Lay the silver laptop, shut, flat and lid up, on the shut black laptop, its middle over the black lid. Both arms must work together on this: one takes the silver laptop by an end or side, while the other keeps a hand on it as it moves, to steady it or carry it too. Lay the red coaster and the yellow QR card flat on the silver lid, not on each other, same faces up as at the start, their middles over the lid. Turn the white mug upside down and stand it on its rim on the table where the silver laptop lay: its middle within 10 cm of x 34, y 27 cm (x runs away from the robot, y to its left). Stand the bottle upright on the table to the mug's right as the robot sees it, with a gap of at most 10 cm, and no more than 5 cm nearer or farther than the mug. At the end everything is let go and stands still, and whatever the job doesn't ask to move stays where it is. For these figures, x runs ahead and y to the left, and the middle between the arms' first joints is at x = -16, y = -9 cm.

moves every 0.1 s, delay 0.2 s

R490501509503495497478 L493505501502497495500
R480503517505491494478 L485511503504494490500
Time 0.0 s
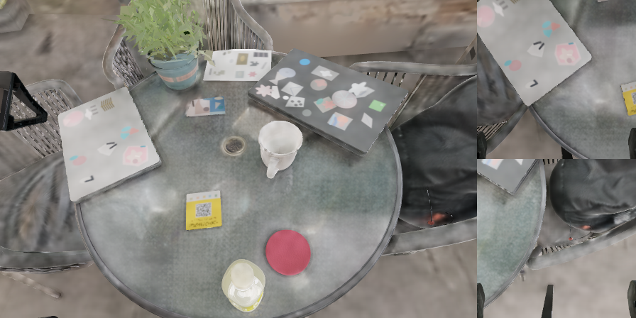C556 R585561294505588547599501488098 L412564317507588547599499487098

R470504525509486492487 L479515504507492485500
R468499529513486490500 L480511506512492482500
R479493524514491491500 L490501507514496485500
R479489527516491491500 L492498509515498485500
R478490529516490490500 L491499511516498484500
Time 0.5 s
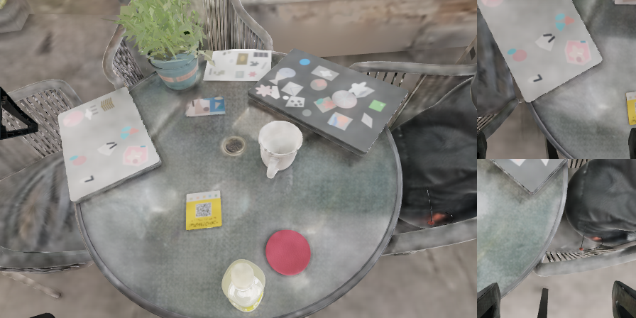C556 R573566301500587550600495508076 L401573317511587549599485504098

R479491526514491491500 L491500508514498486500
R477491527515490491500 L490502508514497486500
R475491530516488490500 L489500510516497485500
R477492527515489491500 L490499508515497486500
R475491529516488491500 L488498510515496485500
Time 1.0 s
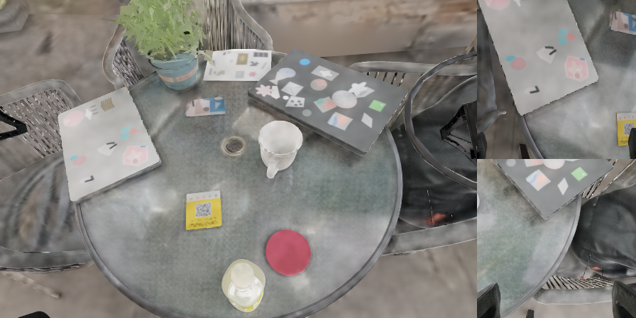C556 R563567309499581559597485521076 L394578318520578559594467512098

R474491532516487490500 L487498513516496484500
R476492530514489491500 L488498513514496485500
R473493532514488491500 L484499520514495484500
R471495534515487490500 L481497527514495483500
R474496530514488491500 L483496526513495485500
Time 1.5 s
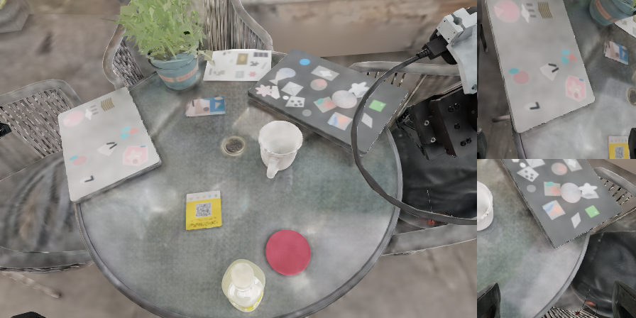C556 R552568317495573568590474534076 L387582321524567570586452516098

R474495529514488491500 L481494530513495485500
R475493529514489492500 L481492534514496485500
R471492530514488491500 L477491539514496484500
R470494530514487491500 L474491541514496483500
R470495530514487491500 L474488542515497484500
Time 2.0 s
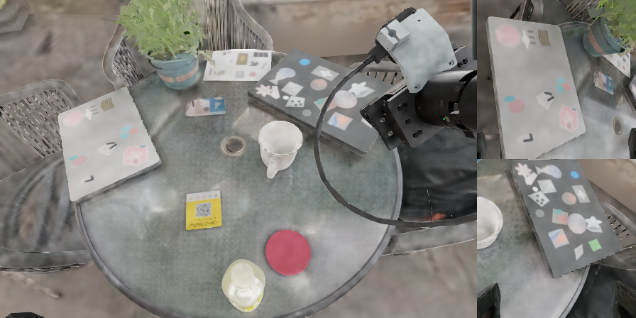C556 R542570326489566574580462546076 L378585332528556578575436519098

R470494529515487492500 L472482544516497485500
R478492523512491494500 L480478533515499490500
R476492523512490494500 L480479532514500489500
R473492525513488493500 L479483534514501487500
R468492527514487493500 L476488537514501485500
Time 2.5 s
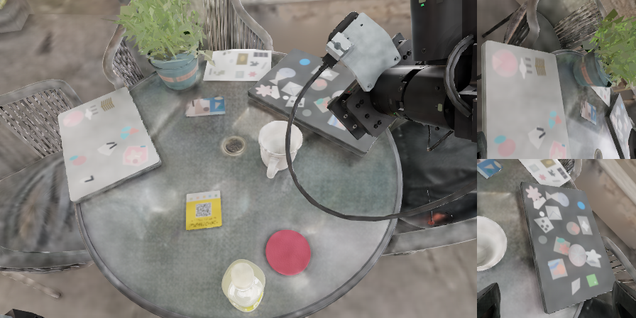C556 R533572333484561578569451553076 L369588344531544584560422518098

R463491529515485493500 L476496537514502483500
R460487530516484493500 L477497536514504482500
R464483528516485494500 L480493532514505485500
R461479530517483495500 L482497529513507485500
R458476531518482495500 L485501526513508484500
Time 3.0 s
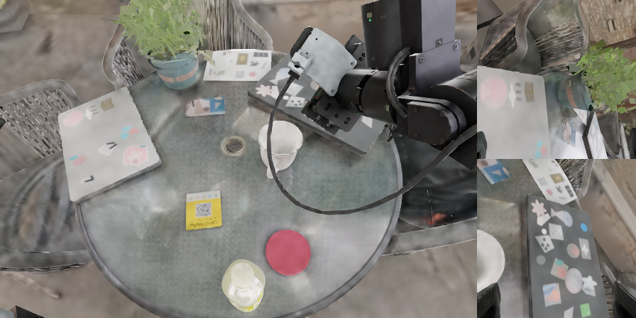C556 R523578342478557579554439559076 L360595358538529588541409512098

R461475528517484496500 L487501521511509486500
R459479526517483496500 L492510516509510485500
R458481525517483496500 L494514513508512485500
R460481524517484496500 L495513510508512488500
R458486520517484496500 L499520505506513488500
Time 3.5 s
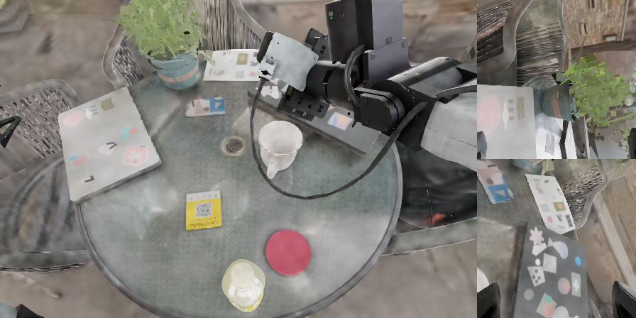C556 R512578351468551580537429560076 L356604367547513587520402504098

R457489515517485497500 L503522500504513490500
R457490513517485498500 L503523498504513491500
R455495508517486499500 L504526496503513493500
R454498503518487499500 L505529495502512495500
R455501499518488500500 L505528493502511496500
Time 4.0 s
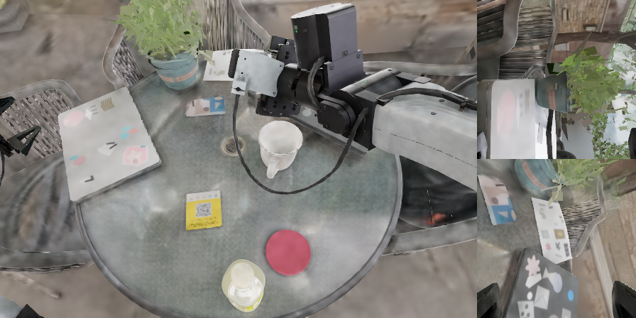C556 R499584355459545579522421557076 L356618369558504582503400502098

R456511495517488499500 L506524493502508498500
R458518494516489499500 L506522494502507500500
R459520493516490500500 L506520494502505501500
R469509496513493501500 L504513496503504502500
R469505495514493501500 L507511496503504502500
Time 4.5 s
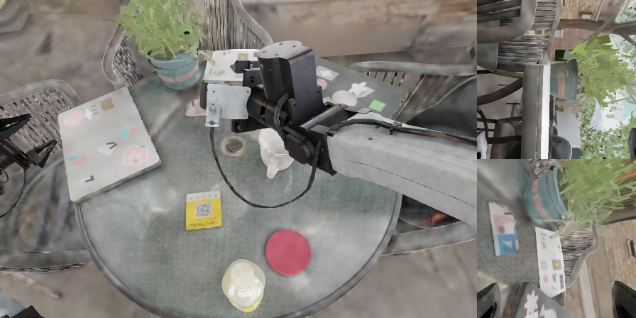C556 R484592353449536578511413548076 L358630367563501577497400504098

R468505495515493502500 L511509496502504501500
R463513493516492501500 L515509496502503501500
R471514493512494500500 L513509496501503501500
R471514493512494500500 L519511494
R470510493513494501500 L524511495
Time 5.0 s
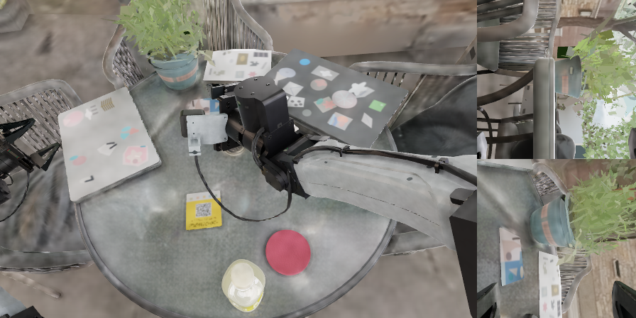C556 R473601349442530576505408540076 L360632366564500577499400501098

R465513492515492501500 L528508494
R471510493512494501500 L519501498502501502500
R470508493513494501500 L517495499504501504500
R470501494514494503500 L515490500505500505500
R467501495515493503500 L516490499504499504500
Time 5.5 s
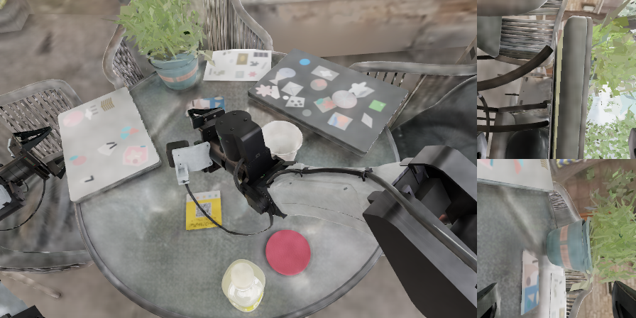C556 R464611346437526573498405533076 L369637363566501575495400505098

R469500495513494503500 L514487501505499504500
R473494496513495503500 L510482503506499506500
R477490498512496504500 L507481504506499506500
R479488499511496505500 L506482503505499505500
R481490499510496504500 L505483504506499505500
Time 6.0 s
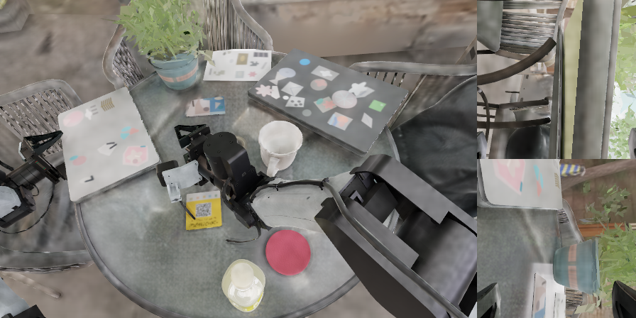C556 R455618343433522571494403524076 L375639361567501574494400507098

R483492498509497504500 L504485504505499505500
R483492497508497504500 L504485504505499504500
R483491497508497504500 L504486503504499504500
R483491497508497504500 L504486503505499504500
R484491498508497504500 L503486503504499504500
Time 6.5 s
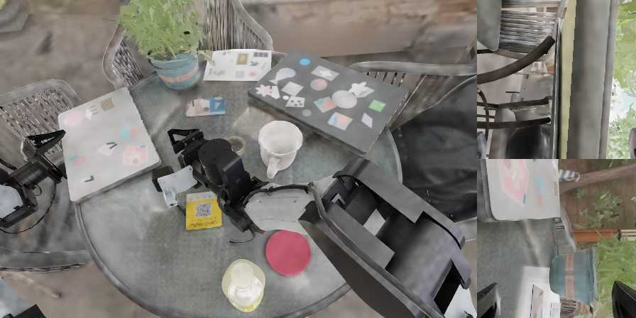C556 R452621342431519570493402520076 L377638361567501574495400505098

R487490499507498504500 L501485504505499504500
R489489500506498504500 L500485504504499504500
R490487500506498504500 L500485504504499504500
R490486500506498505500 L500486504504499503500
R491487500505498504500 L499486505504499503500
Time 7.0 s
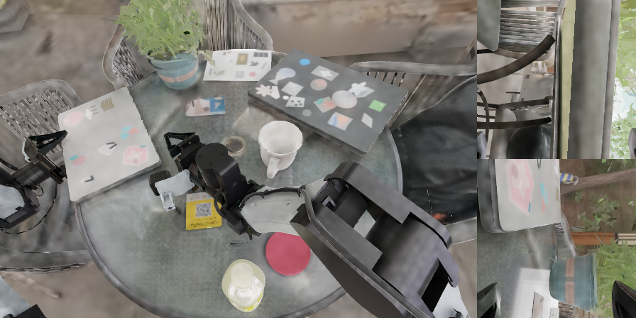C556 R450622342430518569492402518076 L378638361567501575496400505098

R491488500505498504500 L499488504504499503500
R492490499504498503500 L499491503502499502500
R494494498503499503500 L499495502
R497498498
L501503499
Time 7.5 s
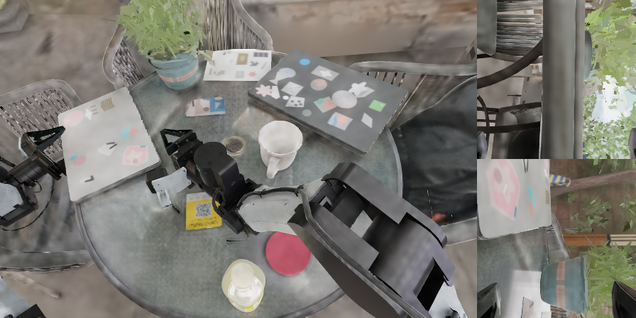C556 R448619342429513569496401514076 L378634362566500575499400501098

L501504499
L501504499
L500503499
L500503499
L500503499
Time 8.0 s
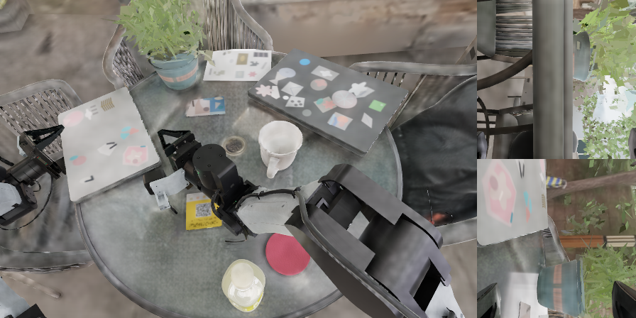C556 R448618342429511569496401513076 L378634362566500575499400501098

L500503500
L500503500
L500502500
hold
hold
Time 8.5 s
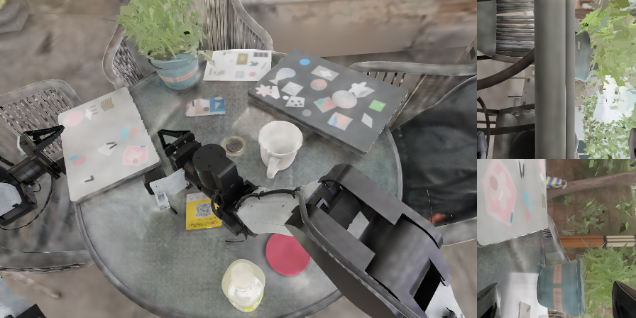C556 R448618342429511569496401513076 L378634362566500575499400501098

hold
L500501500500500500460
L500501500500500500460
L500501500500500500460
L500501500500500500460
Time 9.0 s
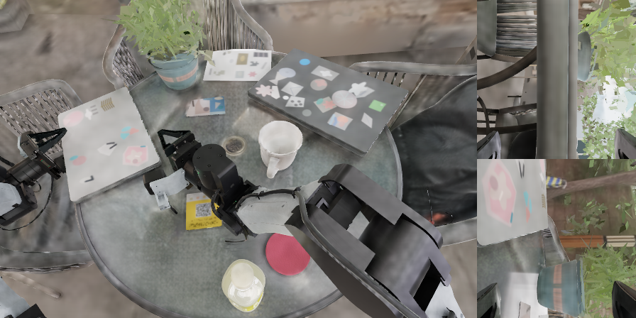C556 R448618342429511569496401513076 L378634362566500575499400502059

L500501500500500500460
L500501500500500500470
L500499500500501500480
L500499500500501499481
L500500500500501499481
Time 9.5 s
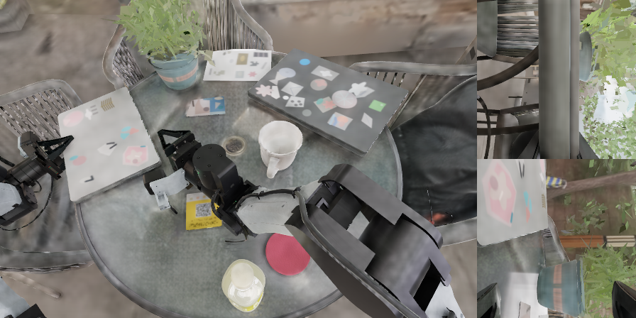C556 R448618342429511569496401513076 L378634362565501576500400501020

L500492500
L500485500
L500477500
L500468500
L500461500498499498490
L500454500497498497490
L500451499495497494490
L500449499494496493490
L499452501497498494490
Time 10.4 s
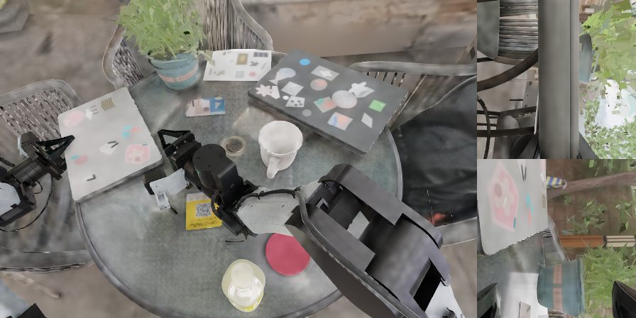C556 R448618342429511569496401513076 L380633361563503578498400505020

L497455502499500496490
L495458502502501497490
L495459502502501498490
L495459502502501498490
L495459502502501498490
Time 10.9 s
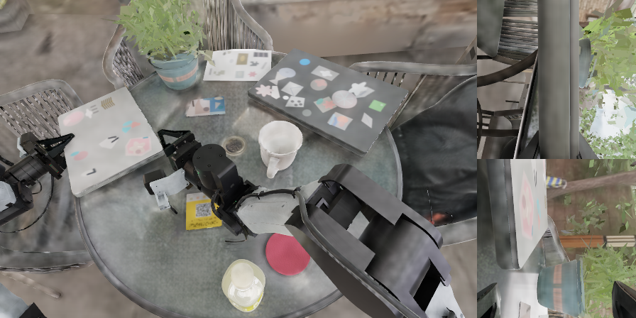C556 R448618342429511569496401513076 L381631361561505579495401510020

L495460502503501498490
L495463502504501499490
L495465502505501501490
L496468502507502503490
L499473501507503504490
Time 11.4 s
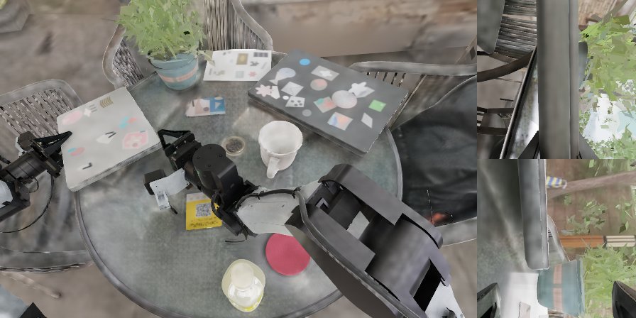C556 R448618342429511569496401513076 L380628361559505580489402515020

L503482501507504505490
L505490500506504505490
L506495500505504504490
L504496501504503504490
L502498502503502503490
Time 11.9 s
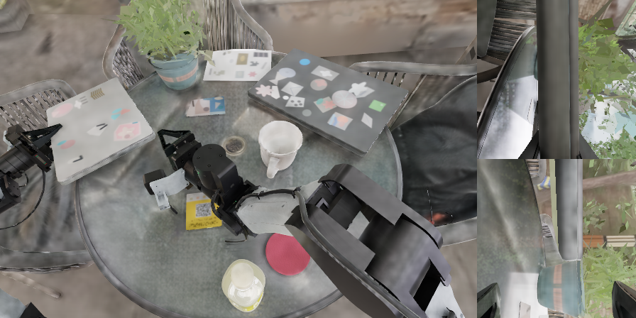C556 R448618342429511569496401513076 L378622361560503580490401511020

L499499502
L497500503
L496501504
L496501504
L497501504
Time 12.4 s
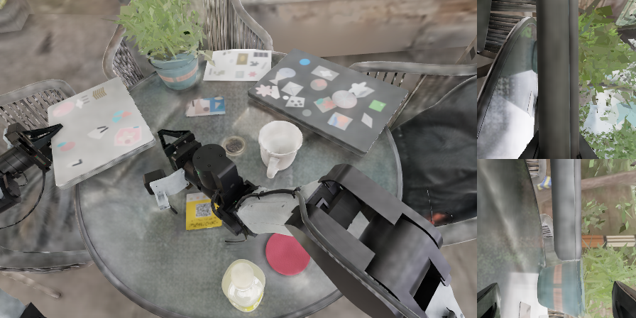C556 R448618342429511569496401513076 L379621360562502578493401509020

L497503503
L498503502498498499490
L498503502498498499490
R489499501501496499500 L498503502498498498490
R479499501502492499500 L498503502498498498490
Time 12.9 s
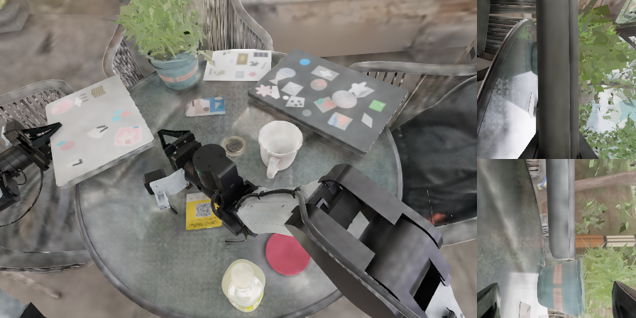C556 R448618342429512569496401513076 L379620361562502578495400507020

R471498506503491499500 L499503501498498498490
R471500507503492499500 L500503501
R475504506502493498500 L500503500
R481507503501495497500 L501502499
R484507502501496497500 L502502499
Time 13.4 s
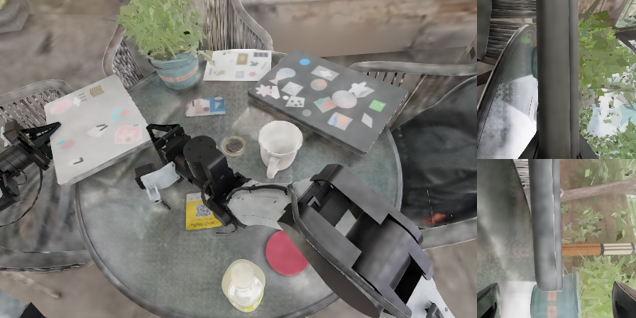C556 R440617345424509565498401511076 L378620361560502580494400507020

R486505502502497497500 L502502499
R486504502502497497500 L502502499
R486504502502497498500 L502502499
R487503502502497498500 L502502499
R487504501502498498500 L501502499
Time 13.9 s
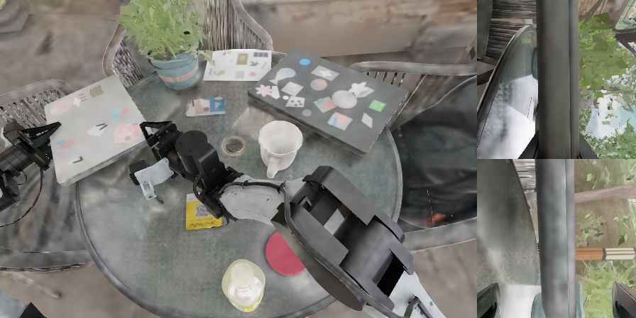C556 R436618348423510563497401512076 L378620362560503580493401508020

R488504500502498498500 L501502499
R490503499502498498500 L501501498
R492503498502498498500 L501501499
R493502496502498498500 L501501499
R493502496502498498500 L501501499
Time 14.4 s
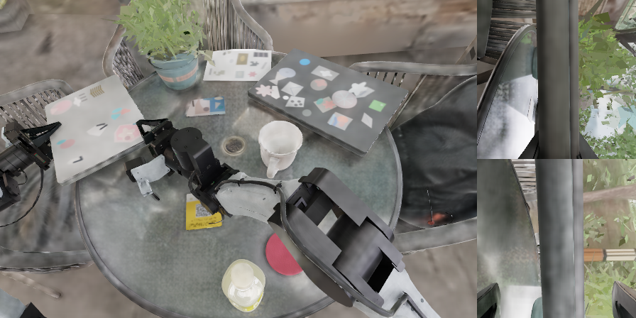C556 R435619349423511563496401512076 L378620362560503580493401509020

R493501496503498498500 L501501499
R493500496503498499500 L501501499
R494500496502498499500 L501501499
R496501497 L501501499
R498500498
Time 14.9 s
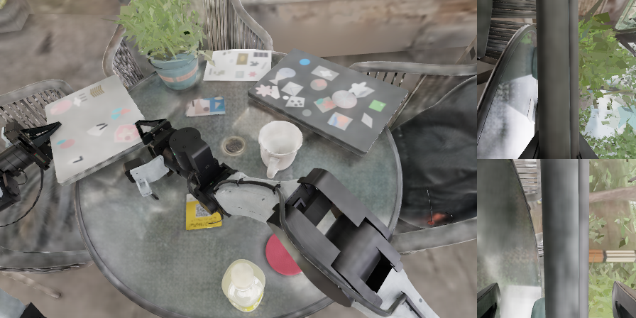C556 R433619349423511563495401511076 L378620362560503580493401509020

hold
L501501499
L501501499
R499500506499499500460
R498500512498497500460
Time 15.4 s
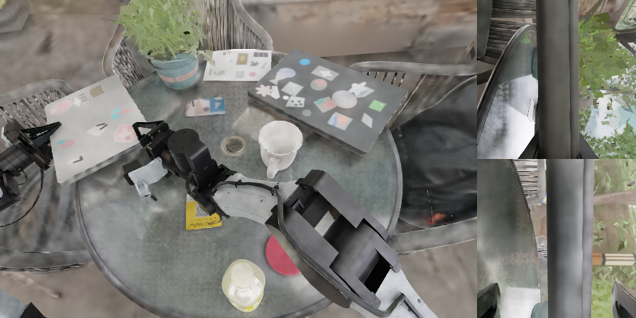C556 R433619348422511562494401510076 L378620362560503580493401509020

R499500511498497500460
R502503507497498499463
R506505506497500499471
R507505506498501499482
R509503503498503499482 L504498499500503501490
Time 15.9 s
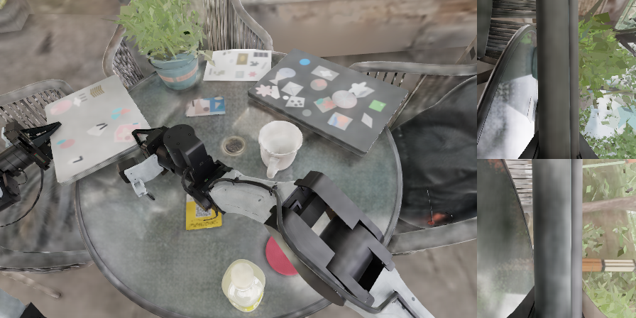C556 R430618349420510559495401510019 L378620362560502580493401509020

R512500500498505500481 L507495500500505501490
R521492498498503500490 L515486494500502502490
R529483496499500501490 L523475488500500502490
R536470497500496501490 L528461481501495503490
R539457500502493503490 L531446479504493504490
R542450503505489503490 L534437476506489505490
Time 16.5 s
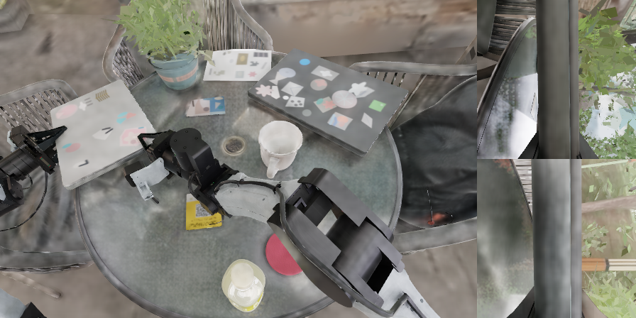C556 R435618346418512556495401514019 L383621358558505581493401512020

R544449505506486503490 L537437472507486505490
R545450505506483502490 L539440469507483504490
R544450506507483502490 L541441469508483504490
R546449504508486501490 L544443473508486503490
R547449502509489501490 L545443476509489503490
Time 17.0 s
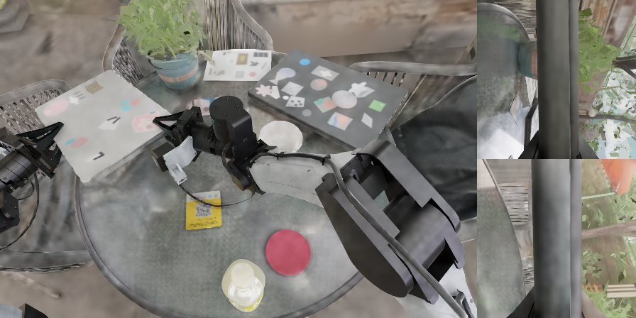C556 R449603347407506535498401513019 L396603345537508593496401510020

R547451500509495501490 L545447484509495503490
R547452499510499501490 L544450489510499503490
R542455499512502501490 L538454495511502504490
R543455497513505501490 L538453498512505504490
R545452496515508502490 L539449501514507504490
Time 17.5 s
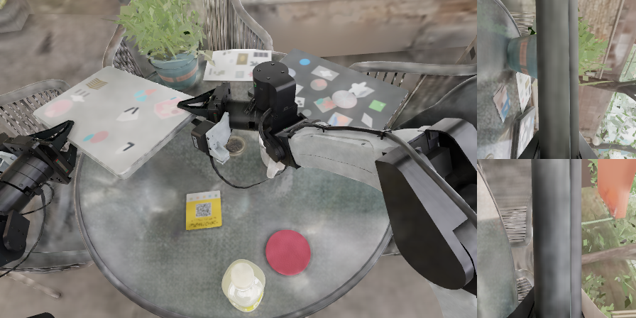C556 R464594346403507522497402517019 L412594338525513596496401515020

R545447495517510503490 L540444504517508505490
R547441496520512503490 L541436508520509505490
R535439500522510504490 L528434510523507506490
R537433500524512505490 L530426513525509506490
R527432503526510505490 L521424514527507507490
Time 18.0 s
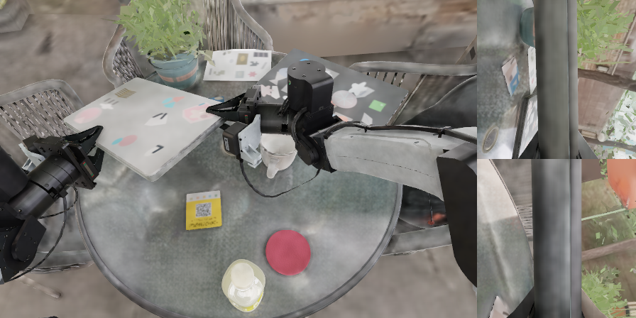C556 R478595341404514525493404527019 L426596335531523592494404526020

R522433504527509506490 L516425513528506507490
R514435507528508506490 L509427512528504507490
R524434503527510505490 L518425513528506507490
R524434503527510505490 L518425513528506507490
R522434504528509505490 L516425513528506507490
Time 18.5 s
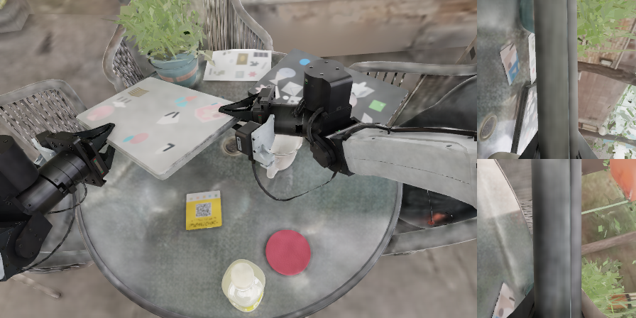C556 R483594340405515528494404528019 L430595336534523591494404527020

R515435507529508506490 L509426513529504507490
R512438507528507505490 L506429512529504507490
R525433503528510505490 L520424513528507507490
R525433503528510505490 L520424513528507507490
R522436503528509505490 L516427513528506506490
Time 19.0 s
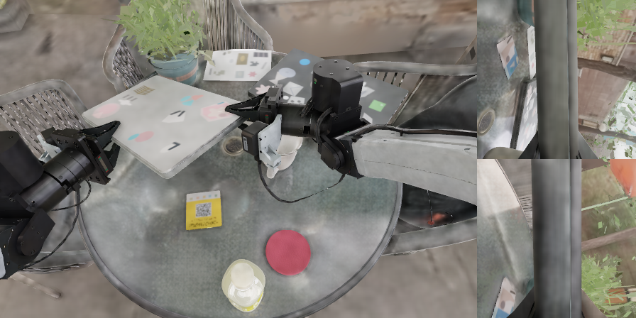C556 R486592339406515530494404529019 L433593336537523590494404527020

R527438502527510504490 L521430512527506506490
R535442498524511503490 L530434512525508505490
R546439495524514503490 L541430514524510505490
R537440499524512503490 L532432514525508504490
R538442499524512502490 L533434515524509504490
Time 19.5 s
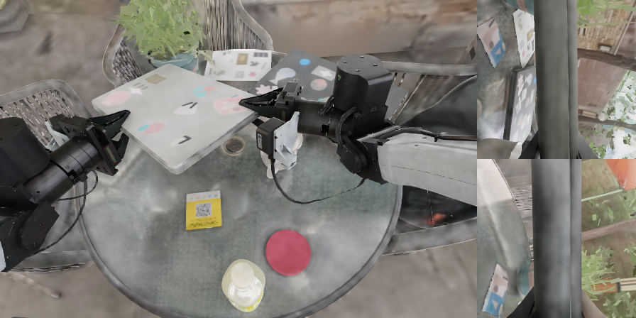C556 R495585337408513537497403525019 L442586338543520588497403524020

R537447498522512502490 L533440514522509503490
R546450497520514501490 L543443517520511503490
R551450497520515501490 L548443518520512502490
R548451498520514500490 L545444518520511502490
R547455499520514500490 L545448519520511501490
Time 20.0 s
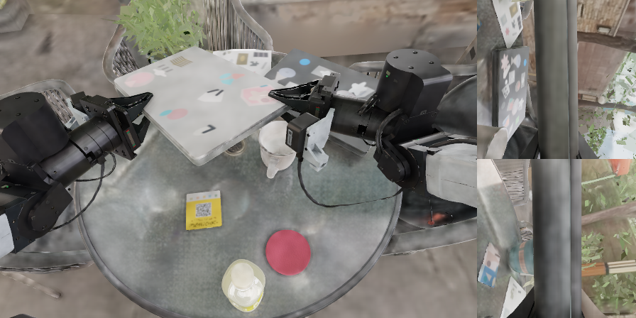C556 R508579334413511547499403523019 L455579341552518583500402521020

R547458501519514499490 L545451521520511501490
R545461501519514499490 L543454521519510501490
R545464503519514499490 L544457523519510500490
R544466505519514499490 L544459525519511500490
R543467506518514498490 L543460526519510500490
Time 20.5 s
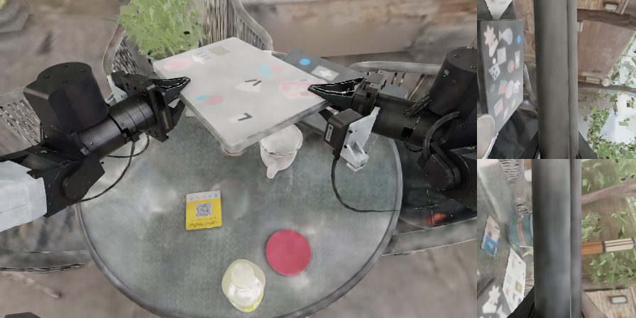C556 R522577334419512557502403524019 L471578346561519577502403522020

R542468507518514498490 L543462527519510499490
R542469508519513497490 L543462527519510499490
R542470508519513497490 L543463527519510499490
R542470509518513497490 L544463528519510498490
R541471509518513496490 L543464528519510498490
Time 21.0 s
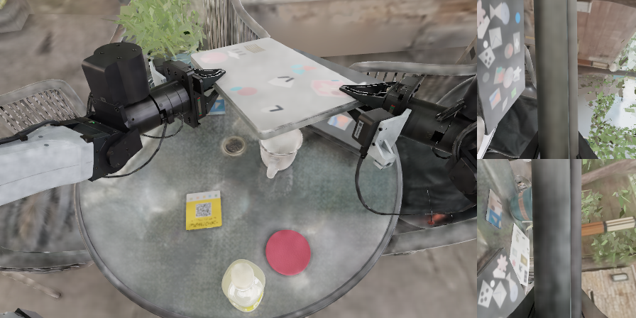C556 R536580336426514565506404527019 L486581354570522568505403525020

R540471510518513496490 L542465528519510498490
R540473511518513496490 L542466529518509497490
R540475511517513496490 L543468529518509497490
R539477512517512496490 L542470529517509497490
R538479513516512496490 L541472529517509497490
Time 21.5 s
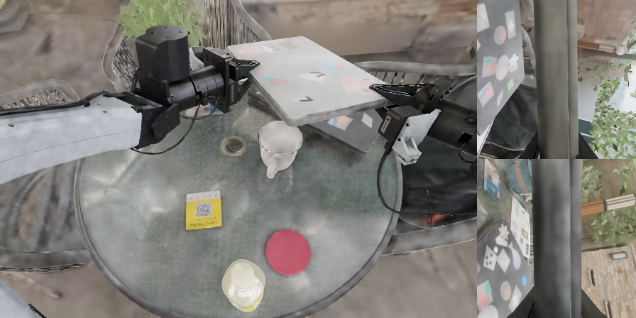C556 R549582338434515574509404528019 L502583362577523559508404526020

R538480514516512496490 L541473530516508497490
R536479513516511495490 L539472528516508497490
R535482513516511495490 L538475528517507496490
R533485514517510494490 L536478528517507496490
R529484513517509494490 L531477526517506496490
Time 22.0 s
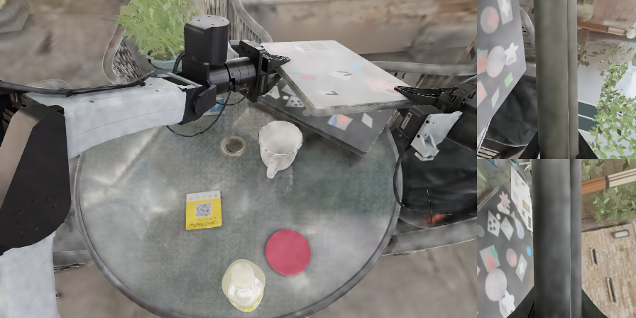C556 R562587341443517580513405530019 L518589371583525549512405529020

R527490513517509494490 L528483524517505495490
R525494512517508494490 L527487523517505495490
R522493511517508494490 L523485521517504495490
R521498510517507494490 L521491520517504495490
R518501509517507494490 L518493518517503495490
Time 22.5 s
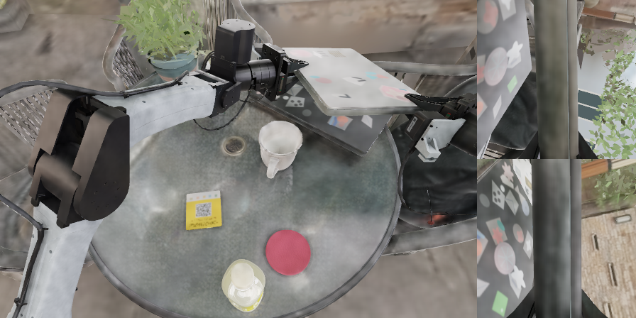C556 R570597345449519584515406530019 L528599377587526542514405529020

R517497510518506493490 L516488518518503494490
R515500509518506493490 L515491517518503494490
R515500509519506492490 L514491517519503494490
R513492508520505492490 L512483515520502493490
R512497506517505492490 L510490513518502494490
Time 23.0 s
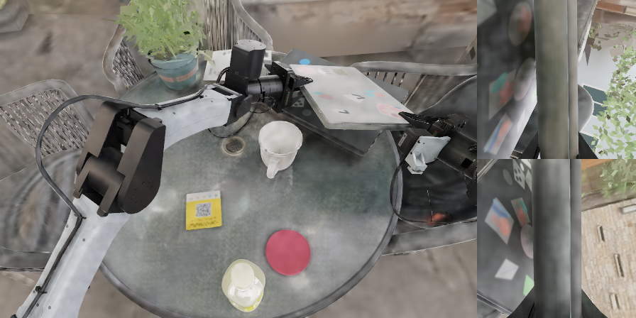C556 R574610347452519586517406530019 L533612381588527539517406529020

R511500505515505493490 L509495510515501494490
R511503504513505494490 L509499509514501495490
R510504503511505494490 L507501508512501495490
R509504502509505495490 L506502506510501496490
R508504501508504496490 L506503505509501497490
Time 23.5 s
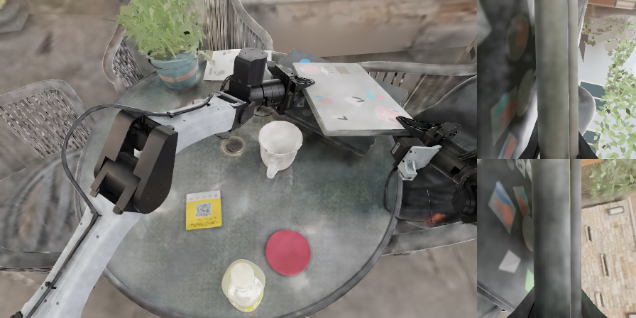C556 R575615349453513587514403522019 L535616383589522539514403521020

R508504501507504496490 L505503505507500497490
R508504500506504497490 L504504504506500498490
R507504500505504497490 L504505504505500498490
R507506500504504497490 L504507503505500498490
R507507500503504497490 L504509503504500498490
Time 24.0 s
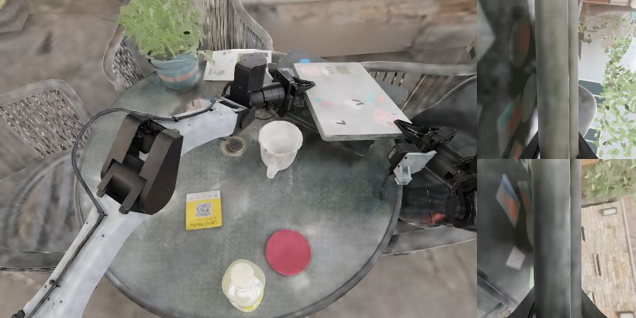C556 R575618349454510588513403518019 L535618384590519539513402517020

R507505500503504497490 L503508503504500498490
R507504500502504498490 L503506503503500499490
R507503500502504498490 L503506503
R507502500501504498490 L503505503
R507502500501503498490 L503505503
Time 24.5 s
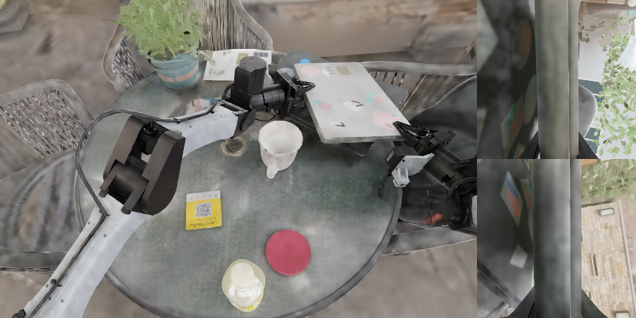C556 R576619349454509588513402516019 L535619384590518539512402516020

R506502500501503498490 L502505502
R506502500501503498490 L502504502
R505501499501503499490 L501504501
R505501499501503499490 L501503501
R505500499 L500502501
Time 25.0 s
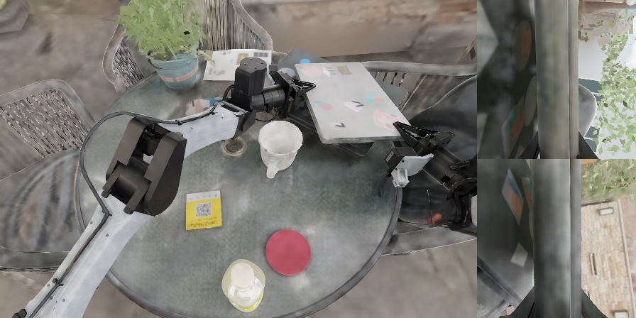C556 R576620349455509589512402516019 L536619384591516539511402515020

R504500499 L500502501
R504500499
R504500500
R504499500
R504499500
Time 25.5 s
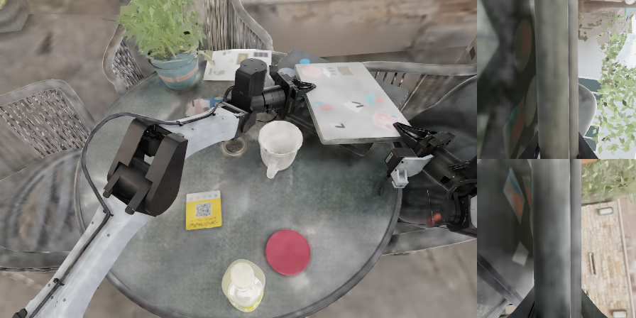C556 R576620349455508589511402515019 L536620384591516539511402514020

R504499501
R503499501 L499501502501498501525
R503499501 L499501502500498501525
R503499501 L499501502500498501520
R503496502499501504490 L498505502
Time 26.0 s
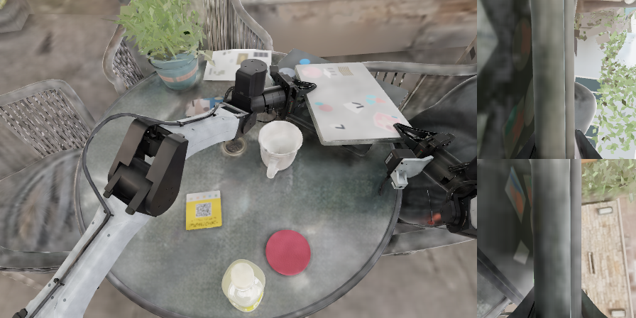C556 R576621348456509589508401514019 L537619384591514539510401514043

R503496502499501504490 L498505501
R503496502499501504490 L498505501
R503496502499501504490 L488504497
R503496502499501504490 L478503493
R502497502499501504490 L465501486
R502496502499501504490 L456499485
R502497502499501503490 L463501490
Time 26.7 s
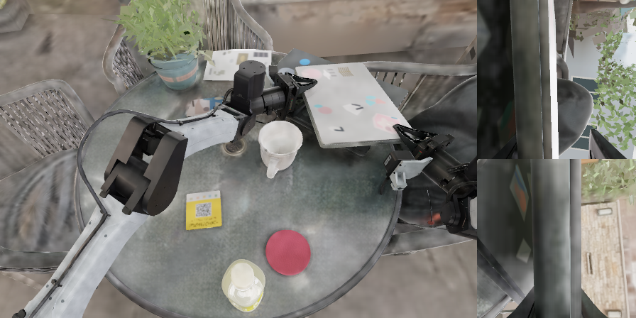C556 R576621348456509589508401514019 L534618381591513540509401513044

R502497502 L463494494
R502498502 L463488494
R502498502 L466480492497501503500
R502498502 L473487491493502505500
R501498502 L482518491488502508500
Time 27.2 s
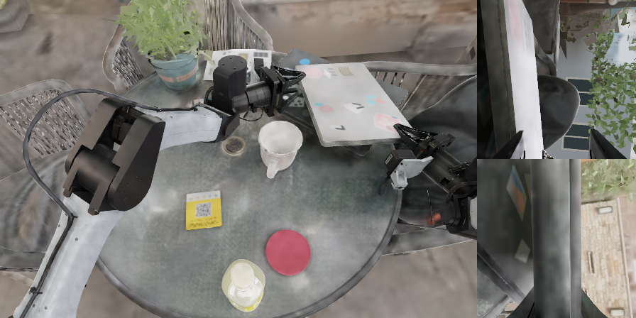C556 R576620348456509589510402514019 L524601379590504542503400503044

R501498502 L487549491483502511500
R501498502 L489571494480502513500
R501498502 L489577495479502513500
R501498501 L490575495480502513500
R501498501 L489575495480502513500
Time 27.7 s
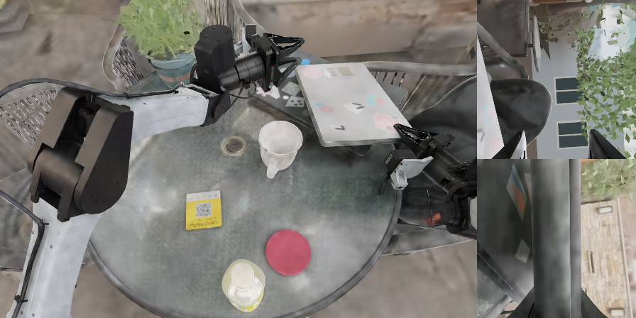C556 R576621348456509589510402514019 L523586378591497542499400496044

R501498502 L490570497481501512500
R501498501 L492559498483500511500
R501498501 L495546499486500509500
R501498501 L499538498489501507500
R501498501 L500531497491501505500
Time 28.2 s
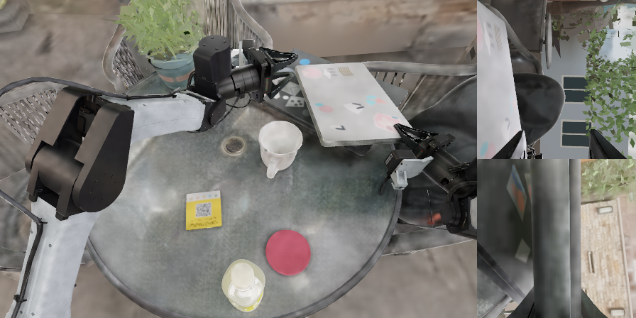C556 R576621348456509589510402515019 L520596377591507541505400505044

R501498501 L500524498493500504500
R501498501 L500513499495500502500
R501498501 L500503500
R501498501 L501497501
R501498501 L501496501
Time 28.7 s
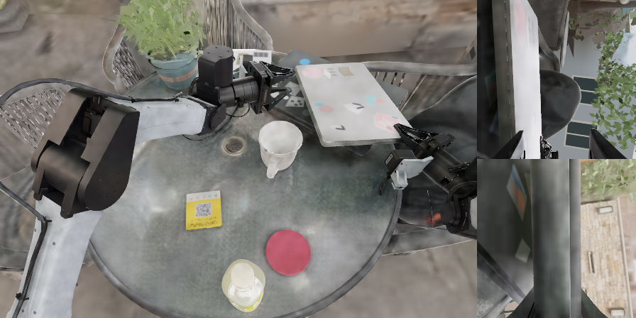C556 R576621348456509589510402515019 L520605376591515539511402514044

R501498501 L501496501
R501498501 L501496501
R501498501 L501496501
R501498501 L501496501
R501498501 L501496501
R501498501 L501496501
R501498501 L501496501
R501498501 L501496501
R500498501 L501496501
R500503501498500497540 L501495501
R499508501497499494539 L501495501
R495511500497496489530 L500496501
R482498497504487483500 L500497500
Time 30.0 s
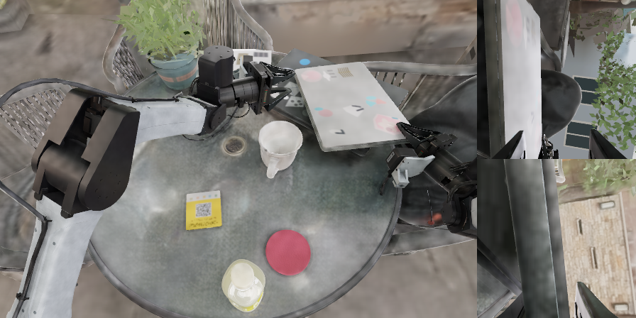C556 R581625349464516592517404523057 L520605376591515539510402514044

R477493496507484481500
R474496495507483480500
R474499495507483480500
R473500494507483481500
R472502493506482481500
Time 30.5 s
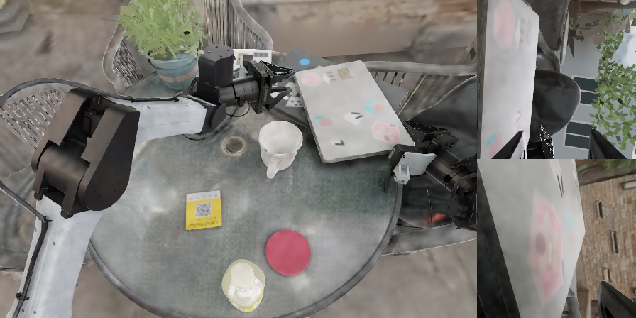C556 R583627350466523591512405529058 L520605377591515539510402514044

R470504492504482482500
R469505491504482484500
R468504490505482486500
R467504490505481488500
R466504489505481489500
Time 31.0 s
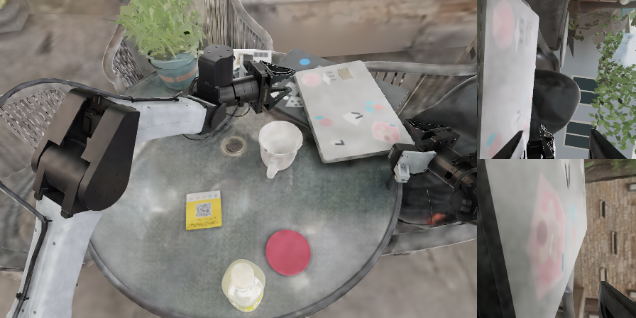C556 R585627351469527591505404529058 L520605377591515539510401514044

R465504489505480490500
R465504489505480490500
R466504489504481491500
R470505489504483492500
R472505489503484494500
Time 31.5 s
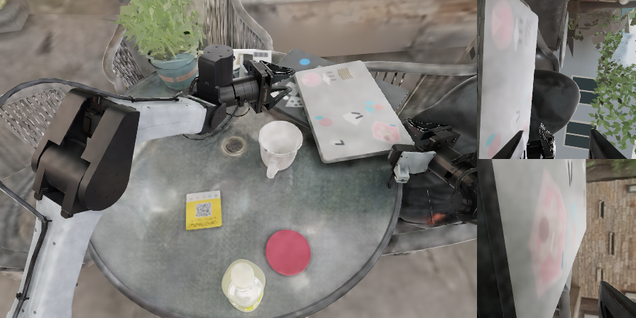C556 R585627351469526591500404528058 L520605377591515539510401514044

R477505490502487495500
R483505490501490496500
R489505492500493498500
R494504495500496499500
R498502498
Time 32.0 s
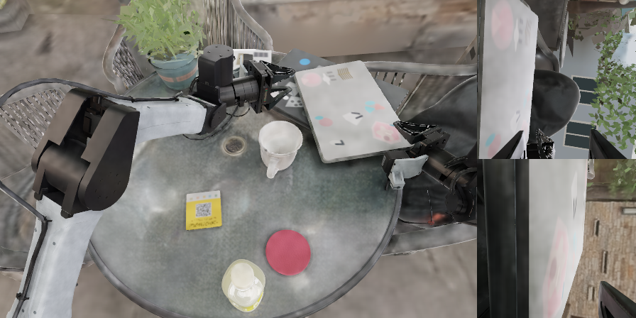C556 R578627349459526588492403525058 L520605377591515539510401514044

R500502499
R501502499
R501502500
R501502500
R501502500
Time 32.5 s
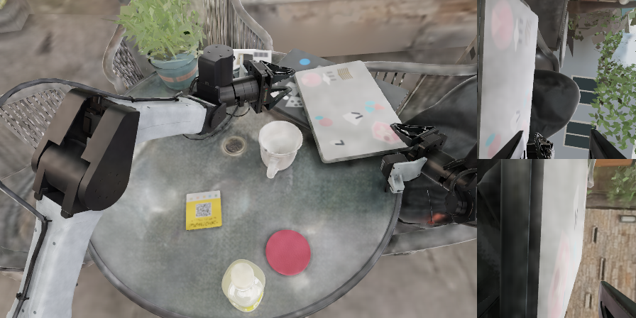C556 R577627349457526587491403524058 L520605377591515539510401514044

R501502500
R501502500
R501501501
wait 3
R507500491 L490497489504502504528
R512500481 L480493478507504508528
R512499481 L481491479508504508515
R515491480 L477476478513506508500
R516485480504498498500 L475471475515507509500
R514485477504498498500 L472478468513508512500
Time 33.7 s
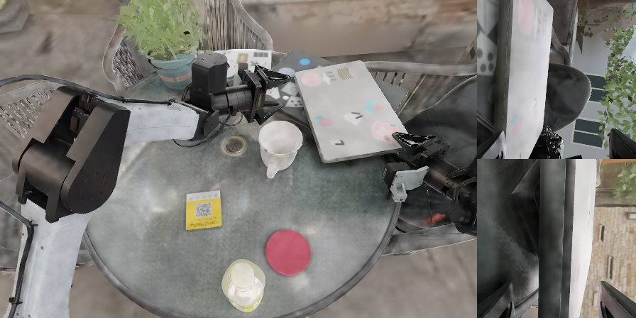C556 R579630343459528586493404528058 L515606371591519537516402510071

R512482479504497498500 L471483466513508513500
R509480481503497498500 L470487465513509514500
R507478483502496499500 L470492463512509514500
R505473486502497499500 L469493463511510514500
R503473488501497499500 L469493461511510515500
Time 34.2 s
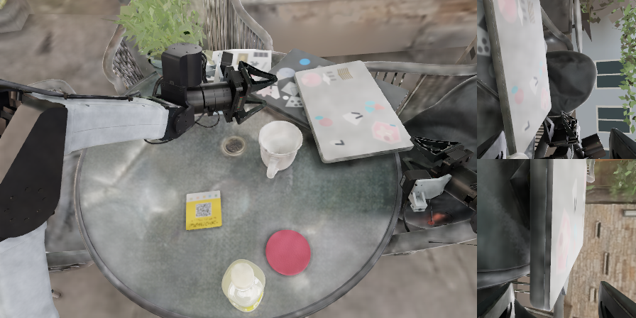C556 R584623336459526587493404525058 L504598359591524533529405492071

R501474489 L470493461511510514500
R501484492 L469494460511510515500
R502495493 L469496459510510515500
R502502495 L469499459509510515500
R503502496 L468500457509510515500
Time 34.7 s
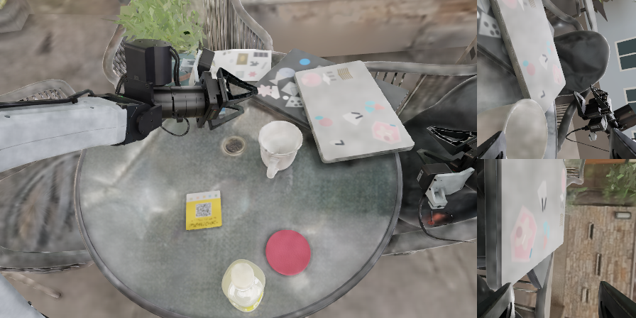C556 R584613334458525587492403524058 L492593348590533530541412474071

R503500497 L468500456509510515500
R503499498 L468501456508510515500
R502499498 L468500456508511515500
R501498499 L467501455507511515500
L468503454506511515500
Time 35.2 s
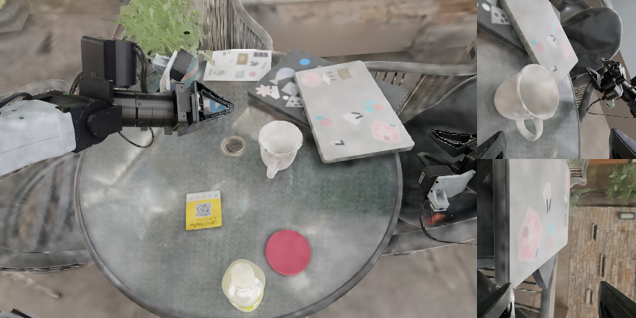C556 R585614333458526587492404525058 L481588336586542528550425456071

L468504451506511515500
R501498501 L468504450506511515500
R501498501 L469505451505510515500
R501498501 L473504449505511515500
R501498502 L477505446505512516500
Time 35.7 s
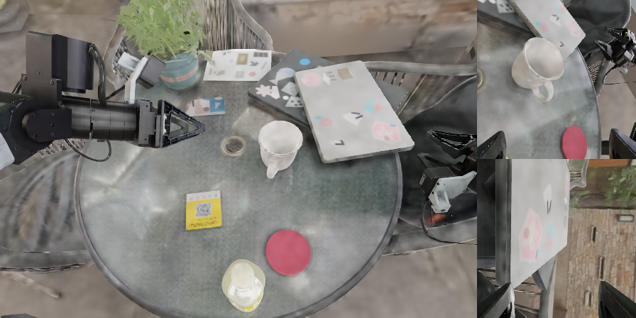C556 R585614333457526586491403525058 L469583323582550527555441441071

R501498502 L481508450504510516500
R501498501 L487509449504510516500
R501498502 L494510447504511517500
R501498501 L498511449502511516500
R501498501 L503510448503511516500
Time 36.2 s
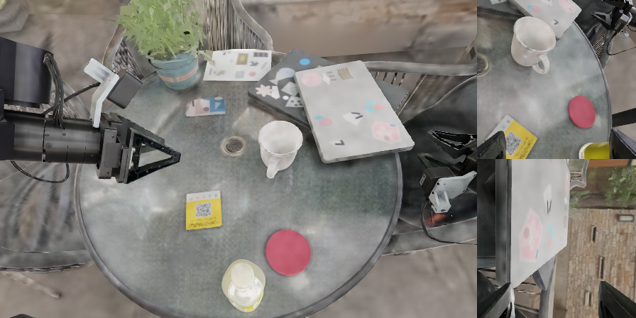C556 R585614333457526586491403525058 L464579308578557526554459427071

R501498501 L504511450503509516500
R501498501 L505511451503509516500
L503510453504508516500
L502510455504506517500
L500509460504504516500
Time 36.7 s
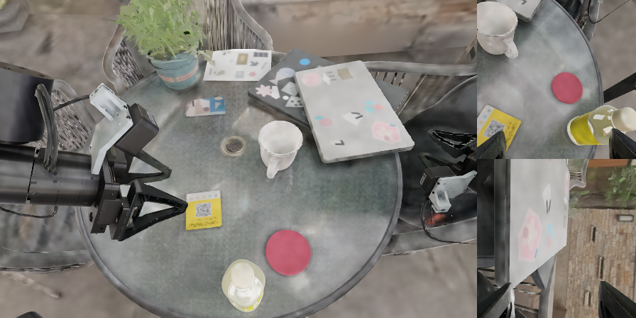C556 R585614333457526586491403524058 L470577290575563519543475413071

L499507462505503516500
L498504464506502516500
L497501471506501514500
L499499477507499512500
L500501483508498510500
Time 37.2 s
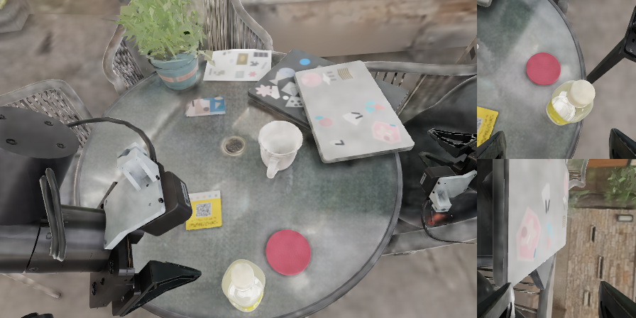C556 R585613333457526587491403524058 L476578270569572512529488405071

L506511489507497509500
L511518496506496508500
L515526509505494506500
L518532515504494504500
L513526514503494503500
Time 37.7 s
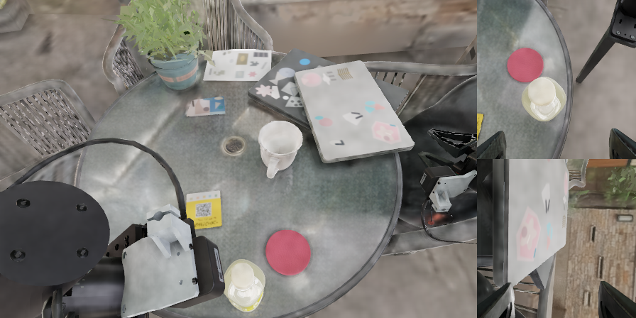C556 R585613333457526587491403524058 L482581263564576514525497403071

L514521512503495501500
L514516511503496500500
L513518510502497500500
L510517508502497501500
L507515507502497501500
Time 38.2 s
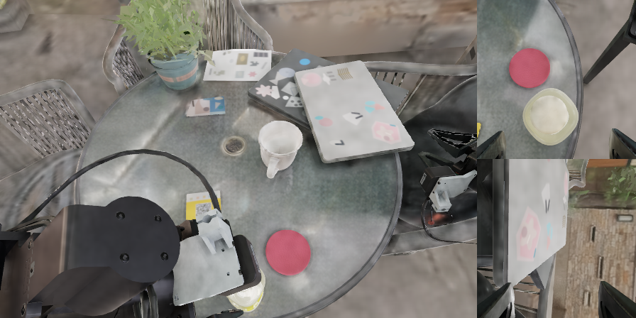C556 R585613333457526587491403524058 L488590267562577516528498404071

L506512506502497501500
L504513506502497502500
L503513506502497502500
L503514505502497503500
L502514505501497503500
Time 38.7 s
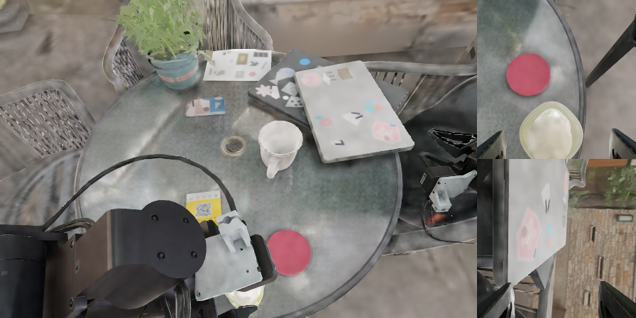C556 R585613333457526587491403524058 L491593268563576517528498404071

L502513505501497503500
L499511504501497503500
L498509504501497503500
L496508503501497503500
L496508503501497503500
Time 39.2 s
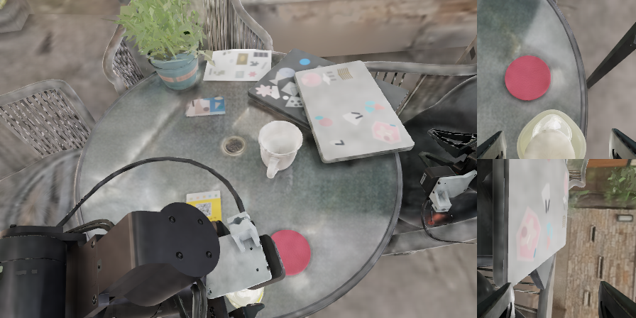C556 R585613333457526587491403524058 L493595268563576517528498404071

L495508503501497503500
L495508503501497503500
L496507502501498503500
L497504502
L498503501
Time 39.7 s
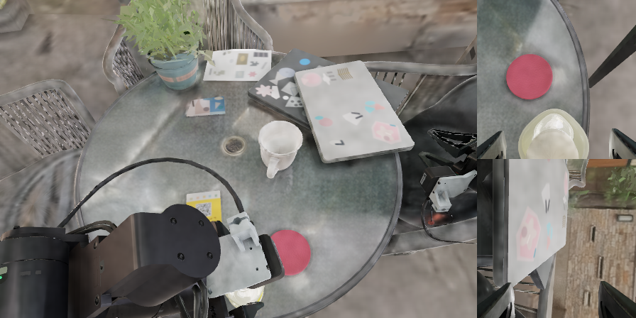C556 R585613333457526587491403524058 L492597269562576518529499404071

L498502500
L499502500
L499502499
L499502499
hold
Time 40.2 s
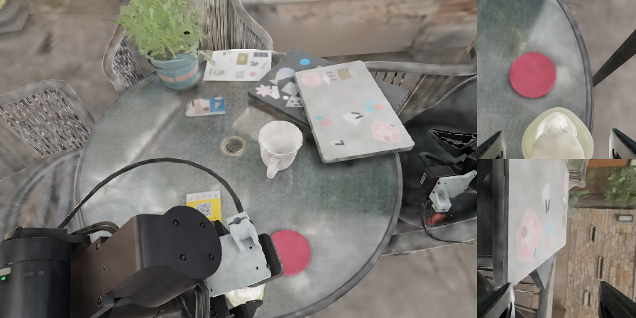C556 R585613333457526587491403524058 L492597269561577519530500405071

hold
hold
L499500499500500500460
L499500499500500500460
L499500499500500500469
L500499500500500500489
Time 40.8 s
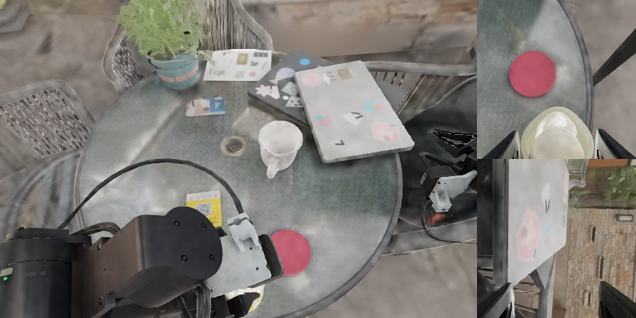C556 R585613333457526587491403524058 L492597269561577519530500405033

L500499500500500500490
L499499500500500500490
L499499500500500500490
L500488501
L500476501
L496467509500497500490
L495460518500495499490
L491466530501492498490
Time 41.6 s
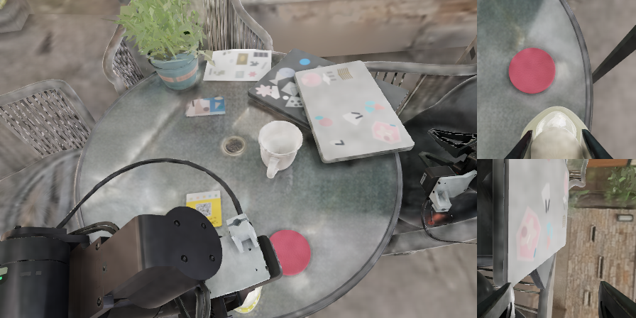C556 R585613333457526587491403524058 L491595269560578519530500405032

L485477539500489499490
L486485533500492500490
L487488532500493500490
L489486533501494498490
L488486538501493497490
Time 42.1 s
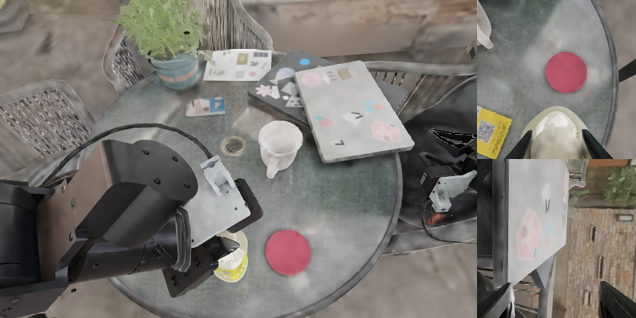C556 R585613333457526587491403524058 L485589283554579529546501411032

L488486540502493496490
L489485539502493496490
L490484539502494496490
L492482541503494495490
L492482543503494495490
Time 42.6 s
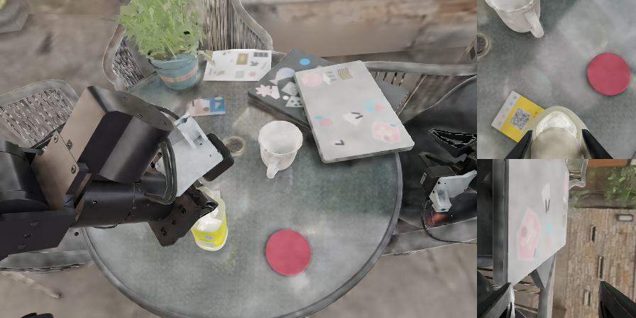C556 R585613333457526587491403524058 L476590298546580537562501421032

L492482543504493495490
L492481545504493495490
L492480546505493494490
L492480548506493494490
L492480549507493494490
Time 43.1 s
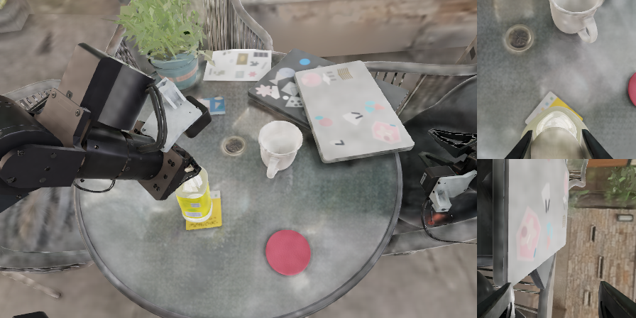C556 R585613333457526587491403524058 L468590314538582543574500433032

L493480550507493494490
L492478551507492495490
L491478552507492495490
L490479553508491495490
L488480553508490495490
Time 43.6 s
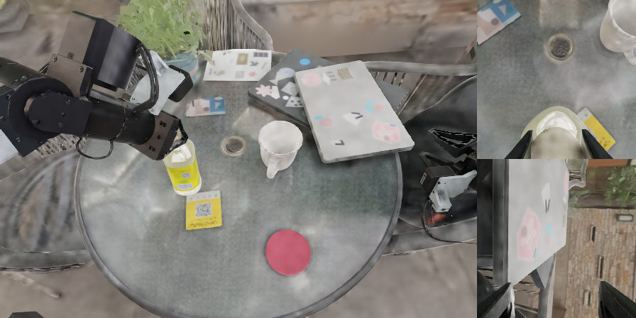C556 R585613333457526587491403524058 L462590330531582548583500445032

L493482540507493496490
L492481541507492496490
L490480544507491496490
L485481552507488497490
L480486555507486497490
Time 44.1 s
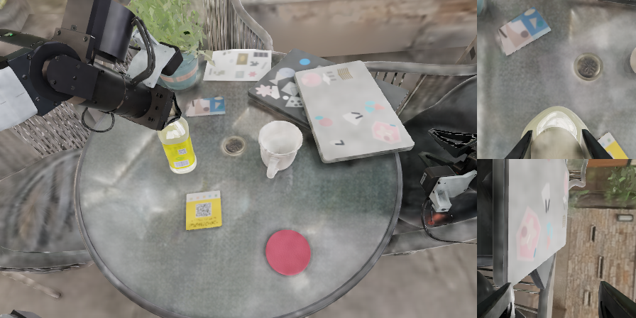C556 R585613333457526587491403524058 L458590343527581552589500454032

L479489552506486498490
L484490543506489498490
L487493537507491498490
L490496531507493498490
L493494527507495498490
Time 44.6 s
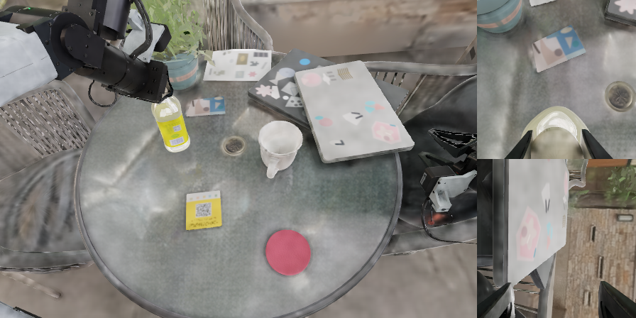C556 R585613333457526587491403524058 L451592358519581555594500467032

L495497523507496498490
L497498520507497498490
L498499518507498498490
L497503515506498499490
L497506512505498499490
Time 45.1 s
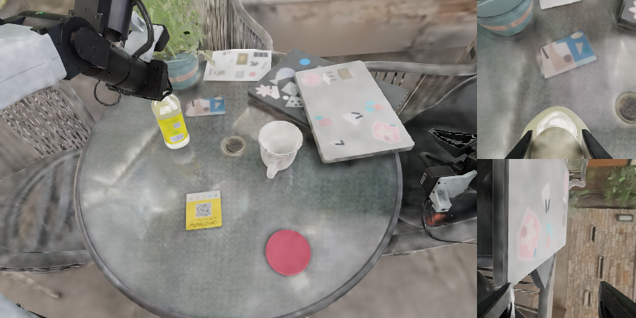C556 R585613333457526587491403524058 L450594361518580557595500470032

L496506512504498499490
L497505512505498499490
L497504513505498499490
L497504512505498499490
L497503510503499499490
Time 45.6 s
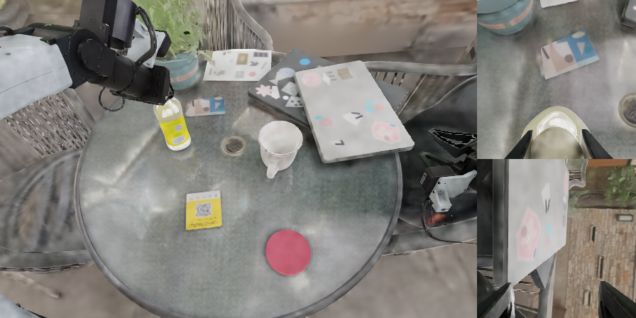C556 R585613333457526587491403524058 L450597362518579558596500471032

L496503508
L496503507
L496503507
L496503507
L497503506
L498503504
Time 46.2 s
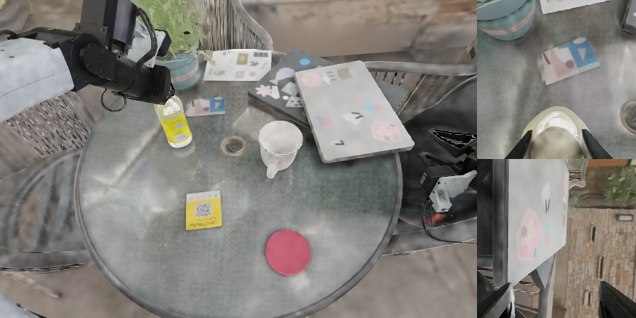C556 R585613333457526587491403524058 L450597363518578560596500471032

L500503502
L501503500
L501503499
L500503499
L500503499
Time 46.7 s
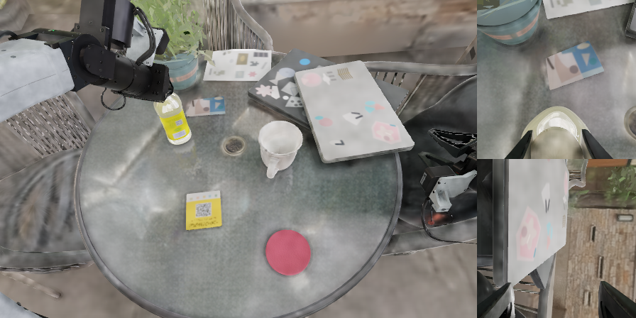C556 R585613333457526587491403524058 L449597365518577562596500472032

L500503498
L500503498
L500503498
L499503499
L500503498
L500502499
L500503499
L500502499
L500502499
L500502499
L500502498
L500502499
L500502498
R493496501495502504500 L500502499499500500532
R485492501491503508500 L500502499499500500532
R478488501487505511500 L498487493500500500521
R472488501484505514500 L496464488
R477495501485504513500 L497457489505500499500
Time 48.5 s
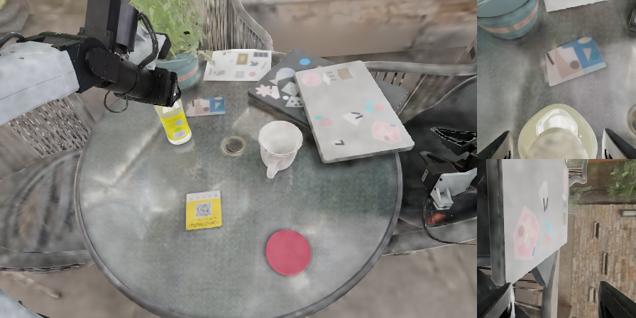C556 R583610333459528587496404529058 L449601364517580558596500472063

R480498501484505513500 L496441486507500498500
R480500500483506513500 L496427485510500497500
R479497500484505512500 L496425485510500497500
R475492500483506514500 L495426481509499495500
R473491500481507515500 L495433476506499494500
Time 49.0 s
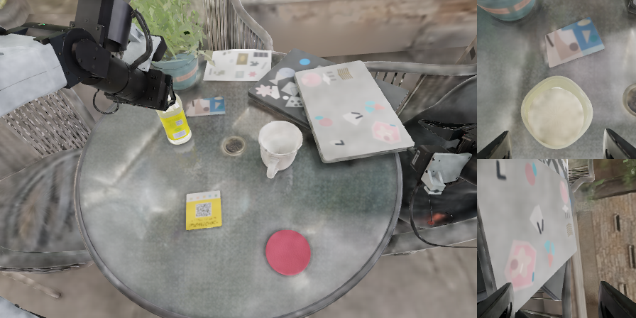C556 R574606333458536584511411544058 L447594358516582556596500472063

R469491499478508517500 L496444472503498489500
R468491498477508518500 L499451471500497484500
R467494498477511517500 L503461471498496478500
R466497497477513516500 L507469471496496474500
R463500497477516514500 L510474471495496472500
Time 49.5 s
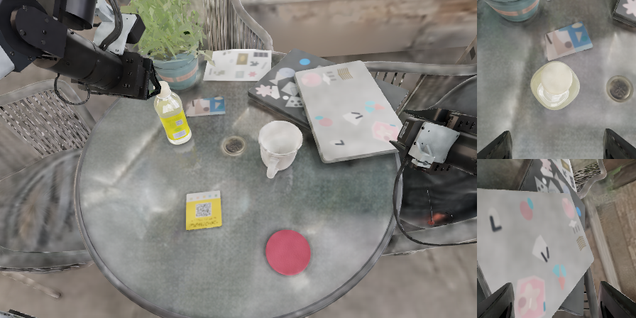C556 R564599334457545579531425559058 L444583349521582553597491476063

R463501498478518512500 L512480469494496471500
R464501499479521510500 L513483468493496470500
R465501499480522509500 L514482469493496470500
R466500500481524508500 L514479470494496469500
R467500501481524508500 L514477472495496469500
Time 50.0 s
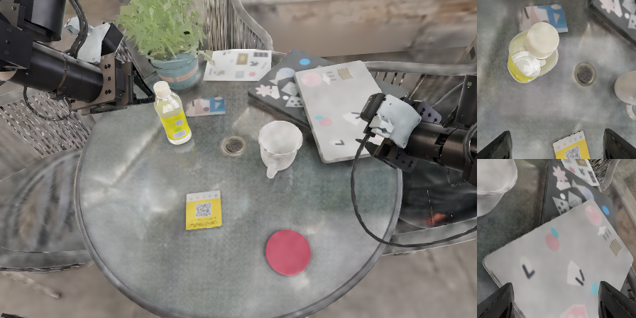C556 R546598333463558572551448569058 L445584340540581544591461488063

R467503501481525508500 L514477473496496469500
R468510501479525507500 L515475476497496470500
R467516499478525506500 L515474478498497470500
R467517499477524506500 L515473478499497469500
R466515498478524506500 L514475478499497469500
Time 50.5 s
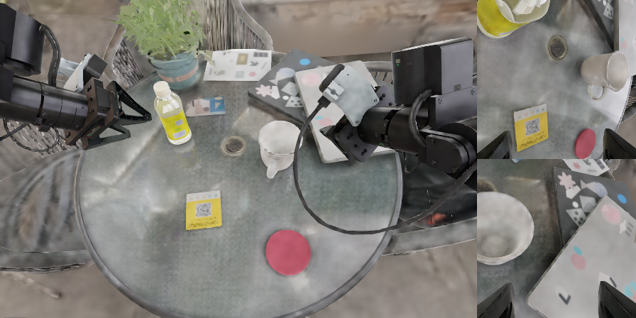C556 R530593334472568567571468562058 L446587329559572535576435506063

R466514497478524505500 L514476478499497469500
R466515495479524505500 L514476479499497470500
R465516494478523504500 L513477480499497470500
R468520494479522503500 L512478480500497470500
R469523494479521503500 L512478480500497470500
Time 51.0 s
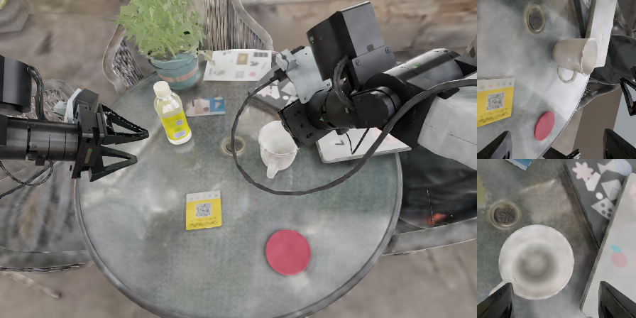C556 R513591336479580557588489547058 L448590319576556532551417524063

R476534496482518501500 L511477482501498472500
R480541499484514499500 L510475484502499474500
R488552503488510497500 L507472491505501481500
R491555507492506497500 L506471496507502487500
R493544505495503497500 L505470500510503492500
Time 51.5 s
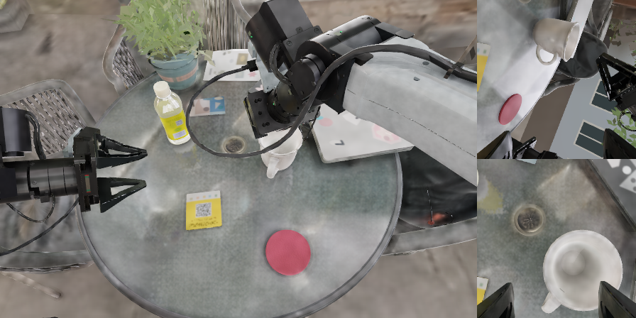C556 R503597337484588545596502529058 L449593311586537534523411539063

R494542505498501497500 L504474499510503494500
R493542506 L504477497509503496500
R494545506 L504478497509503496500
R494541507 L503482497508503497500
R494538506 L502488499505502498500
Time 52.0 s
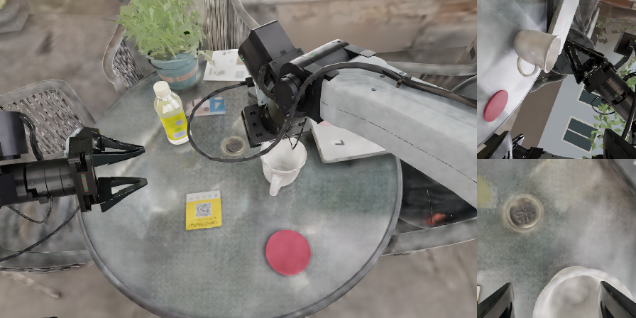C556 R502606338486590542596502527058 L450589311588531535519408535063

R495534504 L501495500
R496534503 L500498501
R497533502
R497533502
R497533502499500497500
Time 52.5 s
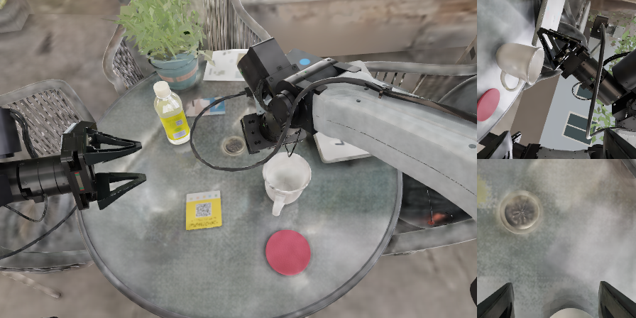C556 R502611339486589543596503527058 L451586311590528534517406531063

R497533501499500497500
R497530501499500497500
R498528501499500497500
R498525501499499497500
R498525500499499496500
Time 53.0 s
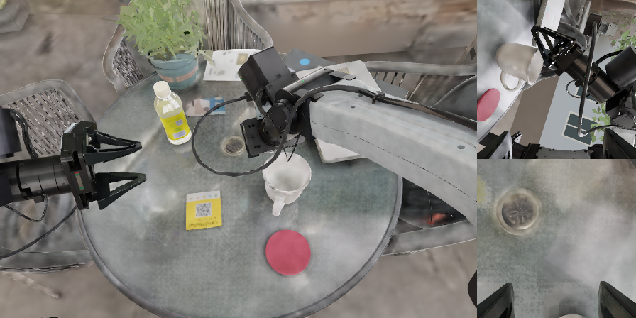C556 R502614339485589543596503526058 L451586311590528534517406531063

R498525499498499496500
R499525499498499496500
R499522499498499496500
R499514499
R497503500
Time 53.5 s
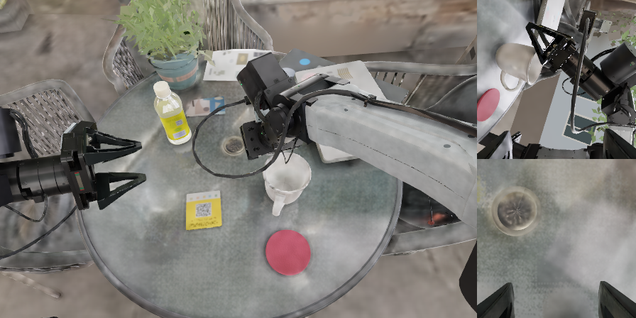C556 R502620339487590541597501526058 L451586311590528534517406531063

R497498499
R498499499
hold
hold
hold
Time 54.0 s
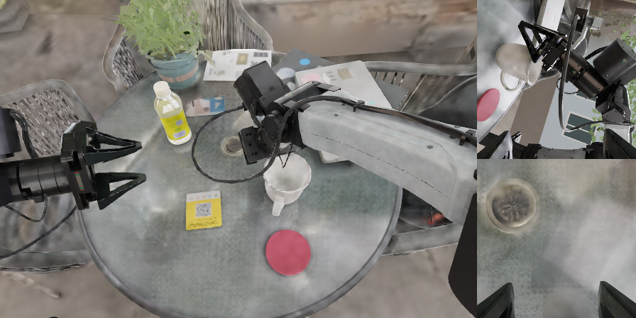C556 R501621339488590542596500527058 L451586311590528534517406531063

R501487500 L503496504501502503500
R500475500 L506493506501504505500
R500461495499500500500 L506496505501504504500
R500449491497501500500 L504505501498503503500
R502458488497501500500 L503513496495501502500
R504462475493501499500 L502512497495501502500
R507467462489502497500 L502510497496501502500
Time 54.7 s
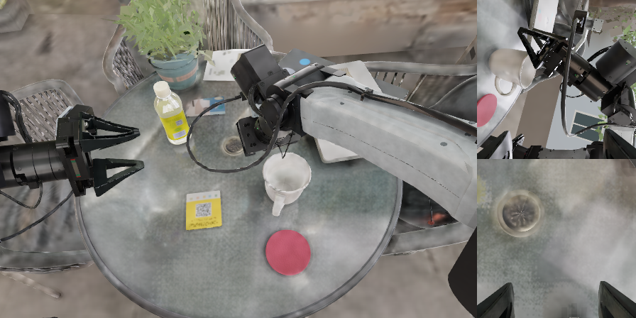C556 R500611340488590542596500527058 L451582314590529534520406526063

R506466466491502498500 L503510497496501501500
R505471462491503500500 L502508498497501501500
R508480455489505499500 L501505499
R509483461490505500500 L500504499
R508498462490504500500
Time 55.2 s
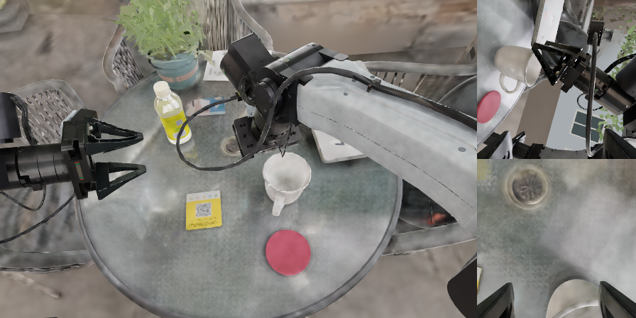C556 R500608331493594532596498528058 L452584313590531532522407528063

R509509466491504500500
R508509471492504501500
R502506481496504503500
R497500490499503505500
R496499494501503506500
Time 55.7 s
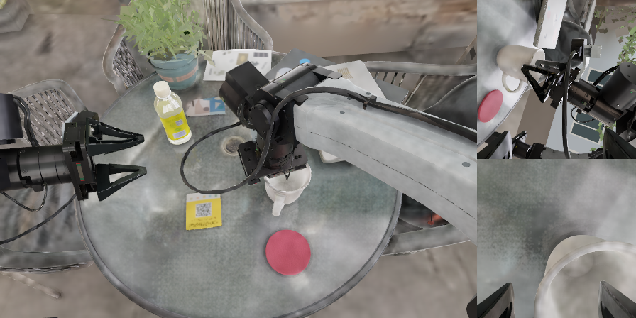C556 R503615320499598521596495526058 L452584313589531532522407529063

R495496496501503506500
R495495497501502506500
R495493497501502506500
R496494496501502506500
R496495496501502505500
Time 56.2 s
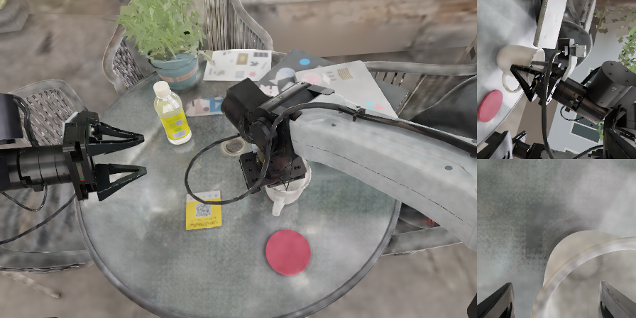C556 R503620319499598521597495525058 L452584313589531532522407529063

R496494497501502505500
R495493497501502506500
R496491497501502505500
R496489496500502505500
R496486497500502505500
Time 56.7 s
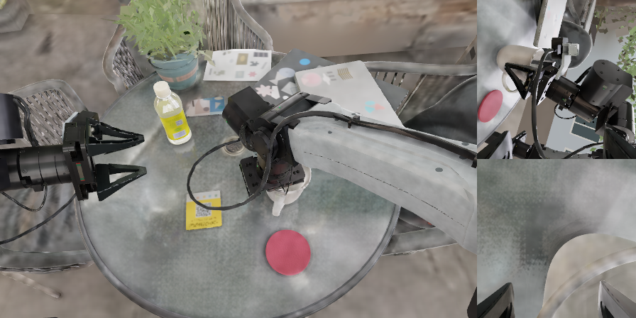C556 R504624319499598521597496525058 L452584313589531532522407529063

R496486497500502505500
R496486497500502505500
R496486496500502505500
R497487497500502504500
R498488498501501503500
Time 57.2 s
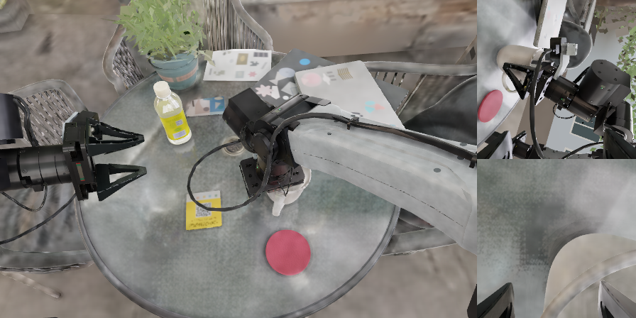C556 R503624319497598521597497524058 L452584313589531532522407529063

R500493498
R501498498
R501502498
R502502498
R502502498
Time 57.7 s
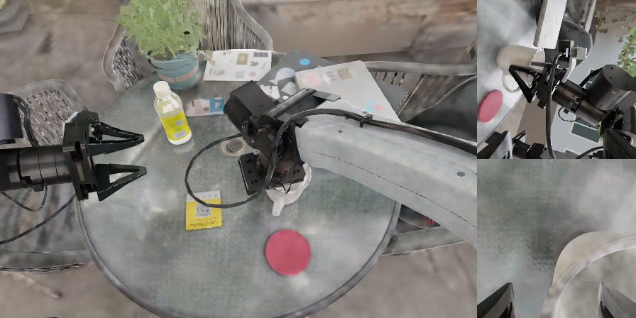C556 R502620318494597523597500523058 L452584313589531532522407529063

R502502498
R501502498
R501502499
R501502499
R501502500
R501502500
R501502500
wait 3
R501501500500500500460 L501500500500500500534
R501501500500500500460 L501500500500500500534
R501500500500500500460 L500500500500500500518
R500499501500500500481
R500499501500500500490
R500499501500500500490
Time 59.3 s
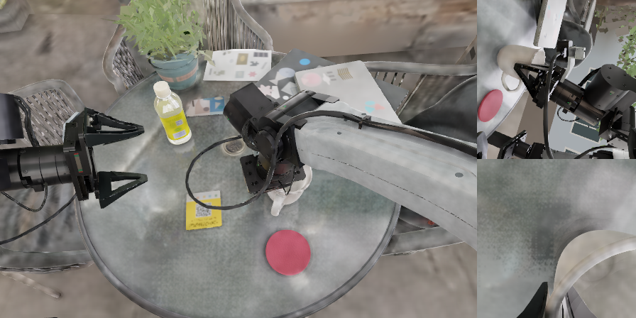C556 R502621318495597522597500523011 L452584313590531532522407529097

R500499501500500500490
R499486501
R499473502
R498462501501501504490
R497457501502501509491
R498461498503502514491
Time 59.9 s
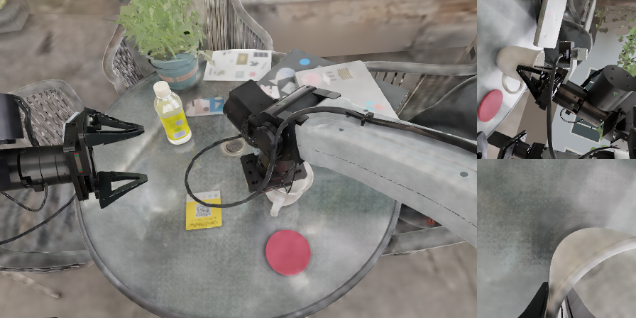C556 R502617317495598521597500523010 L452584313590531532522407529097

R497459495504502520491
R497462495506504525491
R495469499507505528491
R490473503508505530491
R485472506509504533491
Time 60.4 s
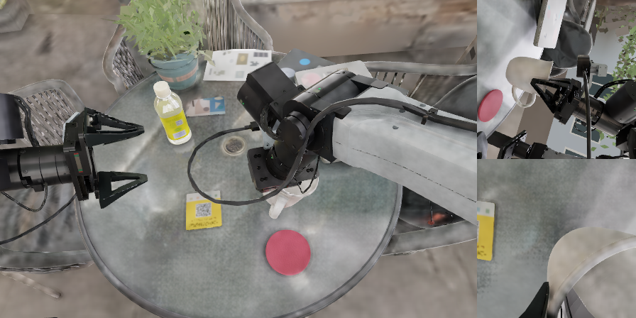C556 R504609311480596520596516522010 L452584313590531532522407529097

R482468508510504534491
R481464509512504536491
R480460511513504536491
R480459510513504537491
R479457511513503537491
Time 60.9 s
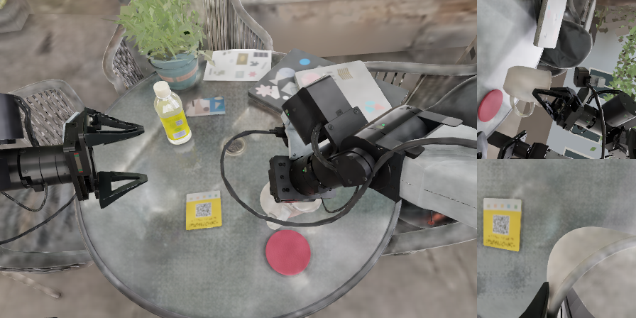C556 R505607306455586524589542515010 L452584313590531532522407529097

R480455511514503538491
R480452511514503538491
R481449510515503539491
R481445510516502539491
R482442510517502539491
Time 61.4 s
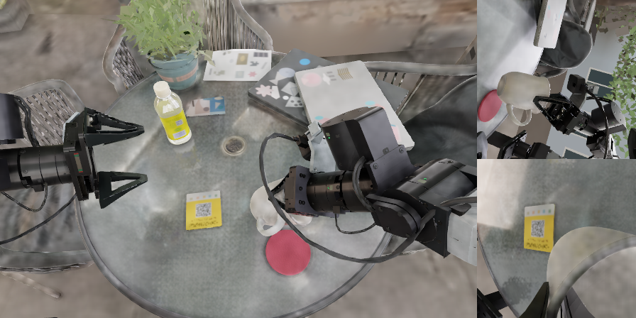C556 R503606303433568531573568509009 L452584313590531532522407529097

R483440509518501539491 L510502498
R484437508519501539491 L519505497
R486435507519501538491 L530507496
R488433506520501537491 L532503499502498501500
R490435507520500531491 L522498505503496501500
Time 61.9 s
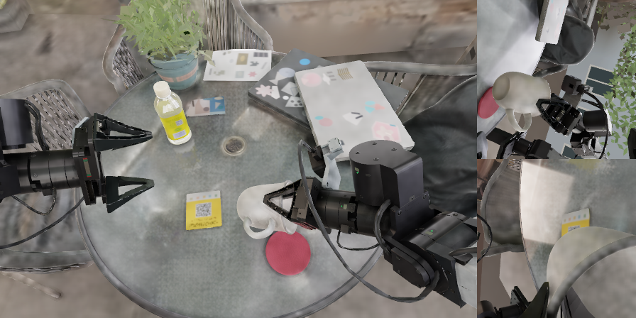C556 R501604301419543539549587506009 L457588310591532527523408531097

R491437505520500529491 L518495509504494501500
R492442503519499526491 L516495509504493500500
R493449500517499524491 L516496507504494500500
R495456501515499520491 L513495506504495500500
R495457500515499518491 L510493508504494500500
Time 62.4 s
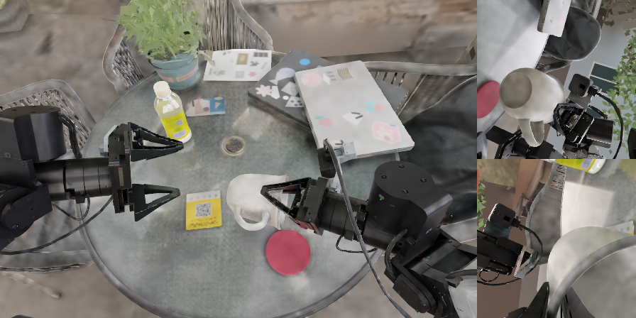C556 R500596302413520546528595511009 L467590307591533526524408532097

R495458499515499517491 L508493508504495500500
R495460498515499516491 L508495506504495499500
R496462497514499515491 L507495506504496499500
R497463498514499515491 L507496505504496499500
R497462498514499515491 L508494506504496499500
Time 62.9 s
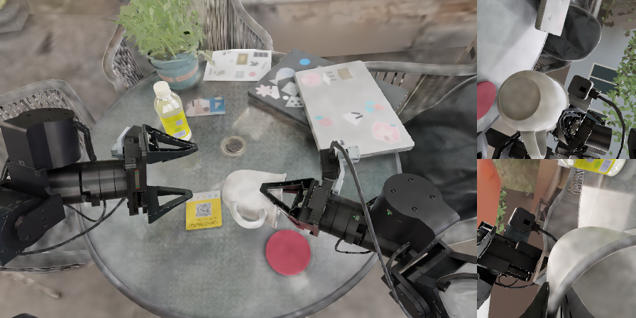C556 R500594301412511546518598512009 L472590307590533528524408531097

R497463498514499514491 L506494506504496499500
R498464498514499512491 L503495507503496500500
R498465498514500511491 L500495507503496500500
R498467499513500509491 L500495507503496500500
R499470499513500509491 L500495506503497500500
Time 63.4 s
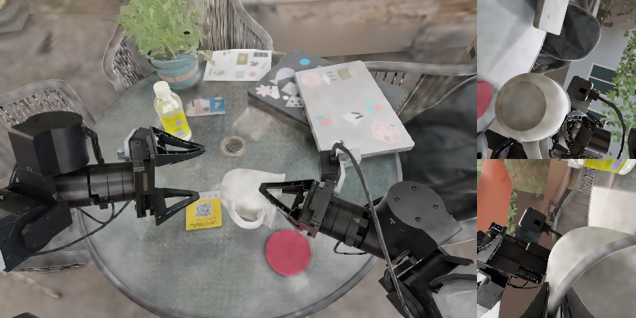C556 R499592301412505546513598514009 L474590307590532528523408531097

R499470500513500508491 L500495506503497500500
R500471500512500508491 L500495505503497499500
R500473500511500507491 L500495504503498499500
R500476500510500506491 L500496502
R500480500508500505491
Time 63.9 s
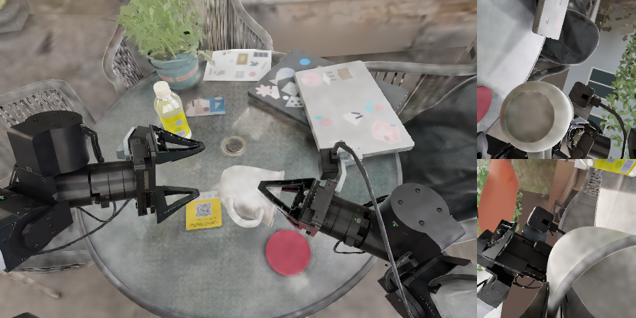C556 R499589300411501546510598517009 L474589308589532531522407530097

R500484500507500504491
R500488500505500503491
R500492500503500502491
R499496500
hold
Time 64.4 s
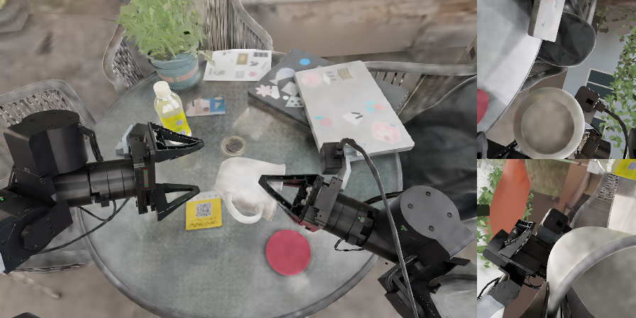C556 R499585300411494546506597524009 L474589309589531532522407529097

hold
hold
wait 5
L508503500499503501500
L516505501497506502500
L525508500497508502500
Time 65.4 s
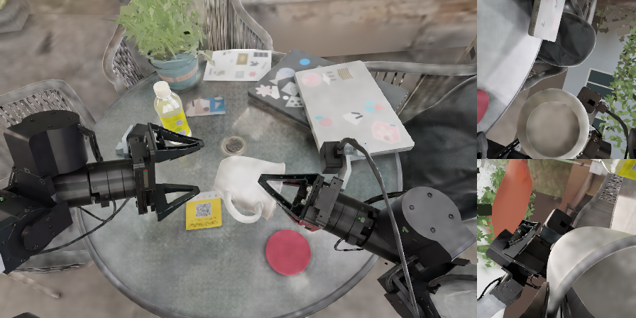C556 R499585300411493546505597525009 L474589308589531532522407529097

L530506502498507502500
L523498504501505501500
L520493506503502500500
L518492508503499499500
L520494506
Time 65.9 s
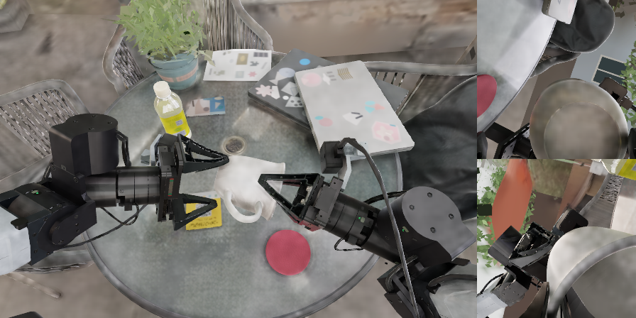C556 R499584300411493546505597525009 L482594305591536521528409531097

L517495507
L514496508
L512496509
L512496507
L512496507
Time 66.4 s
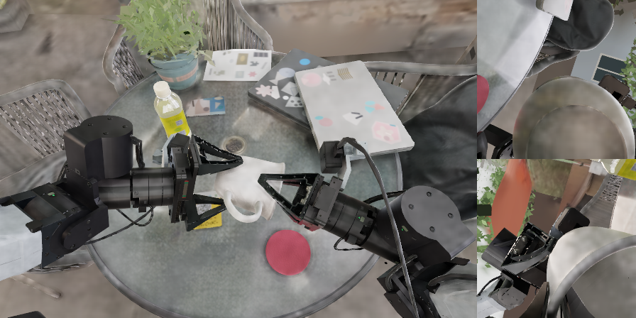C556 R499585300411494546505597524009 L488594304591535521528409530097

L512497507
L512497507
L509497508
L506496508
L505496508
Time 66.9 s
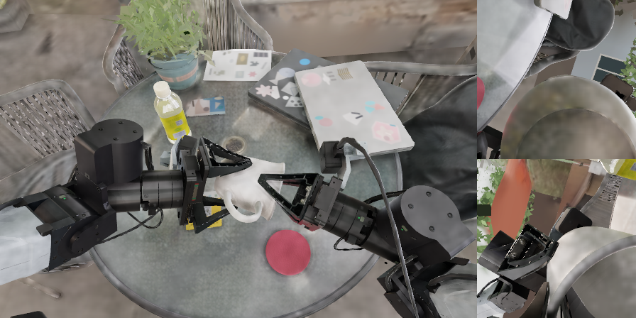C556 R499585300411494546506597524009 L491594303591535521528409530097

L505496508
L505496508
L504496508
L504495507
L503495504
L502496502
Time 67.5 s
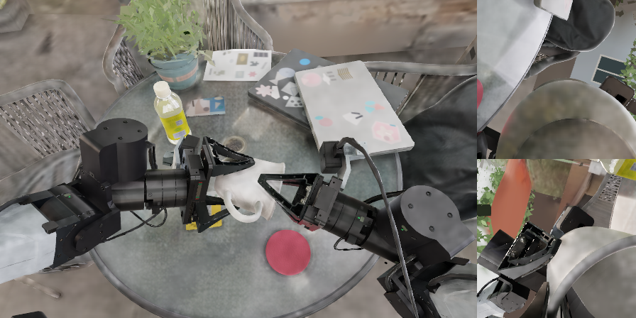C556 R499585300411494546506597524009 L492594304591535522528409531097

L501498501
hold
hold
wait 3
L499500500500501500472
L499500500500501500472
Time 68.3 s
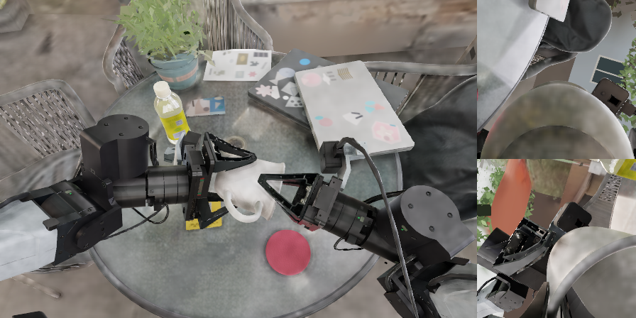C556 R499585300411494546506597524009 L492593305591534522527409530097

L499500500500500500486
L500501500500500500489
L500501500500500500489
L499500500500500500489
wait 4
R500499500501500500540
R500499500501500500540
R500502500500500500540
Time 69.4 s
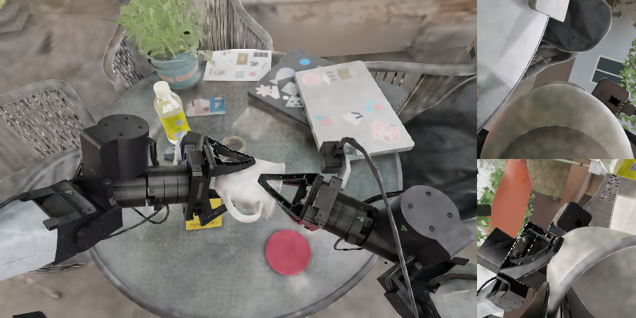C556 R499584300411493546505597525019 L492593305591535522527409530082

R501512500496500497540 L500498499
R501513500495500497540 L501498499
R501515500495500497526 L501498499
R501515500495500497509 L501497500
R500515500495500497500 L500498500
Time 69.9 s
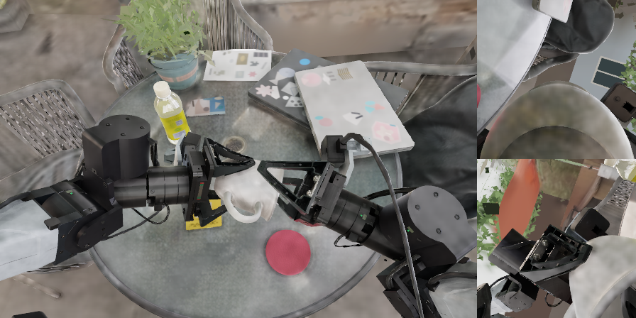C556 R499581300412488545502596529094 L492594305591536522528409531082

R500514500495500497500 L500498500
R501513500495500497500 L501498500
R501511500496500498500 L501498499
R511510497497500498500 L490496503
R521509494 L478494507502501500490
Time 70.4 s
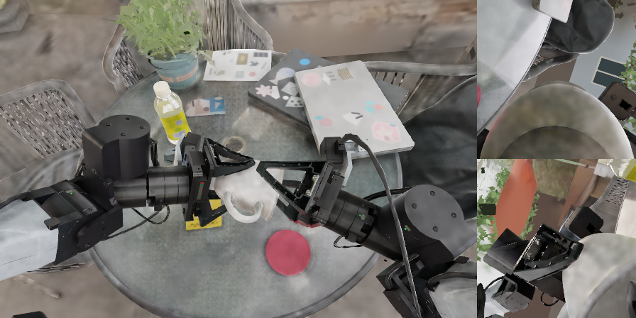C556 R499583301411492546504596526097 L492594305591536522528409531082

R526509492500499497500 L465495510503500503490
R527501490503498496500 L459495509504501505490
R517493489506497497500 L470494501504503505490
R510496490507495493500 L471495498505505507490
R506503491506494489500 L469496499506505510490
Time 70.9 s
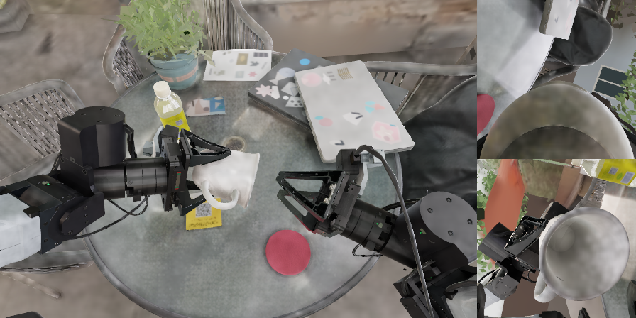C556 R507588299412498548509597521097 L480595312588539529530410531082

R506505493505495488500 L468495500506504510490
R503505493506494487500 L464497502507503513490
R501504494507493485500 L463500499507503515490
R500502497508494485500 L464502498506503515490
R500499498509494485500 L461504498507503516490
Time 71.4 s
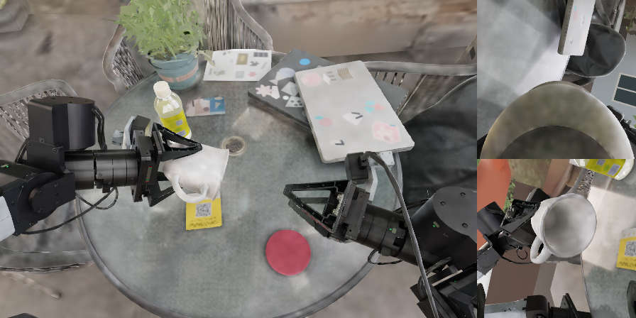C556 R509593296410510542521595523097 L467596316581549533543413524082

R501500498509493484500 L459505500507502518490
R501501497508493484500 L460505500507501518490
R501501497508493484500 L459506501507501518490
R502502496508493483500 L458507501506501519490
R501501496508493484500 L460507501505501518490
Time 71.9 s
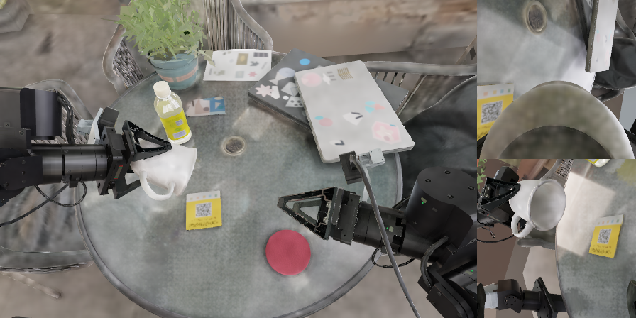C556 R509597295411526537538588529097 L451598319570559540559420515082

R501501496508493483500 L459507502505501518490
R502501497508493482500 L458509502505501519490
R502501497508494483500 L460511502504500518490
R501501496509493482500 L459512504503500518490
R501504495508493481500 L459511505503500519490
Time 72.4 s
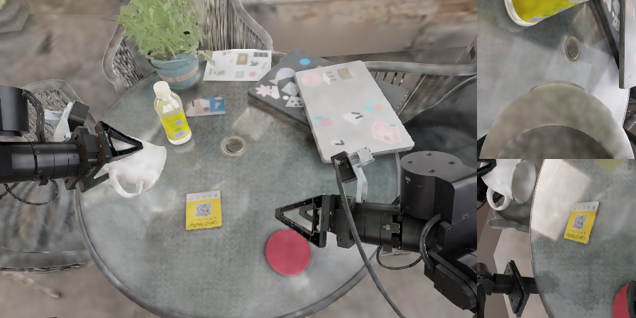C556 R510601294415543531552578535097 L435601323555568550574434509082

R501502496508493483500 L461510505503500518490
R501504497508493481500 L463509512503501519490
R502507497508492479500 L465509520502502520490
R501506498507493482500 L473507520501501517490
R503507499506494483500 L480504528501502517490
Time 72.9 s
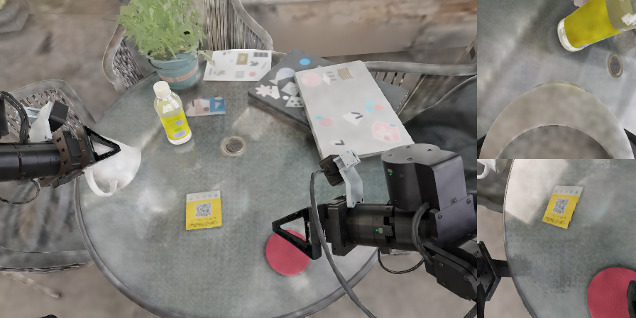C556 R510605291424559527565563544097 L421605328539575554587451506082

R503507499506494482500 L485502535501502518490
R502505499506494482500 L488502541500502518490
R501504500506494483500 L493502544500502518490
R503504500506494483500 L495503543499502518490
R503505500506494483500 L496504545499501518490
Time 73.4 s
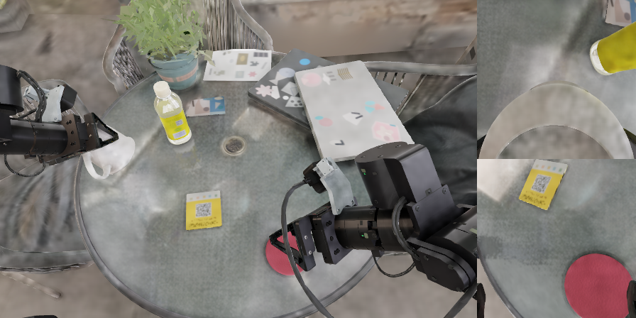C556 R511609289436573524572547551097 L416608341526581553595468503082

R502502501505495486500 L495503534499500515490
R502502501505495486500 L495505532498500515490
R503503501505495484500 L494506534497500516490
R502503501506495484500 L495508536496501516490
R503506500506494481500 L496516530495501515490
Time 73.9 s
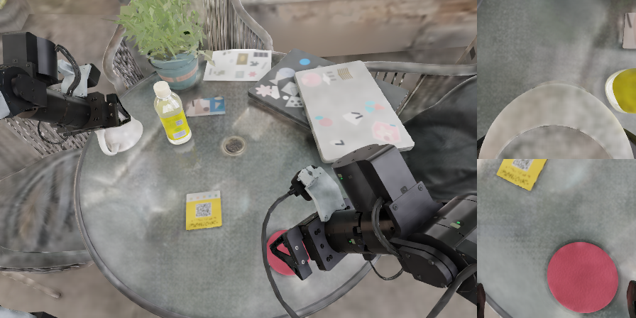C556 R511613288449583522576532557097 L417610358514584553599484500082

R504508501507493479500 L495522520494500514490
R503505502506495483500 L493520508493499511490
R503507504505495485500 L493521502494499509490
R503508506505496487500 L493519499496499507490
R500509506505496488500 L494518499497499506490
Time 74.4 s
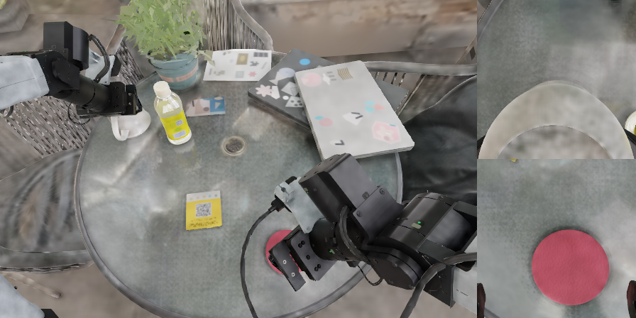C556 R512618286465591522576514563097 L418617369506586551600495497082

R499508506505497491500 L495519499498499505490
R497504507504498494500 L496519497498499504490
R497503508504499497500 L496520494497499504490
R495502509504499498500 L496520493496499504490
R493502509505498499500 L496520494496499504490
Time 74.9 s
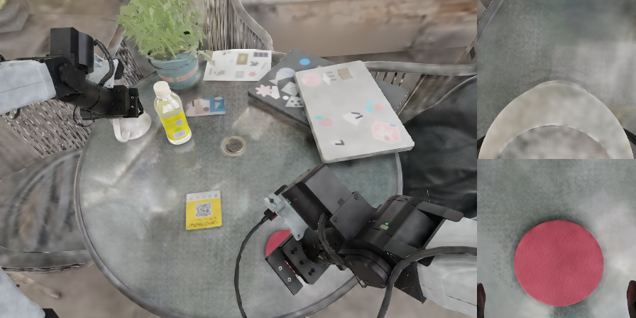C556 R513624286475594521575505565097 L418619370504585552600496497082

R493503508505498499500 L496520494496499504490
R493503508505498499500 L496520493496499504490
R495501507504498500500 L496518492496499504490
R496500506503498500500 L496515492496499504490
R497499504503498500500 L496513493496499504490
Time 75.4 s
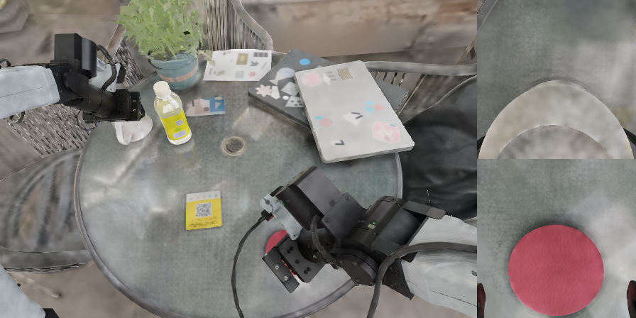C556 R512626287476594523575503566097 L418622370504585552600497497082

R497499504503499500500 L496513493496499504490
R497499504 L496513493496499503490
R498499504 L497512493496499503490
R498500503 L498509495496499502490
R499500502 L498504497
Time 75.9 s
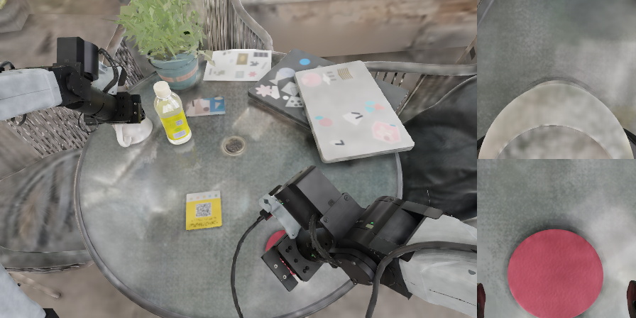C556 R511626288476594524575503566097 L417624369502586551600498498082

L499504497
L499504497
L499503497
L499503497
L499503497
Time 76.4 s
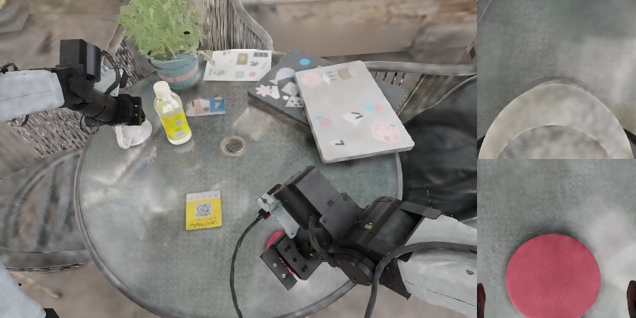C556 R511626288476594525574501567097 L417624369501586551600500498082

L500503497
L500503497
L500503497
L500503496
L501503496
L501503496
L501503496
L500503497
L501502497
L501502498
L501502498
L500502498
R500505497 L500502498499500500517
R500510495 L500502498499500500517
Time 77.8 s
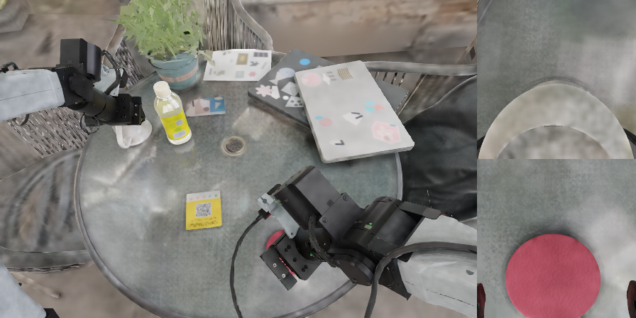C556 R511626288476594525574501567097 L417624369501586550600500498082

R500513496 L500491500500500500512
R499513500 L500476507504500500500
R498512503 L500460509506500500500
R497512504 L500447510507500500500
R497511504 L500441505507500500500
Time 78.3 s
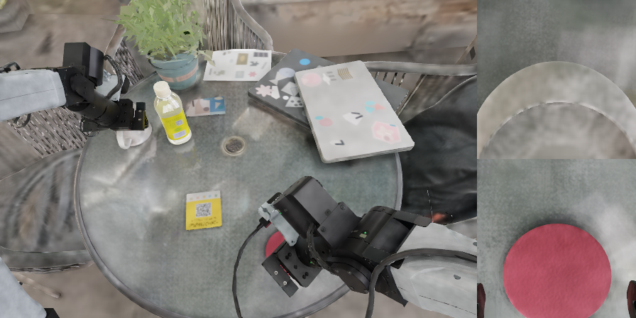C556 R511631286477594524574501568097 L417626366501590544600500498097

R497509504 L500440499507500500500
R497507504 L500442495508500500500
R498504504 L500451498508500500500
R498503503 L500456498508500500500
R498503503 L500459499508500500500
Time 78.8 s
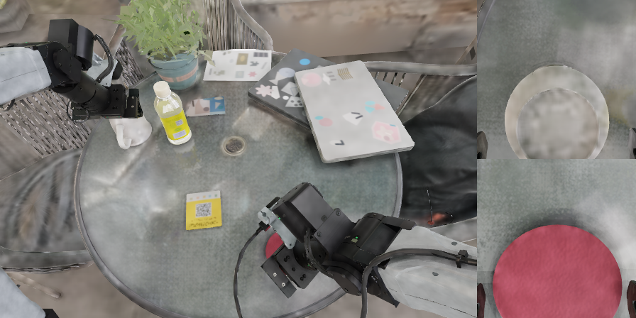C556 R511635287476594524574501568097 L417614365501590543600500498097

R499504502 L500459499509500500500
R499504502 L500457501510500500500
R500503501 L500458502511500500500
R499502502 L500460502511500500500
R499503502 L500461503510500500500
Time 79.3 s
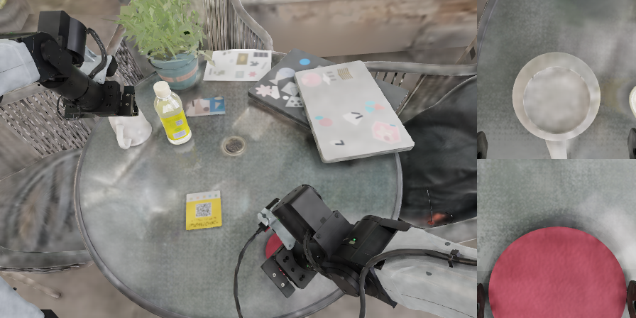C556 R511636287476594524574501568097 L417611361501591541600500498097

R499503502 L500462502510500500500
R500503501 L500465503510500500500
R500503500 L500466505510500500500
R501503500 L500467506510500500500
R501503500 L500469507510500500500
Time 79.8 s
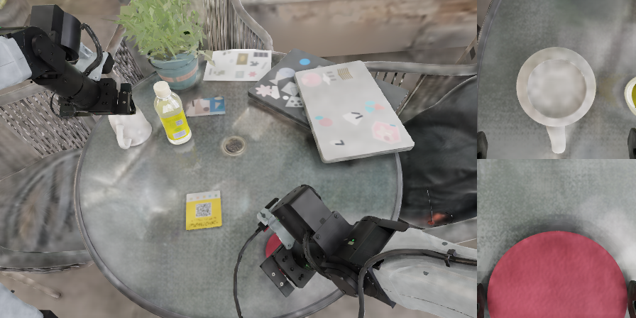C556 R511636287475594525574501568097 L417608360501591542600500498097

R501503499 L500468508510500500500
R501503499 L500468508511500500500
R502503499 L500471508510500500500
R502502499 L500480507508500500500
R502502498 L500491507505500500500
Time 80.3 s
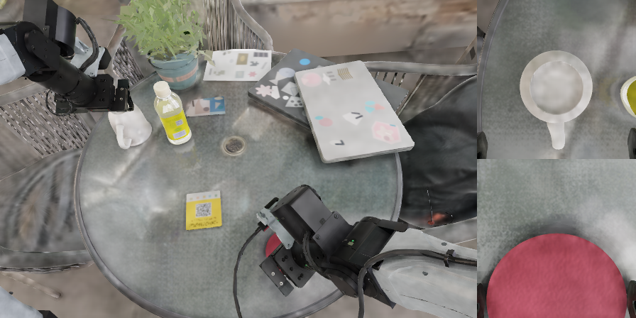C556 R510636288475593526574501568097 L417602360501589546600500498097

R502502498 L500500506
R502502498 L500502505
R502502498 L500502503
R502502498 L500503502
R502502498 L500504501
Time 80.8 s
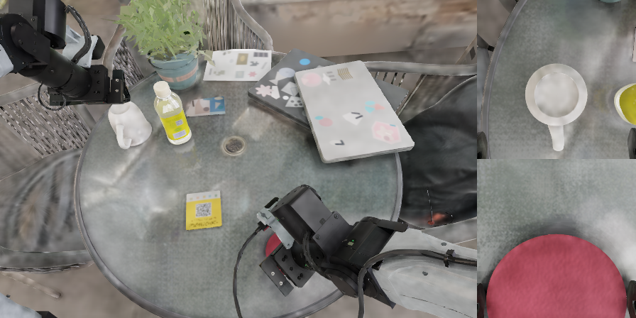C556 R510636288475593526574501567097 L417599362501587550600500498097

R502502498 L500504500
R502502498 L500504499
R502502498 L500505499
R502502498 L500504499
R502502498 L500504499
R502502498 L500504499
R502502498 L500504499
R502502498 L500504499
R502502498 L500504499
R502502498 L500504499
R502502498 L500504499
R502502498 L500504499
R502502498499500499480 L500503499
R502502498498500499480 L500503499
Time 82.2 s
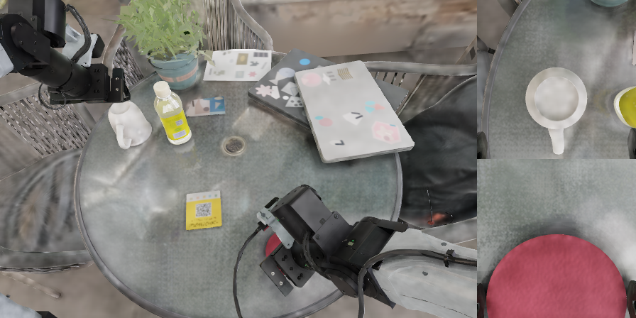C556 R510636288475593526574501567097 L417599362501586551600500498097

R502501497498500499488 L500502499
R502501497498500499490 L500501499
R502501497498500499490
R502501497498500499490
R502484498
R502467499
R507452508499503500490
R509439518502505502490
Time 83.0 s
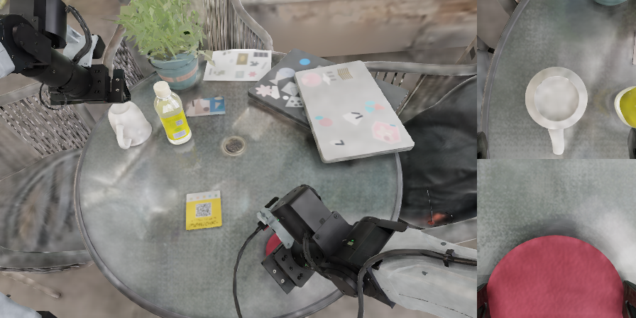C556 R511636287478594524574500567088 L417600362501586550600500498097

R513440531504507504490
R519450536504509503490
R522461533503508502490
R522467533503507502490
R521468535503506502490
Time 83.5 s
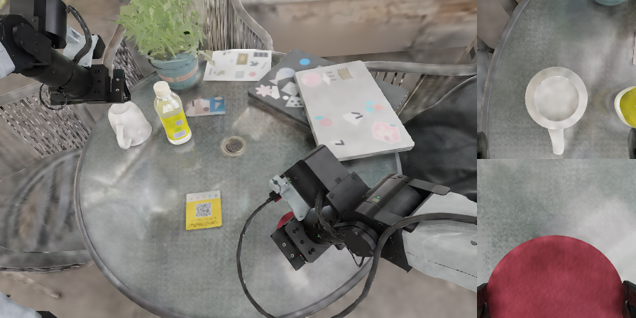C556 R518622296482595525582501557088 L417600362501586550600500498097

R521470539504506502490
R514475531503504502490
R515476530503504502490
R517475532503504502490
R521472539504506502490
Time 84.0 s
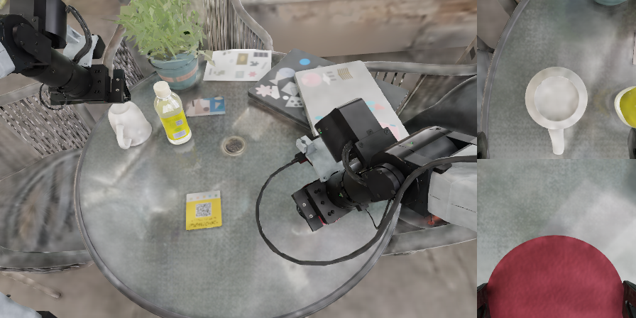C556 R527617307485595527588501547088 L417600362501586550600500498097

R516474533505504502490
R516474532505504501490
R518474532504505501490
R523472539504507501490
R519474533504505501490
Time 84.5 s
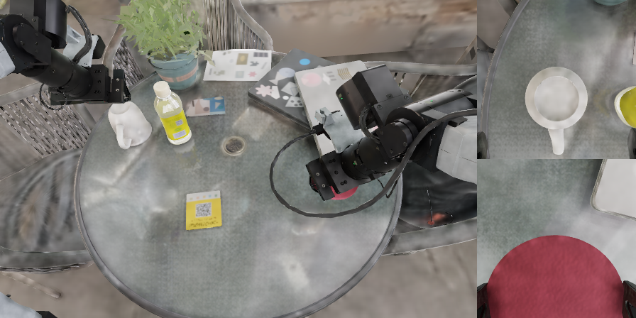C556 R535613318488595528593501537088 L417600362501586550600500498097

R519476531504505501490
R520478532504505501490
R525478538504507501490
R520479531504506501490
R520482531504506501490
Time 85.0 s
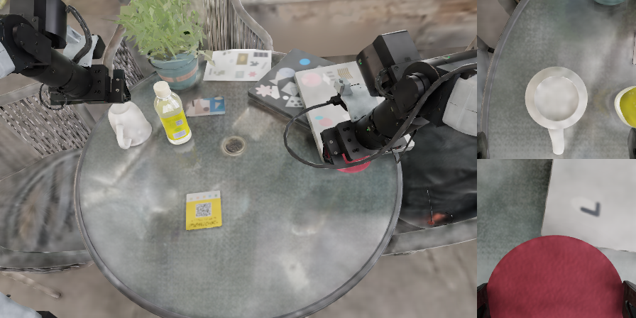C556 R544609331491595530597501526088 L417600362501587550600500498097

R521484532504507500490
R526486539504509500490
R523486531504508500490
R523489530504508501490
R524491531504509500490
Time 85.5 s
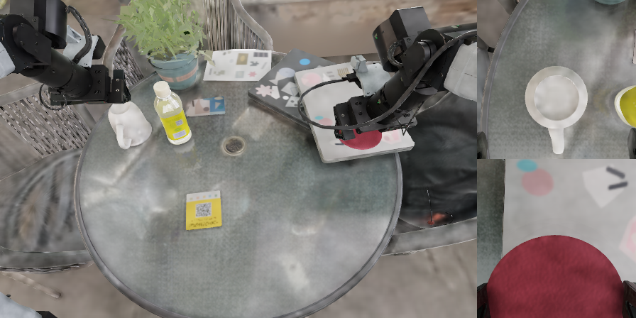C556 R552609343494595531599501516088 L417600362501587550600500498097

R525492535505509500490
R525502532505509500490
R522509526504508500490
R516504521505506499490
R511503521507504499490
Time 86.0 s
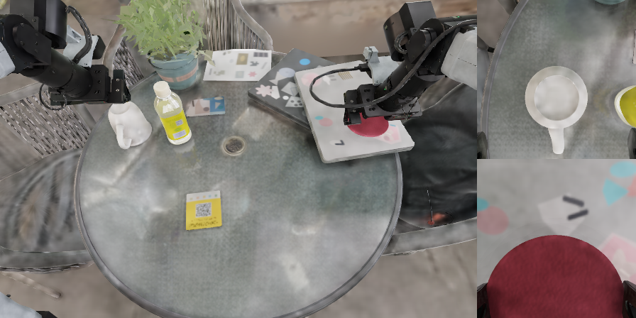C556 R560615351496596528600502507088 L417600362501587550600500498097

R508499521510503499490
R507500520510502499490
R508503516508502499490
R508503515507502499490
R508502515507502499490
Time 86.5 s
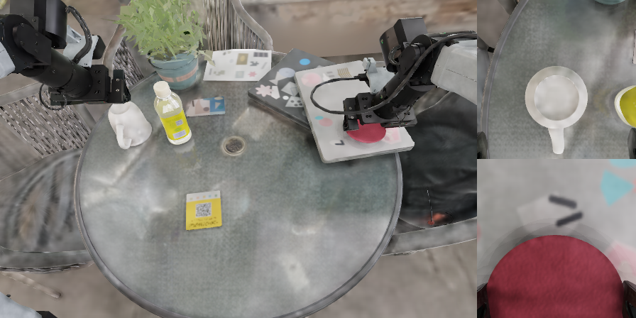C556 R560622352496596528600502505088 L417600362501587550600500498097

R508502514507502499490
R507502513507502499490
R507501513507502499490
R507502513507502499490
R507504513507502499490
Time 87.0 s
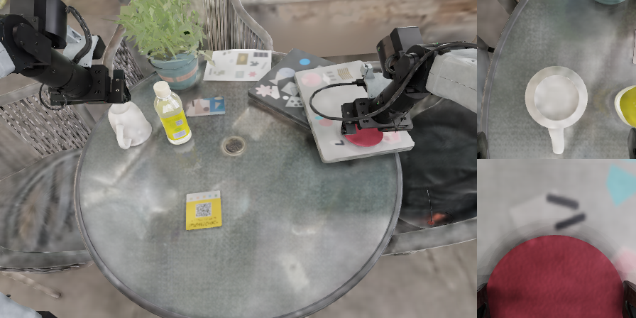C556 R561624353496596529600502504088 L417600362501587550600500498097

R507503513506502499490
R507503513506502498490
R507503513506502498490
R507503513506502499490
R507503513506502499490
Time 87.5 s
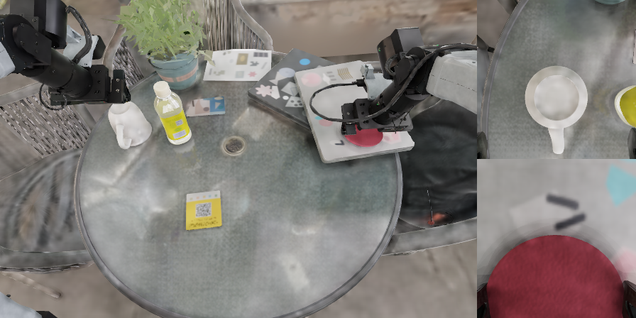C556 R561625353496595530600503504088 L417600362501587550600500498097

R507503513506502498490
R507503513506502498490
R507503513505502498490
R507503513505502498514
R507503513506502498510
R507502512505501498508
R507501508503501499500
R505501504
R505501502
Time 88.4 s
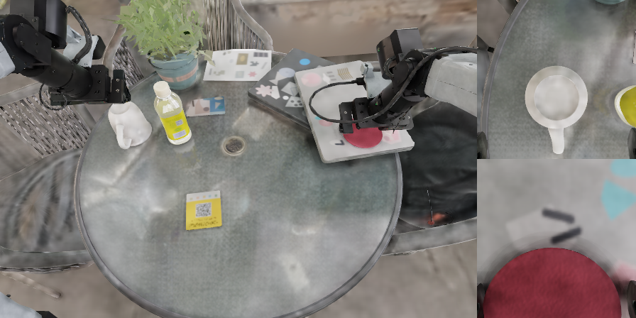C556 R561625355498594534600501504097 L417600362501587550600500498097

R501491497498500501500
R498482491496499501500
R496463489495499501500
R495444490496498502500
R492434492
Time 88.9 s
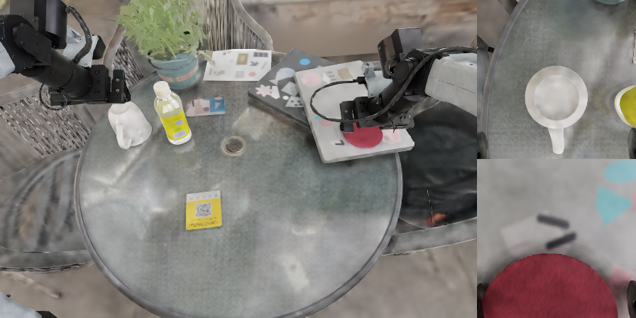C556 R562624355498595531600501503097 L417600362501587550600500498097

R488436489
R477449479498498501500
R466458473499498501500
R456469469
R449470468504498501500
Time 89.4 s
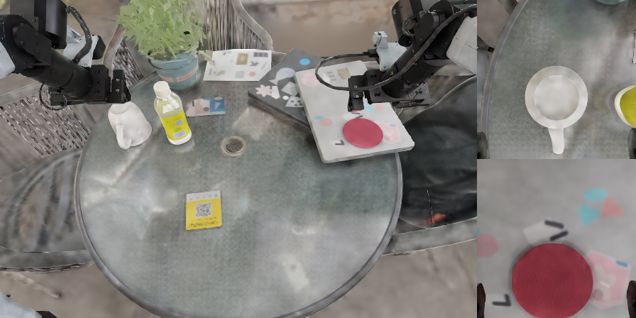C556 R560609355498595531600501503097 L417600362501587550600500498097

R453469470507499501500
R456469476510500501500
R457468484513501502500
R456470486514501502500
R455471485514501502500
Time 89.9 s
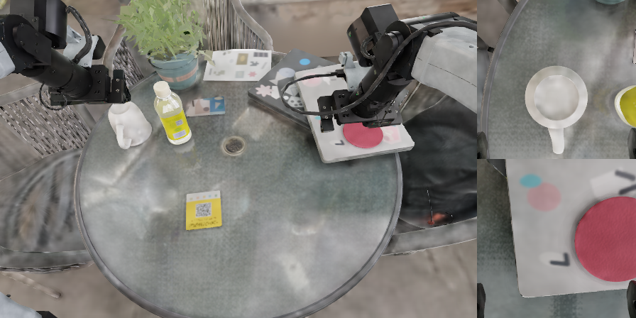C556 R542611343498596527600501506097 L417600362501587550600500498097

R454470486515501502500
R455470486515502503500
R455470487515502503500
R456470486515502504500
R456470486514502504500
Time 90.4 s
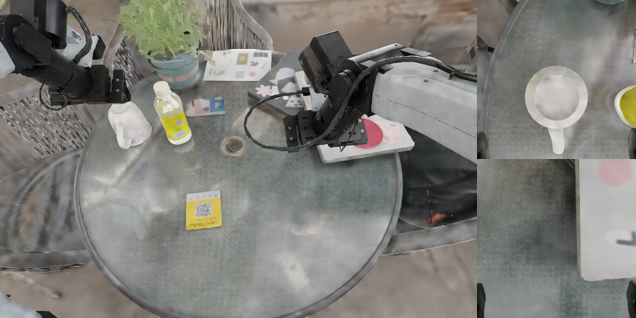C556 R525614335499594533600499507097 L417600362501587550600500498097

R456470485514502504500
R456469486514502504500
R456471485513502504500
R457472484513502504500
R457475484512502504500
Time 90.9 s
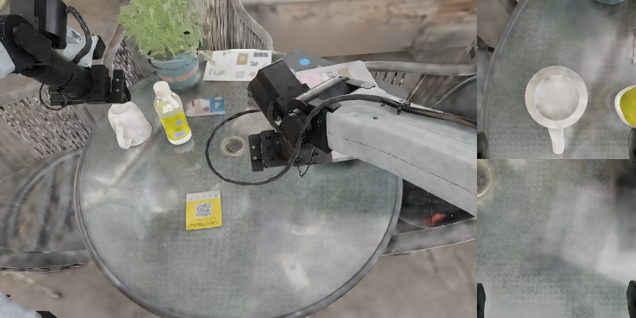C556 R509614328499592540600498508097 L417600362501587550600500498097

R457478484512502504500
R457481484511502503500
R456484484510502503500
R454486485510502503500
R453483487510502504500
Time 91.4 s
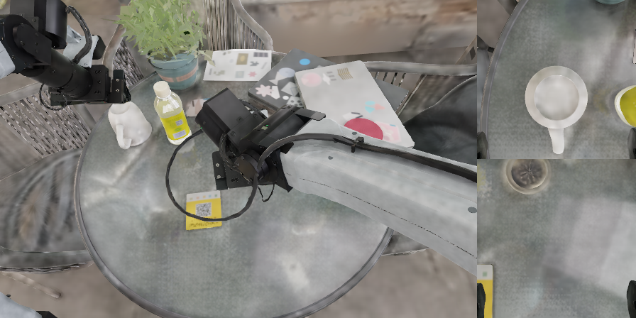C556 R493614320499588547600497508097 L417600362501587550600500498097

R452480487511502505500
R454480487511502505500
R460489489510502504500
R466496492509502503500
R472500495508502503500
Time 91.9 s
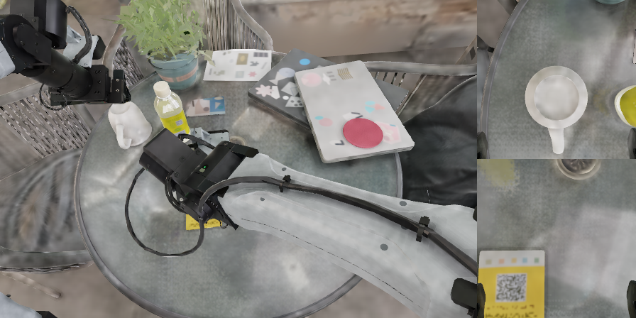C556 R476618314498585553600497509097 L417600362501587550600500498097

R477494498507501504500
R480490501507501505500
R482487503507501506500
R483488503507500505500
R484490502506500504500
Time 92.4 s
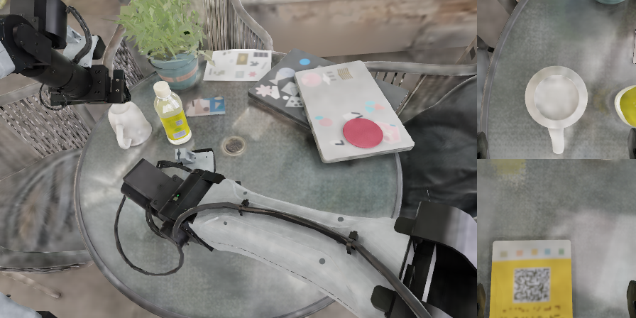C556 R472625312500584554600496507097 L417600362501587550600500498097

R486491500506499503500
R487491499505499503500
R487491499505499503500
R489494498505499502500
R490494497504499501500
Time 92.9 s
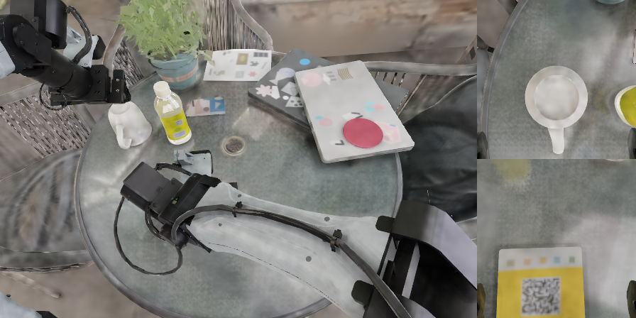C556 R470627313498583556600498506097 L417600362501587550600500498097

R492492496504499501500
R492489496503499501500
R492488496504499502500
R493487496504499501500
R493488496503499501500
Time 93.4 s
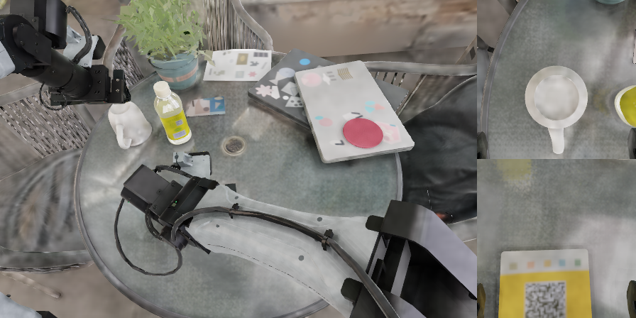C556 R469629314498582557600498506097 L417600362501587550600500498097

R494488496503499501500
R496489499
R498489501
R499490502
R499490502
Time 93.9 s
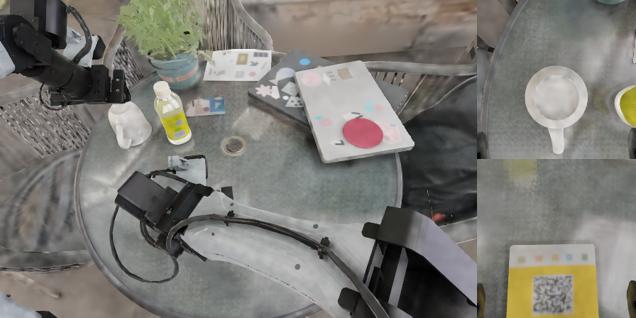C556 R468629312498581558600497508097 L417600362501587550600500498097

R498491502
R498491501
R498491501
R498491501
R498491501
R499493501
R499496501
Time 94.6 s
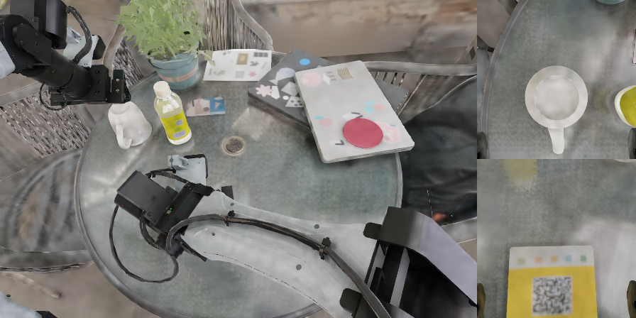C556 R468627313497581559600498507097 L417600362501587550600500498097

hold
hold
hold
hold
hold
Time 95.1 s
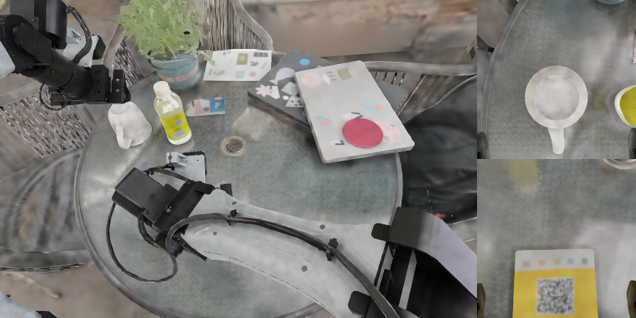C556 R467626313496580560600499507097 L417600362501587550600500498097

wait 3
R500509498
R500516497
R500516497
R500522497
R501528496
R502531496
R503530496
R503531496498499497500
R503533495498499497500
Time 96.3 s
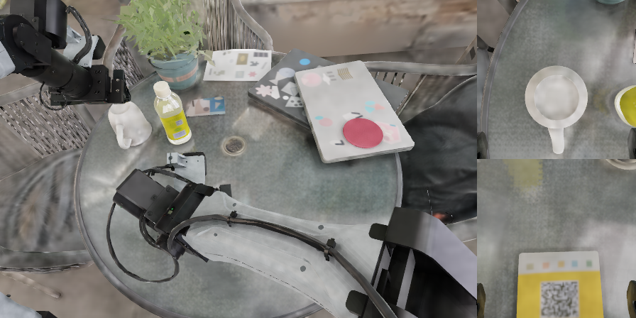C556 R466627313494579561600502507097 L417600362501587550600500498097

R504536495498499496500
R504537495497499496500
R504539495497499496500
R505538494497499495500
R505537494497499495500
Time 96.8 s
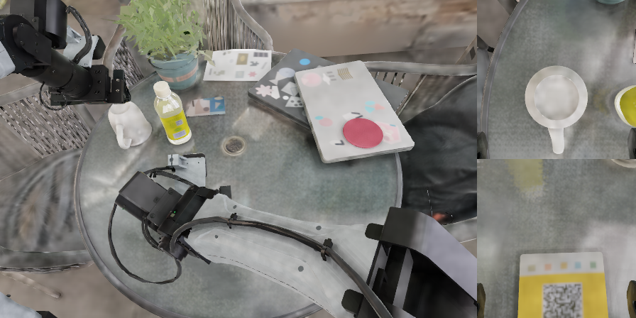C556 R466628314493579561600503507097 L417600362501587550600500498097

R505534494497499495500
R505532494497499495500
R506532494497499495500
R506533494497500495500
R506529494497499495500
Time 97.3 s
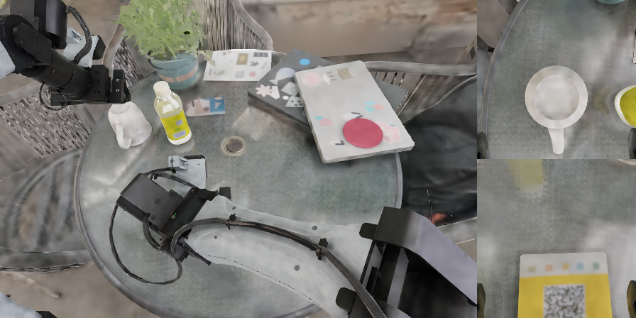C556 R466630314493579561600503507097 L417600362501587550600500498097

R503517496498500497500
R499503498
R500504498
R500504498
R501503498
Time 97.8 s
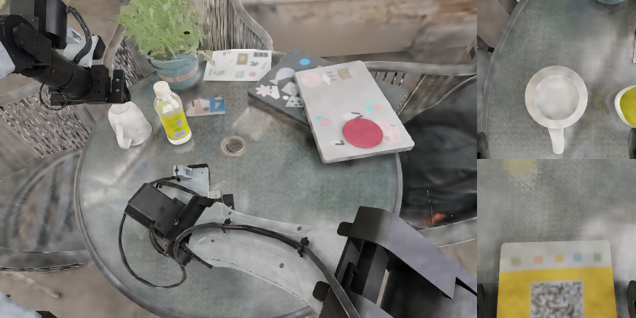C556 R467636313496580560600500507097 L417600362501587550600500498097

R501503498
R501503498
R501503498
R501503498
R501503498
R501503498
R501503498
R501503498
R501503498
R501503498499499499469
R500502498499499499469
R502502499499499499482
R503502500499500499491
R503502500499500499491
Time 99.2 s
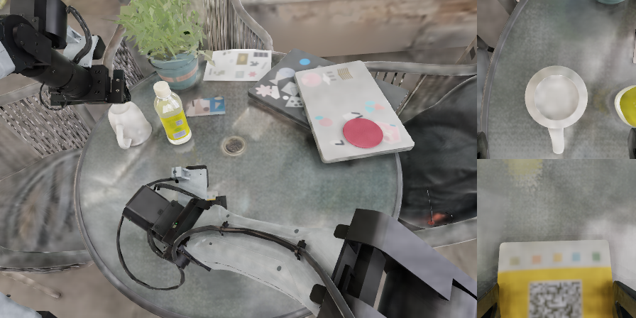C556 R466636312495579561600501507076 L417600362501587550600500498097

R503502500498500499491
R504482501
R504462501
R511447508
R515434516
R523434526502499503490
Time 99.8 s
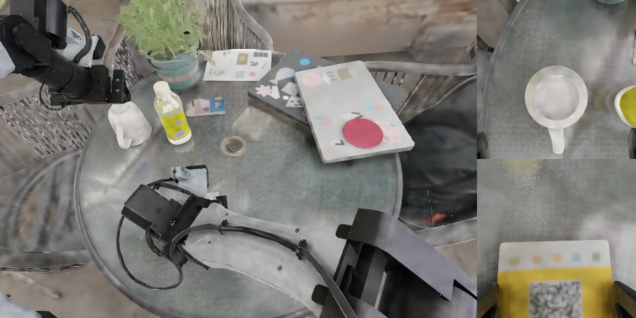C556 R467635311499582557600496508076 L417600362501587550600500498097

R530433535504500505490
R523440532505500506490
R522448529505500506490
R524456526504498505490
R529457530504498505490
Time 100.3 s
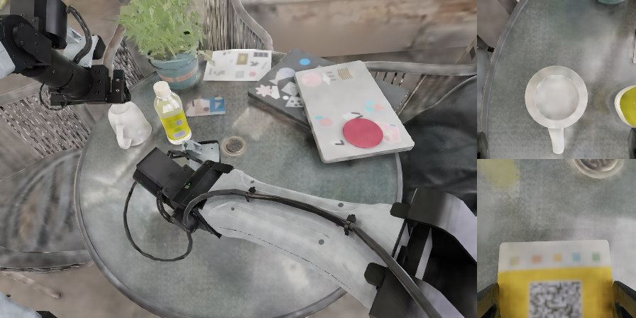C556 R476625320500583556600495506076 L417600362501587550600500498097

R535453535505498506490
R527453533506499507490
R524452533507498507490
R522452533508497508490
R526451536508497508490
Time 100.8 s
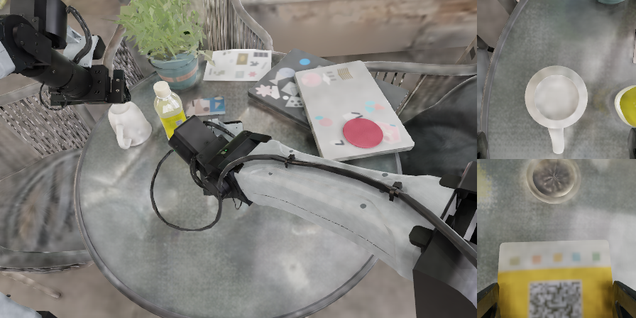C556 R488623328502585553600493507076 L417600362501587550600500498097

R521451533509498508490
R524449535509499508490
R523449535509498508490
R525446539510497508490
R521444536511498509490
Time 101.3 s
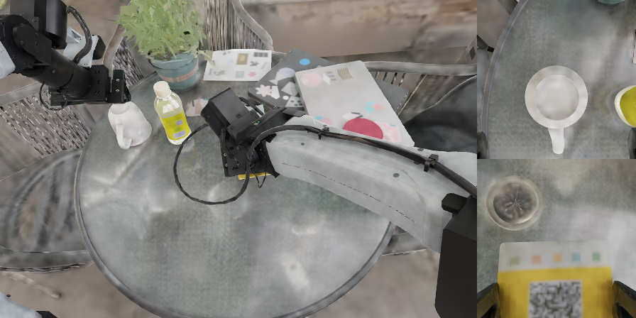C556 R498622336502586550599493508076 L417600362501587550600500498097

R521441538512498509490
R520439539512497509490
R523437543512497509490
R521441537512498508490
R525449534510498506490
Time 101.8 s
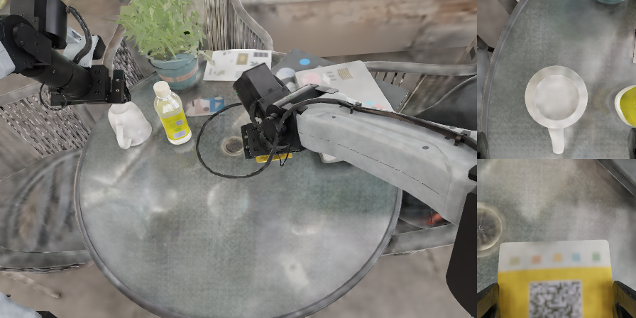C556 R508617346499586551600496509076 L417600362501587550600500498097

R526456531508497504490
R530455536508497504490
R526460532507498504490
R529471531505498503490
R529478529504497502490
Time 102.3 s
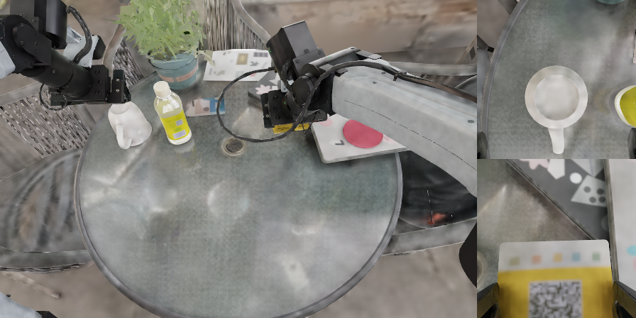C556 R519608358496583556600499508076 L417600362501587550600500498097

R532478533504497502490
R528476528505498502490
R529475529506498502490
R529477530506497502490
R532478535506497502490
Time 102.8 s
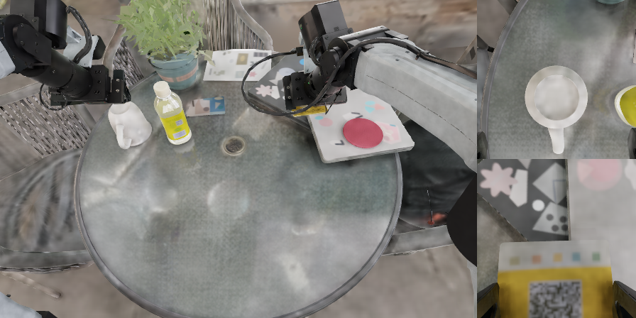C556 R529609367497584554600499508076 L417600362501587550600500498097

R529479529506498502490
R531481527506498502490
R531482527506497502490
R529480530507497502490
R530490528506498502490
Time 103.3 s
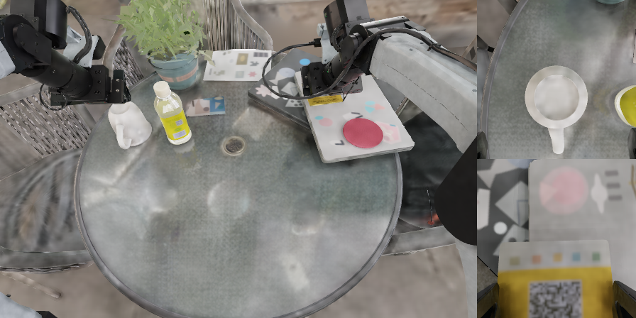C556 R539612377496584554600500509076 L417600362501587550600500498097

R528499523506498502490
R518496516506497502490
R511497513507497502490
R506497513508498502490
R505499513509498502490
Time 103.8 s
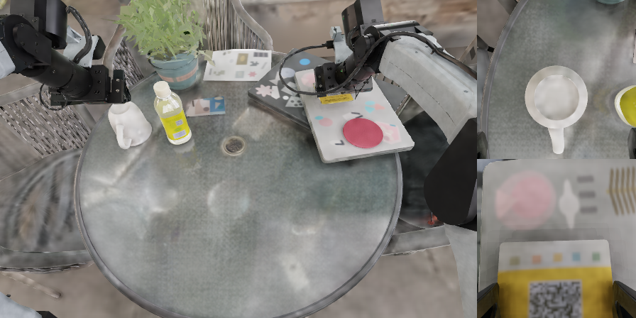C556 R547619382495585552600500509076 L417600362501587550600500498097

R505490516511499502490
R505487516511499502490
R506490511508499501490
R507492507506499501490
R508495504505499501490
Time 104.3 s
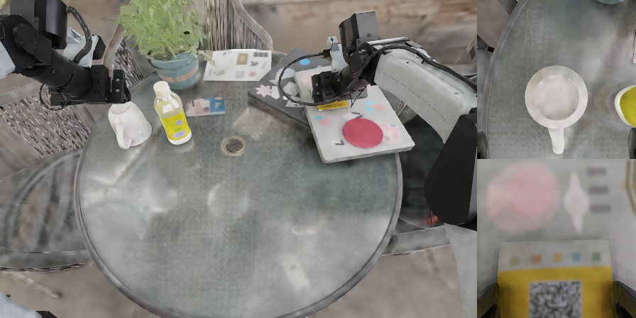C556 R547624384493583555599501511076 L417600362501587550600500498097

R508497502503499500490
R509500500
R509502498
R509501498
R509501497
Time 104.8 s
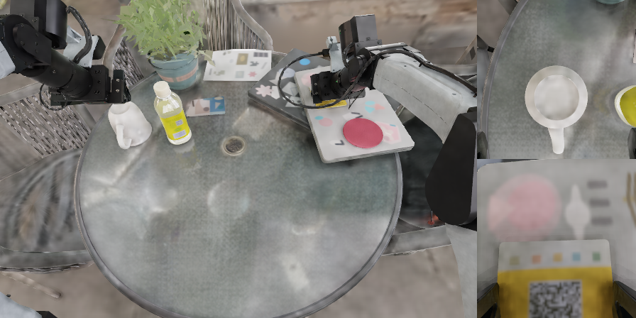C556 R546625386492581559599501511076 L417600362501587550600500498097

R509501496
R509501496
R509501496
R509501496
R509501496
R509501496
R509501496499500500523
R509501496499500500523
R509501496499500500517
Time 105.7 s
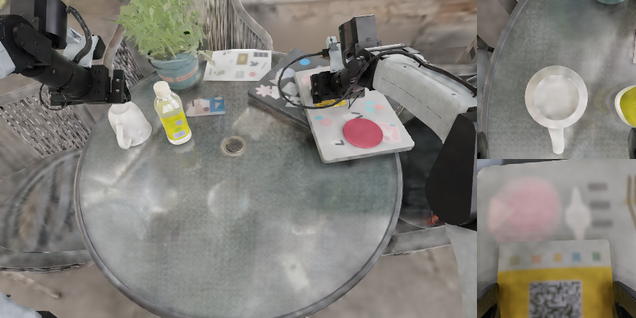C556 R546625386492580559599501511081 L417600362501587550600500498097

R509501495
R509501495
R509501495
R505495496
R502489498
R501479497
R500467498
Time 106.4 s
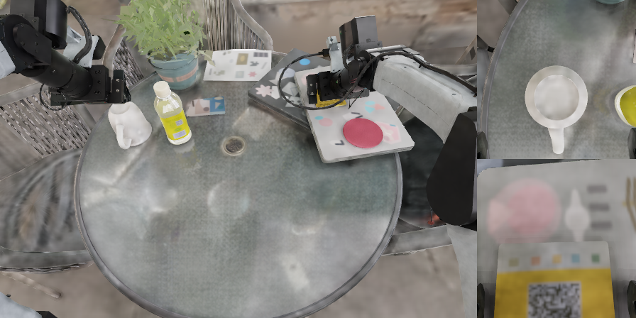C556 R546625386492580559599501511097 L417600362501587550600500498097

R502456497
R504444498504501501500
R504437494506501501500
R504430491507501501500
R504430495509501501500
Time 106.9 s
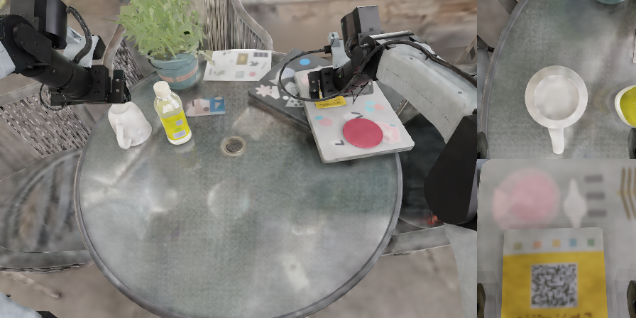C556 R547622382493585552599501511097 L417600362501587550600500498097

R503430501511501502500
R502435505512501502500
R502441507512501502500
R502444507512501502500
R502443508513501502500
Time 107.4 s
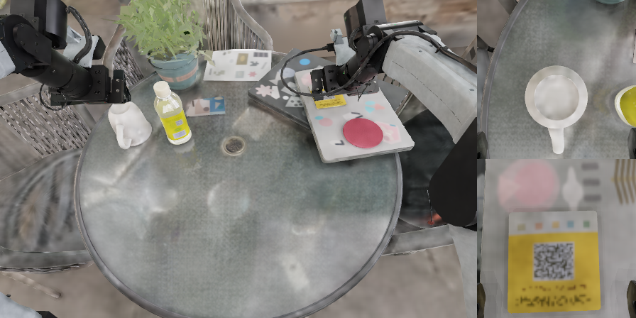C556 R547618379494587549599501511097 L417600362501587550600500498097

R501446508513500502500
R501454507511500501500
R501471506507500501500
R500491505503500500500
R500507502
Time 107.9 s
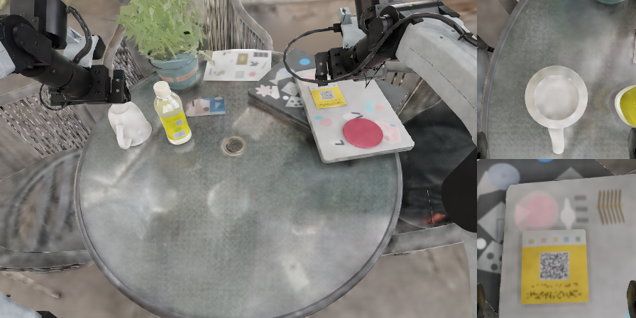C556 R547602380492581559599501511097 L417600362501587550600500498097

R500512500
R501512500
R501512500
R500512500
R500511500
R500511500
R501511500
R501511500
R500511500
R500509500
R500506500
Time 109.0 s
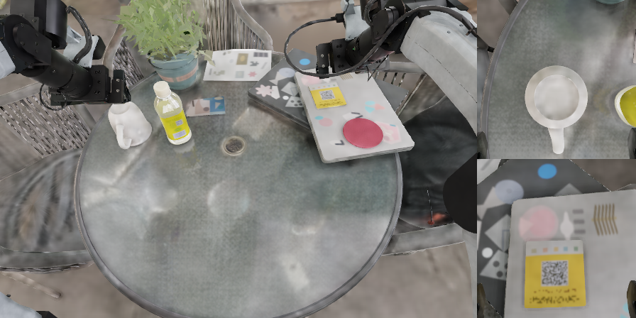C556 R547602381492580559599501511097 L417600362501587550600500498097

R501502500
hold
hold
R500498501
R500498501
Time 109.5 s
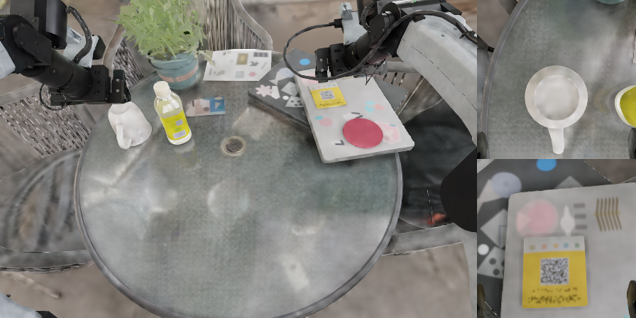C556 R547604381493581558599501511097 L417600362501587550600500498097

R500498501
R500498501
R500498501
R500498501
R499498501
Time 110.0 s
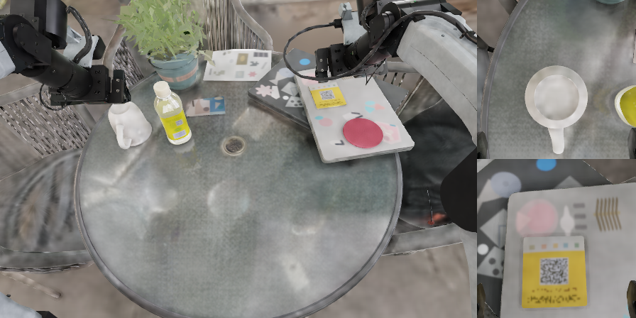C556 R547604381493581558599501511097 L417600362501587550600500498097

R499497501
R500498501
R500498501
R500498501
R500498501
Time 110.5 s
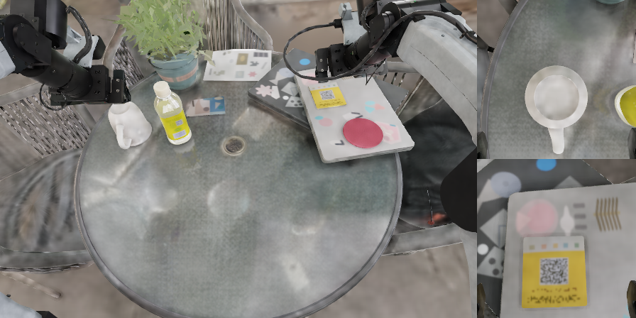C556 R547604381493581558599501511097 L417600362501587550600500498097

done
